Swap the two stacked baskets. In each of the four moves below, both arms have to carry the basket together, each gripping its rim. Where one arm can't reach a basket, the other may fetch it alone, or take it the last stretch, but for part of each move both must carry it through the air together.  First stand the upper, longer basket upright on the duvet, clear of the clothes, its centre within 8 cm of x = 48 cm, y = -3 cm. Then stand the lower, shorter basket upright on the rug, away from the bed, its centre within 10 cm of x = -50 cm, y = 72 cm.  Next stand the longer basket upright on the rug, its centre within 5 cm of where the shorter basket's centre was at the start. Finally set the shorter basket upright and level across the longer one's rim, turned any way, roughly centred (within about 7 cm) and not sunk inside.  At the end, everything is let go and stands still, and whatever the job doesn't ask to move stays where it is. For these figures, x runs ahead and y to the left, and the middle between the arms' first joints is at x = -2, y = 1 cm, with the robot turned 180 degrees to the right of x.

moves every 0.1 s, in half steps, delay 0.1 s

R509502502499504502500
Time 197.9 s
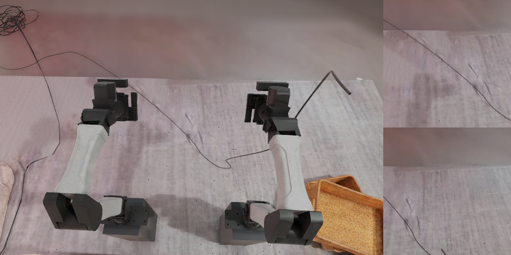C561 R558685368503564576600500496072 L434691372505570572600499495074

R530506507496516505500
R564514515489534509500
R600526522483554517500
R636546519478572523500
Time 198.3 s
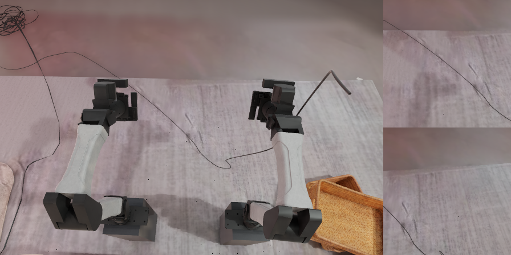C561 R567685370511566574599503483072 L434691372505570572600499495074

R668558509475590529500
R695566493476604532500
R716572474479616534500
R731582447482626534500
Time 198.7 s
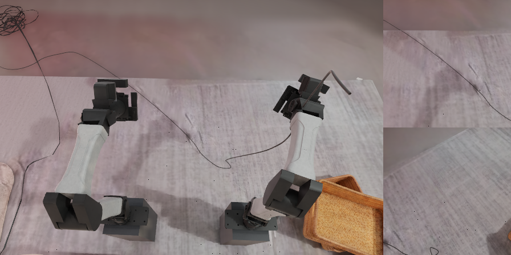C561 R599694370534579552575511435072 L434691372505570572600499495074

R737592415484632534500
R732602385487634531500
R718608357490634528500
R695612335489630525500
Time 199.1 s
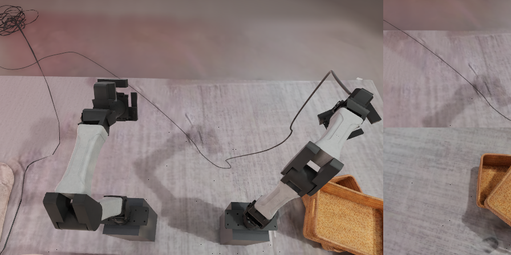C561 R640709352544589515511511401072 L434691372505570572600499495074

R668612320490622521500
R638608318490612518500
R605600327491600513500
R576590349492584512500
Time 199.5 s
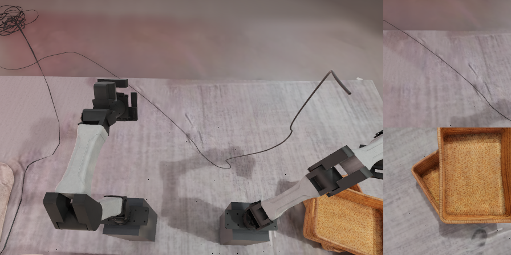C561 R666725320534593485450504414072 L434691372505570572600499495074

R547574383492566509500
R525554424494544508500
R508536462496524505500
R498524490498510506500
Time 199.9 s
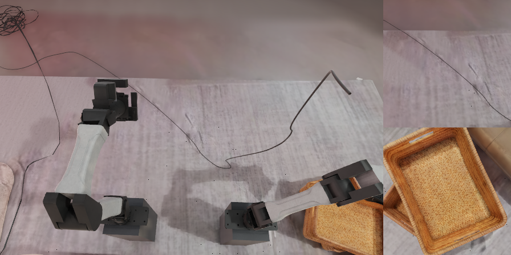C561 R672732304526593474428501431072 L434691372505570572600499495074

R496522499498506506500
R496522499498504506500
R491526498496502507500
R488528498498502509500
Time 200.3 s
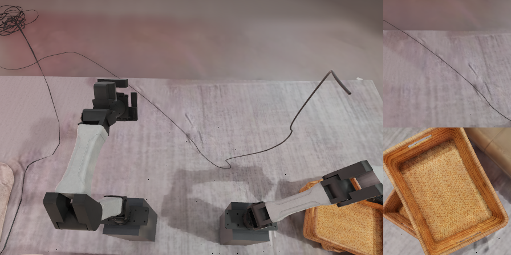C561 R673732304526593474427502432072 L434691372505570572600499495074

R490524497498502509500
R493516499
R497506500
hold
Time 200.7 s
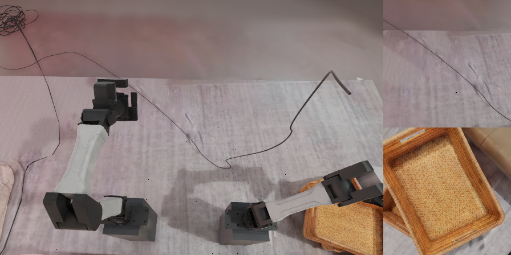C561 R672735303522594473426498433072 L434691372505570572600499495074

R502496501
R502496501
R502496501
R502496501
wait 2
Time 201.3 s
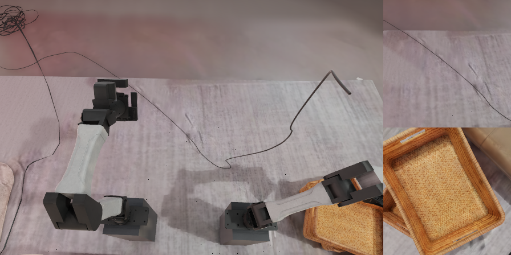C561 R672735304523593473426498433072 L434691372505570572600499495074

hold
R487524497500516497500
R472550492501530496500
R455572488500544497500
R446568486500550497500
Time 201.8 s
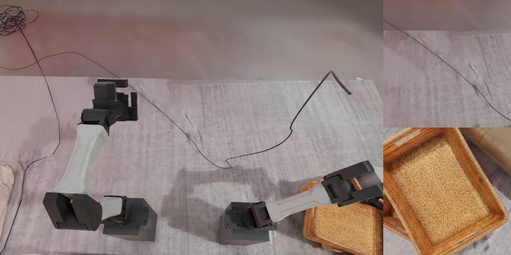C561 R669744302519593470419497441072 L434691372505570572600499495074

R457552489501552490500
R461546490500554487500
R461544490502556486500
R461548490500556487500
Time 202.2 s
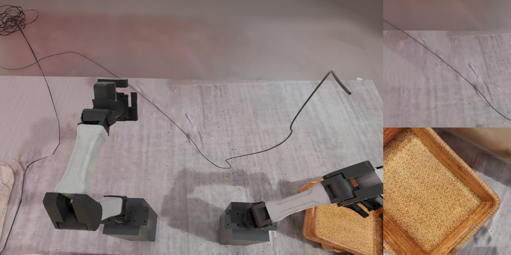C561 R661757300512593464407498464072 L434691372505570572600499495074

R462546492500552487500
R470540493499546489500
R470536493499540492500
R478524495498528493500
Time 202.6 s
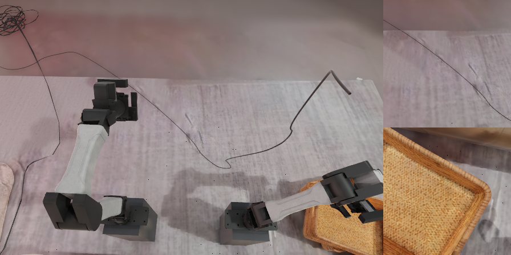C561 R657764299507592462401502488072 L434691372505570572600499495074

R477526493498524496500
R475530495500520497500
R473534495500518500500
R468534494499516502500
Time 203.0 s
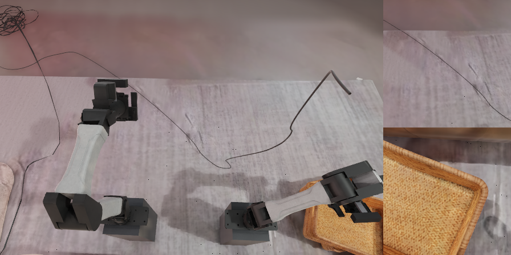C561 R656766299506592461400506499072 L434691372505570572600499495074

R471534494499514502500
R468536494499512504500
R468536494498512506500
R468534494498512506500
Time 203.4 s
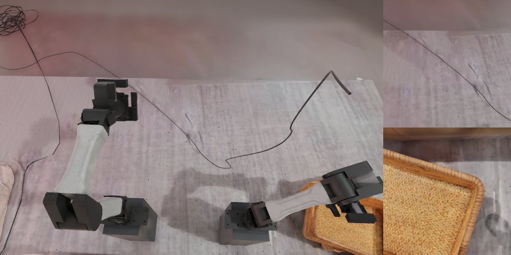C561 R655769298505592460400507505072 L434691372505570572600499495074

R471528497499508504500
R473524495499504504500
R476520498
R476518498
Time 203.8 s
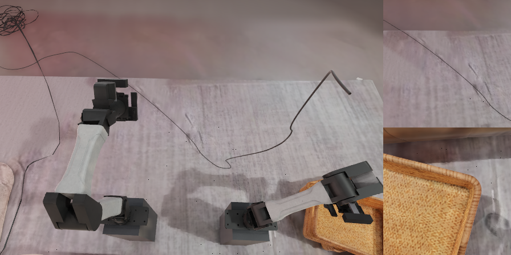C561 R654770298504592460401508509072 L434691372505570572600499495074

R476518498
R477518496
R481514497
R490508499
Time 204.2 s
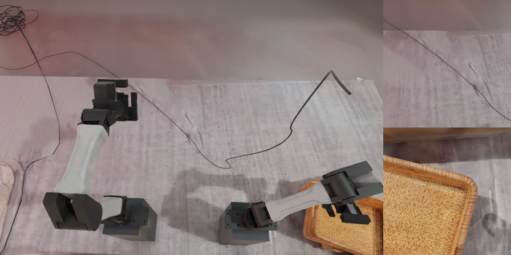C561 R652772298502591459401506509072 L434691372505570572600499495074

R494504500
hold
hold
hold
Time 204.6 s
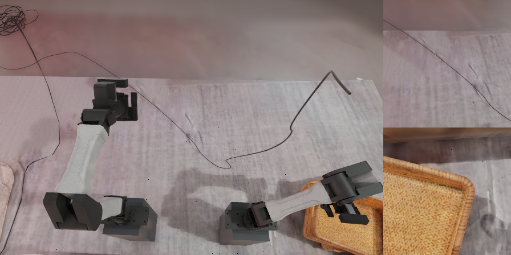C561 R651772298502591459401506508072 L434691372505570572600499495074

hold
R500530500
R500560500
R491582498
R485588496498500506500
R490584497
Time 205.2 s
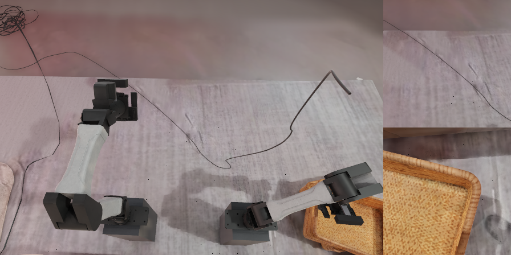C561 R651784298502591459401506509072 L434691372505570572600499495074

R496580499
R503548500
R509540502
R520534504
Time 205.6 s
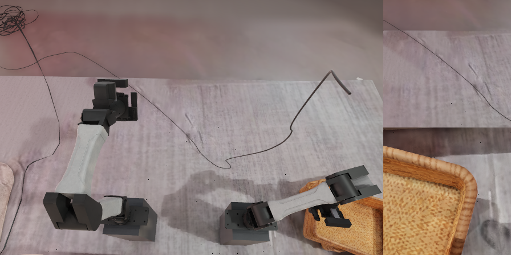C561 R647796297499591459400503509072 L434691372505570572600499495074

R522538505502502494500
R520524504
R525518505
R530514507502500491500
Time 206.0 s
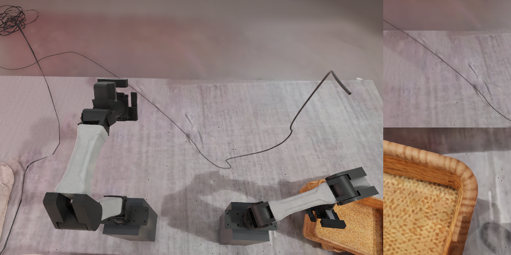C561 R646803296498591458400502509072 L434691372505570572600499495074

R530514507502500491500
R525514505
R525512505
R526510506
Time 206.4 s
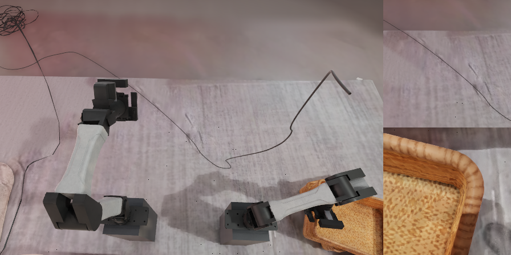C561 R646807297499591459400503509072 L434691372505570572600499495074

R528508508502500494500
R526508506
R528504508502500494500
R526498506502500494500
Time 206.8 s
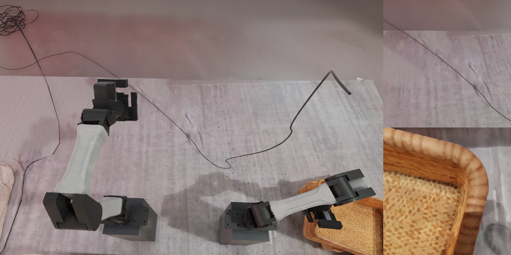C561 R646809297499591459400503509072 L434691372505570572600499495074

R528494508502500494500
R529492506502500494500
R529492506502502494500
R526494506502500494500
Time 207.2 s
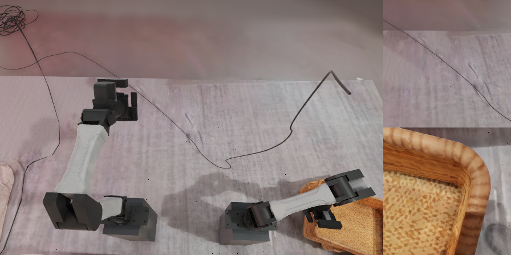C561 R648809297500591459400504509072 L434691372505570572600499495074

R517494504
R507498501
R506498500
R504498501
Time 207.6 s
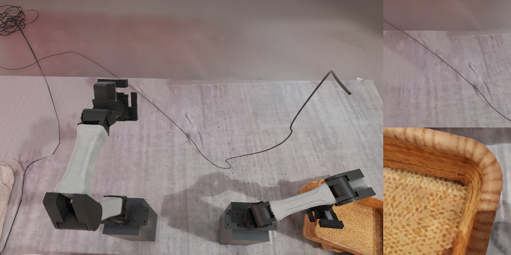C561 R650809297501591459401505509072 L434691372505570572600499495074

hold
hold
hold
R500500500500500500460
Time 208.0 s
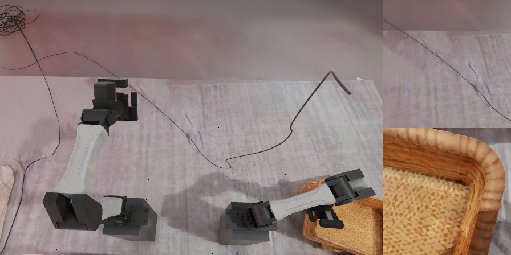C561 R650809297501591459401505509072 L434691372505570572600499495074

R500500500500500500460
R500500500500500500460
R503500500500500500464
R500498500500498500479
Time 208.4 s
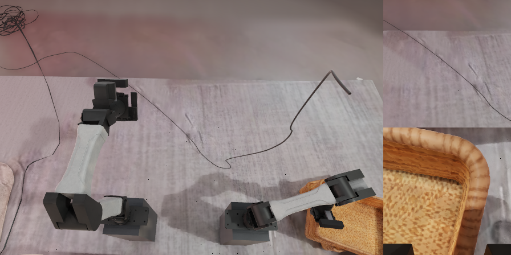C561 R650809297501591459401507513014 L434691372505570572600499495074

R496500505500492503486
R499498507499492502492
R502498501498502499492
R503498500500504497492
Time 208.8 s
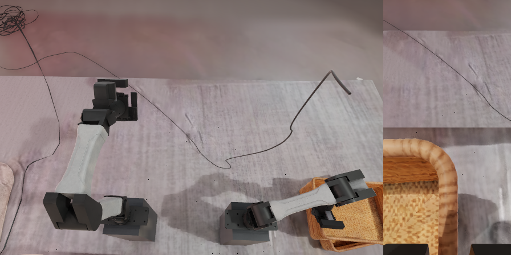C561 R650809297501592460400504508008 L434691372505570572600499495074

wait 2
R502468501
R503438500
R502410501
R513386503500500494492
R526376509501496490493
R537372513503490484493
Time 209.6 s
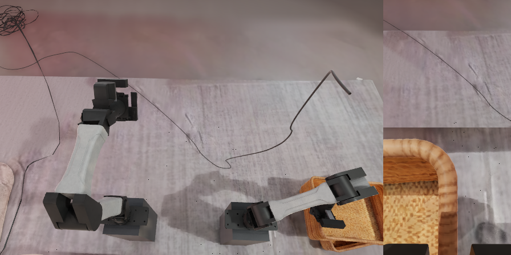C561 R643800297494591459400496507008 L434691372505570572600499495074

R542376522504478480492
R542380531505466478492
R541398538505456478492
R537416540504450480492
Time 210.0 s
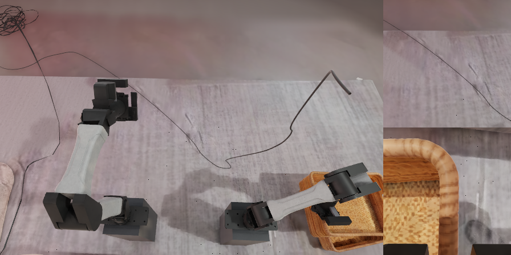C561 R642789300500592461401496491008 L434691372505570572600499495074

R531428537503448481492
R524434534503448484492
R524434534503450484492 L527510502500504500500
R527430536506450484492 L553520506498508499500
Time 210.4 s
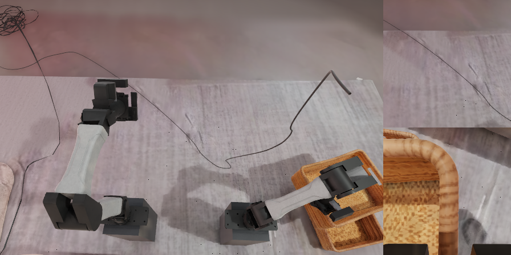C561 R639787305511593464408496462008 L435691372505569572600499494074

R530428542507450482492 L573532507496510499500
R532426546510450482492 L577548502493510499500
R531428550513448482492 L574560502489508501500
R524430552513448485492 L571570500485506503500
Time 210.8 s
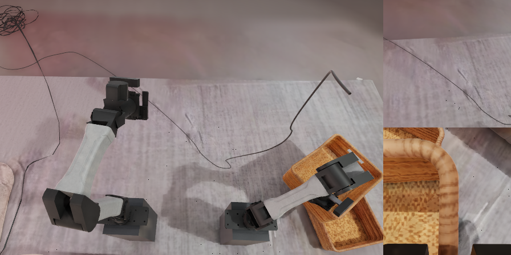C561 R638784309521592468422496438008 L448690374513566574599498485074

R520434554513448488492 L571574500483506501500
R516436558515448489492 L571574500485506503500
R515436563519446490492 L571572500485506503500
R514436564521446491492 L572572498486506504500
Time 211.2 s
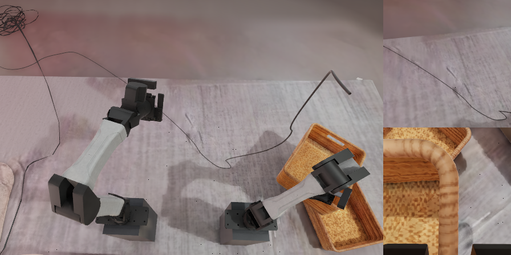C561 R636781312528592473442494418008 L461696376518568571598497478074

R512434566521446491492 L571570500486506504500
R511436570523446491492 L571566500489506504500
R507438572524446494492 L571564500489506504500
R504438572525444495492 L574558502489508504500
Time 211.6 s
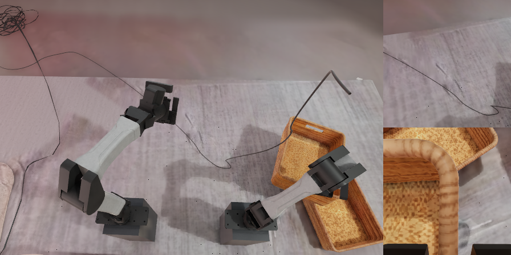C561 R635778317533593482467494406008 L474703376522570568596497473074

R500440574524444497492 L574554505490508502500
R499440575525442498492 L577544511494508500500
R496440576525442498492 L580536510497508500500
R495440577527442499492 L582536512496508502500
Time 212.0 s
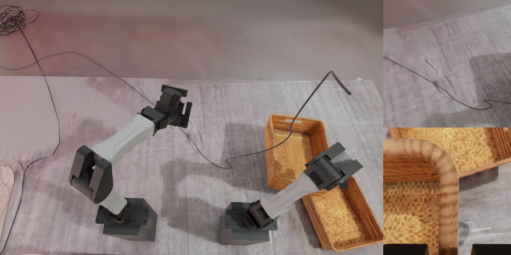C561 R633775322534594492495493400008 L486710377525572564594496467074

R492440577527442499492 L582540512496508502500
R491440579528442501492 L580542510496508502500
R488440579527440502492 L580542508496510502500
R486440578529440503492 L582542509496510502500
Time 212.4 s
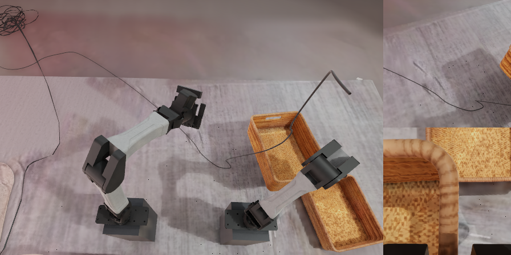C561 R631772328534594501522494403008 L499715378529573561592496461074

R485440579527438505492 L582542509496510502500
R485438582527438505492 L582546509494510500500
R488436585527438505492 L583546507493510502500
R492432590530438505492 L584548506493510502500
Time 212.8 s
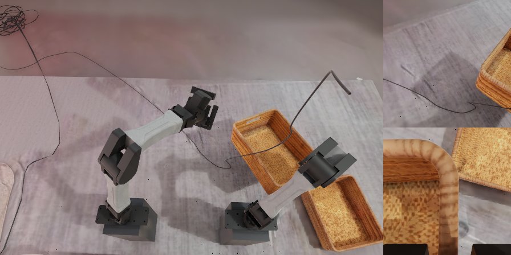C561 R626771332527596508549494413009 L511719381533574559590495456074

R497430590531442503492 L580546502493512502500
R498432585531448503492 L566546496493510502500
R496436578531456503492 L555546494492510504500
R498442567530470505492 L536538494493506505500
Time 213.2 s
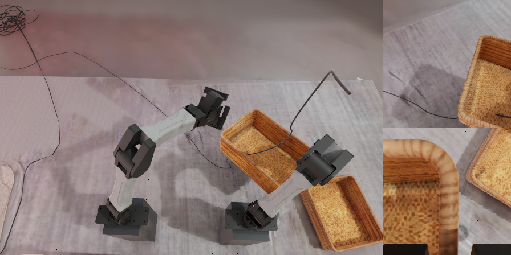C561 R625769338522596516570496428009 L522722382536574557587495452074

R495442561529474506492 L532536493493506505500
R496444560529476506492 L531536492495506503500
R495444561529478506492 L532536493493506502500
R494444560529480506492 L529538491492506504500
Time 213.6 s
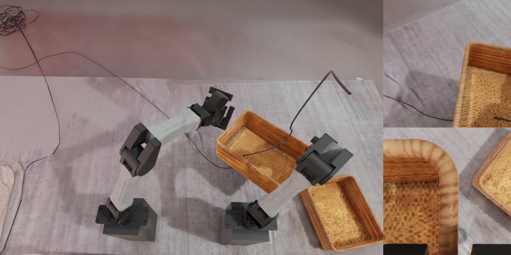C561 R625768340520596519577497436009 L526724383537574557587495450074

R492446559528482508492 L528538492493506505500
R492446556528482508492 L527536489493506505500
R493446557528482508492 L526538488492506504500
R493446554528484508492 L523538488492506504500
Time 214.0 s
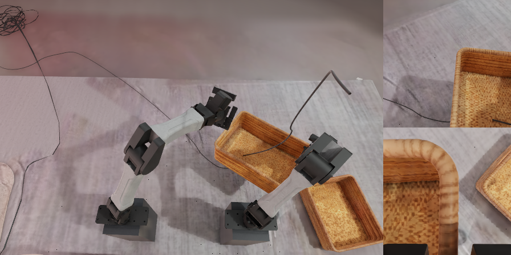C561 R624767342517596520581497442009 L529724383537574556586495449074

R493448552526488506492 L518536489492506504500
R493450549526492506492 L513536488493504505500
R494450547526494506492 L512534486493504505500
R495452546528496508492 L512532486493504505500
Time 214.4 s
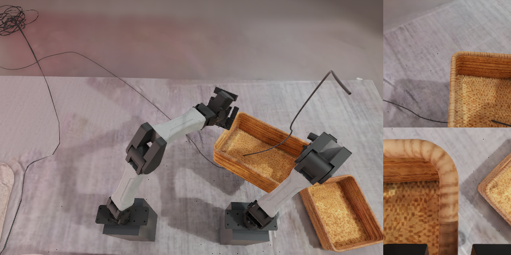C561 R624766343517596521583498445009 L530725384538574556586495449074

R497452544528496508492 L510534488493504505500
R495456543525496508492 L509532489493504505500
R494468535520498507492 L506530490495504503500
R491486523513498509492 L504518493
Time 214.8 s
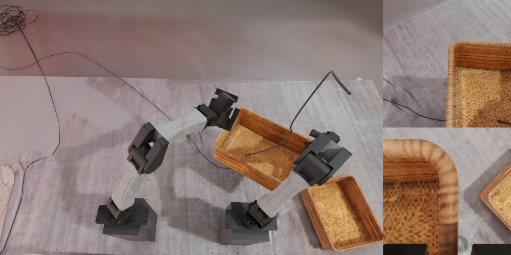C561 R625760347517594529584501446009 L531729383537576553585495448074

R487500510508500509492 L501504496
R489506504504500508492 L501502498
R492506501
R496506499
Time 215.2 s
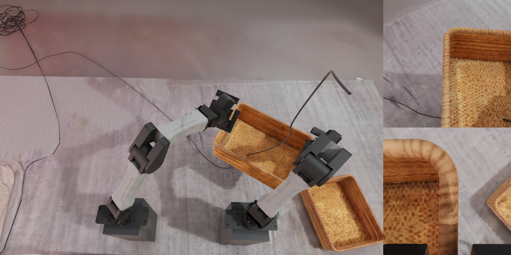C561 R624760349514594532585506447009 L531729382538576553585495447074

R497506497
R500506497
R500506497 L497502497
R500506497 L497504497
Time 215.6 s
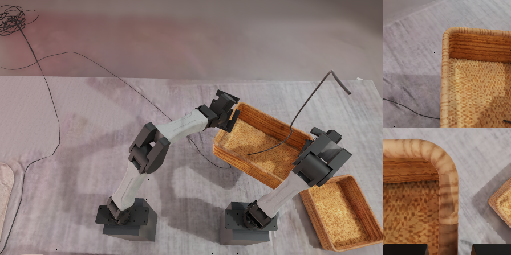C561 R623760349513594533584507447009 L532729382538576553585495447074

R500506497 L497504497
R500506497 L497504497
R500506497 L495504496
R500506497 L497504497
R500506497
R500506497
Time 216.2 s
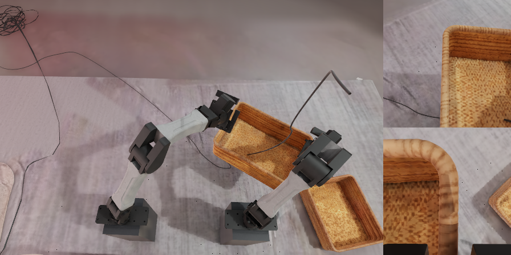C561 R623760349513594533584507447009 L531729382538576553585495447074

R500506497
R500504497
hold
hold
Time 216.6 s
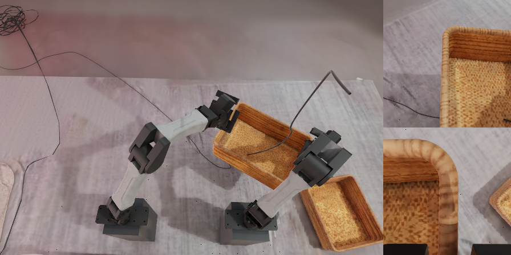C561 R623760349513594532584507447009 L531729382538576553585495447074

hold
L508518512
L516536527
L524556539
L528566547500500503500
L530556554
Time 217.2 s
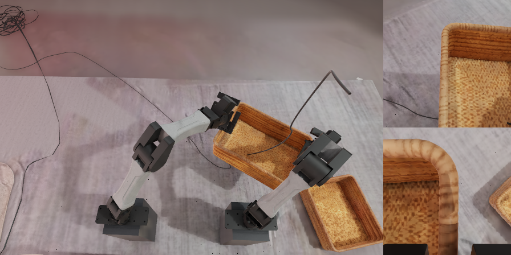C561 R623760349513594532584507447009 L534739384536578551585495447074

L532542558506500500500
L532530558508502496500
L526526556508500496500
L518524552507500498500
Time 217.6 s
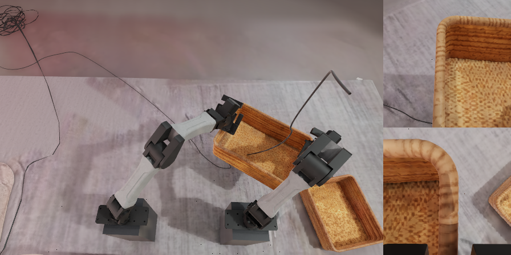C561 R623760348513594532584507447009 L539747389537578551584496446074

L509514542
L505510541
L505506541
L506506539
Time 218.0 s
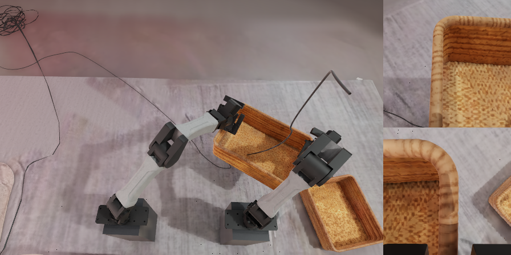C561 R623760348513594532584507447009 L542751392537577552584497445074

L501510535
L500512534
L500512534
L500512534
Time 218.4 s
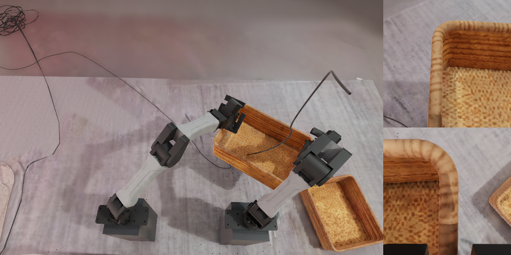C561 R623760348513594532584507447009 L543753394537577553584497446074

L498508530
L496504526
L493500523
L493498523
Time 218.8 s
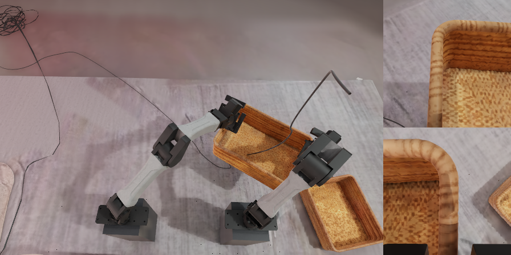C561 R623760348513594532584507447009 L544754395537577552584497446074

L493496523
L493498523
L493498520
L494502510
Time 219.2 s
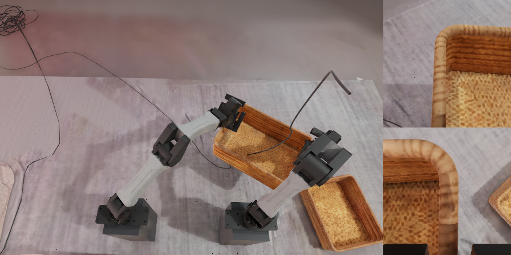C561 R623760348513594532584507447009 L543754398537576553584497446074

hold
L503502497
L503502497
L503502497
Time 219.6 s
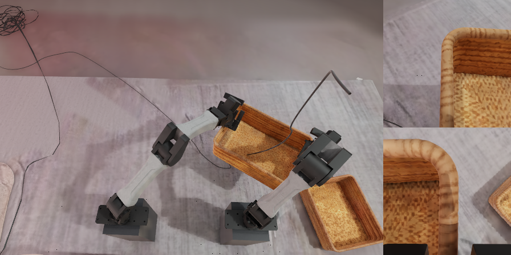C561 R623760348513594532584507447009 L542754398537576554584497446074

L503500497
hold
hold
L500498500500500500460
L500498500500500500460
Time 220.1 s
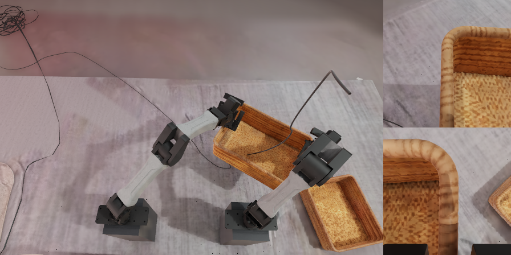C561 R623760348513594532584507447009 L542754398537576553584497446059

L502498501500500500460
L502498501500500500463
L502498501500500500484
L500500500500500500494
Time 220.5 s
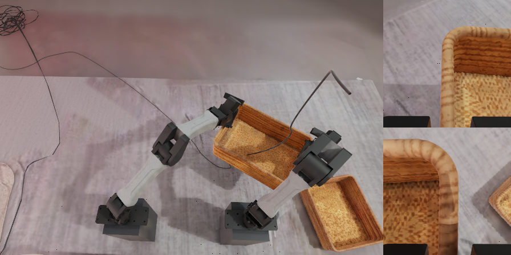C561 R623760348513594532584507447009 L542754398537576553584497446007

L500500500500500500494
L500500500500500500494
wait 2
R481492507500496500492 L474488494500496500494
R464482514500490500492 L446476486500490500494
R448474518500486500492 L423464474499486502494
R435462527504484501492 L410440476502482501494
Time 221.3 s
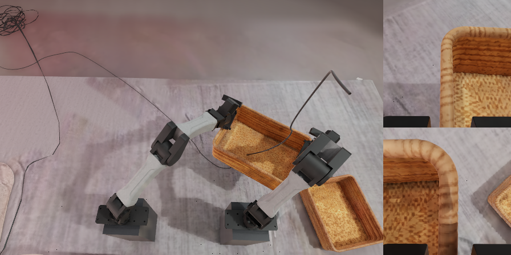C561 R620761348511595529586505449009 L537756395535578552586496448007

R438448536508484499492 L413426482506482500494
R442442537510484498492 L416422481507482498494
R439446532507484498492 L414428477507482498494
R436452529506484500492 L413434473504482498494
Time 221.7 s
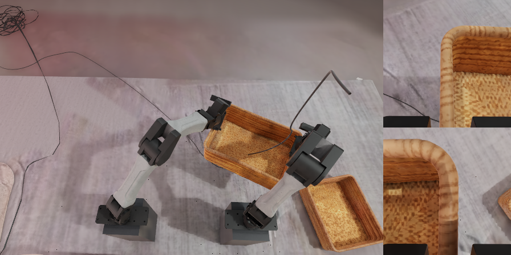C561 R611755353509594532590506458009 L524749392530578556590497456007

R434454525504484498492 L414438469504482498494
R434454525504484498492 L417440469504482498494
R435452527504484498492 L417438469505480497494
R435452527504482498492 L417440469505480497494
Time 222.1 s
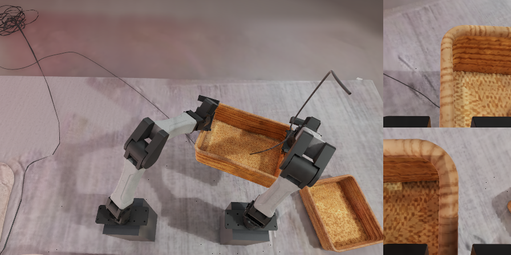C561 R601750357505594533594507466009 L511744388524578558594497465007

R434454525504482498492 L416440466505480497494
R435452527504482498492 L418440464505480497494
R434450528505482497492 L418440464505480497494
R434450531505482497492 L419440463505478497494
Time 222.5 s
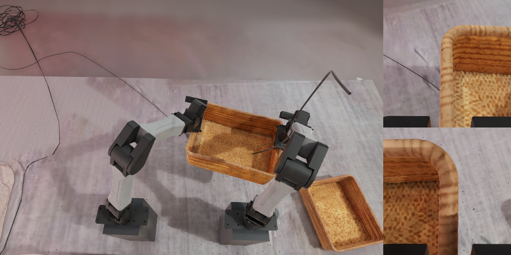C561 R590746360501595532597508475009 L498738383518578559596498474007

R435446534505480497492 L419440463507478495494
R436444538507478495492 L419440463507476495494
R437440541508478494492 L422438462510476495494
R435438542508478494492 L422440462510476495494
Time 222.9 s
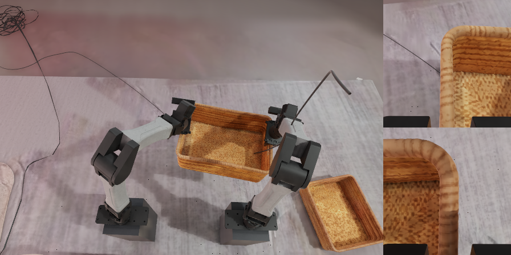C561 R579741363496595531598509485009 L485732377511579561599499483007

R435436542508478494492 L423440461508476494494
R434438541508478494492 L423442461508476494494
R434438541508478494492 L424442459510476495494
R434436541509478492492 L426444458510476495494
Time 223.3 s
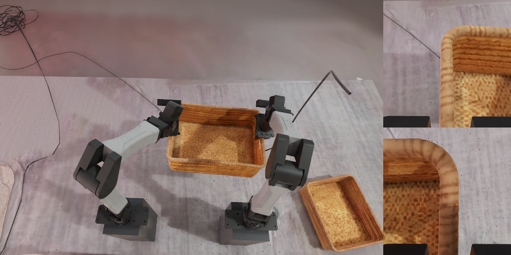C561 R567735368492595531599509496009 L472725371504579562600499495007

R431436541511478493492 L426444458510474495494
R431440541508478494492 L426448458510474495494
R435444539508478494492 L433452459507476495494
R442452537508480494492 L442460464507478495494
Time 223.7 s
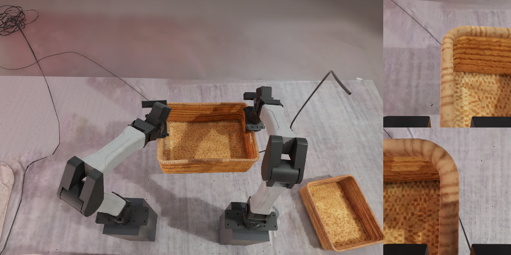C561 R555727373489594532599509508009 L461717365496578563600499507007

R449466533505482494492 L453470468505482497494
R468480522502488494492 L468482476505488497494
R473484519502490494492 L474486478505490497494
R474484518502490494492 L475488476505490497494
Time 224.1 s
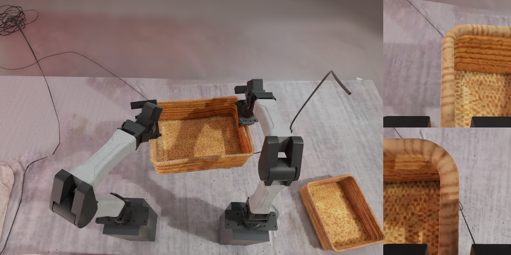C561 R549723376487594533599509513009 L456713362492577563599499513007

R473484519502490494492 L474486475505490497494
R474484518502490494492 L477486478505490497494
R477486517502490494492 L480488480505492497494
R479488516502490494492 L481488482505492497494
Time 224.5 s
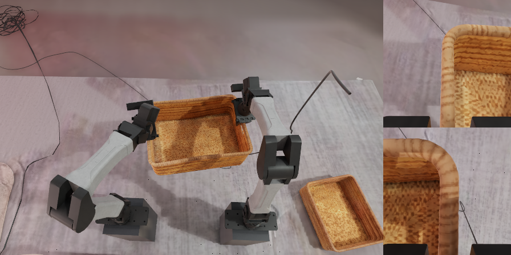C561 R546721377486594532598509517009 L453712360490577563599499516007

R479488516502490494492 L481488482505492497494
R479486516502490494492 L481488482505492497494
R483488514502492494492 L485490484505494497494
R488490514502494494492 L489492488505494497494
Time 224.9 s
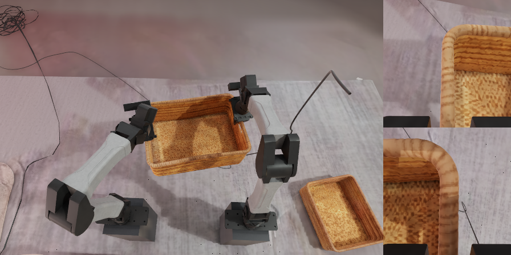C561 R544720378485594532598509519009 L451711359489577562598499519007

R492494512502494494492 L491494489505496497494
R494494510502496494492 L493496489505496497494
R494494510502496494492 L493496489505496497494
R494494510502496494492 L493496489505496497494
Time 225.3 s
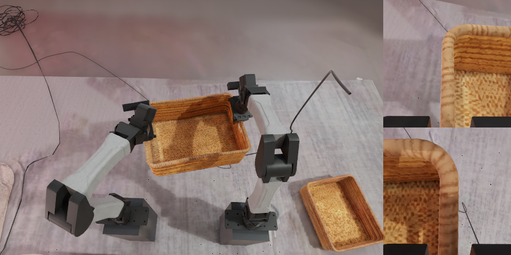C561 R543720379485594532598509520009 L451710359489577562598499519007

R496496507501496496492 L495496493504498498494
R502498504 L497498497
R504502501
R506502500
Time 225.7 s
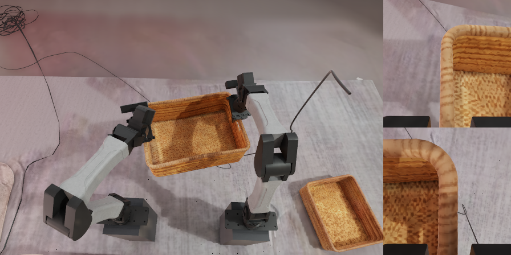C561 R542719380485594532597508521009 L450710358488577563598498521007

R506502500
R506502500
R506502500
R506502500
R506502500
R504502501
R504502501
R504502501
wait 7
L500498500500500500540
L500496500500500500540
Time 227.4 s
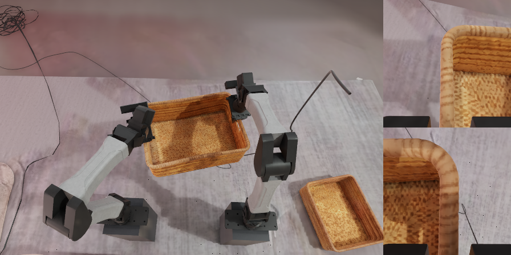C561 R542719380486594532597507522008 L450710358489576564598497520014

L500498500500500500540
R486492498501500508492 L500502500497498500539
R474488496503500515492 L503480487497498500520
R474488496503500515492 L505458475497498500508
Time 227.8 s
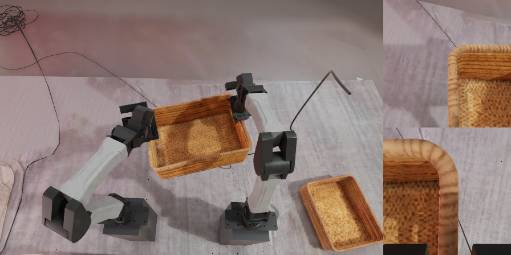C561 R545721380493595531598500521009 L450709357488577563598498520075

R476488498501500514492 L509430471
R481488497502500513492 L517410477510498495500
R488488498504500508492 L510406479511496496500
R493490499 L501412480510494498500
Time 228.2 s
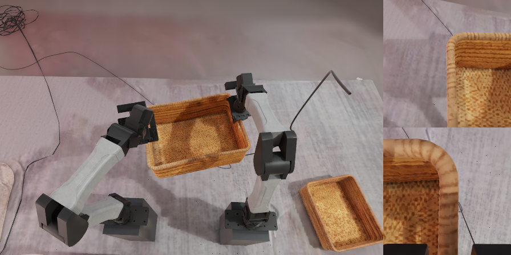C561 R543721380487594531597506521009 L450699350489578562598499519074

R498490499 L480422493508490499500
R500492500 L462430502508490499500
R488486498501484498492 L442448516509488502500
R476482498501466498492 L431464523506490502500
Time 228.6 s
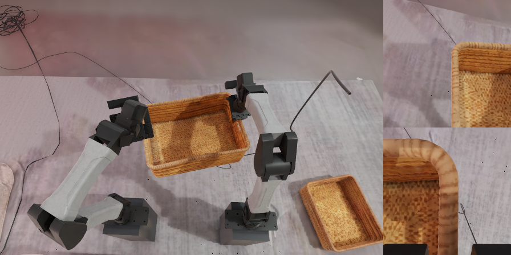C561 R542719380486594532597507522009 L444688350486575565597497525074

R466476500500450497492 L430478527503494505500
R456470505503440500492 L434482531505498504500
R454472511503438500492 L436484532505500504500
R457484508501438498492 L437486531
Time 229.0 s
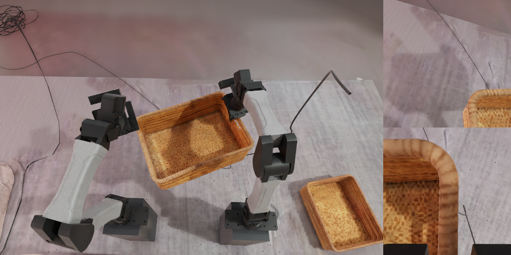C561 R537712379479593530590506544009 L431686355479573566595498532074

R459494505498438496492 L437488531502502504500
R459506505495438493492 L439490535500502503500
R456512497492438494492 L438490539500502503500
R452512491494438495492 L437494541500502503500
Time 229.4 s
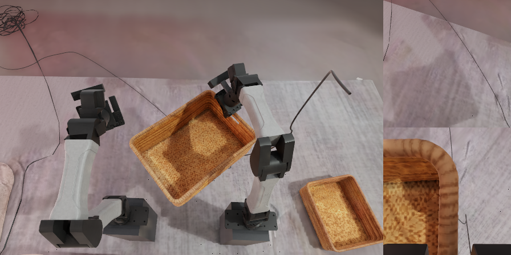C561 R530706379471592524573505569009 L418684359475570567593499537074

R444514479494440495492 L437494541500500503500
R438518465494442495492 L437494541500500503500
R434526454491448495492 L444494539
R437528444490456494492 L450494534499500502500
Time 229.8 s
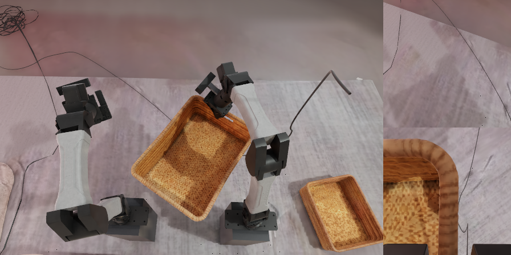C561 R518704375463592516549505587009 L406683364471569567592500540074

R444528436488462492492 L456494533500500503500
R451532425487470491492 L456494533
R456532418487476491492 L453496534502498501500
R458530417488478490492 L452496532
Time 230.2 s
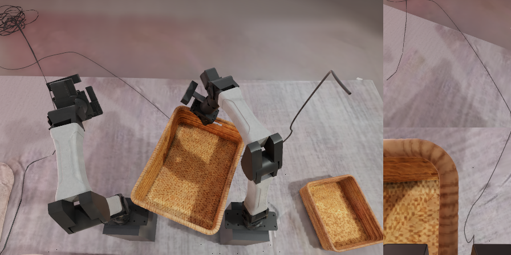C561 R506706365460592506532507594009 L398682367469567567591501542074

R461528417488482490492 L452498532500498500500
R465528418488486490492 L452496532500498500500
R469530416488488490492 L452496535502498501500
R474528413488490490492 L468498528
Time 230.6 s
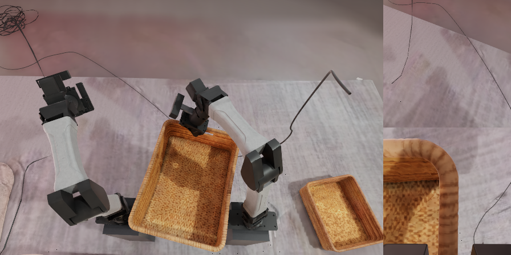C561 R497706353459591500520509597009 L389681371467566567590501544074

R477526410489492488492 L484502518
R481524408489494488492 L496504515
R487524407489496488492 L497502513
R492524407489498485492 L497502513
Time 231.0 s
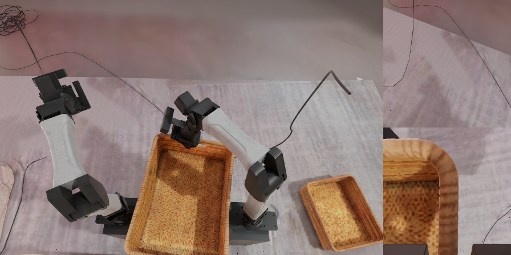C561 R490706339458591496512511599009 L388681372467566567590501544074

R497524408489498485492 L497502513
R501522409492500485492 L497504510
R504520412492502485492 L499504507
R508518413493504484492
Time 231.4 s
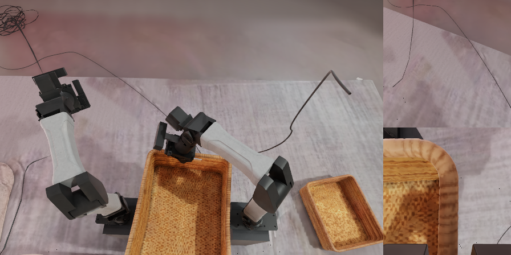C561 R487704324458591491507513599009 L387682373467566567590501543074

R508520413495506485492
R508522413495506485492
R507522414496506483492
R507522414496508483492
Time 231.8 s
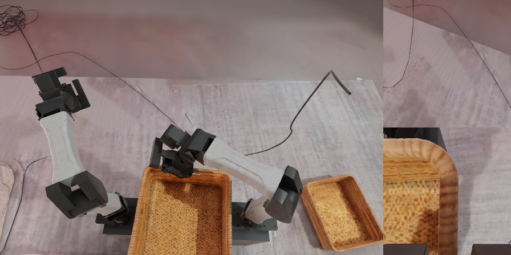C561 R485703309459590490504513599009 L387681373467566567590501543074

R506524416496508483492
R505524417496510483492
R503524419497510485492
R500524419499510486492
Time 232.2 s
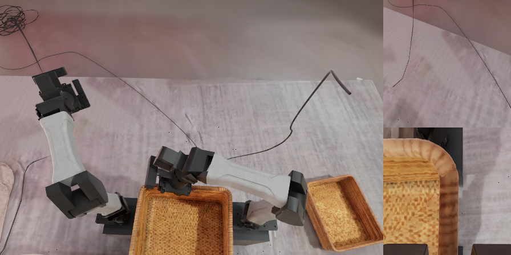C561 R484702294460591488503514599009 L387681373467566567590501543074

R500524419499510486492
R499526421500510487492
R496526421500510487492
R496526421502510488492
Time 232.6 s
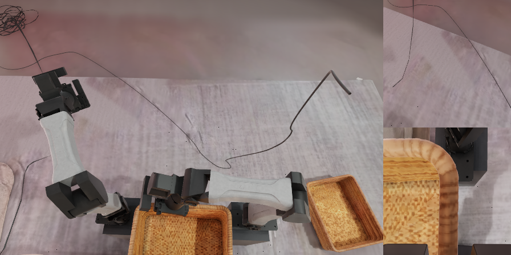C561 R483702279462591487502515599009 L387681373467566567590501543074

R494526421502512488492
R491526421503512490492
R485528422503512490492
R479528422505512491492
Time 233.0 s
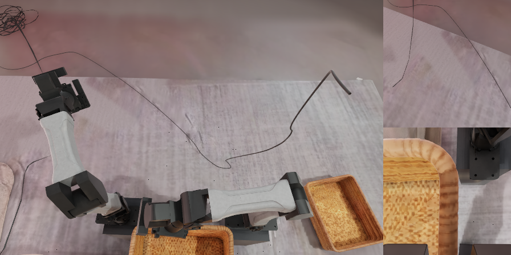C561 R483703264464592487502515599009 L387681373467566567590501544074

R472522421505510494492
R465512421505510497492
R461504417504510501492
R460504414503510503492
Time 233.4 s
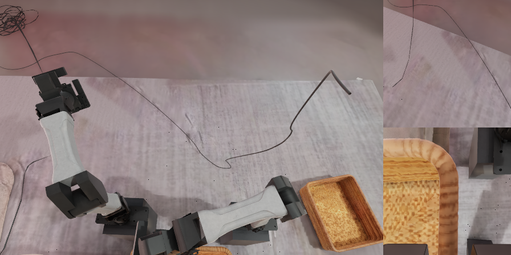C561 R482706251467594488502513599009 L387681373467566567590501544074

R463506414503508503492
R463508414503508503492
R462506412505508504492
R463506414505508504492
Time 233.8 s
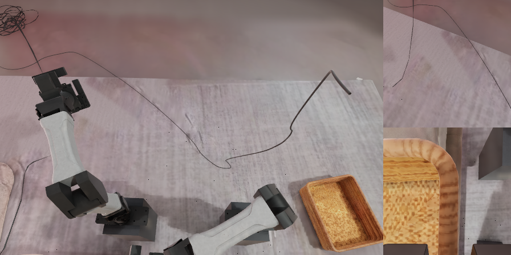C561 R480706236468594488503513599009 L387681373467566567590501544074

R464506412505508504492
R464506412505506504492
R463508411506506505492
R463516411506506505492
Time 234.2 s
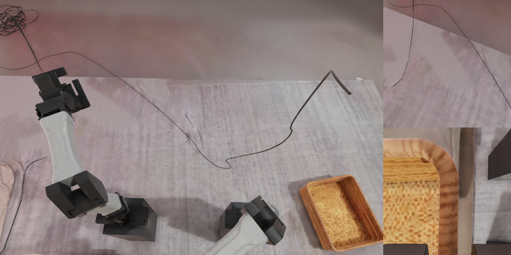C561 R478707222469594489503512599009 L387681373467566567590501544074

R464526412505506507492
R463534416505506507492
R468548439505506507492
R470556458505506507492
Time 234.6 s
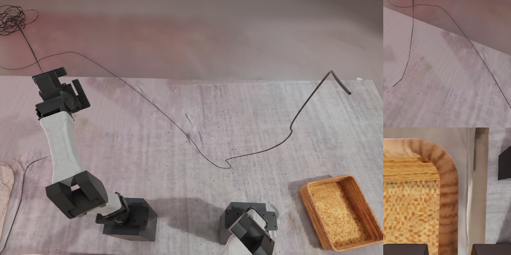C561 R476711209470595489503512599009 L387681373467566567590501544074

R471558475506504508492
R475558484506504508492
R485562490510504503492
R493560496513502500492
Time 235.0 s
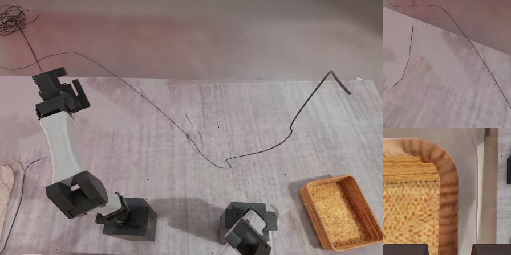C561 R473715205467594487504515599009 L387681373467566567590501544074

R491560498512502502492
R489554501510502503492
R487550502510502503492
R489548504510502503492
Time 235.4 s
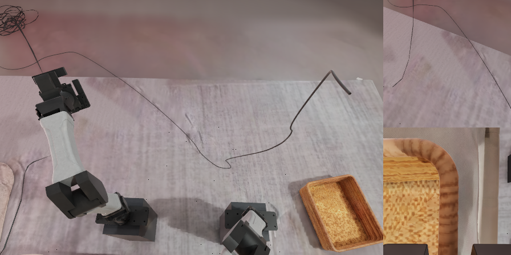C561 R474719204468594488504514599009 L387681373467566567590501544074

R489550504510502503492
R489550504510502503492
R489544504510502503492
R489538504510502503492
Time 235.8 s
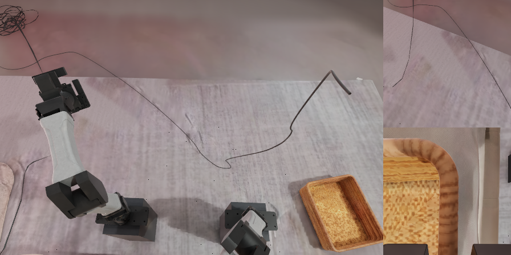C561 R474722204468594488504514599009 L387681373467566567590501544074

R489534504510502503492
R490534502510502503492
R490534502509502502492
R489534504509502502492
R493530505509502502492
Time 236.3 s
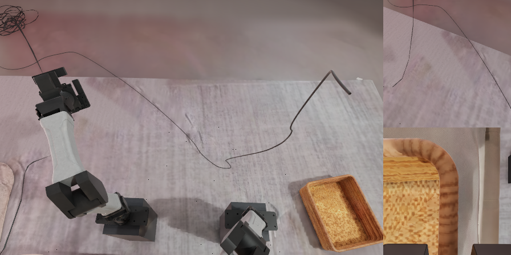C561 R473724204467594489504513599009 L387681373467566567590501544074

R495520506509500502492
R496510505
R498510506
R498510506
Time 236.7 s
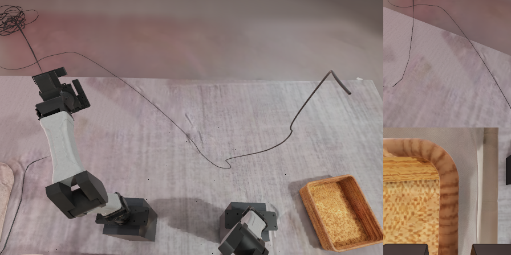C561 R473725204466594491504511599008 L387681373467566567590501544074

R498510506
R499508504
R500506503
R500502503
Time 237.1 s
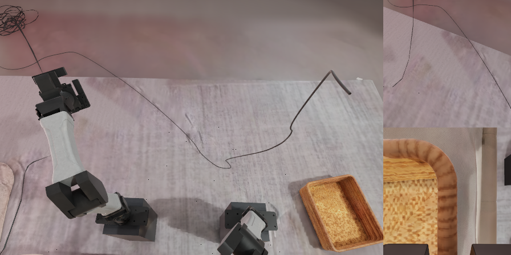C561 R472726204466594492505510599008 L387681373467566567590501544074

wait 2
R500500500500500500540
R500500500500500500540
R499500502500500500540
R496498507505500504539
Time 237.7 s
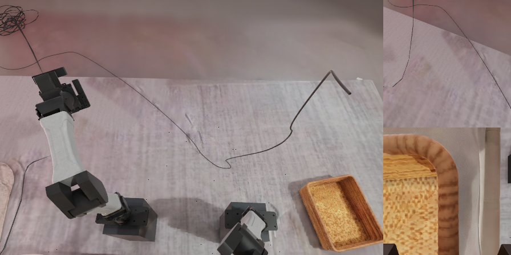C561 R473726203467594490505513599054 L387681373467566567590501544074

R492454509507500511520
R492410509506502518511
R490368505502502525500
R489346501500504531500
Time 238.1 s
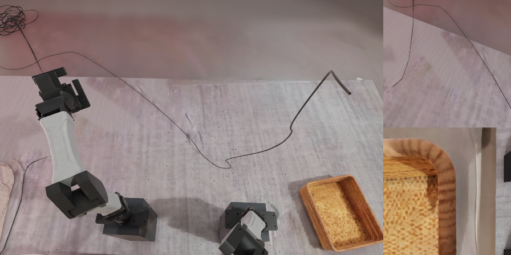C561 R473719204466594492505510599075 L387681373467566567590501544074

R500356537500518531500
R509374570498532530500
R518422596500542521500
R523466606504546514500
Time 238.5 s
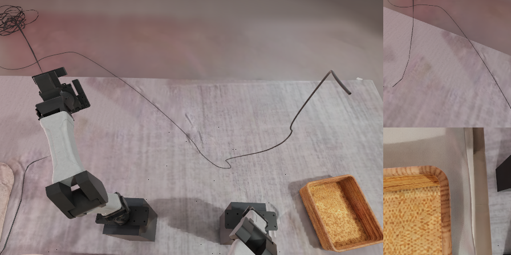C561 R475699209454588493513514598075 L387681373467566567590501544074

R523502603507544504500
R520516603507544501500
R523512603506544502500
R524502599505540504500
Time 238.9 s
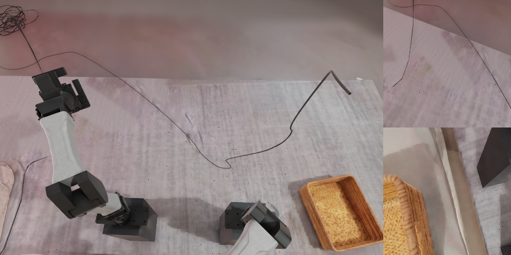C561 R480701223455589505533512594075 L387681373467566567590501544074

R525498600503540505500
R527502601505542504500
R526506599506540502500
R526508599505540504500
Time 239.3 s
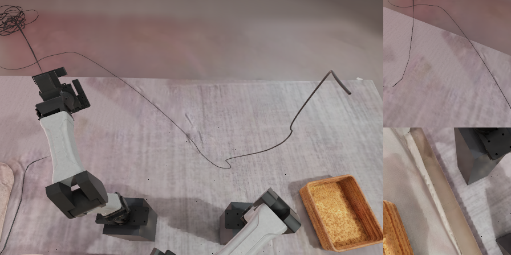C561 R484701236456589514551512585075 L387681373467566567590501544074

R530508601505542504500
R531508597506540502500
R531508597506540502500
R532512598506540502500
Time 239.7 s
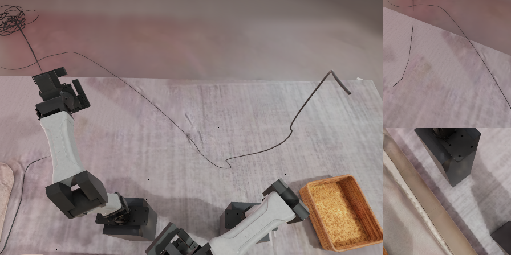C561 R488702249460589522567512573075 L387681373467566567590501544074

R533512597504538501500
R535512595506538502500
R538514595506538502500
R540516589507536501500
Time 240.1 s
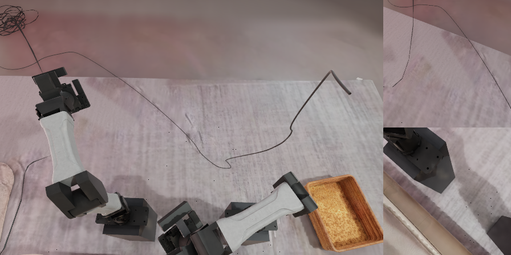C561 R492704262465589529580513558075 L387681373467566567590501544074

R541516590507536498500
R544518593507538498500
R544518587507536498500
R548520585508534499500
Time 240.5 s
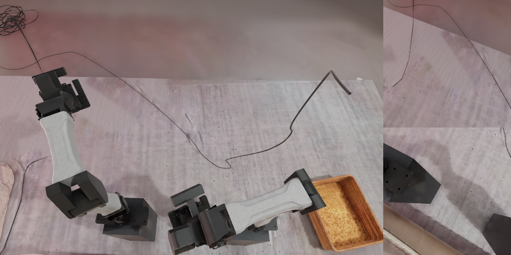C561 R497705275471589535591513540075 L387681373467566567590501544074

R551522585508536499500
R551522582508534496500
R552522581508534496500
R556524582508534496500
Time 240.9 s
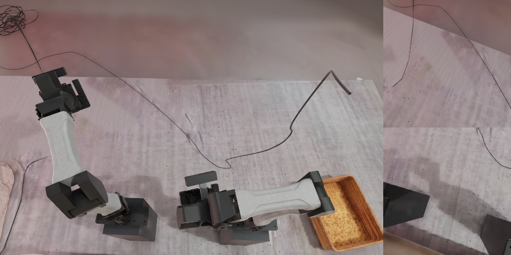C561 R503708287479589541597514521075 L387681373467566567590501544074

R556524576508530496500
R554524575508530496500
R557526575508530494500
R558526570506528492500
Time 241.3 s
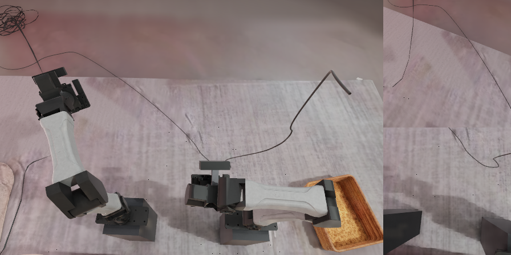C561 R510710299487588546599515499075 L387681373467566567590501544074

R561526567506526492500
R564528567506526492500
R563530559505524491500
R567532551503526490500
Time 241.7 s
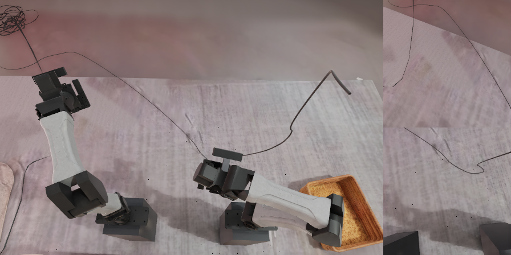C561 R518713311496587550597516480075 L387681373467566567590501544074

R569534551501528490500
R566532543501524490500
R568532537501524490500
R572534535499526492500
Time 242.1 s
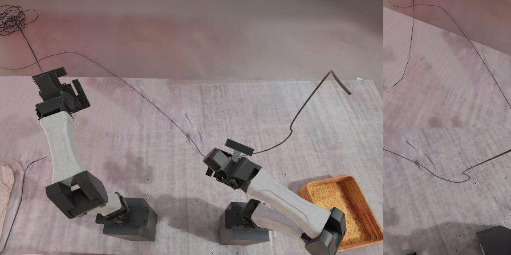C561 R527717320507586550591515462075 L387681373467566567590501544074

R582538536499532492500
R585540530499532492500
R588540520498532490500
R589540515496532492500
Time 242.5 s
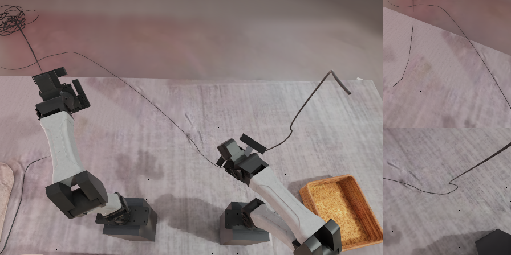C561 R539721328519585549580516442075 L387681373467566567590501544074

R592540510496532492500
R591542504496532492500
R575538495494524492500
R574538490494524492500
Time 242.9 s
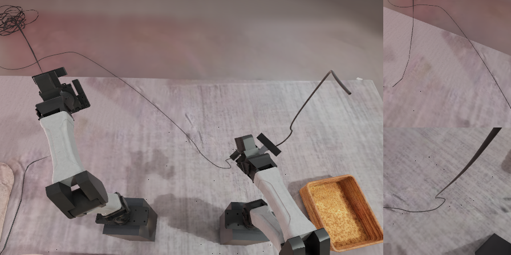C561 R553725332530584545565516426075 L387681373467566567590501544074

R580540486495528493500
R578542482492526494500
R578542479491526495500
R579544481491526495500
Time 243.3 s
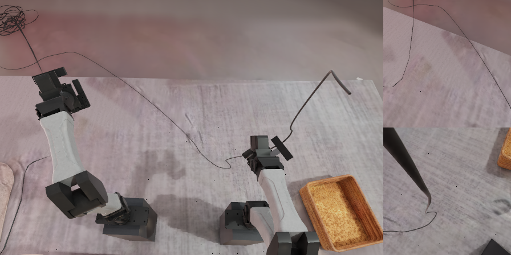C561 R565729333539583540551517415075 L387681373467566567590501544074

R575544477491526495500
R573546473488526495500
R575546474490528497500
R569544475490526497500
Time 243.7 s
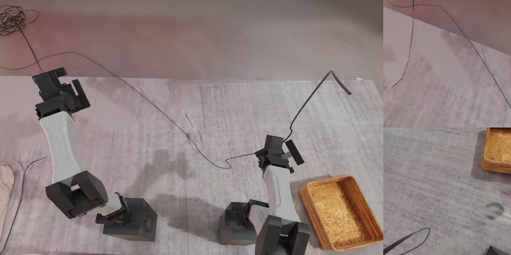C561 R579734334547582532534517407075 L387681373467566567590501544074

R567548468488528498500
R568550466490530499500
R561548465490528499500
R559550461490530499500
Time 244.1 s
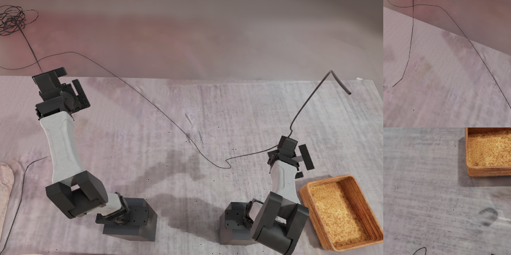C561 R592739333553582523516517403075 L387681373467566567590501544074

R562552461490532499500
R558552460490532499500
R558552457490534499500
R562550455491536498500
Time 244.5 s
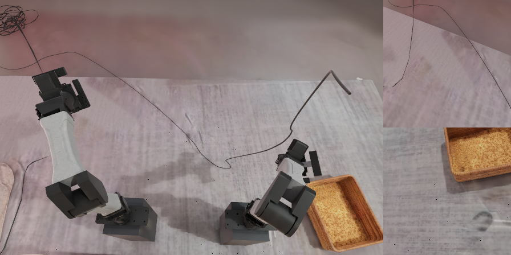C561 R602746330555582513500516401075 L387681373467566567590501544074

R559546455491536498500
R560544457491536495500
R566540462495538493500
R567534468495538493500
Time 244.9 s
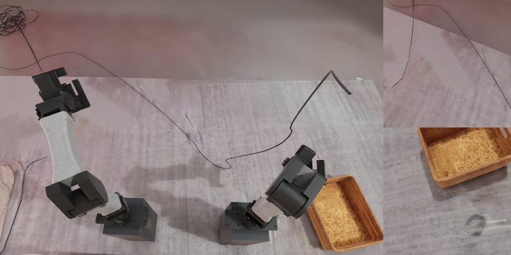C561 R611755325556583501482513403075 L387681373467566567590501544074

R568534466495538493500
R573536467496540492500
R568534463496538492500
R566538459495538493500
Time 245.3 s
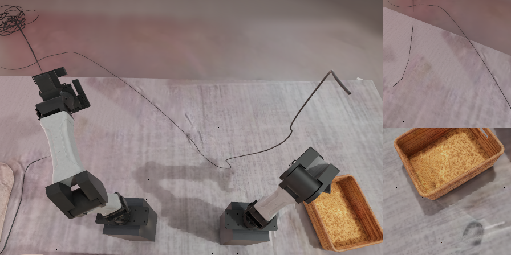C561 R621763320555583489463513408075 L387681373467566567590501544074

R569540459494540492500
R566538462494538492500
R566538462495540490500
R569538459495540490500
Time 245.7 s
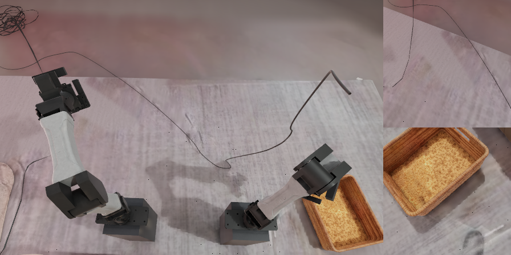C561 R630771316553582478447512416075 L387681373467566567590501544074

R566536459495538493500
R565538458495540493500
R565540458494540492500
R558542457492538494500
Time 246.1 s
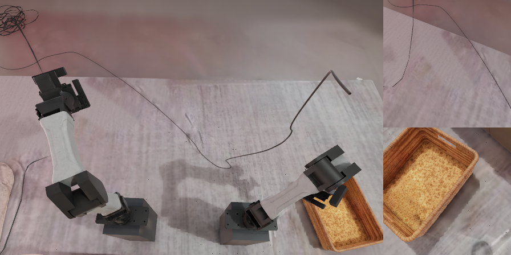C561 R641778312549581468432513428075 L387681373467566567590501544074

R556544453493540496500
R560544451493542496500
R559540455492540494500
R560540457492540494500
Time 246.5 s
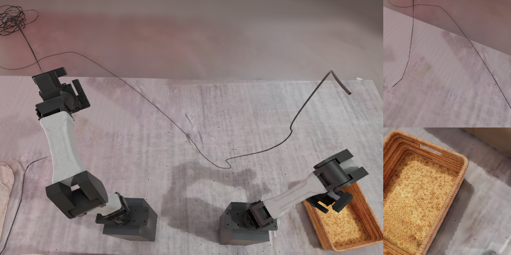C561 R650787306542580458419512443075 L387681373467566567590501544074

R559544455492540494500
R558542457492538494500
R553538456492538494500
R548534459492534494500
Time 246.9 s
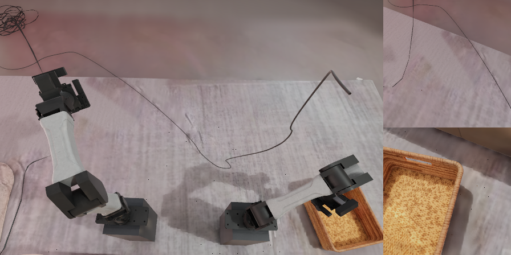C561 R659794302533580449410511459075 L387681373467566567590501544074

R544530464492530494500
R534524466494526495500
R526520470493522496500
R516512475494514498500
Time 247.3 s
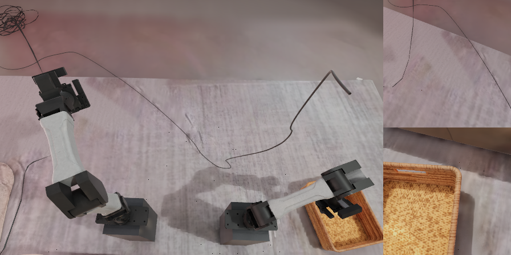C561 R665799299527579445405512471075 L387681373467566567590501544074

R512512476494512498500
R509512477493510499500
R509514474492512501500
R509514474492512501500
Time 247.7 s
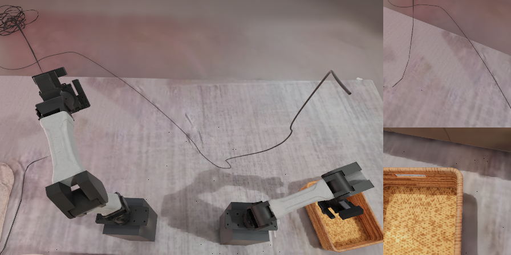C561 R668800298525579443404513476075 L387681373467566567590501544074

R509514474493512499500
R511514475493510499500
R505510475492508501500
R500506479492506501500
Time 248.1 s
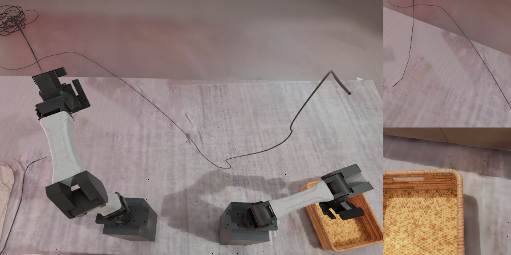C561 R670802297523578442403514480075 L387681373467566567590501544074

R497504479492504501500
R496502480493502502500
R496504480493502502500
R496504480493502502500
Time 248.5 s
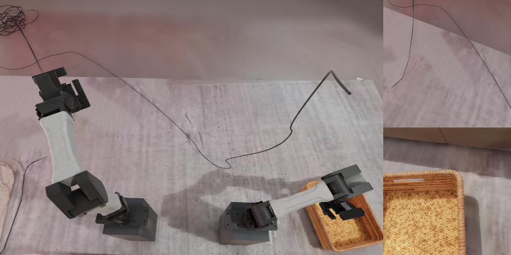C561 R670802297522578442403514481075 L387681373467566567590501544074

R496504483493502502500
R496502489
R501500496
hold
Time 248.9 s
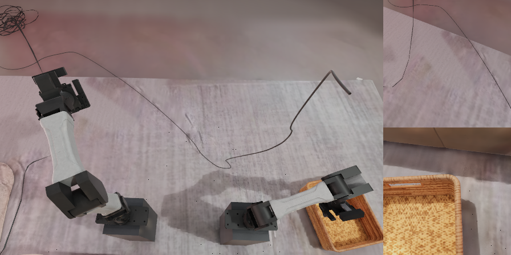C561 R669803295521576439402512481075 L387681373467566567590501544074

hold
hold
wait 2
R499530502
R497560500
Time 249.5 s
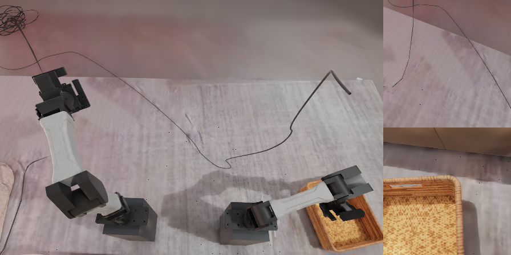C561 R670803295521576439403513482075 L387681373467566567590501544074

R493584499
R491590498
R497586500
R507578504
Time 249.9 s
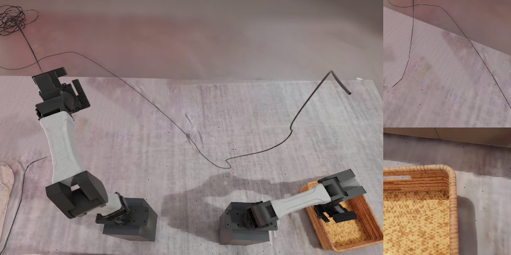C561 R667819294519576438402510481075 L387681373467566567590501544074

R512570505
R509560505
R507550504
R507530504
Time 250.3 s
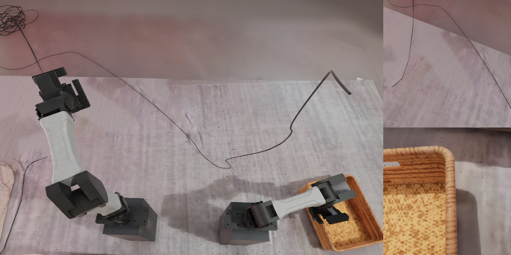C561 R668831294520576438402511482075 L387681373467566567590501544074

R509522505
R509520505
R507520504
R500520503
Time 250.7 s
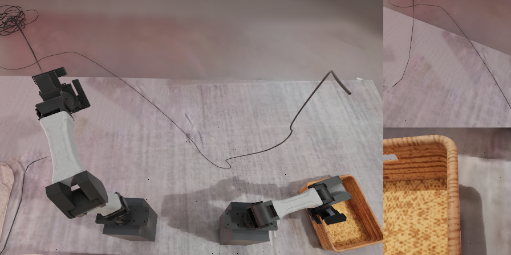C561 R669835295522576439403513482075 L387681373467566567590501544074

R497520500
R499518502
R499518502
R502516501
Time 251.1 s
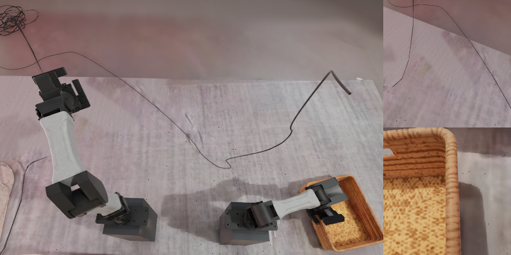C561 R669838295521576439403513482075 L387681373467566567590501544074

R502510501
R502504501
hold
hold
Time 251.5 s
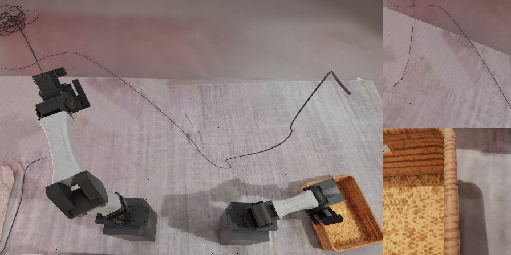C561 R669839294521576439403513482075 L387681373467566567590501544074

hold
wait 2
R499500502500500500460
R500500503500500500460
R500500503500500500460
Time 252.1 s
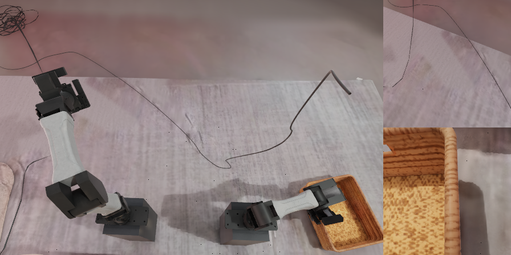C561 R669839294521576439403513482038 L387681373467566567590501544074

R502500501501500498462
R499502502501500498483
R502500501501500498492
R502500501501502498492
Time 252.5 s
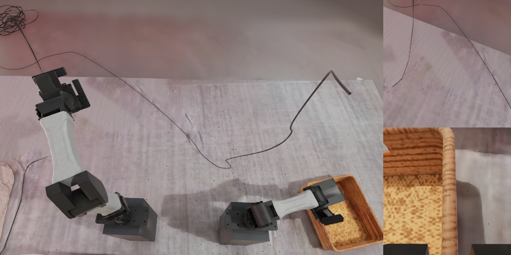C561 R668839294520576439402511481008 L387681373467566567590501544074

R502500501501502498492
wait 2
R502472501
R502442501
R503414503
R523386509504500493493
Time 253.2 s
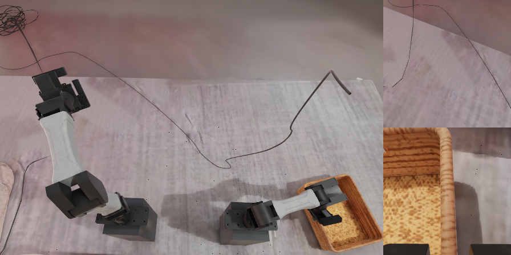C561 R662838293516577438402506482007 L387681373467566567590501544074

R543366521503494487493
R554354530503488484493
R572372530503492479493
R572372542504484474493
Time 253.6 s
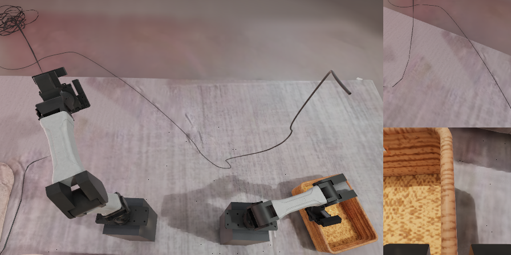C561 R656829292513578439403498478007 L387681373467566567590501544074

R563368556503474471493
R538374569503460479493
R524386580501452483493
R513400584500446484493
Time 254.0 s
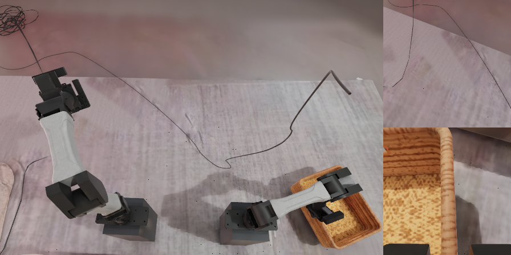C561 R654820298527579444408504462007 L387681373467566567590501544074

R502408581500446487493
R499412578502446488493 L523518498498506499500
R502412578502448488493 L544536498498510499500
R505410583503448487493 L565552495497516497500
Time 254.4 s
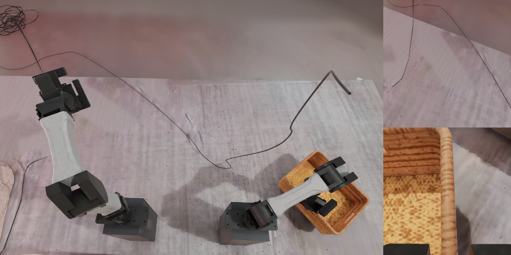C561 R645816306539579453422502437007 L389684374468567567591501542074

R507410590507448485493 L575548492498518499500
R505412593507446485493 L573540491501518498500
R501414595509446487493 L573538491503516497500
R496418594510446488493 L573542491503516497500
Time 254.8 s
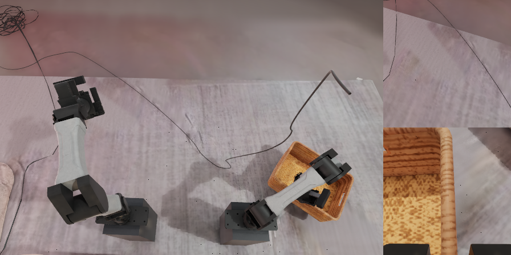C561 R639810314551579466443501418007 L401694373477569568595501532074

R491422594509446489493 L572546493503516497500
R487424596511446491493 L570546491500516497500
R486424601512444489493 L569546490500516497500
R484424602513444490493 L569546490501514498500
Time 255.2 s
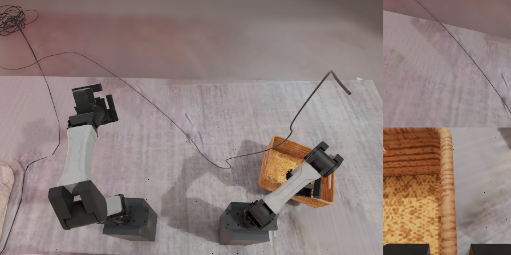C561 R631806322557580480468499405007 L412703373485570569598499521074

R481424602515444492493 L569546490501514498500
R476426603515444492493 L567546489498514499500
R469428602515444492493 L564546489498514499500
R460432597516446493493 L566546490501514498500
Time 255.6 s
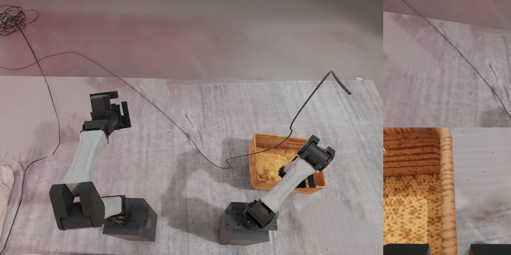C561 R624801331561579496496498400007 L424711372493571570599498511074

R448434592517446496493 L566550490500514497500
R442440584518448497493 L564552489498514499500
R436442579517450499493 L564554489496512499500
R431446575517452499493 L564560489496512499500
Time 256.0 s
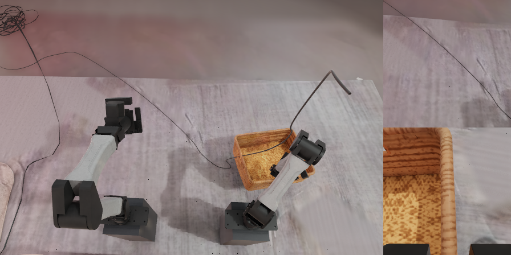C561 R613798337558580511522497402007 L435718372501570571600497501074

R428448573518454500493 L563566488493512499500
R425450573521456500493 L561568486492514501500
R424450572520456501493 L561568486492514501500
R420450569519456503493 L564566486493514499500
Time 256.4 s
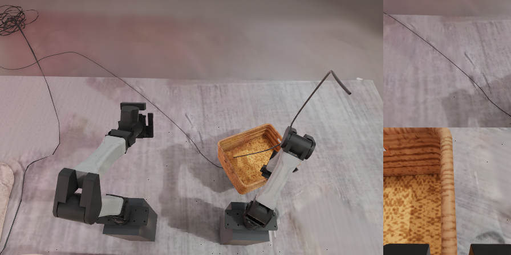C561 R600796341554581523543497410007 L447727372508571570600497492074

R418452569520456504493 L563566485493514499500
R415454569520458504493 L563566485492514501500
R412454567519458506493 L561566484492514501500
R410454566519458506493 L561566484492514501500
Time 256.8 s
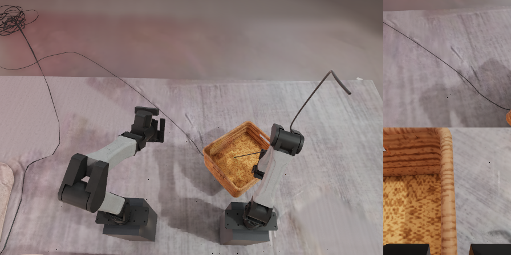C561 R587794345547582534562497422007 L458736371516573567598496482074

R409456564519458508493 L561566484493514502500
R406456564519458508493 L561566484493514502500
R402456563518458510493 L560566482493514502500
R404456560518460510493 L554560483493512502500
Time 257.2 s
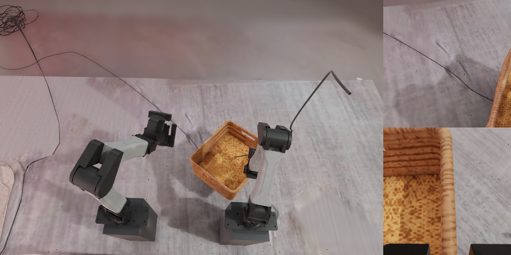C561 R574792349538582543577497437007 L469746370522574564596495473074

R412460554517464511493 L547552488494510500500
R424462546514470512493 L541540492497508500500
R446466538514480512493 L528522498
R452466538515482510493 L527514502500506500500
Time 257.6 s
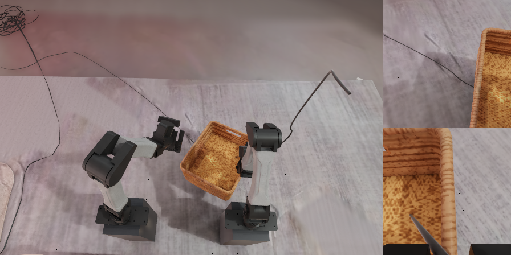C561 R564791352530583548586498449007 L475754368525577559594495467074

R454464542515484510493 L529510506
R451464542515484510493 L530510507501506498500
R452462544517484511493 L531506510503506497500
R456462546517486511493 L530500515504504495500
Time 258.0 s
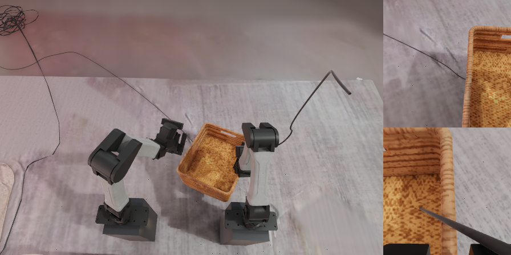C561 R561791352527583549589498454007 L477757367525578558594495465074

R457462545517486511493 L531500513504504495500
R454464545515486513493 L531502510503506497500
R454464545515486513493 L531502510503506497500
R458464546515488513493 L526498509503504497500
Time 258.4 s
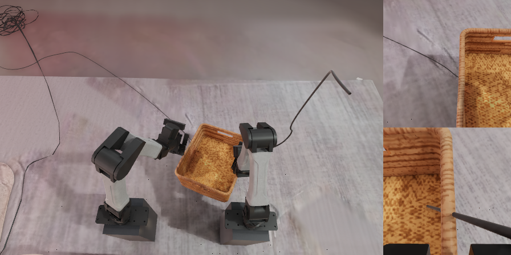C561 R559791352526583549590497457007 L479759367526578557593495464074

R463464550518490513493 L522494511504502495500
R467462551518492513493 L519492511504502495500
R469464549518492513493 L518492513
R469462549518492513493 L518494510
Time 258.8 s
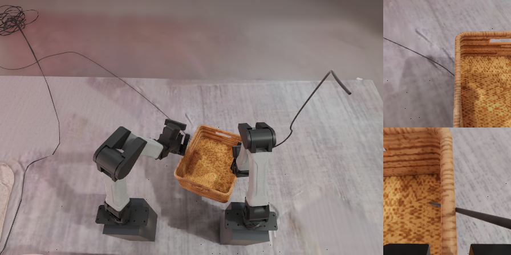C561 R558791352525584549591497459007 L480759367527577557593495463074

R469464549518492513493 L518492510
R471468544517494511493 L515494507
R478478532512496510493 L509496505
R489490517508500506493 L503498503
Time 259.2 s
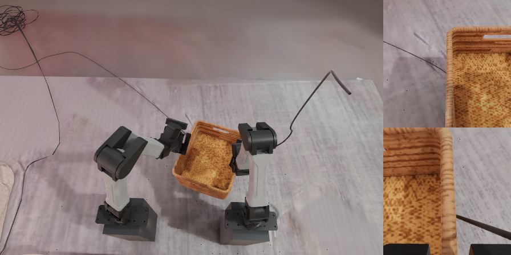C561 R555787357519581555593503462007 L481758369528576558593494463074

R496496507
hold
hold
hold
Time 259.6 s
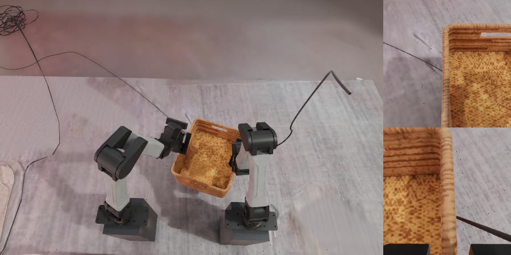C561 R554787358518581556592505462007 L482758369528576558593494463074

hold
hold
hold
hold
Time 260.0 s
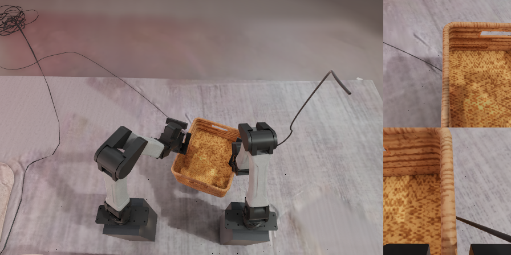C561 R554787358518580557592506462007 L482758369528576558593494463074

L505522512
L512544526
L517562533
L513566532
L513564534
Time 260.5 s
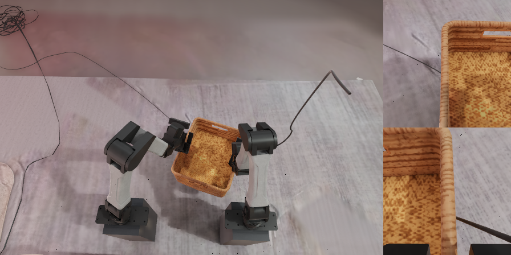C561 R554786358518580557592506462007 L485767373528576558593494463074

L513560537
L508538525
L505536522500498500500
L504534527
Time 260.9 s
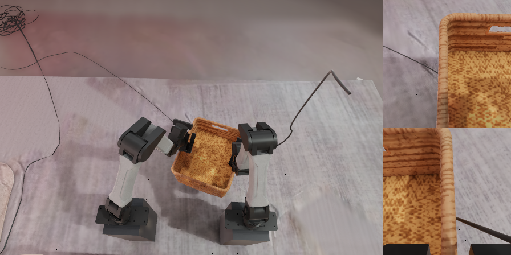C561 R554786358519580557592506462007 L488775378528577558593494463074

L505538528
L497528516
L496522515
L496518517
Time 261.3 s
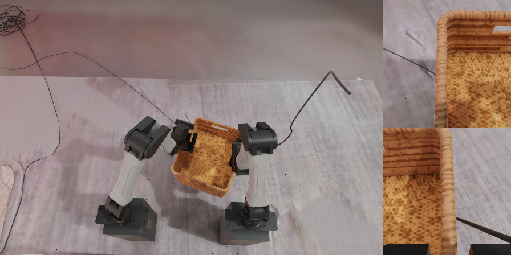C561 R554786358519580557592506462007 L489780380528577558593494463074

L496520517
L493520515
L491520513
L493518515
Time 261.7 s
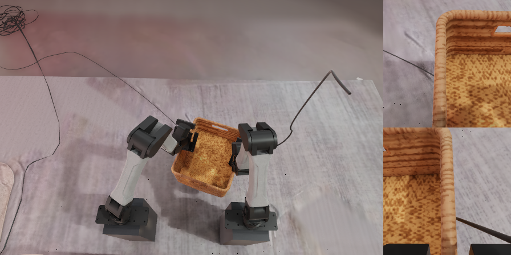C561 R554786358519580557592506462007 L491783382528576558593494463074

L492518512
L491514511
L489510507
L489506507
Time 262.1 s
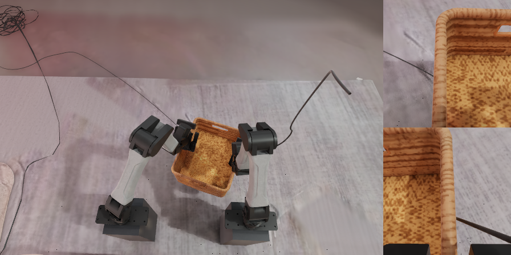C561 R554786358519580557592506462007 L491785383528576558593494463074

L489504507
L489504507
L488506505
L490506502
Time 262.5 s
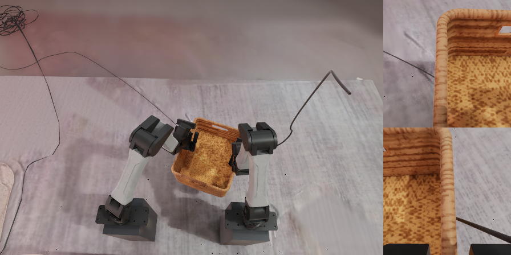C561 R554786358519580557592506462007 L490785384528576558593494464074

L494504500
hold
L498500499500500500460
L498500499500500500460
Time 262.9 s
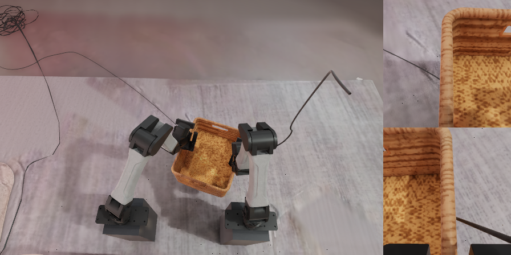C561 R554786358519580557592506462007 L490785384528576559593494464058

L498500499500500500460
L498500499499500502464
L498502499499500502485
L498500499499500502490
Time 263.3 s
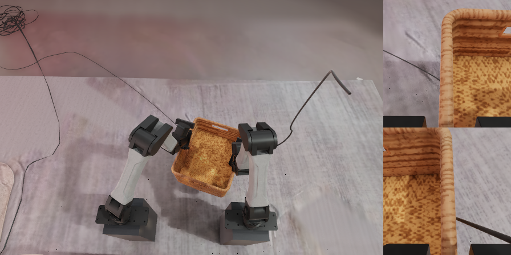C561 R554786358519580557592506461007 L490785385529576558593492464010

L496500499500500503491
L496500499502500504491
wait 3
R522500493500502500493 L521490500500502503491
R544500488500506500493 L548478502500506503491
R564500481498506499493 L572476501502508504491
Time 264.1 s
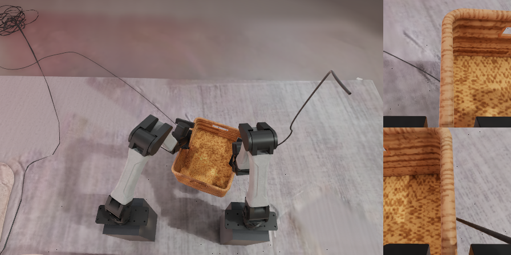C561 R556786358519580556591507460007 L493785385530577557592492463009

R573500478498506499493 L581480500503508503491
R578502477498506496493 L587486500501508498491
R579504472497508495493 L591494498500508497491
R578506469494508492493 L592502494500508497492
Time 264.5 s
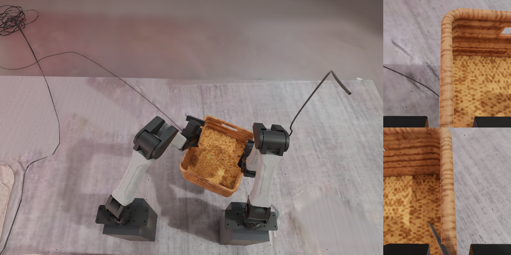C561 R567786357519580557589510456007 L505781387531576557590495457009

R578508464492508494493 L590506490497508497492
R578508464492508494493 L591506488497508497492
R578508464492508494493 L593504490498508499492
R577508465492508494493 L592504491498508499492
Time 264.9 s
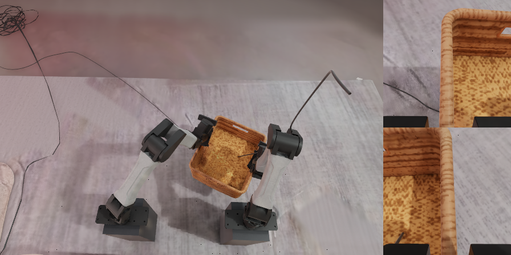C561 R579786353522580556586510451007 L519781387534576555588494453008

R577506468492508494493 L592504491498508499492
R576506473492506494493 L590502493500508497492
R579506478495506493493 L590500495500508497492
R555504484495502493493 L564498496
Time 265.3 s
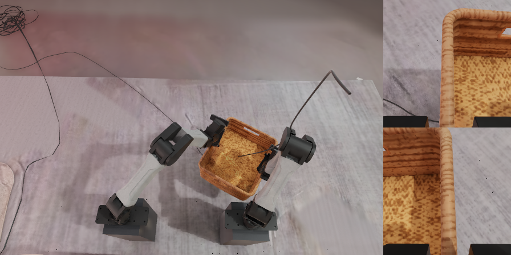C561 R591786349526580554583510445007 L533782386537577552585494448008

R551504486495502493493 L559498495503504497492
R548506483494502495493 L555502494501504498492
R550506482494504495493 L559504495
R537506484494502495493 L545504493
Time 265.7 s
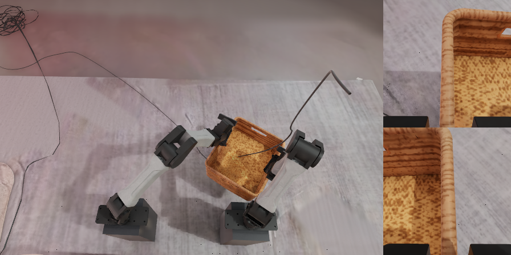C561 R598786348528580554582510443007 L541781387539577551583494445008

R530506486493500496493 L536504494498502499492
R526508488493500496493 L532504493
R529506488493500496493 L535502493
R527506486494500495493 L533502492501502498492
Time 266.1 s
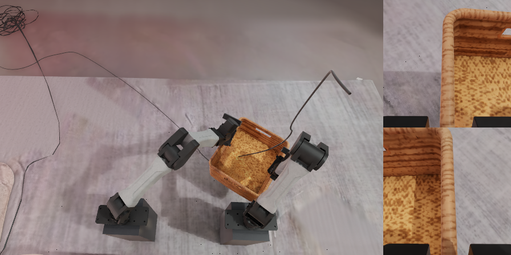C561 R602786347528580553581510442007 L545781387540577550583494444008

R524506487494500495493 L531504492
R524506487493500496493 L531504492
R523506488493500496493 L529502493501502498492
R520506488493500496493 L528504492
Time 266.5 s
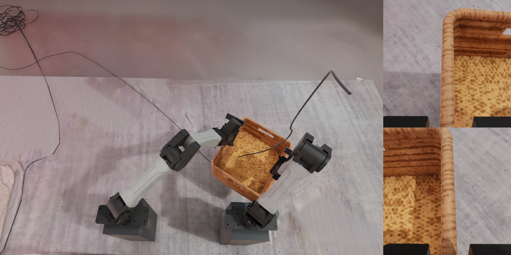C561 R605786346529580553580510441007 L549781387540577550582494443008

R516506487493500496493 L522502493
R512508489493500496493 L518502491
R509508489493500496493 L515504492
R508508488493500496493 L512502492
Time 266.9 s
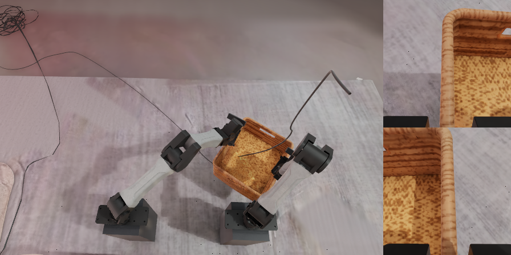C561 R606786346529580553580510441007 L550781387541577550582494443008

R508508488493500496493 L512504492
R508508488493500496493 L512504492
R506508490493500496493 L512504492
R503508490494500498493 L509502492
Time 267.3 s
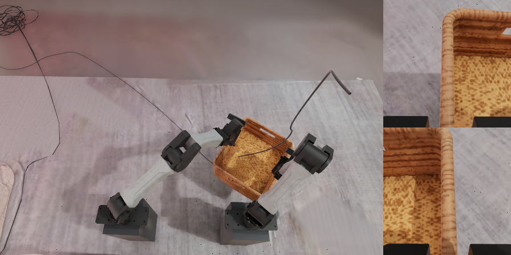C561 R606786346530580553580509441007 L550782387541577550582493443008

R501508490 L507498495
R499506492 L507496495
R498506493 L505496497
R498506493 L504496498
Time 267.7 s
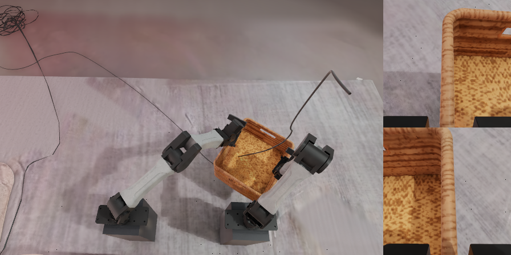C561 R607786346530580552581508441007 L550782386541577550582494443008

R497506495 L504496498
R497506495 L504496498
R497506495 L504496498
R498506493 L504496498
R498504496 L506496500
R498504496 L504494501
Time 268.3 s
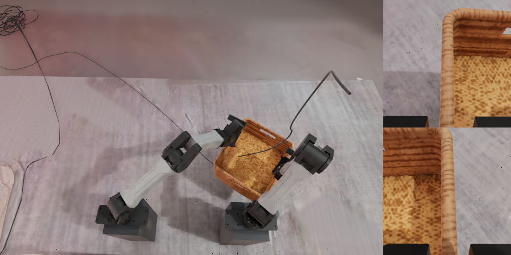C561 R607786345530580552581508441007 L550782386540577550582494443008

R500502497 L504494501
L504494501
L504494501
L504494501
L504494501
L504494501
L504494501
L504494501498500499540
L504494501498500499540
L503494503498500499540
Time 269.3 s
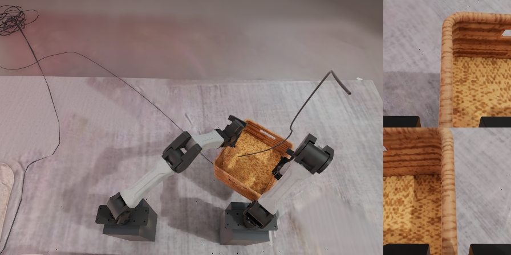C561 R608787343534582547579502439007 L553781385541575551581495442037

R491494516509494505493 L484506507493498499537
R485490524513492509493 L465486504493496499519
R485492524513492509493 L455462494493496499508
R486492522512494508493 L450434484493496499500
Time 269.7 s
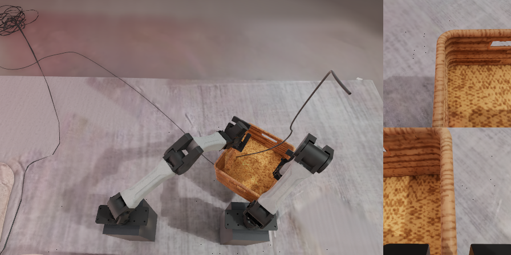C561 R608788342534582546579502439007 L552782382540577550580496441075

R490492518509496505493 L463398487497496495500
R494494513506498505493 L470378493501496490500
R499494507 L464378493501494490500
R524508512503514500493 L448398490498492493500
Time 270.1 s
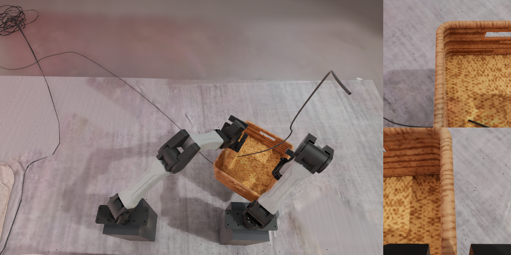C561 R606787344530581550580506441007 L547767378541576550580496441074

R550522519501528498493 L437416488497492497500
R570534523498540499493 L424432488496490499500
R579544512496548499493 L416434491497490500500
R577548502494552500493 L406436499498488499500
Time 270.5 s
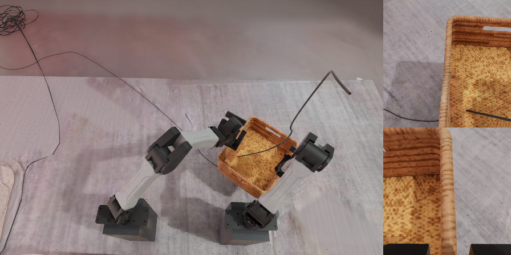C561 R615790351537579549573508432007 L540756374540576550581496441074

R576552497493552502493 L404436505500488497500
R576550497494552500493 L403436507500488497500
R578546501494552498493 L405438503500488500500
R581544503495554496493 L406440499500490500500
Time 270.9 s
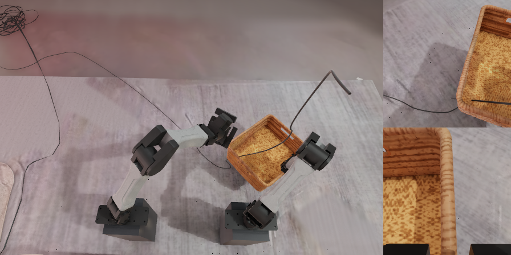C561 R626798353545581538555508417007 L528746374538575553583497445074

R584542506495554496493 L403444497500490500500
R586540507497554495493 L400448494499490502500
R587538506497554495493 L399452493496490502500
R590538505498556493493 L400452491496490502500
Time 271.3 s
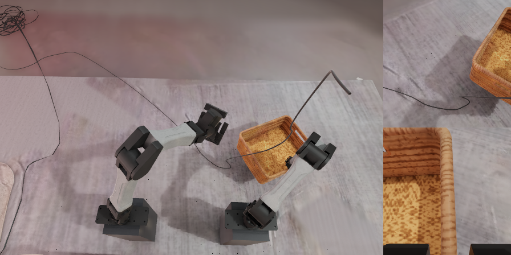C561 R636805356551582525534507406007 L517736374536575556585498448074

R591536507496556492493 L401452490497490500500
R591536507498554490493 L403454488497492500500
R593534508499554489493 L404456487497492500500
R589540507499550489493 L405458485497494500500
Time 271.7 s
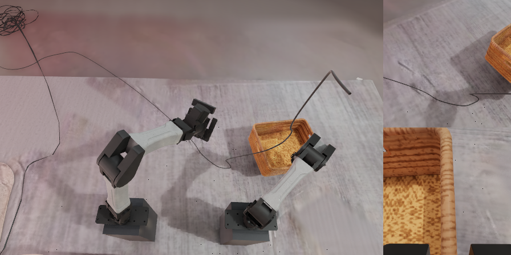C561 R647813359554584511511506401007 L504727373532574559588500452074

R585544504498548487493 L405460482496494499500
R574554502498540487493 L406460481496494499500
R564560499496534486493 L409462480496494499500
R549560495496526486493 L416466478496496499500
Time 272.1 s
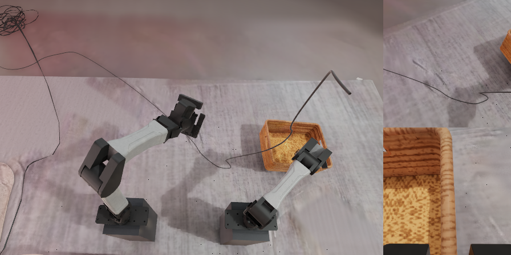C561 R655824362555584501493506400007 L491718373529573562590502456074

R540552490495518488493 L426474479494496500500
R533540489495514488493 L437484478493498499500
R535518490495510488493 L456498481493498499500
R536508494496510486493 L460500482493498496500
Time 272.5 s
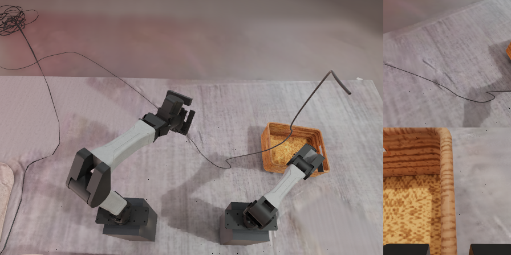C561 R656834362555584499488507401007 L482711372527572564591503458074

R535508490493508486493 L460502479491498498500
R530512486492508488493 L457502479491498498500
R526512482492508488493 L463502482493498496500
R522512480491506489493 L467504480493498496500
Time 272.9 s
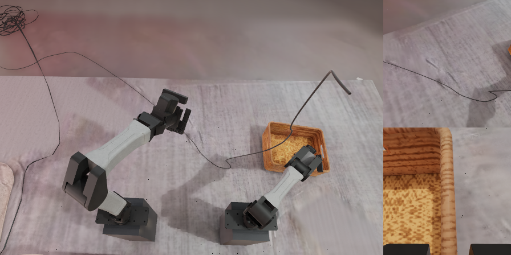C561 R658836363556583500487508401007 L479709372526572564591503458074

R519516477489506491493 L468506478491498498500
R517520477491506492493 L467506480491498498500
R514522478491506492493 L469506481493498496500
R509518477491504495493 L473506482493498496500
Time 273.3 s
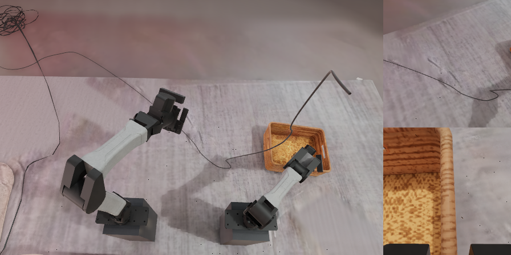C561 R660837364558581499486509401007 L476708372526573564591504459074

R506516474490504497493 L479510482493500496500
R505514475490504497493 L481514482493500496500
R505512475490504497493 L483514483493500496500
R505512475490504497493 L482514484493498496500
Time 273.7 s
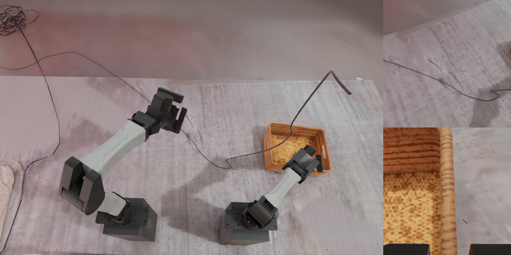C561 R660838364558581499486509401007 L476707371526572564591504459074

R504512474490504497493 L482514484493498496500
R505510475491504495493 L486512486494498498500
R504508477493504496493 L493508489
R504504480493502496493 L498506493
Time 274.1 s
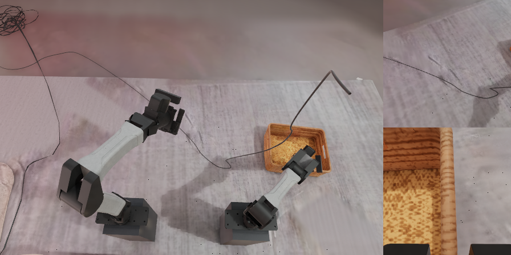C561 R659839363558582498486508401007 L474709370527574562591502459074

R509500484493502496493
R509500484493502496493
R509500484493502496493
R507500485494502498493
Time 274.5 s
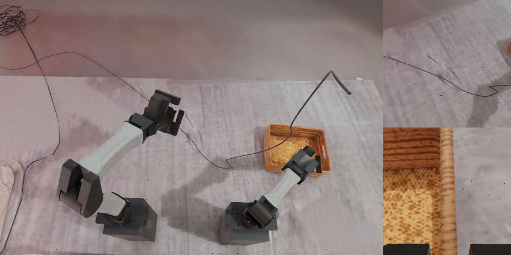C561 R660839363558581498486507401007 L474709369527574562591502459074

R505500488
R502500491
R500500494
R498500496
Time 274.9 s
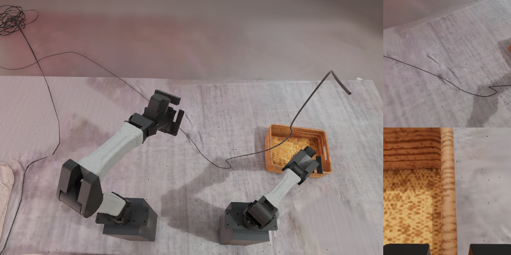C561 R660839362559581497485507401007 L474709369527574562591501459074

R498500496
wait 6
R500500497498500499540 L475490502500494500500
R500500497498500499540 L448482503501486498500
R497500500500498500540 L428474504503480500500
R488502511505496504539 L425470505504478498500
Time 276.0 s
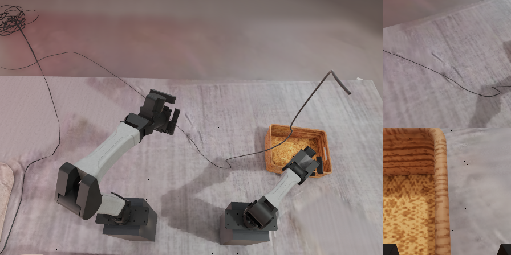C561 R662839359561579492482503402053 L466707369522574564594501466074

R487474515508494506521 L436476504503482500500
R484444513506494508511 L445482503503484500500
R493414520506494505500 L452486504503486500500
R514386536511496499500 L452486504502486501500
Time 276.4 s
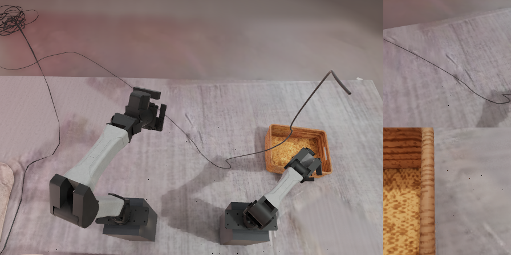C561 R657836355558581490483500401075 L456703370516572567597501477074

R521376544514496496500 L451486503500486500500
R514382539513494498500 L452484504502486501500
R492396525510490501500 L452478507503488500500
R471408515507484504500 L452474507506488500500
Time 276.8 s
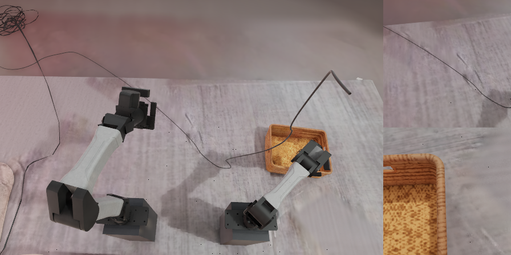C561 R661817359561579493483504401075 L447702370509573568599501486074

R458416512506482505500 L453470510506488500500
R446424512506476505500 L455466509506490500500
R436428514507470504500 L456466512506490500500
R426432516506464505500 L456458515510490501500
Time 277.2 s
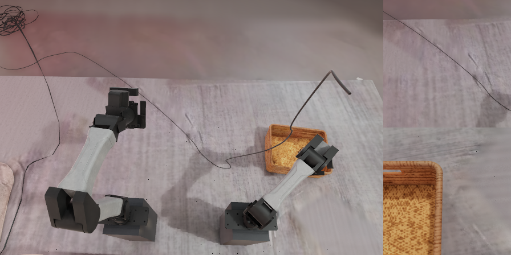C561 R654806355561580497490504401075 L437701369502574567600501497074

R420436516505462507500 L456450518513490500500
R419438515506460508500 L456448518513492500500
R420436516506462508500 L455448519513492500500
R419436515505462507500 L456450518510492501500
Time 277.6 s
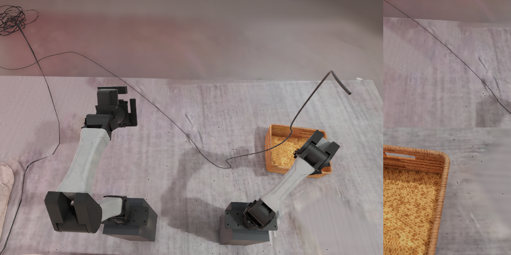C561 R643797353558581506506503400075 L429698369495573568600501506074

R420436516506460505500 L455452516510492501500
R419436515506460505500 L455452519510492501500
R419438512506460505500 L453454518509490502500
R417440511506462505500 L455456519509490502500
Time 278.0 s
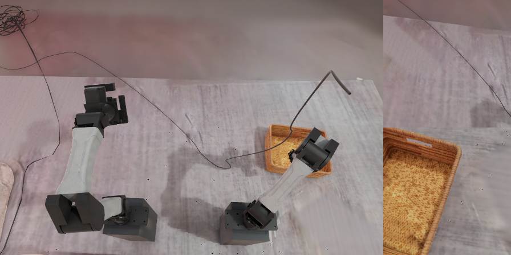C561 R632787352556582515522503402075 L420695369489572569599501515074

R417440511508462506500 L453458521509490502500
R417440511508462506500 L452462520506492502500
R418440509506462505500 L450466518506492502500
R418442509506462505500 L451470521503492503500
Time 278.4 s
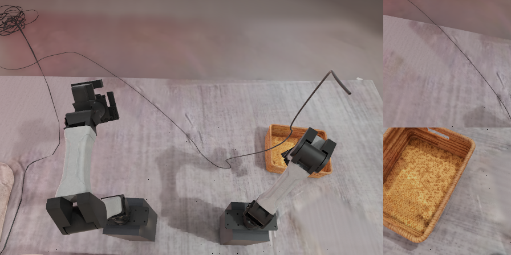C561 R620778350551582524537504407075 L411690370483569570597501523074

R415444507505460507500 L451472521503492503500
R412446501504460508500 L449470523503490503500
R411448500504462508500 L451470521504490501500
R409448499504462508500 L449470523506490502500
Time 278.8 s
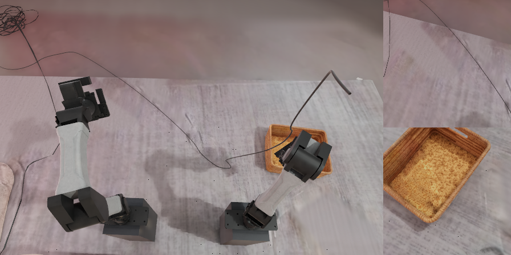C561 R610768349546583532551504414075 L403688370477569569595501532074

R409448499504462508500 L448470521503490503500
R410448497502462507500 L448470521503490503500
R412448496502462507500 L445470522503490503500
R412450496502462507500 L446472520503490503500
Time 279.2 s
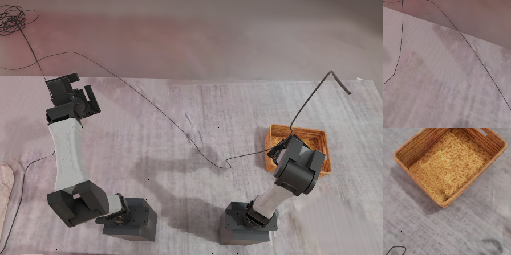C561 R598759347539583538565504424075 L394685370470568567592501540074

R411452493504464508500 L446472520503490503500
R411452490504464508500 L463478519503496503500
R411454487502464507500 L479484519
R411454487502464507500 L492488519
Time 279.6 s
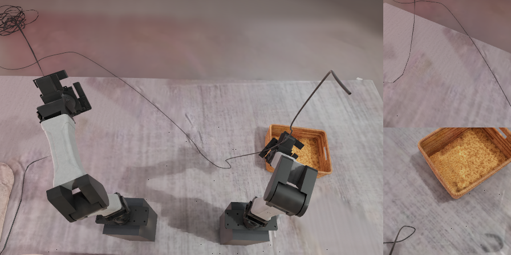C561 R586750345532584544576505436075 L388683371466568566589501545074

R411456485502464507500 L493488520
R411458482501466508500 L493488520
R412460480501466508500 L494488519
R413460479501466508500 L496492515
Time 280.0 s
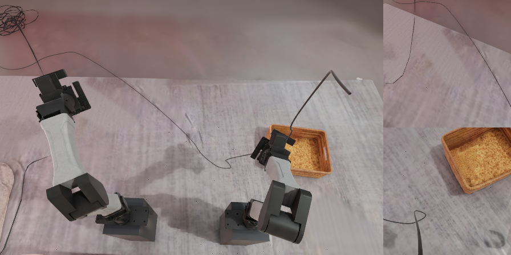C561 R574741342523585548586505449075 L388682372467567566589501545074

R415456480502466507500 L498494509
R416452484502466507500 L498496506
R418448488504466508500 L499498504
R420442492506468508500
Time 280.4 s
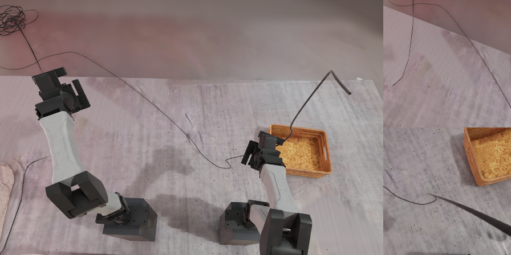C561 R562736336514587547594504465075 L388681373467567567590501543074

R419436494509470508500
R417438490508472509500
R418440485505474510500
R421442482504476508500
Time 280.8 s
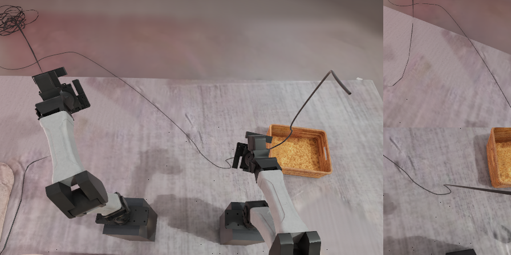C561 R549728332503587549599506484075 L387681373467567567590501543074

R422442478505476507500
R423440477506476508500
R424442475505478510500
R427444469504478508500
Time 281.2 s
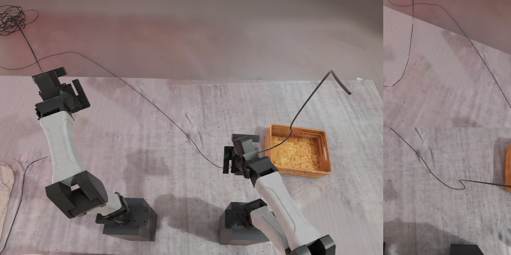C561 R538721326494587549600506501075 L387681373467567567590501543074

R426446463502478507500
R427448459501478508500
R430448456501480508500
R432452450501478508500
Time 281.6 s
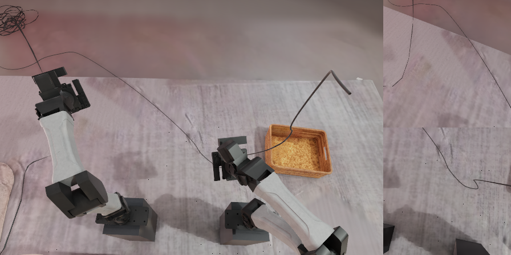C561 R527714319486587547598506519075 L387681373467567567590501543074

R432454447501478508500
R436456443498480509500
R440458438496480507500
R441460437496480507500
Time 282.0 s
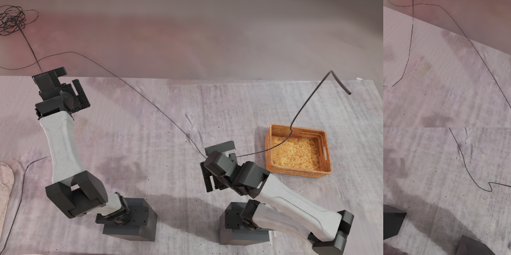C561 R518707309477587544593507535075 L387681373467567567590501543074

R443464431496480507500
R447466426496482507500
R453468423495482506500
R453470423495482506500
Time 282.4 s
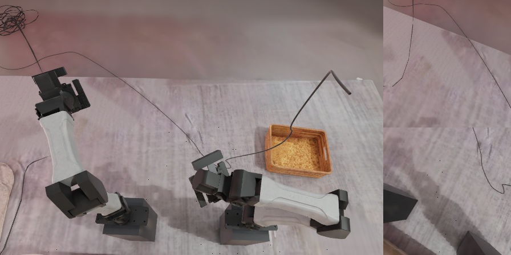C561 R510703297471587539586506550075 L387681373467567567590501543074

R454472421495482506500
R455474417495482506500
R459472415494482508500
R458474414495480506500
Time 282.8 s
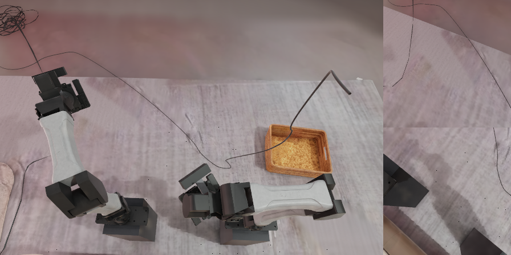C561 R503700285465587534578506563075 L387681373467567567590501543074

R460476414495480506500
R462480412496478505500
R464480412496478505500
R464480412495478503500
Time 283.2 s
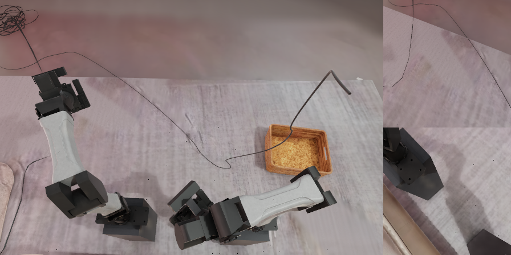C561 R497698271460587529567507574075 L387681373467567567590501543074

R466482411495478503500
R466482408495476503500
R465484405496476505500
R464484404495474506500
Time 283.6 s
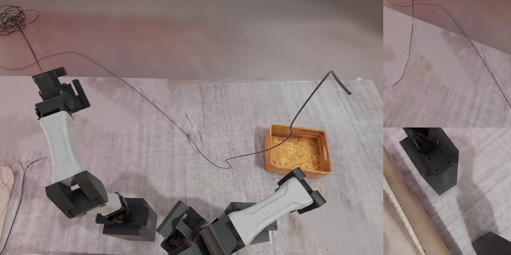C561 R492696258456587523556507583075 L387681373467567567590501543074

R465486402495474506500
R468486405496474505500
R469488403497472503500
R469488403497470503500
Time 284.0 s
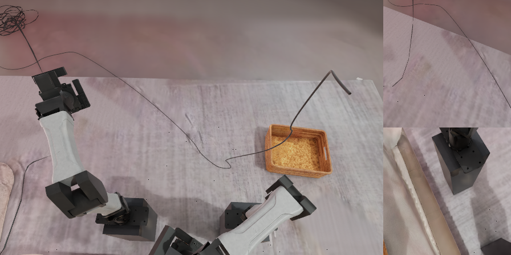C561 R486695244451585517544508589075 L387681373467567567590501543074

R471488402497470503500
R471488402497468503500
R472490400497468503500
R474490401497468503500
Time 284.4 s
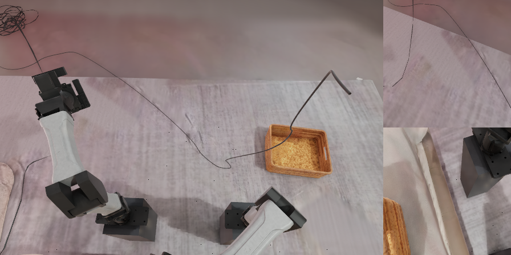C561 R480694230446584510530509595075 L387681373467567567590501543074

R478492402496468502500
R480494409497470500500
R486496420496472499500
R491498430496476499500
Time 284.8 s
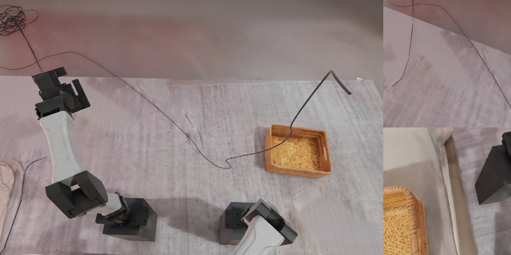C561 R475692219443582503518509598075 L387681373467567567590501543074

R496498436495478496500
R499498449495482496500
R502500454495484496500
R504502459495486496500
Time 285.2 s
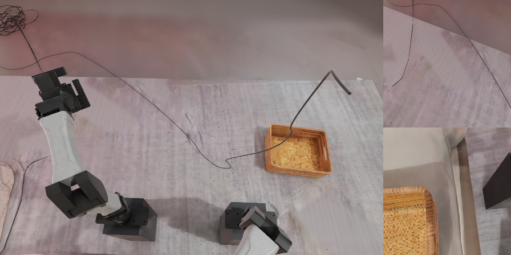C561 R473692214443582500511508599075 L387681373467567567590501543074

R503502456495486496500
R505502454495486496500
R503504456495486496500
R505504457494486495500
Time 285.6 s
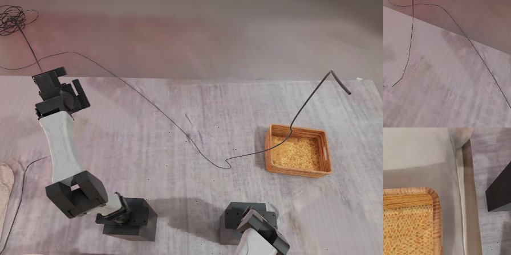C561 R472691210442582498508508599075 L387681373467567567590501543074

R505504460494488495500
R507502464494490495500
R509502468495492496500
R510504472495492496500
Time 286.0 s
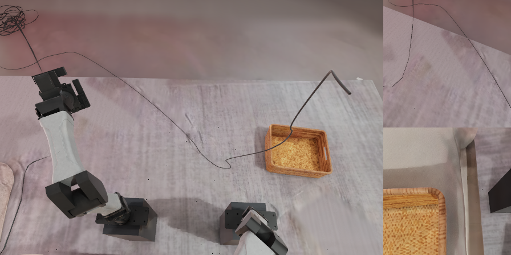C561 R471691209442581496506509599075 L387681373467567567590501543074

R512506473497492495500
R511506475497492495500
R509506477497494495500
R510506479497494495500
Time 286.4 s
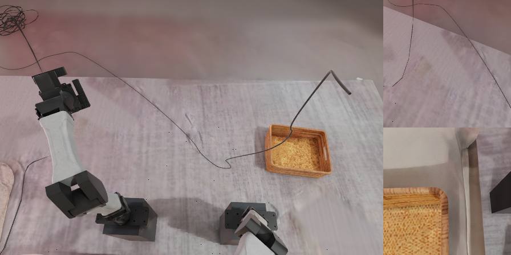C561 R472691207443582495504509599075 L387681373467567567590501543074

R508504488497496497500
R504500495
hold
hold
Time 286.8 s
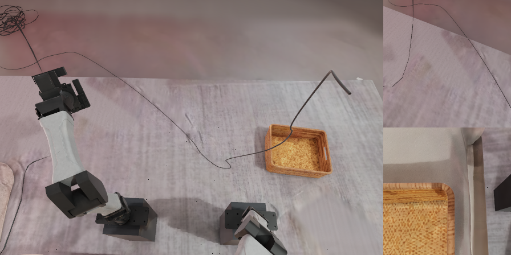C561 R473692205444583493503510599075 L387681373467567567590501543074

hold
R495526493499500486500
R492552488501498472500
R490578484502498467500
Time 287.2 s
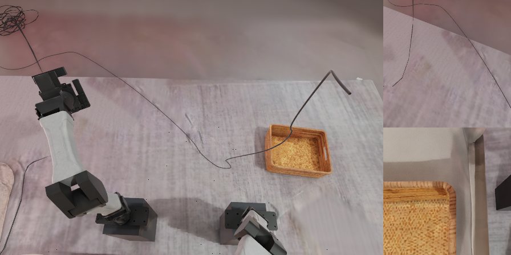C561 R473694204448585492502511599075 L387681373467567567590501543074

R488590490500500469500
R494586495499500476500
R497582497497500485500
R502566507502502488500
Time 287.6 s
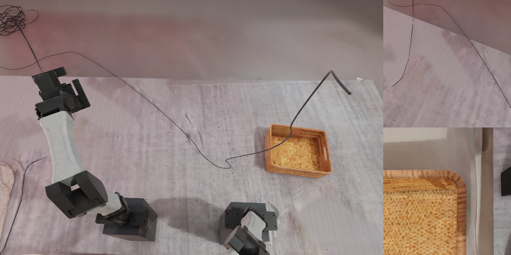C561 R471706200458590490502512599075 L387681373467567567590501543074

R507570516506502490500
R500562516505504494500
R502564520505504494500
R502546520504504495500
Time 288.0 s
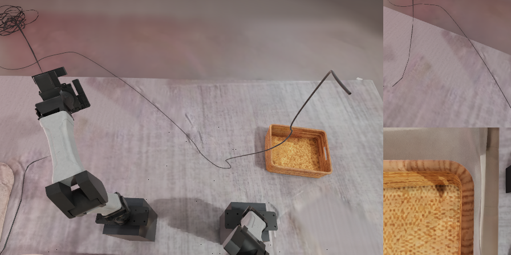C561 R472716200461592491502511599075 L387681373467567567590501543074

R502540520504504495500
R500534518
R500534518
R500532518
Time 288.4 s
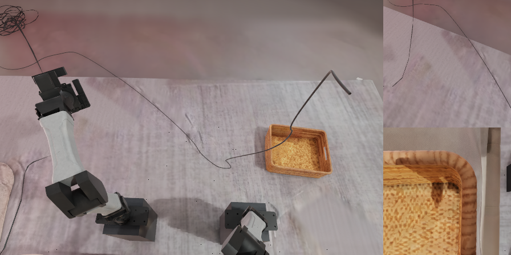C561 R472720200461592491502511599075 L387681373467567567590501543074

R500530518
R500530518
R500532518
R500530518
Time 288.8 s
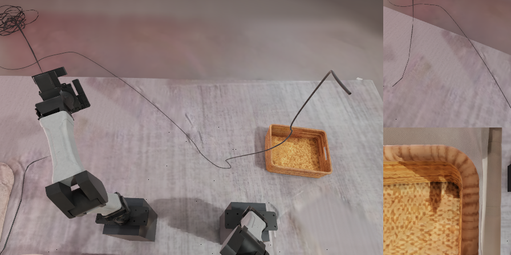C561 R472723200461592491502511599075 L387681373467567567590501543074

R500524518
R500520518503504497500
R500518518
R502516520504504495500
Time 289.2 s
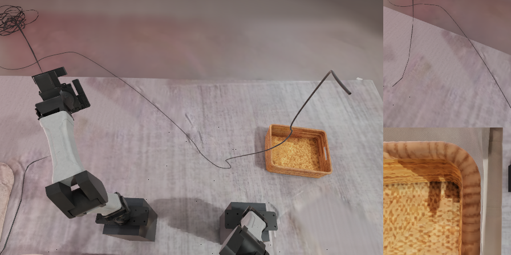C561 R472724200461592491502511599075 L387681373467567567590501543074

R500514518503504497500
R499512520
R499510517
R499502510
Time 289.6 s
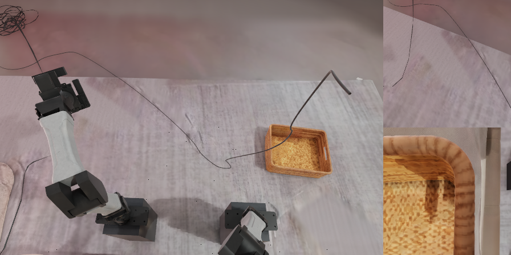C561 R472727202463593492503509599075 L387681373467567567590501543074

R499496502
R500494500
R501494498
R500494497
R500494500
R498494499
R501494498
R501492498
R500494500
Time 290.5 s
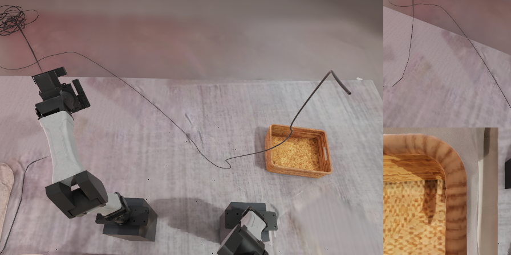C561 R472727203463593492503509599075 L387681373467567567590501543074

R498494499
hold
hold
hold
R500500500501500498460
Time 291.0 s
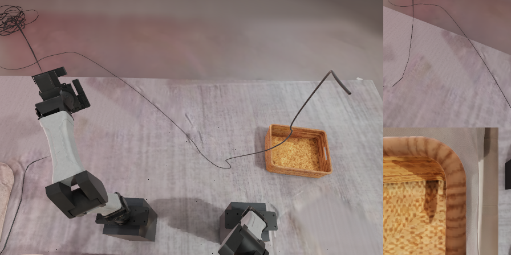C561 R472726203463592492503510599075 L387681373467567567590501543074

R500500500500500500460
R500500497500500500460
R500500500500500500462
R500500497500500500483
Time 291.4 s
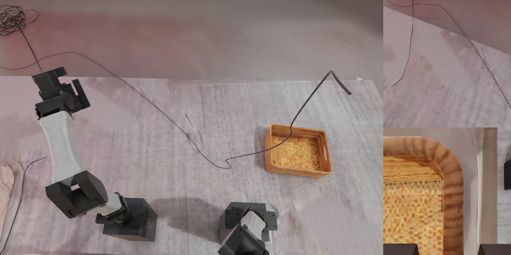C561 R471726204462592494504508600008 L387681373467567567590501543074

R500500494498500499493
R500500494498500499493
R500500494498500499493
R500498494
R500498494
R498470496
R500440497
R496422505
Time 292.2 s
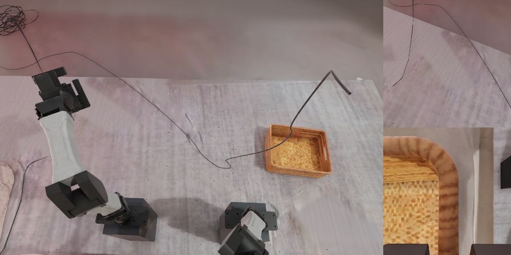C561 R473723205464593497504505600008 L387681373467567567590501543074

R492414506490500505493
R494422526488500508492
R497426547485500508492
R503430568484502510492
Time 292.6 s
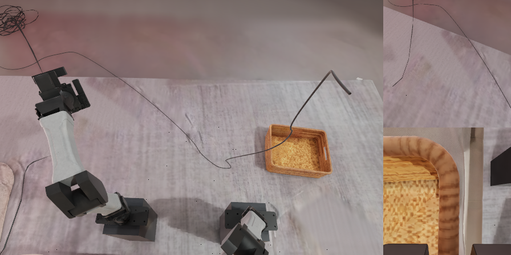C561 R473718210466594500503501600008 L387681373467567567590501543074

R509436576482502509492
R511442570479500509492
R514450564478500507492
R518456562479498506492
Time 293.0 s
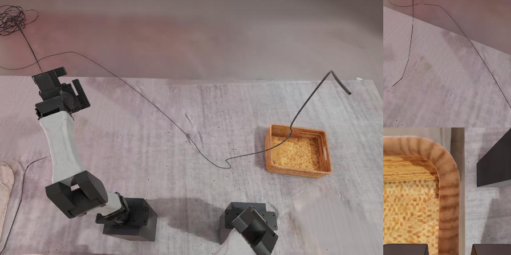C561 R474714227464593502506501600008 L387681373467567567590501543074

R519460561478498505492
R519462558478496505492
R519462558476496506492
R517464557476496506492
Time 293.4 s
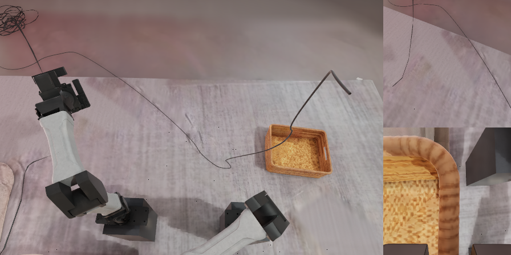C561 R476712241464593502508501600008 L387681373467567567590501543074

R519466555476494506492
R519470555478494505492
R520472554478494505492
R521474552479492506492
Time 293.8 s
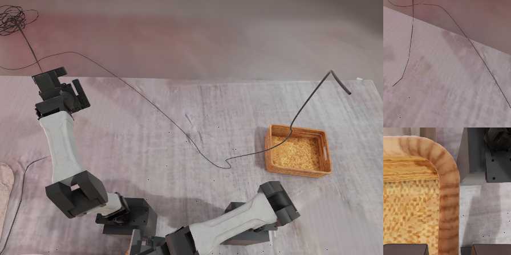C561 R478710256463593501509503600008 L387681373467567567590501543074

R521476552479492506492
R523478551478492505492
R521480549478492505492
R523482551479492503492
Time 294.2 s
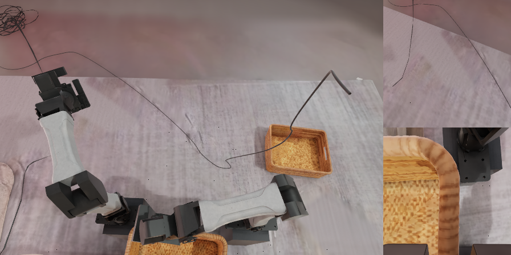C561 R480708271462593500511504599008 L387681373467567567590501543074

R524484549479490503492
R524486546479488503492
R522488545479488506492
R521490544479488506492
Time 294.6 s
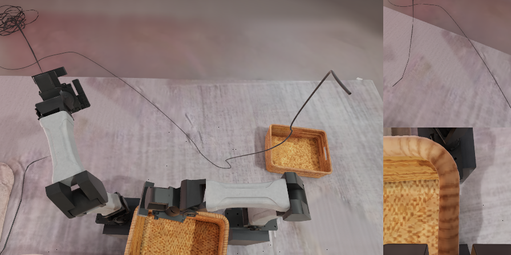C561 R483707285463593500512505599008 L387681373467567567590501543074

R521492544479490506492
R518494544479490506492
R515494544479490506492
R509496545481490507492
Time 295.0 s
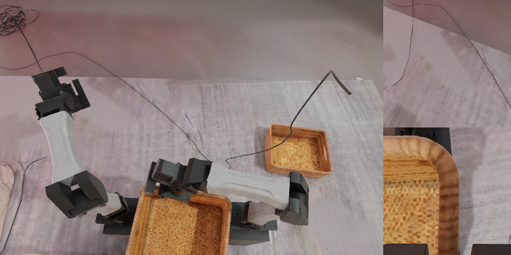C561 R487707300464593500514505599008 L387681373467567567590501543074

R502496547479490509492
R495496549481490510492
R491492550482490511492
R490492552484492513492
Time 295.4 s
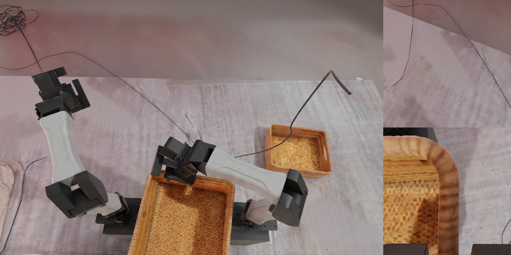C561 R490708313465594499514507599008 L387681373467567567590501543074

R490494552484492513492
R492498553485494511492
R493498554485496511492
R496498557485498511492
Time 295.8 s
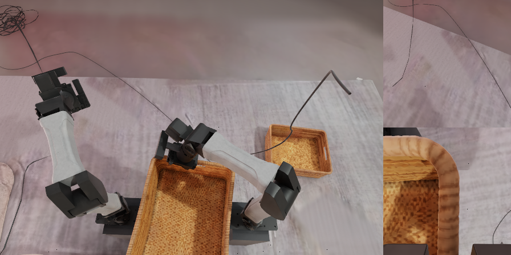C561 R491709327464593499514507599008 L387681373467567567590501543074

R498496558487500512492
R503496558487500512492
R507496556488502511492
R512496554488504511492
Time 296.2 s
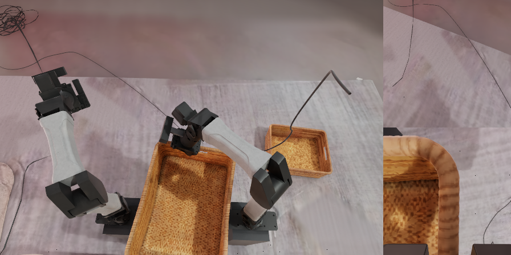C561 R494710340464593500517506598008 L387681373467567567590501543074

R513496556491506511492
R519494555491508511492 L524502487498502499500
R524492555491510511492 L549504473497504497500
R530492551491510511492 L571506460498506496500
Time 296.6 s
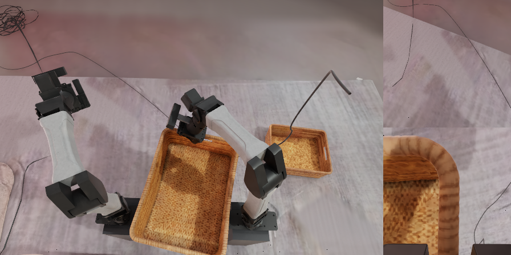C561 R500710353464593504523505597008 L389681373468567567591501542074

R533492551491512511492 L581508451498506496500
R535490548492514509492 L579510447497504495500
R538490548492516509492 L575514448494504495500
R541490545494518510492 L572518449494502495500
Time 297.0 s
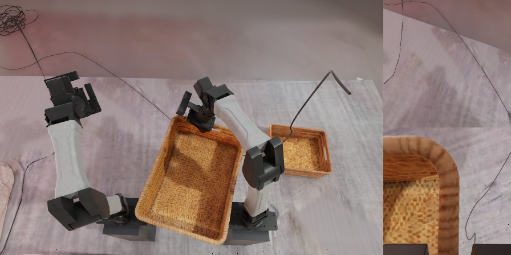C561 R509709364464593508530504595008 L402681367473568568593499537074

R543492545495520509492 L572520449494502495500
R546496544494526508492 L571520447494502495500
R547498543494530508492 L571520447495502496500
R551504538494540508492 L570520449494500498500
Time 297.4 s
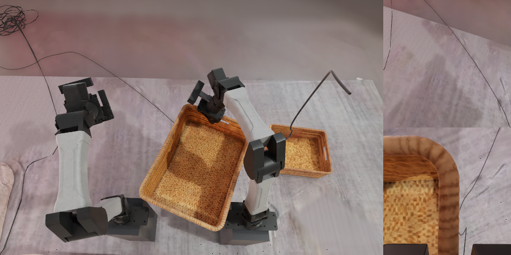C561 R519708374465593514541502591008 L415681361478570568595498532074

R554508535492548506492 L568520448493500496500
R547514525491554508492 L564520449493498496500
R540518518491556508492 L561520450495498496500
R531522503491558508492 L561520450495498496500
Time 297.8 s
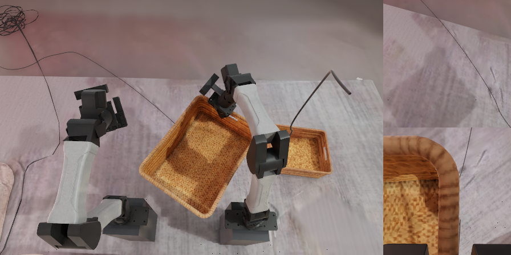C561 R529709382470593524561499579009 L428682354483572567596497527074

R527532486485560508492 L561520450495498496500
R526538472484562510492 L560520451495496496500
R526530472485562511492 L559520453494496498500
R522516477491560513492 L553518456497494497500
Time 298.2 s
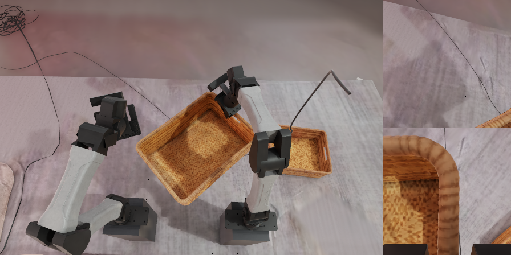C561 R536716382479594527580501560009 L441684347488575566597496522074

R517502480496552515492 L544514464500494497500
R508494481498544514492 L535512472500492497500
R498486480498532514492 L517510480498492499500
R493486481500526516492 L513510485500492500500
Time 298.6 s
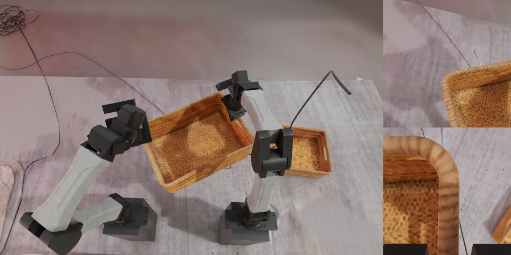C561 R541720382487595529592500540009 L449685342490575565598495522074

R492486485501522517492 L514508486499496502500
R492486485503522515492 L516508485
R493486486503520515492 L513506488
R492484485503518515492 L512502489
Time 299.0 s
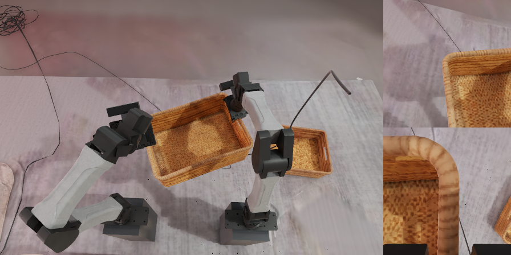C561 R543721381490595530595500532009 L451686340489576564598496522074

R490484487501516517492 L512502489501498498500
R489482488503516515492 L513500490
R488482490504514517492 L511500491
R485482490504512517492 L506500492
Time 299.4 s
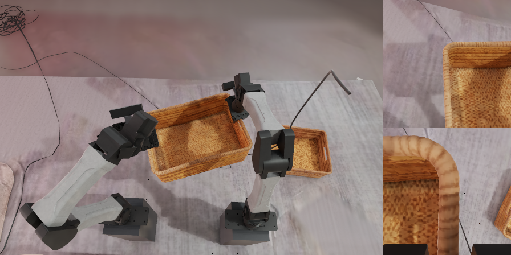C561 R544722381492595530597500526009 L454686338490576564598495521074

R483480489504508517492 L501500496
R481478489504506517492
R481478489504504517492 L498498496
R481478489504504517492 L498498496
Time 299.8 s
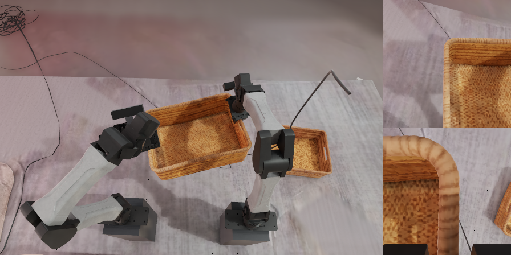C561 R545722380493595530597500523009 L454686338489576564597494522074

R481478492504502517492 L498498496
R481486494503500515492
R483496496499498510492
R487504497498498506492
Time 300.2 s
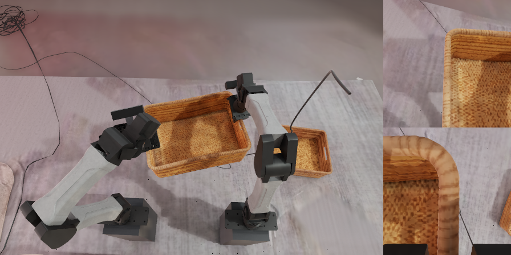C561 R543719380488594533598505522009 L454687338489576564597495523074

R494506498
R498506499
R498504499
hold
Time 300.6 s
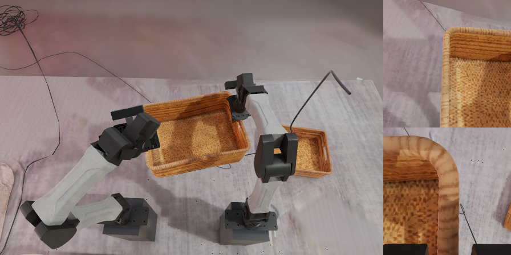C561 R542719379487594532597506522009 L454686338489576565597495523074

hold
L497518516
L494540532
L489562541496502502500
L481584531488504508500
L483586530488508508500
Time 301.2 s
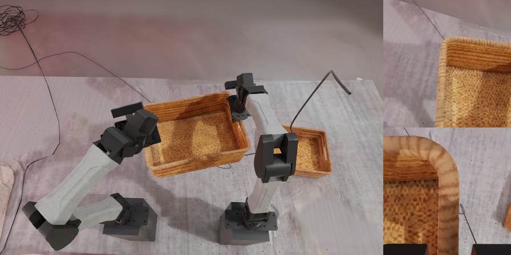C561 R542719379487594532597506522009 L454690346489573568596491525074

L486588532488508508500
L485588527485508508500
L488584521485508508500
L488574514485508508500
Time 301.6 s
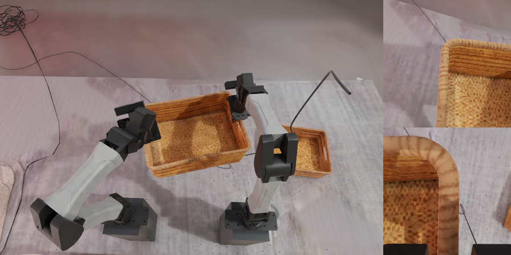C561 R542719379487594532597506522009 L453699353489573568597492524074

L490558505486508507500
L490554502488506505500
L490550505489504504500
L489552504489504504500
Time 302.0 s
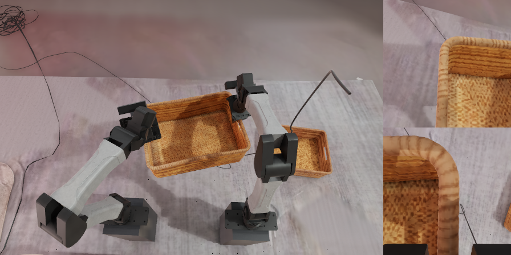C561 R542719379487594532597506522009 L452703355489573567597494523074

L490552502489504504500
L490550499489504504500
L490550499489504504500
L490550499489504504500
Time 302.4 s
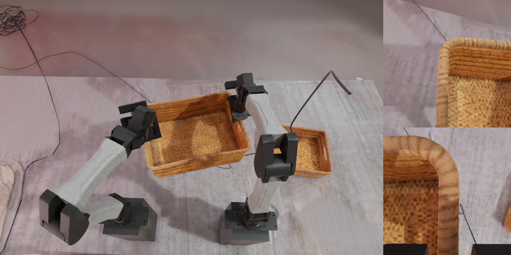C561 R542719379487594532597506522009 L452706357489573567597494523074

L490548497489504504500
L491542492489504504500
L492538491489502504500
L492536491490502502500
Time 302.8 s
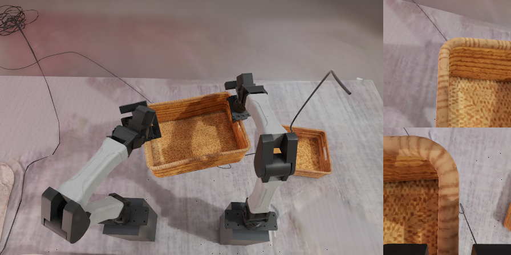C561 R542719379487594532597506522009 L452707358489574567597494522074

L492534491492502504500
L492534491492502504500
L494528492492502504500
L495516496
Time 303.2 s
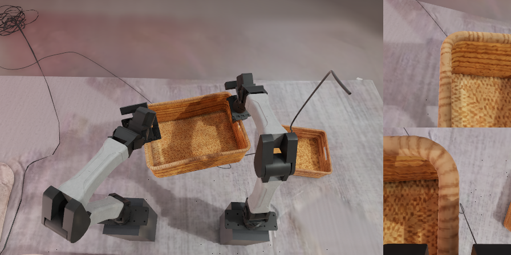C561 R542719379487594532597506522009 L451711357488575565598496522074

L498506499
hold
hold
hold
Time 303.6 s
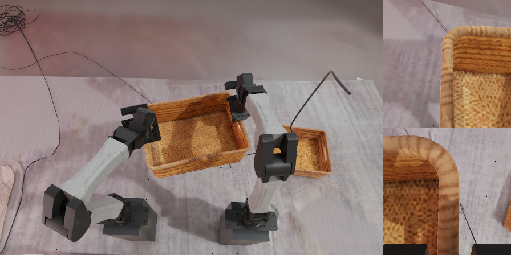C561 R543719379487594532597506522009 L451711357489576564598497521074

L500500500500500500460
L500500500500500500460
L500500500500500500460
L500500500500500500463
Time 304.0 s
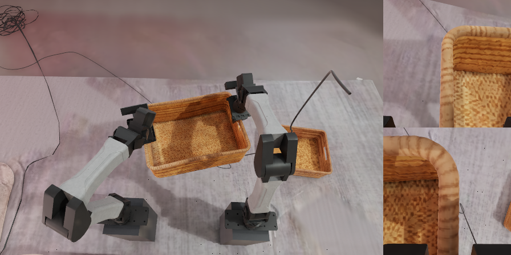C561 R543719379487594532597506522009 L451711357489576564598497521015

L500500500501500498485
L500500500500500500493
L500500500500500500494
L498498499500500500494
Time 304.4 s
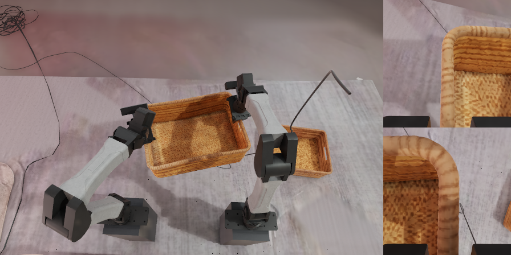C561 R543719379487594532597506522009 L451712357489576564598496521007

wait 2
R525512492502506501492 L521508512500506500494
R548524483502514501492 L542516525500514500493
R569536472499518502492 L558524536500518500494
R580538458497522500492 L568526534499524502494
R582528459501524498492 L573522538500524500494
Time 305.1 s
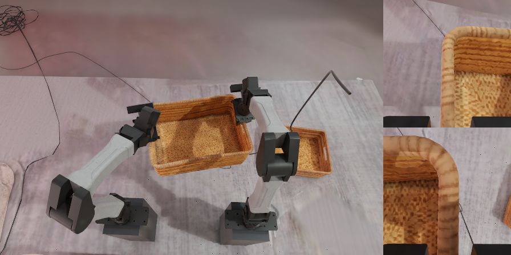C561 R551726377488595530599507515009 L457717362494577564599496514007

R582522462504524498492 L574518542503524500494
R581520464507524498492 L576516543503524500494
R581522464506524500492 L577516545503524500494
R579522462504524498492 L579516543502524501494
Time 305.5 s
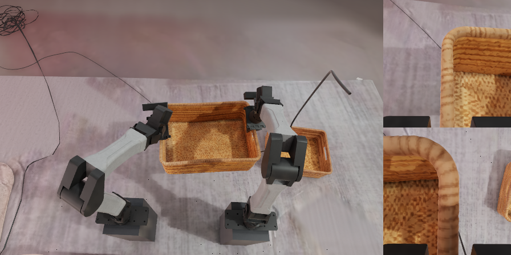C561 R563732373492594532600507503009 L468723368501577564600496503007

R576524463504524498492 L579518543502522501494
R575524461504524498492 L579518543503522500494
R574524463504524498492 L582518543503522500494
R574522463504524498492 L583516541503522500494
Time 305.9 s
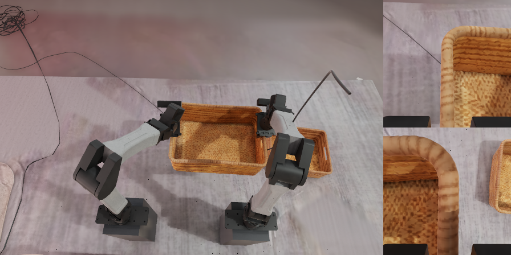C561 R575738368496594533599507492009 L480729374508577563600496491007

R571522463504522498492 L583516541503522500494
R568526463501522498492 L583518541503522500494
R566530462501522498492 L583520539502520501494
R564534462500522500492 L584522537502520501494
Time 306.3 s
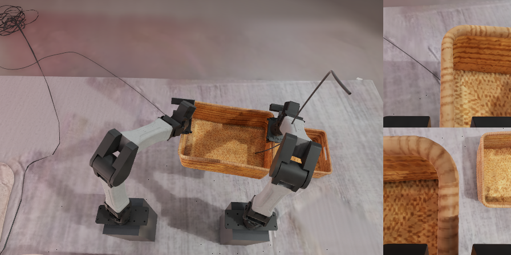C561 R586741365501593536598506482009 L493733380516577562598495481007

R562540458497522503492 L584524537502520501494
R559546458495522503492 L584526534502522501494
R556550459496522505492 L584528534502522501494
R553550456496522505492 L582526533503520503494
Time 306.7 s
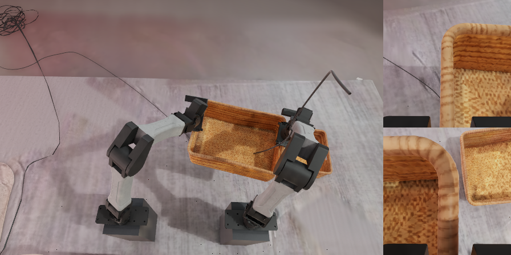C561 R598745361505593536596505473009 L506738385522577560596495471007

R553548456496522505492 L585526533503520503494
R552546455496522505492 L585526533503520503494
R549548455495522506492 L583526531502520501494
R548548456495522506492 L583526529502520501494
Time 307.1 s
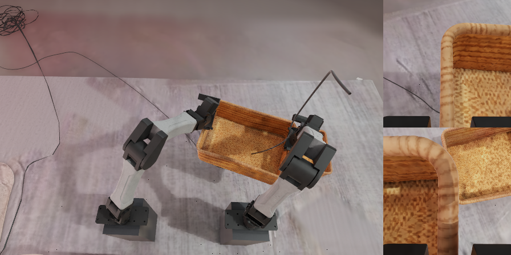C561 R608750357509593536593506463009 L519743390528576558592495462007

R548546459496522505492 L585526527502518501494
R545540465497520503492 L582522527502518501494
R543532471499516502492 L574516524503514500494
R535524477499514502492 L564510520503512500494
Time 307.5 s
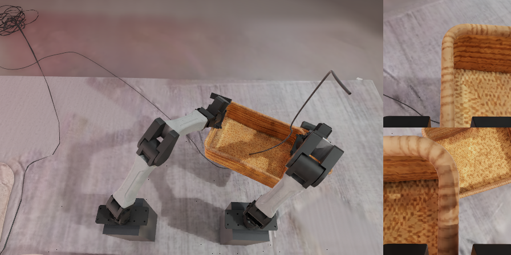C561 R615756352510594534589507454009 L530748394532577554588496454007

R524516487499510502492 L545504515504508498494
R521512491500508500492 L541500514504508498494
R521510494500506500492 L539502512504506498494
R522512490500508500492 L542502512504508498494
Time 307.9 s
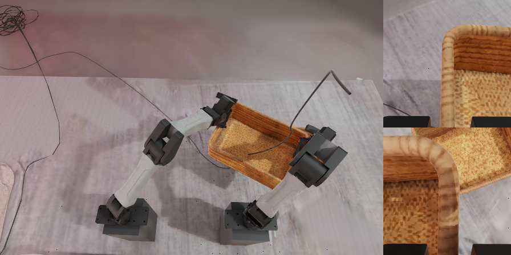C561 R619758351511594533587507451009 L535750396534577554587496451007

R520512488500506500492 L539504507501506498494
R518512489500506500492 L535504506501506498494
R518510491 L532504506501506498494
R516510493501504498492 L532502506503506497494
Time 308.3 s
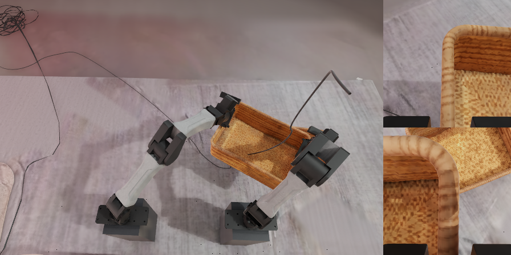C561 R621759349512594532586507449009 L538751397535577553586496449007

R516510493501506498492 L532502506503506497494
R512508492 L527500505
R509506492 L521500503
R508506494 L517500501
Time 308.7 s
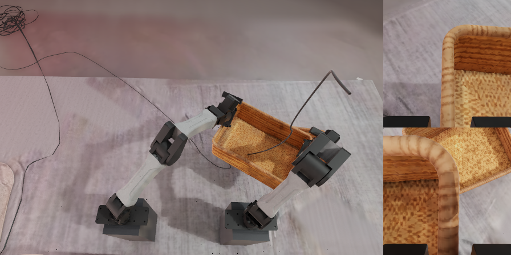C561 R622760349512594533585507448009 L540751398536577553585496447007

R507506495 L516498500
R507506495 L516498500
R507506495 L516500500
R505504494 L513498500
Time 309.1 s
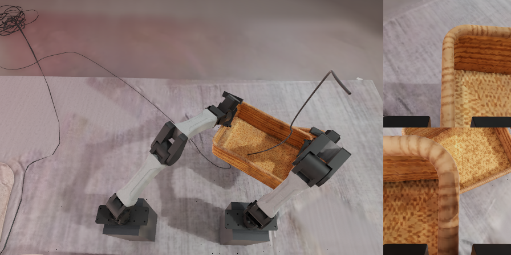C561 R623760349513593533585507447009 L541752398536577553585496447007

R502504494 L510498498
R501502496 L507496498
L506496500
L504496498
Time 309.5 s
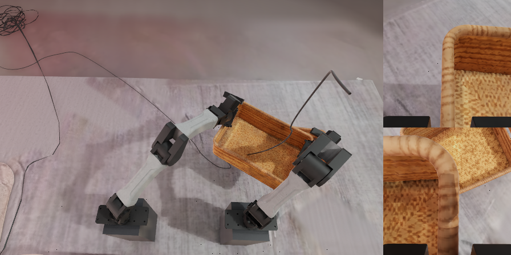C561 R623760349513593533584507447009 L542752398537576553585496447007

L503498500
L503498500
L503498500
L503498500
hold
L503498500
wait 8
L501498498500500500540
L501496498500500500540
L500496500500500500540
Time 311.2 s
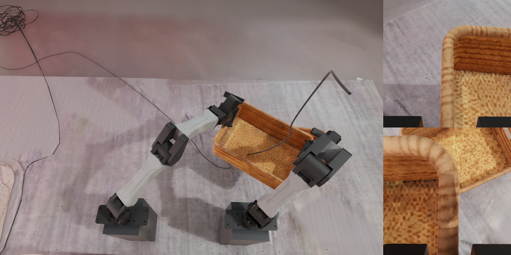C561 R624760348514594532584505446009 L543751398538576553584496446035

R495500503 L493502502499498502539
R493500505 L480480493497498503521
R493500505 L470458485497496503509
R493500505 L464434475
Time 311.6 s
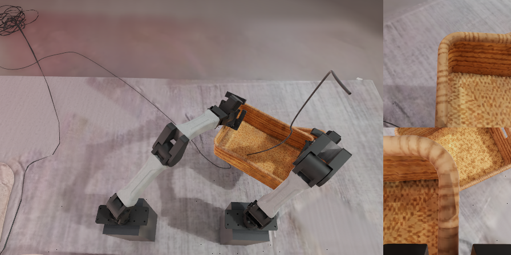C561 R624760348515594531584505446009 L543751397537576552584496446075

R493500505 L461406469
R495500503 L462384470
R496500502 L458380472504496495500
R506506487499516502492 L444396471503496497500
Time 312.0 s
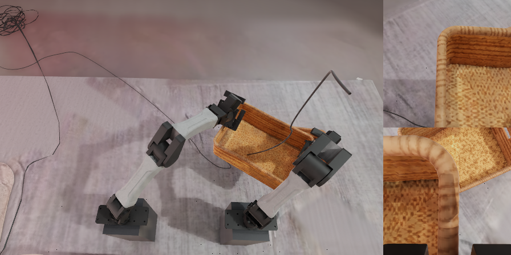C561 R623760349514594533584507446009 L540739392538577552584496445074

R516514472499532502492 L431416467503494500500
R522518458499546502492 L417436469500492503500
R530522446497556500492 L410446473502492501500
R529522444494560500492 L402450480504490501500
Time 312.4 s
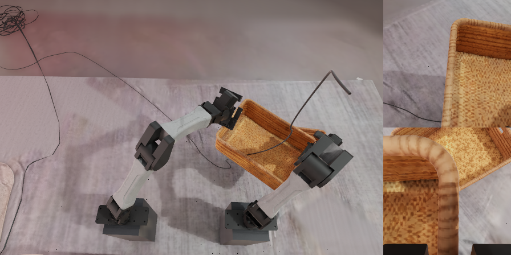C561 R626763345518593532574508433009 L532729385537577552584496445074

R530520446496560499492 L394454483504488501500
R529518451496560499492 L388456486504488501500
R530518452496560499492 L387458488504488501500
R533518452497560497492 L388462486505490504500
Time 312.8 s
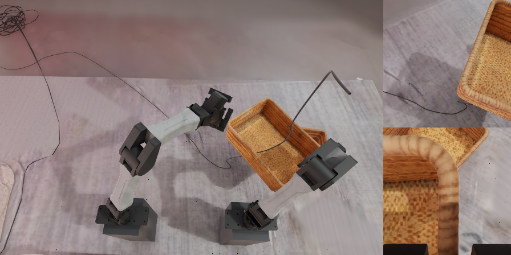C561 R629766337525594524552508415009 L520724381536576554586496449074

R534518453498560496492 L389464482505490504500
R534516450498560496492 L391466481506490502500
R536514452498558496492 L392468479506490502500
R537514453498558496492 L390468478503492503500
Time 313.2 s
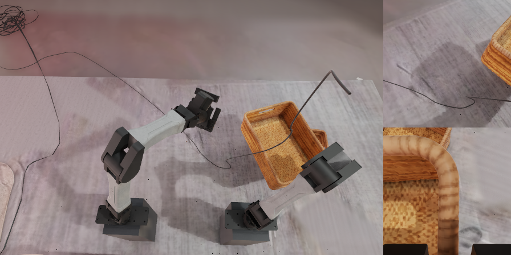C561 R632770329530594515525507403009 L507719378533575557588497452074

R539512454497558495492 L392470476503492503500
R540512456498558493492 L391474473503492503500
R543510455498558493492 L392480469502494504500
R546510455498560490492 L392482466500494506500
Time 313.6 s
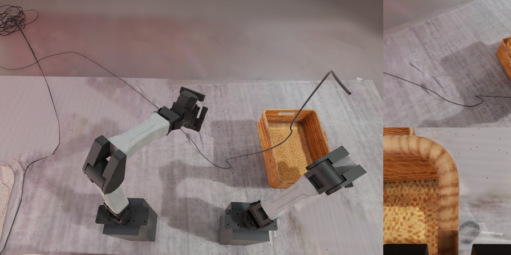C561 R635773322530595505497506400009 L493713376531573560590499456074

R550506456498560490492 L394484465500494506500
R555504457498560487492 L394486465499494504500
R559502458498558487492 L395486463499494504500
R565498458497558485492 L422496471
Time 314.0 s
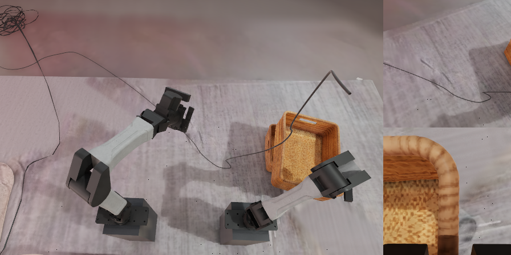C561 R636778315528596494469504405009 L480708372528573562591500459074

R571496460496558483492 L451504477
R578494461496558480492 L470514480
R583492461496558480492 L473520480495500503500
R583490458494560479492 L471520481496500505500
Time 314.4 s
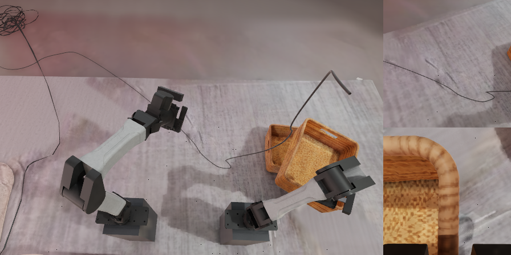C561 R638782308523596486443501418009 L477707372528572563591500459074

R583490455493560481492 L471518481
R584492453491560479492 L476510488
R584492451490558478492 L487502494
R585494449488558477492 L493500496
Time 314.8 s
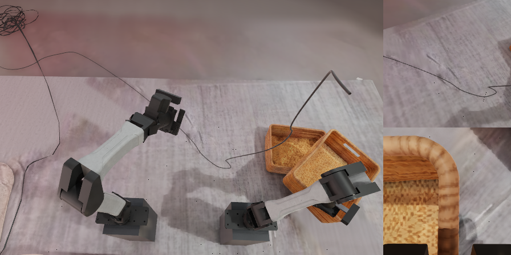C561 R641785302516596479422499437009 L474709370527574562591501459074

R588494446488558477492 L497502497
R589508444487556478492
R590520443485556477492
R588538446483546477492
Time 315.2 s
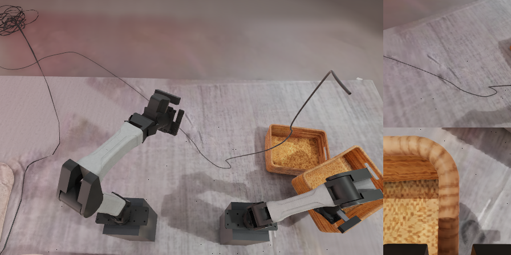C561 R645790297509596475408499462009 L474709369527574562591502459074

R581546451481538479492
R576552457481526479492
R575554461481518479492
R576554463481512479492
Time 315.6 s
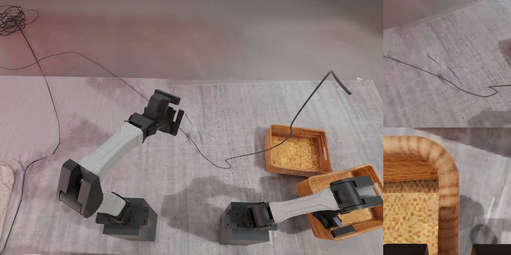C561 R646804294503596473402497478009 L474709369527574562591502459074

R579552465480510478492
R579552465481508476492
R578552467481506476492
R574554466480502478492
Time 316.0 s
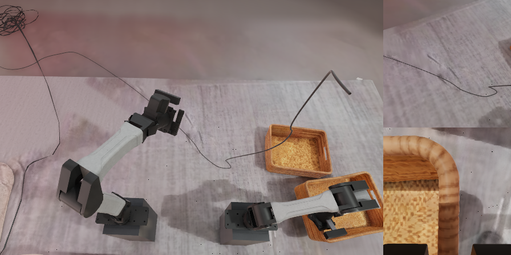C561 R647818294502596473402497482009 L474709369527574562591502459074

R570556467480502478492
R567552468481500479492
R567540468480500480492
R568528469480500480492
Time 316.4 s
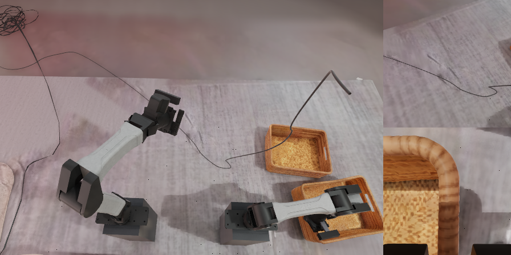C561 R647832293502596473401497483008 L474709369527574562591502459074

R571508469480500478492
R560506467480500480492
R553508466479498485492
R551510465479498485492
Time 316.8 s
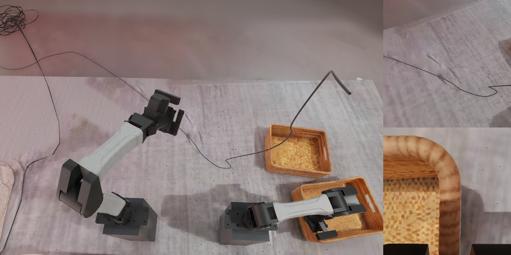C561 R650836294505596473401500484008 L474709369527574562591502459074

R547508466480498486493
R543506465479498488493
R543506465479498488493
R543504465479498488493
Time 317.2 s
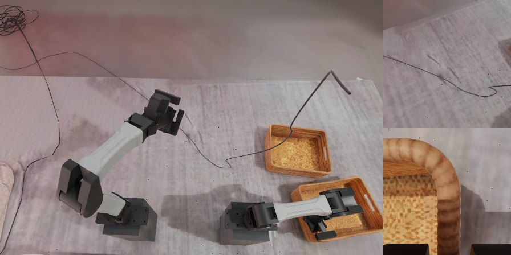C561 R651839294506596473401501484008 L474709369527574562591502459074

R541504464479498488493
R537502463478496489493
R534498463479496490493
R531494463479496490493
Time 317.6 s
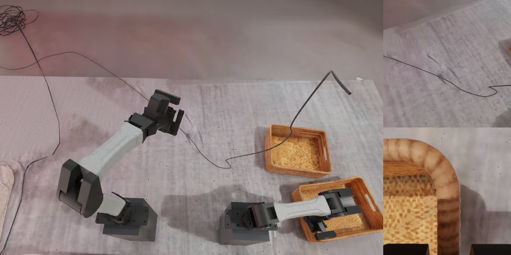C561 R652841294507596474401503485008 L474709369527574562591502459074

R530494462478496492493
R530494462478496492493
R530494462478496492493
R525492464479496490493
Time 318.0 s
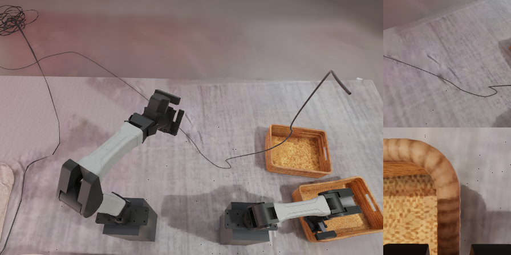C561 R653841294507596474401503484008 L474709369527574562591502459074

R521494466480498493493
R517494467480500493493
R516494469481500494493
R512494471481502494493
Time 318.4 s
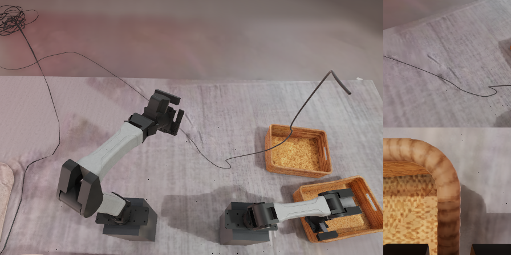C561 R655841293509596473402504482008 L474709369527574562591502459074

R509494474483502496492
R507496477485502496492
R506496481490502497492
R503496487491502498492
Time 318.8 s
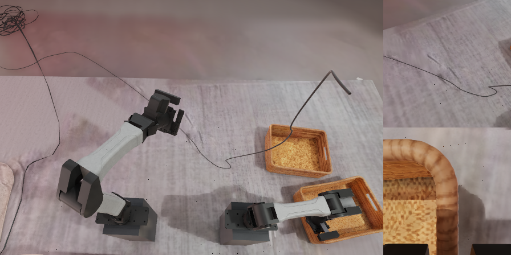C561 R655840291510594468402504482008 L474709369527574562591502459074

R502498491494502498492
R502498494
hold
hold
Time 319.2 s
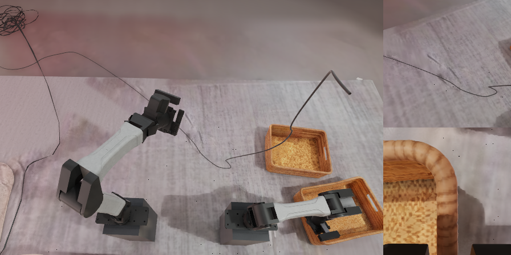C561 R656840290511593466402504482008 L474709369527574562591502459074

hold
R502498501500502500540
R500498503501502498540
R498498506504500501540
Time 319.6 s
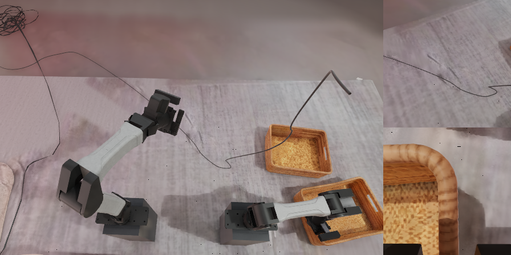C561 R658839288514591461402508484035 L474709369527574562591502459074

R481500516511496509539
R479474519512494510520
R482446519511494509511
R484424518511494509500
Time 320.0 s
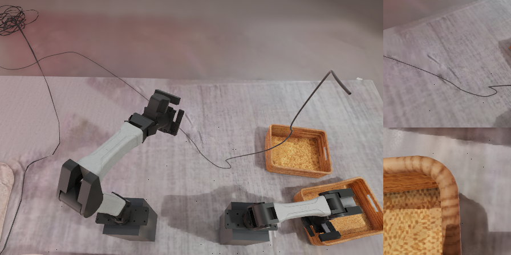C561 R657837287513591461401507485075 L474709369527574562591502459074

R493414520512494508500
R490414521512494508500
R482420519511494509500
R474428528509490511500
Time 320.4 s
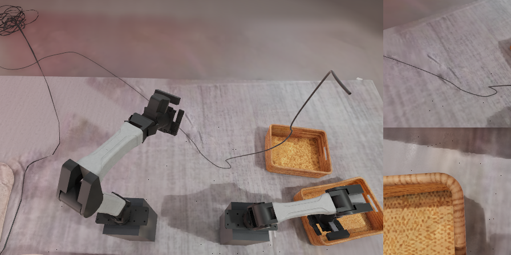C561 R660821288514591461402509485075 L474709369527574562591502459074

R472432536508484509500
R475448560505472510500
R475462581501460508500
R474480599498450509500
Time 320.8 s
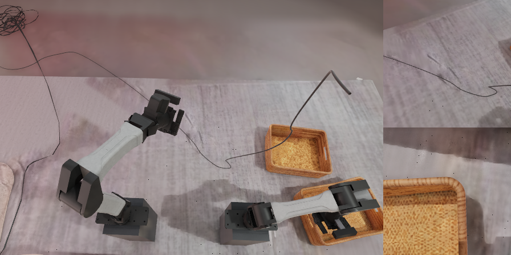C561 R661810292518590461403510479075 L474709369527574562591502459074

R470490600495448512500
R474496596494448510500
R480494591492448506500
R489490593492446504500
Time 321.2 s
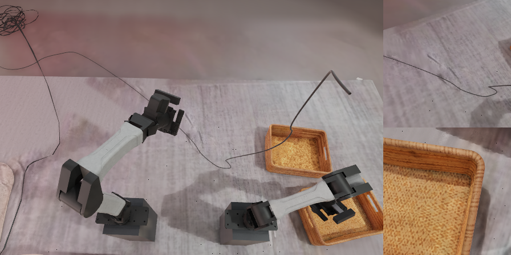C561 R659809307526589461410507456075 L474709369527574562591502459074

R497488597493446502500
R498488598494444500500
R500488599494444500500
R492492596493444502500
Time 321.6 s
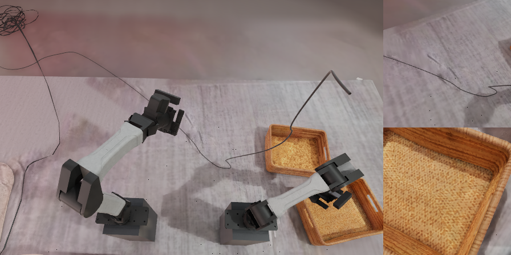C561 R660807320538585465424508436075 L474709369527574562591502459074

R492494596493444502500
R491496594493444502500
R488500595492444501500
R485504592492444501500
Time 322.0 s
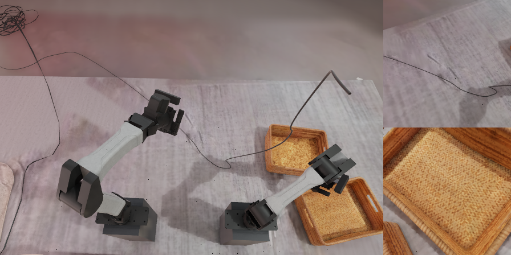C561 R663803335551582473441510420075 L474709369527574562591502459074

R480508591490444502500
R475514581489446504500
R473522569489450507500
R470530554488456508500
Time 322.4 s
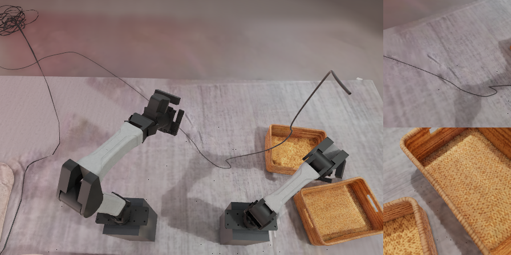C561 R665799349561577484461511409075 L474709369527574562591502459074

R467538532491466511500
R465542526491470511500
R464544527492472512500
R463544529492472512500
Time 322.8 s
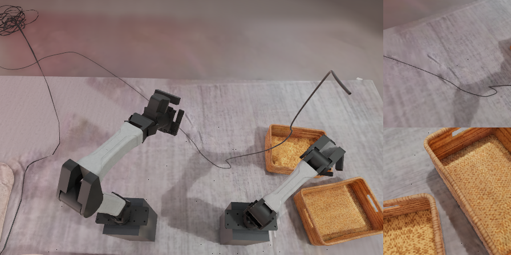C561 R666798354564575487470510405075 L474709369527574562591502459074

R463542531492472512500
R464542530494472513500
R467542527495474512500
R467542527495474512500
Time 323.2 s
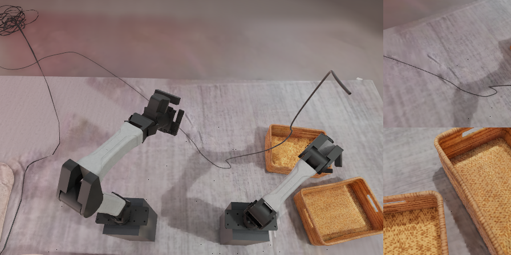C561 R666798357566574490476509403075 L474709369527574562591502459074

R465544526495474512500
R462544523496478515500
R462546517496480515500
R463546513497482516500
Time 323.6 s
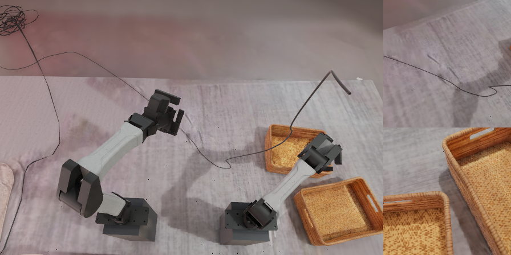C561 R666797359568573493480509402075 L474709369527574562591502459074

R461546509497482516500
R461546509497484516500
R462546507496484515500
R465540507497486513500
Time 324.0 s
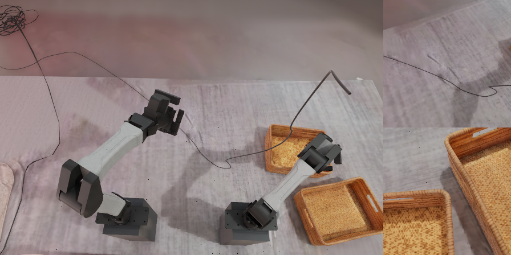C561 R664800360566575494483507402075 L474709369527574562591502459074

R476526506498490509500
R489508507499494504500
hold
hold
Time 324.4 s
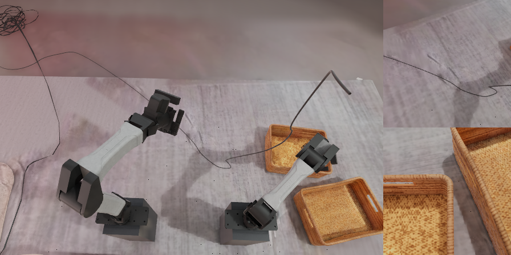C561 R661803361563578496487506401075 L474709369527574562591502459074

hold
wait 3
R501528498
R502558501
R498584499
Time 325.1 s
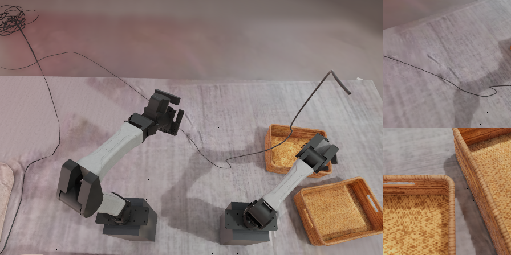C561 R662806362563577497488506401075 L474709369527574562591502459074

R494596495
R494592498
R502584504
R508572509
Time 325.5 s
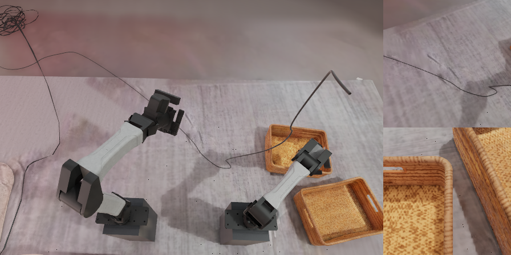C561 R660823360562579496488504401075 L474709369527574562591502459074

R508560509
R503550505
R502530501
R500526500
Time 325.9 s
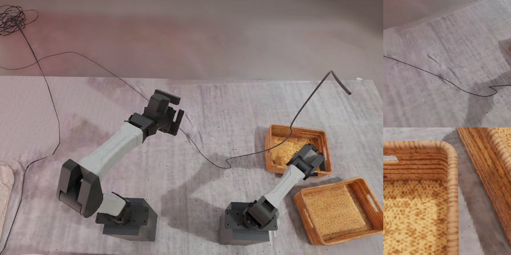C561 R661832362563578497488505401075 L474709369527574562591502459074

R502524501
R502526501
R497526497
R494526495
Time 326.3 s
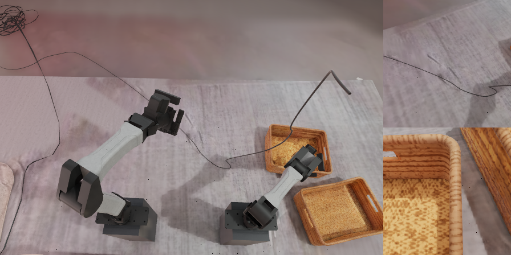C561 R662835363563578497488506401075 L474709369527574562591502459074

R495522496
R497520497
R498520499
R500514497
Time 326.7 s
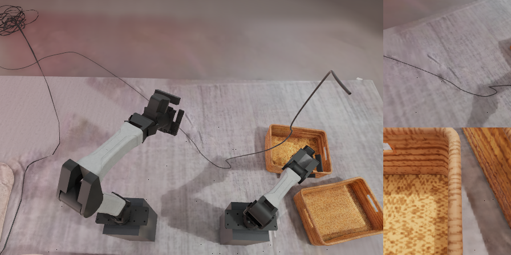C561 R662839362563578497488506401075 L474709369527574562591502459074

R498510496
R498506496
hold
R500502497
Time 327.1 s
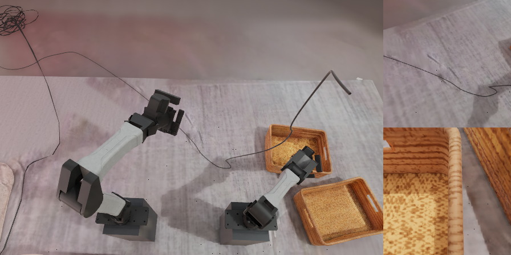C561 R662839363563578497488506401075 L474709369527574562591502459074

R498504496
R497504495
R498504496
R497502497
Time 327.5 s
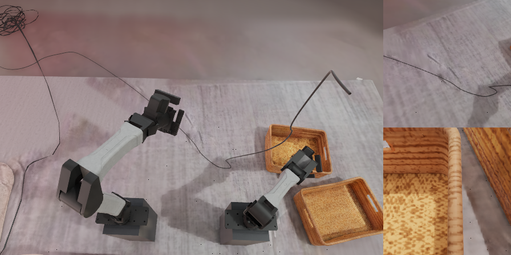C561 R662840362563578497488505401075 L474709369527574562591502459074

hold
hold
hold
hold
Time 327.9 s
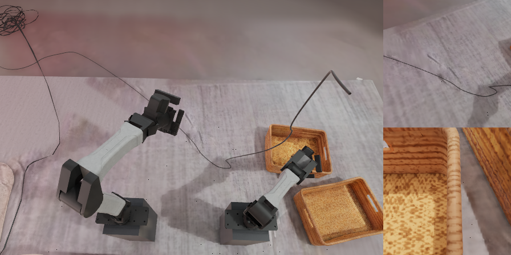C561 R662840362563578496487505401075 L474709369527574562591502459074

R500500497502502501460
R498500499502502501460
R498502499500500500460
R500502497499500502462
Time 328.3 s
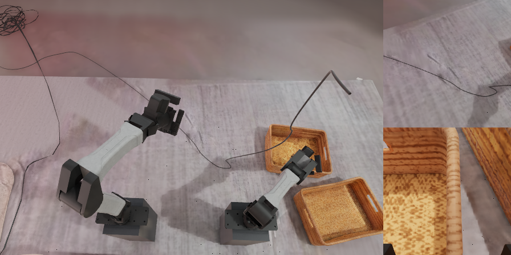C561 R662840362563577496487506401017 L474709369527574562591502459074

R500502497499500502483
R498500499499498502493
R498500499499498502493
R498500499499498502493
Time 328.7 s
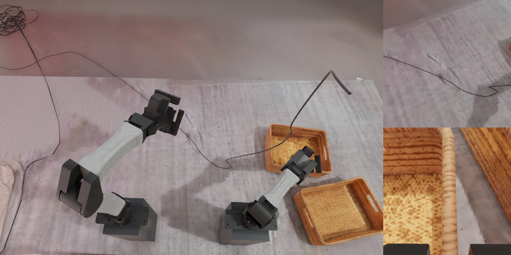C561 R662840362563577496486506401007 L474709369527574562591502459074

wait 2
R498472499
R498442499
R500414500
R512386513
R516370524502490494493
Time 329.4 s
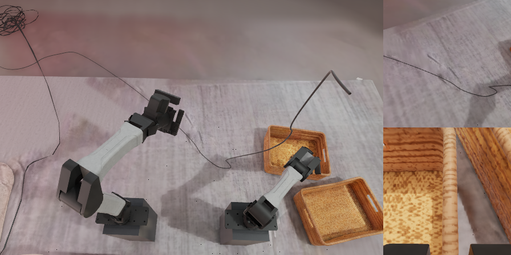C561 R656836357559580492485502401007 L474709369527574562591502459074

R517360535508488491493
R508358549513482488494
R525374566520486486494
R545390580523490485494
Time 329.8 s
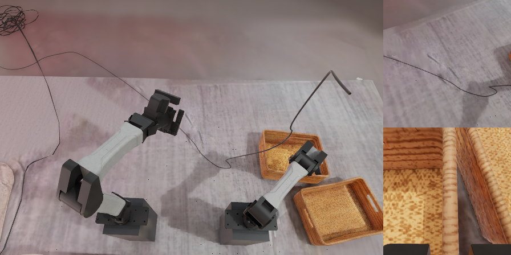C561 R648828350556582489492493401007 L474709369527574562591502459074

R561402586527496484493
R568404584528500482493
R568404581528502482493
R568404581528502482493
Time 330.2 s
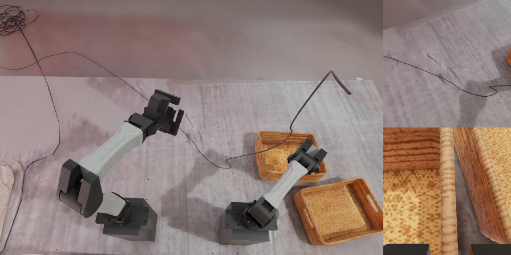C561 R647828352556582491494493400007 L474709369527574562591502459074

R543388576527494484493
R505390565524484487493
R466406547516476493493
R431440528507468501493
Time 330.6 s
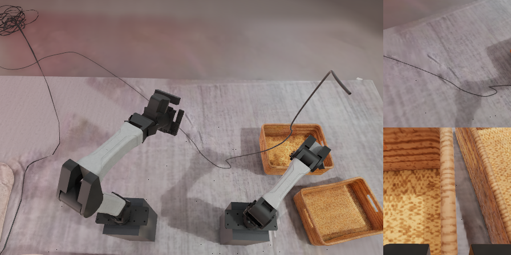C561 R651813359564577502498504400007 L474709369527574562591502459074

R409468512500464506493
R402480501496464507493
R409476502498464506493
R420464511503466503493
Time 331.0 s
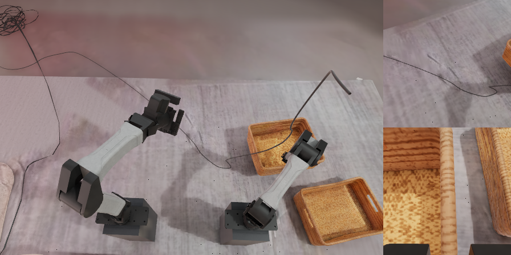C561 R634811357559580511516502401007 L474709369527574562591502459074

R430452524508466499493
R431448528508468499493
R425452526507466501493
R419462518506466502493
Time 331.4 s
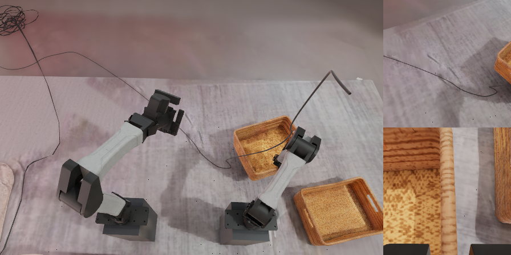C561 R622805358558579522533503406007 L474709369527574562591502459074

R413468510505466504493
R411474506502466504493
R411472506500466506493
R411472509503466505493 L506528500498498499500
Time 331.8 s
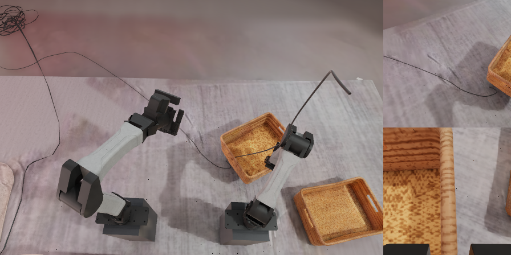C561 R608802358552579531549502413007 L474709369527574562591502459074

R413468510505466504493 L510556501
R413470510505466504493 L514582496494498498500
R410472507503466505493 L512598492490498499500
R408474503502466507493 L516598490490498499500
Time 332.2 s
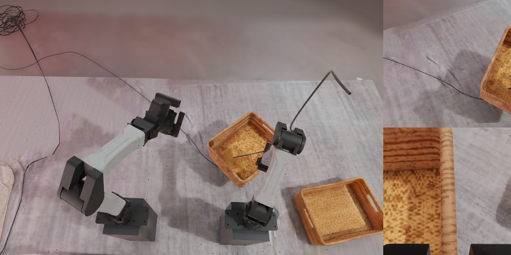C561 R594797359546579541564503423007 L474718370527573563592500460074

R407476502502468507493 L520594488491498498500
R407476502502468507493 L522592487493500499500
R408476503502468507493 L520592486493500499500
R408476500502468507493 L519594487493500499500
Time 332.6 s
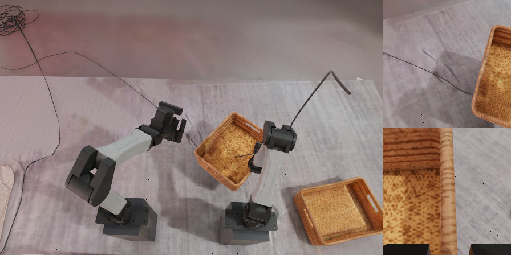C561 R580793358538580547576503435007 L477732370528574562592498461074

R408476500502468507493 L519594487493498499500
R412478499500470506493 L517588486492498501500
R423482498500474506493 L516578485492498501500
R436486495499478507493 L512564489494498500500
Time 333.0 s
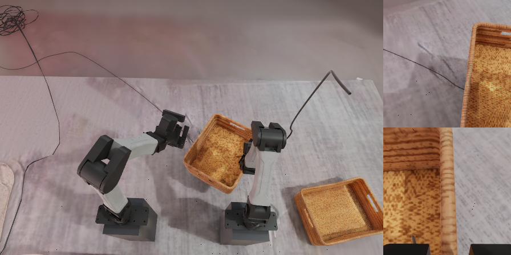C561 R566789359529579554586503449007 L479746370528575560592496461074

R460494492498488506493 L508540491
R465496489498490506493 L508534491
R468496488498490506493 L509532492
R465494489498490506493 L509534492
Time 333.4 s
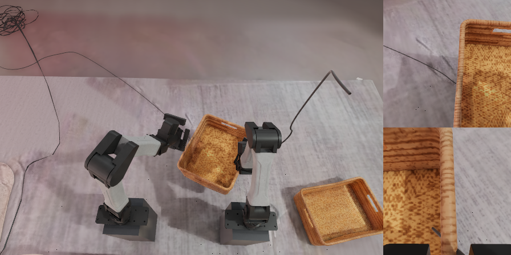C561 R561788359525579556589504455007 L480751370529575560592495462074

R468496491498492506493 L508536488496500502500
R472496492498492506493 L506530490
R474498491498494506493 L508528491
R473498488496494505493 L508528491
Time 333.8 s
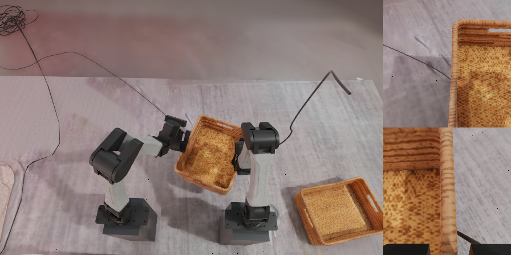C561 R558787359522579557591504459007 L481754370529575559593494462074

R472498490496492505493 L508528491
R479500490498496506493 L506522490
R487500491498498506493 L505516491
R492500491498500506493 L505512491
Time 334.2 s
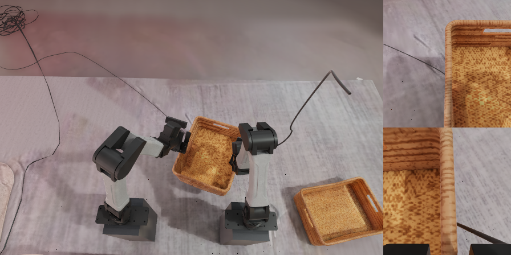C561 R555786359521579557592504462007 L481757369529576559592494462074

R491500492498500506493 L504510493
R491502492498500506493 L504512493
R492502491498500506493 L504510493
R492502491498500506493 L504510493
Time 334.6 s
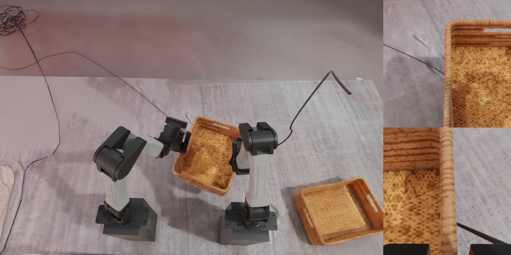C561 R555786359520580557592504462007 L481757369529576559592494462074

R492502494 L501506496
R494502498
R496500502
hold
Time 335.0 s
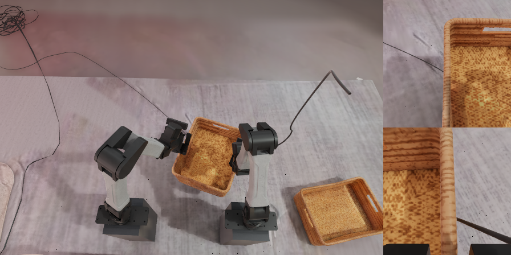C561 R554787358519581556592505462007 L482758368528576558592495462074

hold
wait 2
L508522515
L515542529498500499500
L519558540
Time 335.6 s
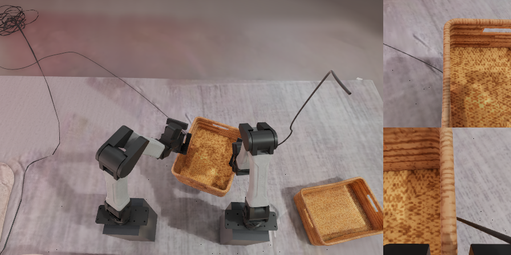C561 R554787358518581556592506462007 L482763369527577557593495462074

L527548557
L535538569506498492500
L534538571506498492500
L528538563505498494500
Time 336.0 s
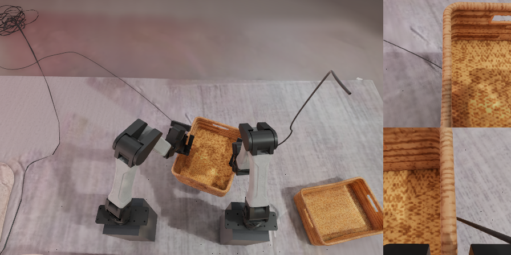C561 R554787358518581556592506462007 L486774375527578557593495462074

L522534558504498495500
L519524555505498494500
L515506547505498494500
L513502543505498494500
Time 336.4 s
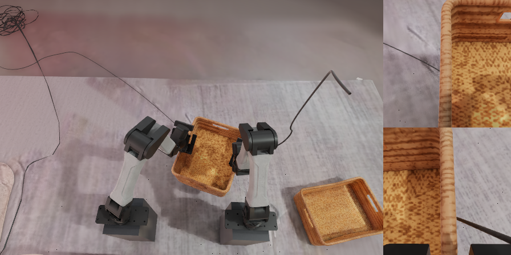C561 R554787358518581556592506462007 L488782379527578557593495463074

L512502542505500494500
L512504542504500495500
L510504537
L510500537504500495500
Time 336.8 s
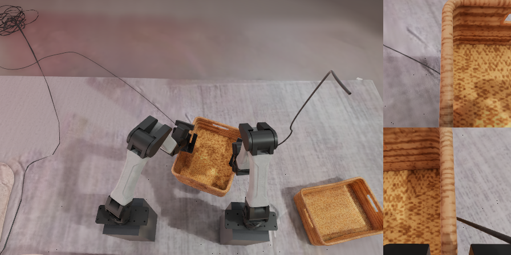C561 R554787358518581556592506462007 L489784381527578557593495463074

L510502535504500495500
L508502533
L508500533504500495500
L508494533504500495500
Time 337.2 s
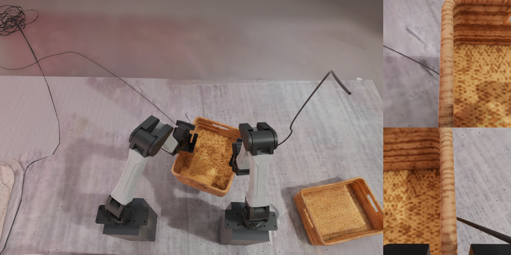C561 R554787358518581556592506462007 L489787382526578557593495463074

L507490532505500494500
L507488529505500494500
L505488528504500495500
L505490525
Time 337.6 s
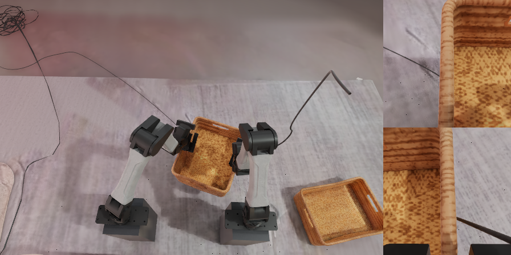C561 R554787358518581556592506462007 L490787383527577558593495463074

L505490525
L503492518
L502496510
hold
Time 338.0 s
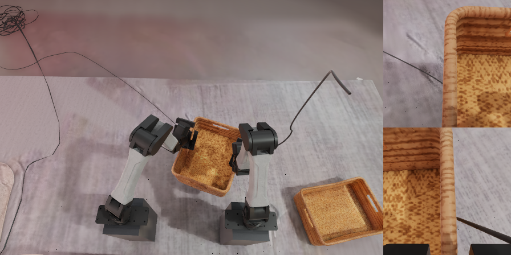C561 R554787358518581556592506462007 L490785386528576559593494464074

hold
hold
hold
L498500499500500500460
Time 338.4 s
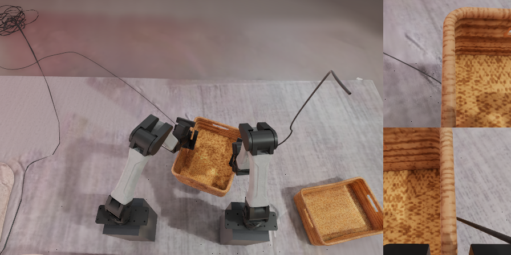C561 R554787358518581556592506462007 L491785386528576558593494463074

L500500500500500500460
L500500500500498500460
L500500500500500500464
L499500502500498500485
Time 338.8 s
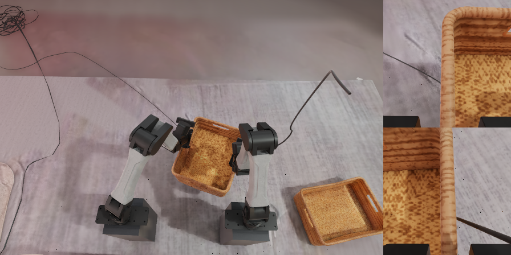C561 R554787358518581556592506462007 L491785386530576558592492463010

L497500500502498501490
L497500500502498504491
L496500502502498504491
L493500502
L493500502
R524500494500504500493 L519488503502500504491
R546500489500506500493 L544478503502504504491
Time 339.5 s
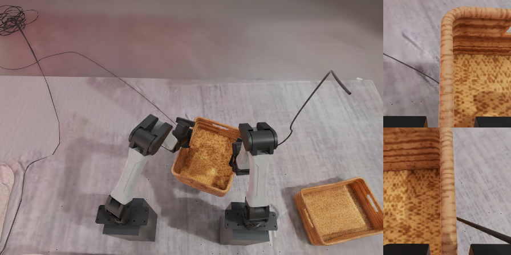C561 R554787358518581556592506462007 L491785386530576557593491463009

R565500482498508499493 L571476503503508503491
R576500473500508497493 L582480499504510501491
R579502465497510495493 L587490493502510501491
R580506458494510495493 L591498488500512500492
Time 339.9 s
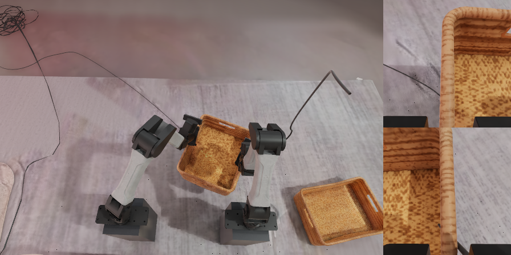C561 R564786358518579558590510458007 L502781389531576558591494460009

R579508457492510494493 L591504485498512499492
R579508457492510494493 L593502487498512499492
R579508457492510494493 L591500488498512499492
R579508457494510495493 L593500487498512499492
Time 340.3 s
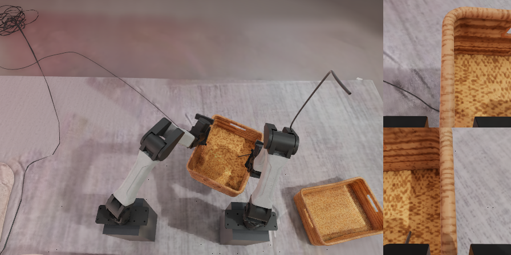C561 R576786355521580556588510453007 L516781389534576556589494455009

R577508458492510494493 L593500487498512499492
R576508460492510494493 L590502487500512500492
R576508463492510494493 L588502489500510500492
R577508465494508495493 L588502489500510500492
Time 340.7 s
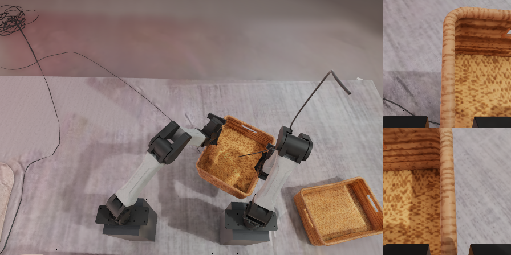C561 R588786350525580555584510447007 L530781388537576553586494449008

R553506474494504495493 L562500489500506500492
R548506478494504495493 L555500491501506498492
R546508476493504496493 L552502492500506500492
R548506475494506495493 L557502491500508500492
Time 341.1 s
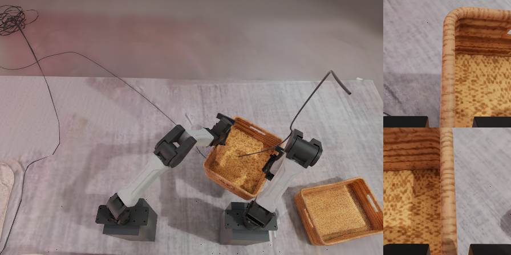C561 R596786349527580554583510445007 L540781388539576552584494447008

R535506474494504495493 L543502489
R527508478493502496493 L535502490
R525508479493502496493 L532502490
R527508481493502496493 L535502490500504500492
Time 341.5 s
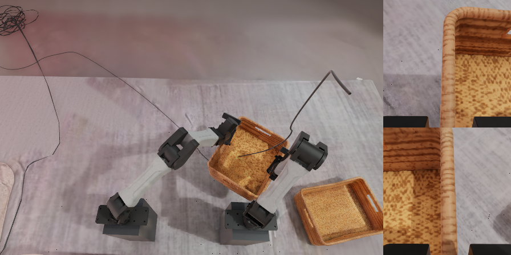C561 R601786347528580554582510443007 L545781388540576551583494445008

R525508479493502496493 L530502489
R522508480493502496493 L527504489
R521508478493502496493 L527504489500504500492
R521508478493502496493 L527502489
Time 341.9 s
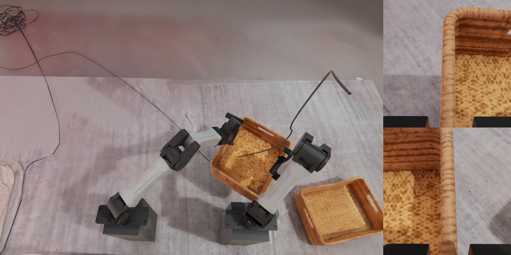C561 R604785347529579554581510442007 L549781388540576551582494444008

R518508479493502496493 L525504489
R514508480491502498493 L519504490
R510510482491502498493 L515504489
R506510481491500498493 L510504488
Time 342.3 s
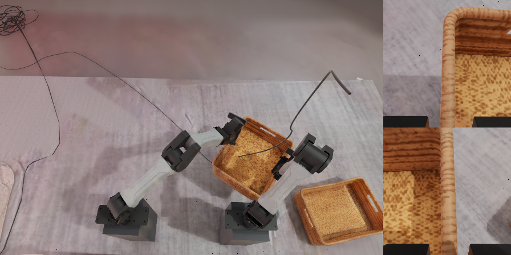C561 R606786346529579553581510442007 L551781388541576550582494443008

R506508481491502498493 L511502491
R506508481491502498493 L511502491
R506508481493502496493 L511502491
R504508483494502498493 L511500491
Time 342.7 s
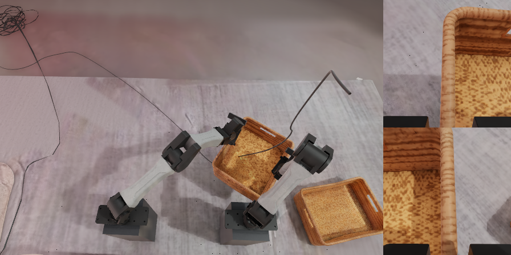C561 R606786346529580553581509442007 L551782388540577550582493443008

R502508486494502498493 L508500494
R500508487494502498493 L507498495
R499508489 L505498497
R496506489 L505498497
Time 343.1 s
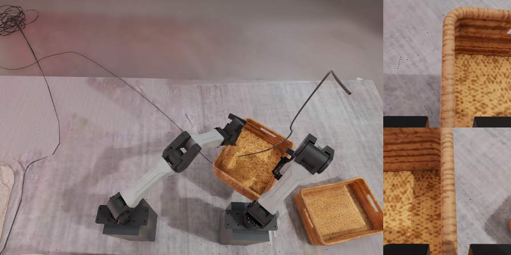C561 R607786345530580552581508442007 L551782387540577550582494443008

R495506490 L504498498
R495506490 L504498498
R496506489 L504498498
R498506490 L504496498
R498506490 L504496498
R498506493 L503494500
R497504495 L503494500
R497504495 L503494500
R500504494 L503494500
R498504496 L502494501
R498504496 L503496500
R498504496 L502496501
R498504496 L502496501
R498504496 L502496501
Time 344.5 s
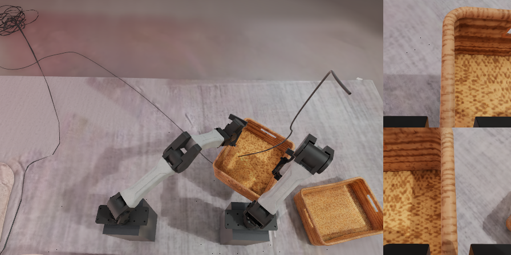C561 R606786345530580552581507441007 L551782387540577550582494443008

R498504496 L502494501501500498540
R498504496 L502494501500500497540
L500494500498500496540
R486494517509494508493 L492498504493500496537
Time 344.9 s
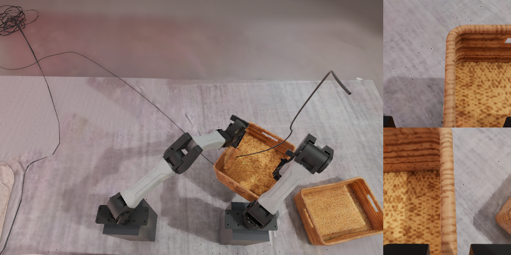C561 R609788340537582544578498438007 L553782386540575552581497441055

R483490530515490513493 L479474500493498496519
R481490531515490513493 L469452490493498496508
R483490530514492512493 L465426483493498496500
R490490528513494509493 L472400487496498492500
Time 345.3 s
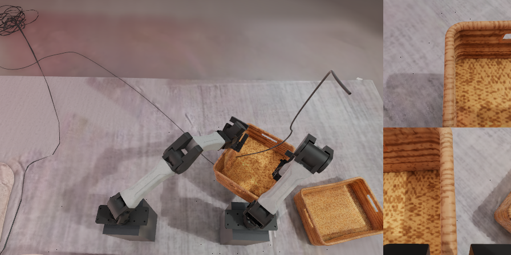C561 R607788341534582546579501439007 L549781382538578550581498441074

R495490525512494505493 L476388488499496489500
R499490520509496502493 L473392485498496490500
R525492498506514500493 L462408480496496492500
R552492476504532498493 L450422479492496494500
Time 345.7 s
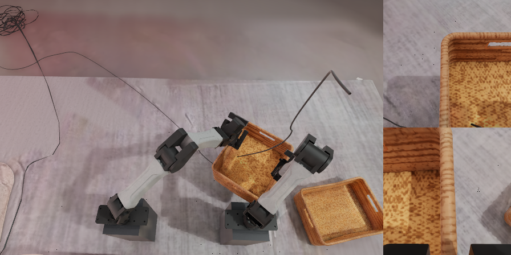C561 R605788342530582549580507440007 L546764380540575552581498442074

R572494459503548497493 L439432479494494495500
R581494451501556496493 L434436486494494495500
R581494448500558494493 L424438493494492495500
R579496447500558494493 L423438498495492493500
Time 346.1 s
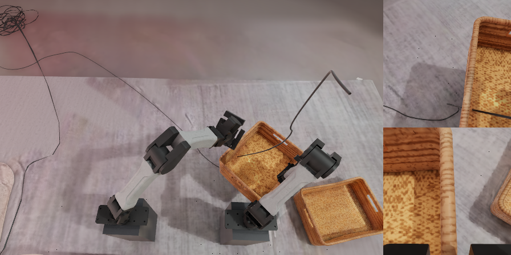C561 R615787335541582541562508422007 L539755375539576552581499442074

R578498443498558493493 L415440504497490495500
R576500441497558495493 L411444506497490495500
R575502440495558496493 L412446504497490495500
R574504437495558496493 L413448500495490496500
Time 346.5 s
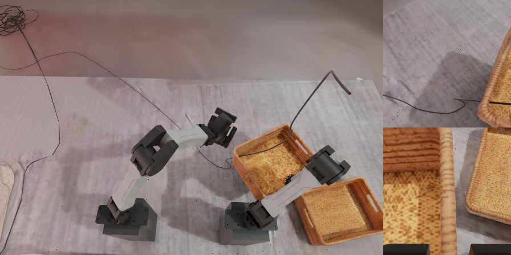C561 R626787327551581528538508408007 L527746374537575555583499445074

R576504436495560496493 L415448498495490496500
R576504436495560496493 L412450496495490496500
R574506434495560496493 L409454493494492498500
R573508433495560496493 L407456492494492498500
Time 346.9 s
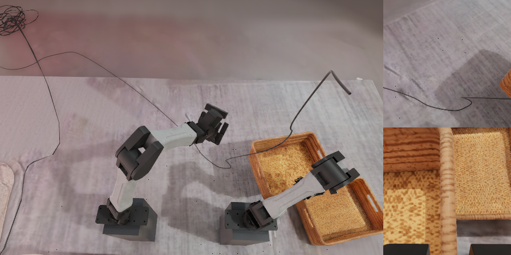C561 R637786318557582512510508401007 L517736374535574557585500448074

R573510433495560496493 L408458490494492498500
R572510430494560495493 L411458487494492498500
R574508432494562495493 L414460487494492498500
R577506431492562494493 L414460487493494496500
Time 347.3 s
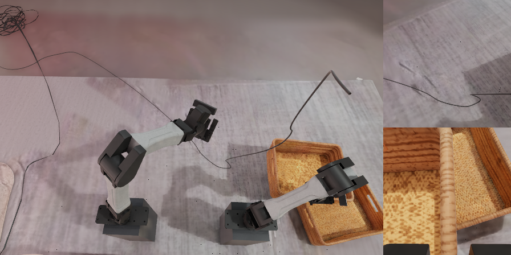C561 R646788309556583496482507402007 L505728373532573560587502451074

R580504431494562492493 L412462486493494496500
R581502430492562491493 L414464484493494496500
R581500430492562491493 L418464483493494496500
R582498428491562489493 L420466480491496495500
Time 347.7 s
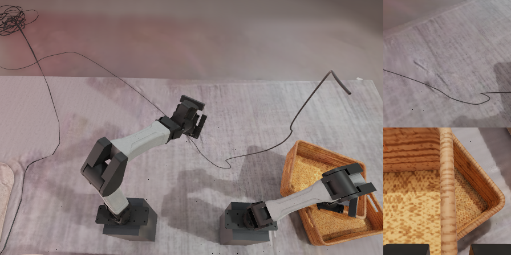C561 R655789300550584480455506411007 L492719373528573563590504456074

R582498428491562489493 L420468480492496494500
R583498427489562488493 L420468480492496494500
R582510428489560488493 L422470478491496495500
R582522428488560487493 L423470477491498495500
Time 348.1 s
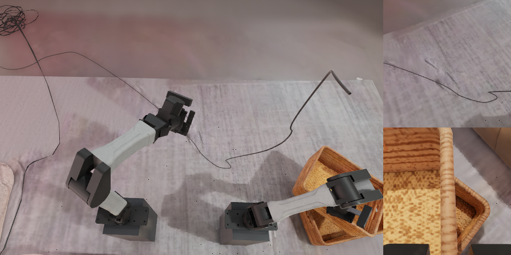C561 R665790292541585466431504428007 L480711372525573564591505459074

R565538442488546487493 L449486480492500494500
R547546454486534486493 L475498484494502492500
R531546463485522490493 L490514484491502492500
R523528470485514493493 L491520482488502492500
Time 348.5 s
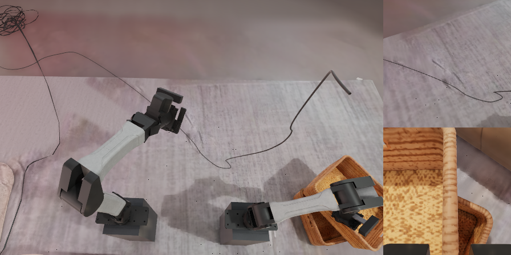C561 R671798287535584459419506442007 L475707371524572566591506460074

R522520474485508493493 L491520482488502492500
R526512475485506490493 L490520484488500492500
R531512476485506490493 L493514486491500495500
R531512476485506490493 L498506490494500495500
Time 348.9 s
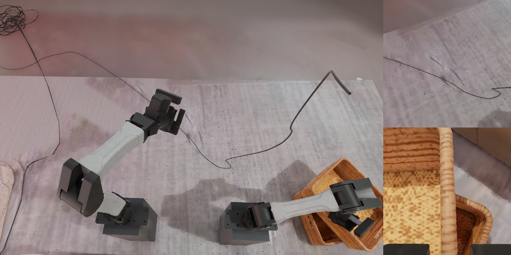C561 R670803287534585459418505443007 L473709370525574563591504459074

R524514475485506490493 L501500496
R516516475485506493493
R514520475484506494493
R512522473485504496493
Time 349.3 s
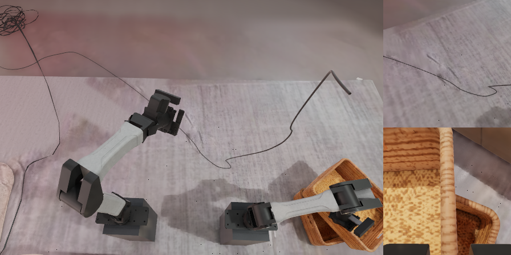C561 R672804287536584459418507443007 L474709369527574561591501458074

R508520475484504497493
R504514474486504498493
R504512474486504498493
R504510474486504498493
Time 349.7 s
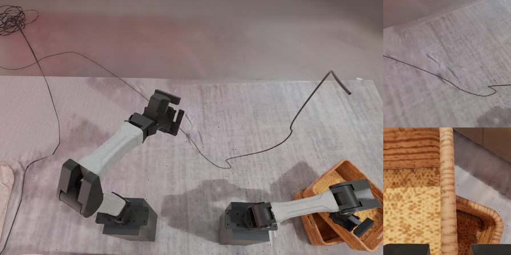C561 R673806287536583459418508444007 L474709369527574561591501459074

R504510474486504498493
R504510474486504498493
R501508477486502498493
R498504480487502500493
R497502482489502501493
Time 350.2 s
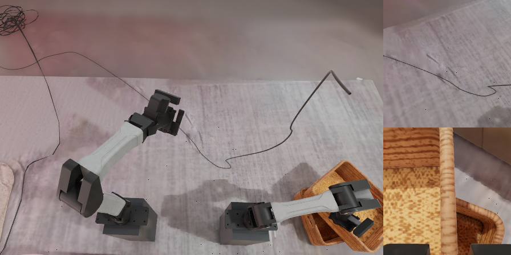C561 R674806286537582457417508444007 L474709369527574561591501459074

R496502483490502502493
R496502483492502501493
R493502486493502502493
R492502488493502502493
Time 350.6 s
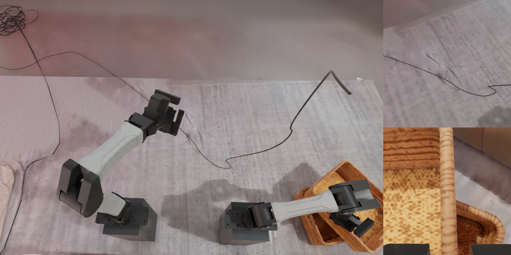C561 R674806285537581455417507444007 L474709369527574561591501459074

R492502491
R494504492
R494504495
R494504495
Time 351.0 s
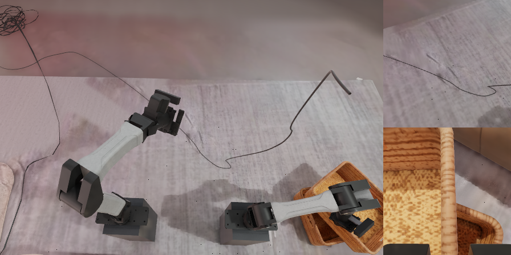C561 R674806285537580454417506445007 L474709369527574561591501459074

R494502495
R494504498
R494504498
R494504498
R496504499
R494504498
R496502499
R496502499
R496502499
R498502499500500500540
R500500500500500500540
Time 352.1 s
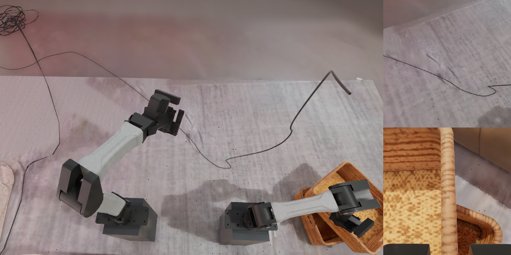C561 R674806284537579452417506445013 L474709369527574561591501459074

R500500503503498500540
R501502517507494501539
R502474523512494502521
R501448527512492502510
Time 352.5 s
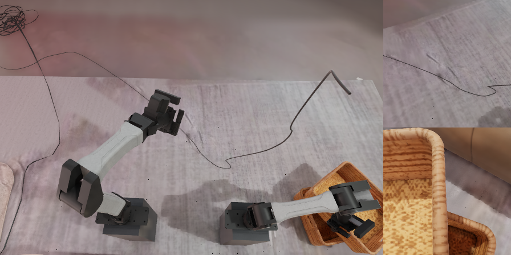C561 R674806281536577447415503447076 L474709369527574561591501459074

R505420528513492500500
R517392530514492496500
R525376532515492492500
R524378531515492492500
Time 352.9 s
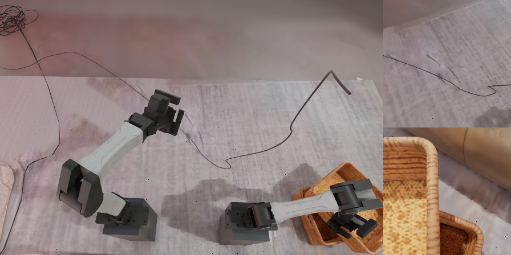C561 R673795280534578447415501447074 L474709369527574561591501459074

R510388532515492495500
R498398533514490496500
R483406541514486499500
R474408552514482499500
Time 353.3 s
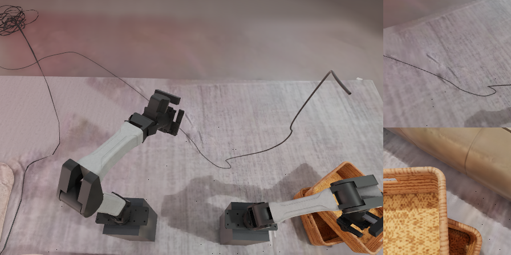C561 R673781280535577447415502447074 L474709369527574561591501459074

R461418561514476499500
R451428576514470499500
R443440586514466502500
R441444589514464502500
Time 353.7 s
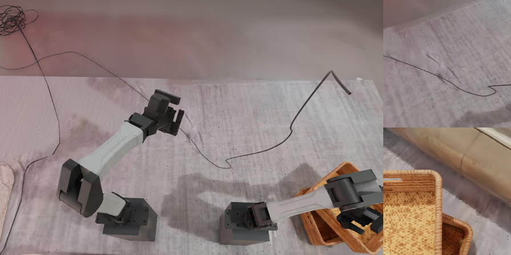C561 R666771285538577449419502442074 L474709369527574561591501459074

R440446586516464500500
R440446586516464500500
R459460570516470500500
R462464570517472501500
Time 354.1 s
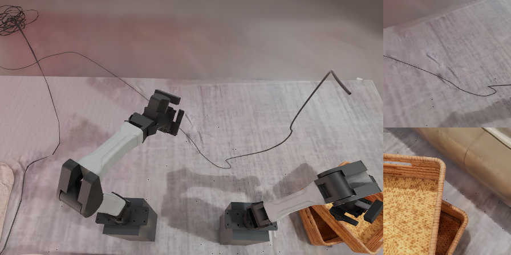C561 R658764292544576453426501433074 L474709369527574561591501459074

R458468564517472501500
R453468568516472503500
R467472561517476501500
R471476556517476501500
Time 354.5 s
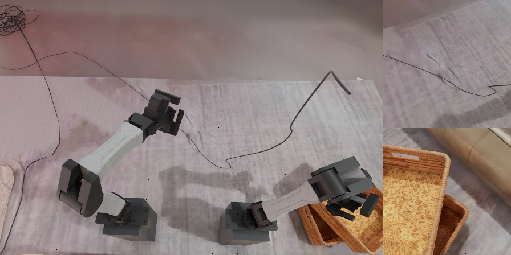C561 R654760296547576456430502428074 L474709369527574561591501459074

R467480551516478503500
R466480552515478504500
R470480554516478503500
R471480549516480503500
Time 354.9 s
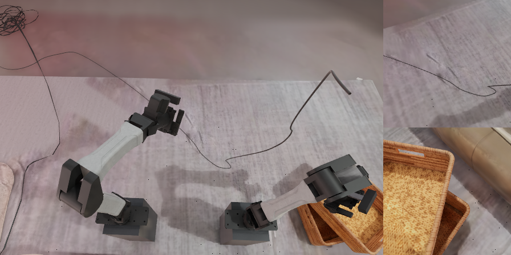C561 R651759299549576458433502426074 L474709369527574561591501459074

R468484547516480506500
R468484547516480506500
R467486548516480506500
R471488544516480506500
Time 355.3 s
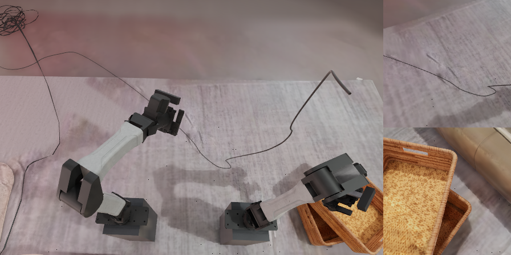C561 R650757300550576459435503424074 L474709369527574561591501459074

R474490540516482506500
R476492537513484506500
R479492537513484506500
R479492537515484504500
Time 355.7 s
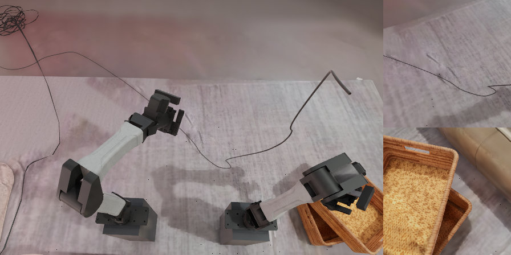C561 R649757301550577460435502424074 L474709369527574561591501459074

R480492536515484504500
R483494533515486504500
R491500526512490505500
R493504518507494504500
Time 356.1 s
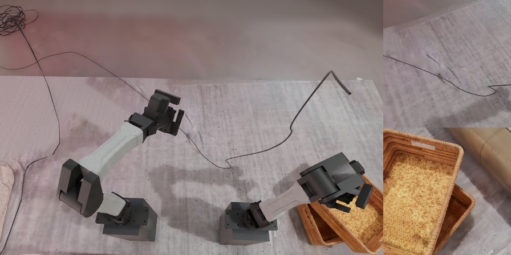C561 R647755304551579466439505421074 L474709369527574561591501459074

R495504509506496502500
R497502503
hold
R506496500
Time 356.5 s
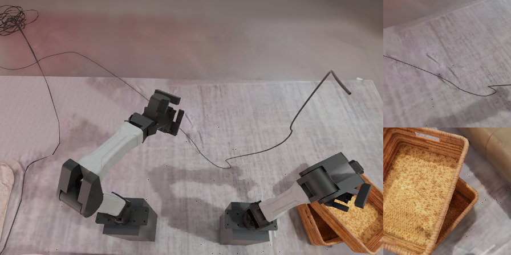C561 R646756305550581469441506419074 L474709369527574561591501459074

R504496498
R504498498
R503498497
R503500497
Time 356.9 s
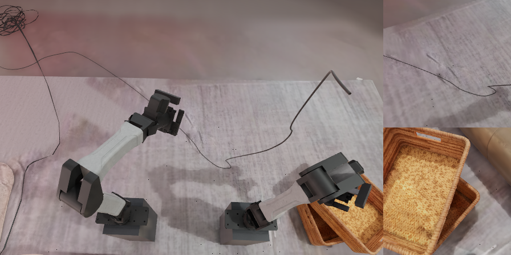C561 R646756305551580469441507419074 L474709369527574561591501459074

hold
hold
hold
hold
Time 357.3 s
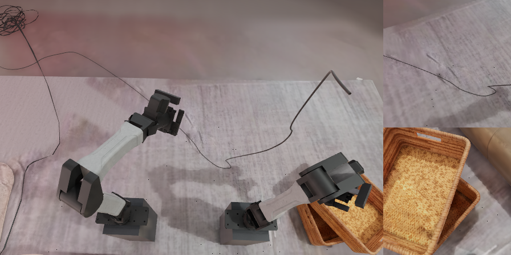C561 R646756305551580469441507419074 L474709369527574561591501459074

hold
hold
hold
hold
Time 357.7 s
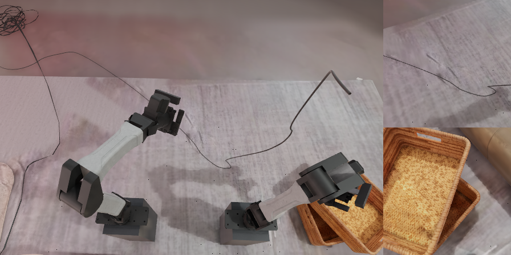C561 R646756305551580469441507419074 L474709369527574561591501459074

hold
hold
hold
hold
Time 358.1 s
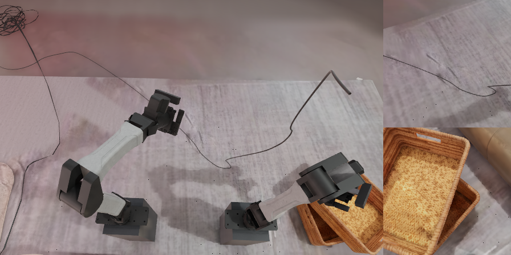C561 R646756305551580469441507420074 L474709369527574561591501459074

done
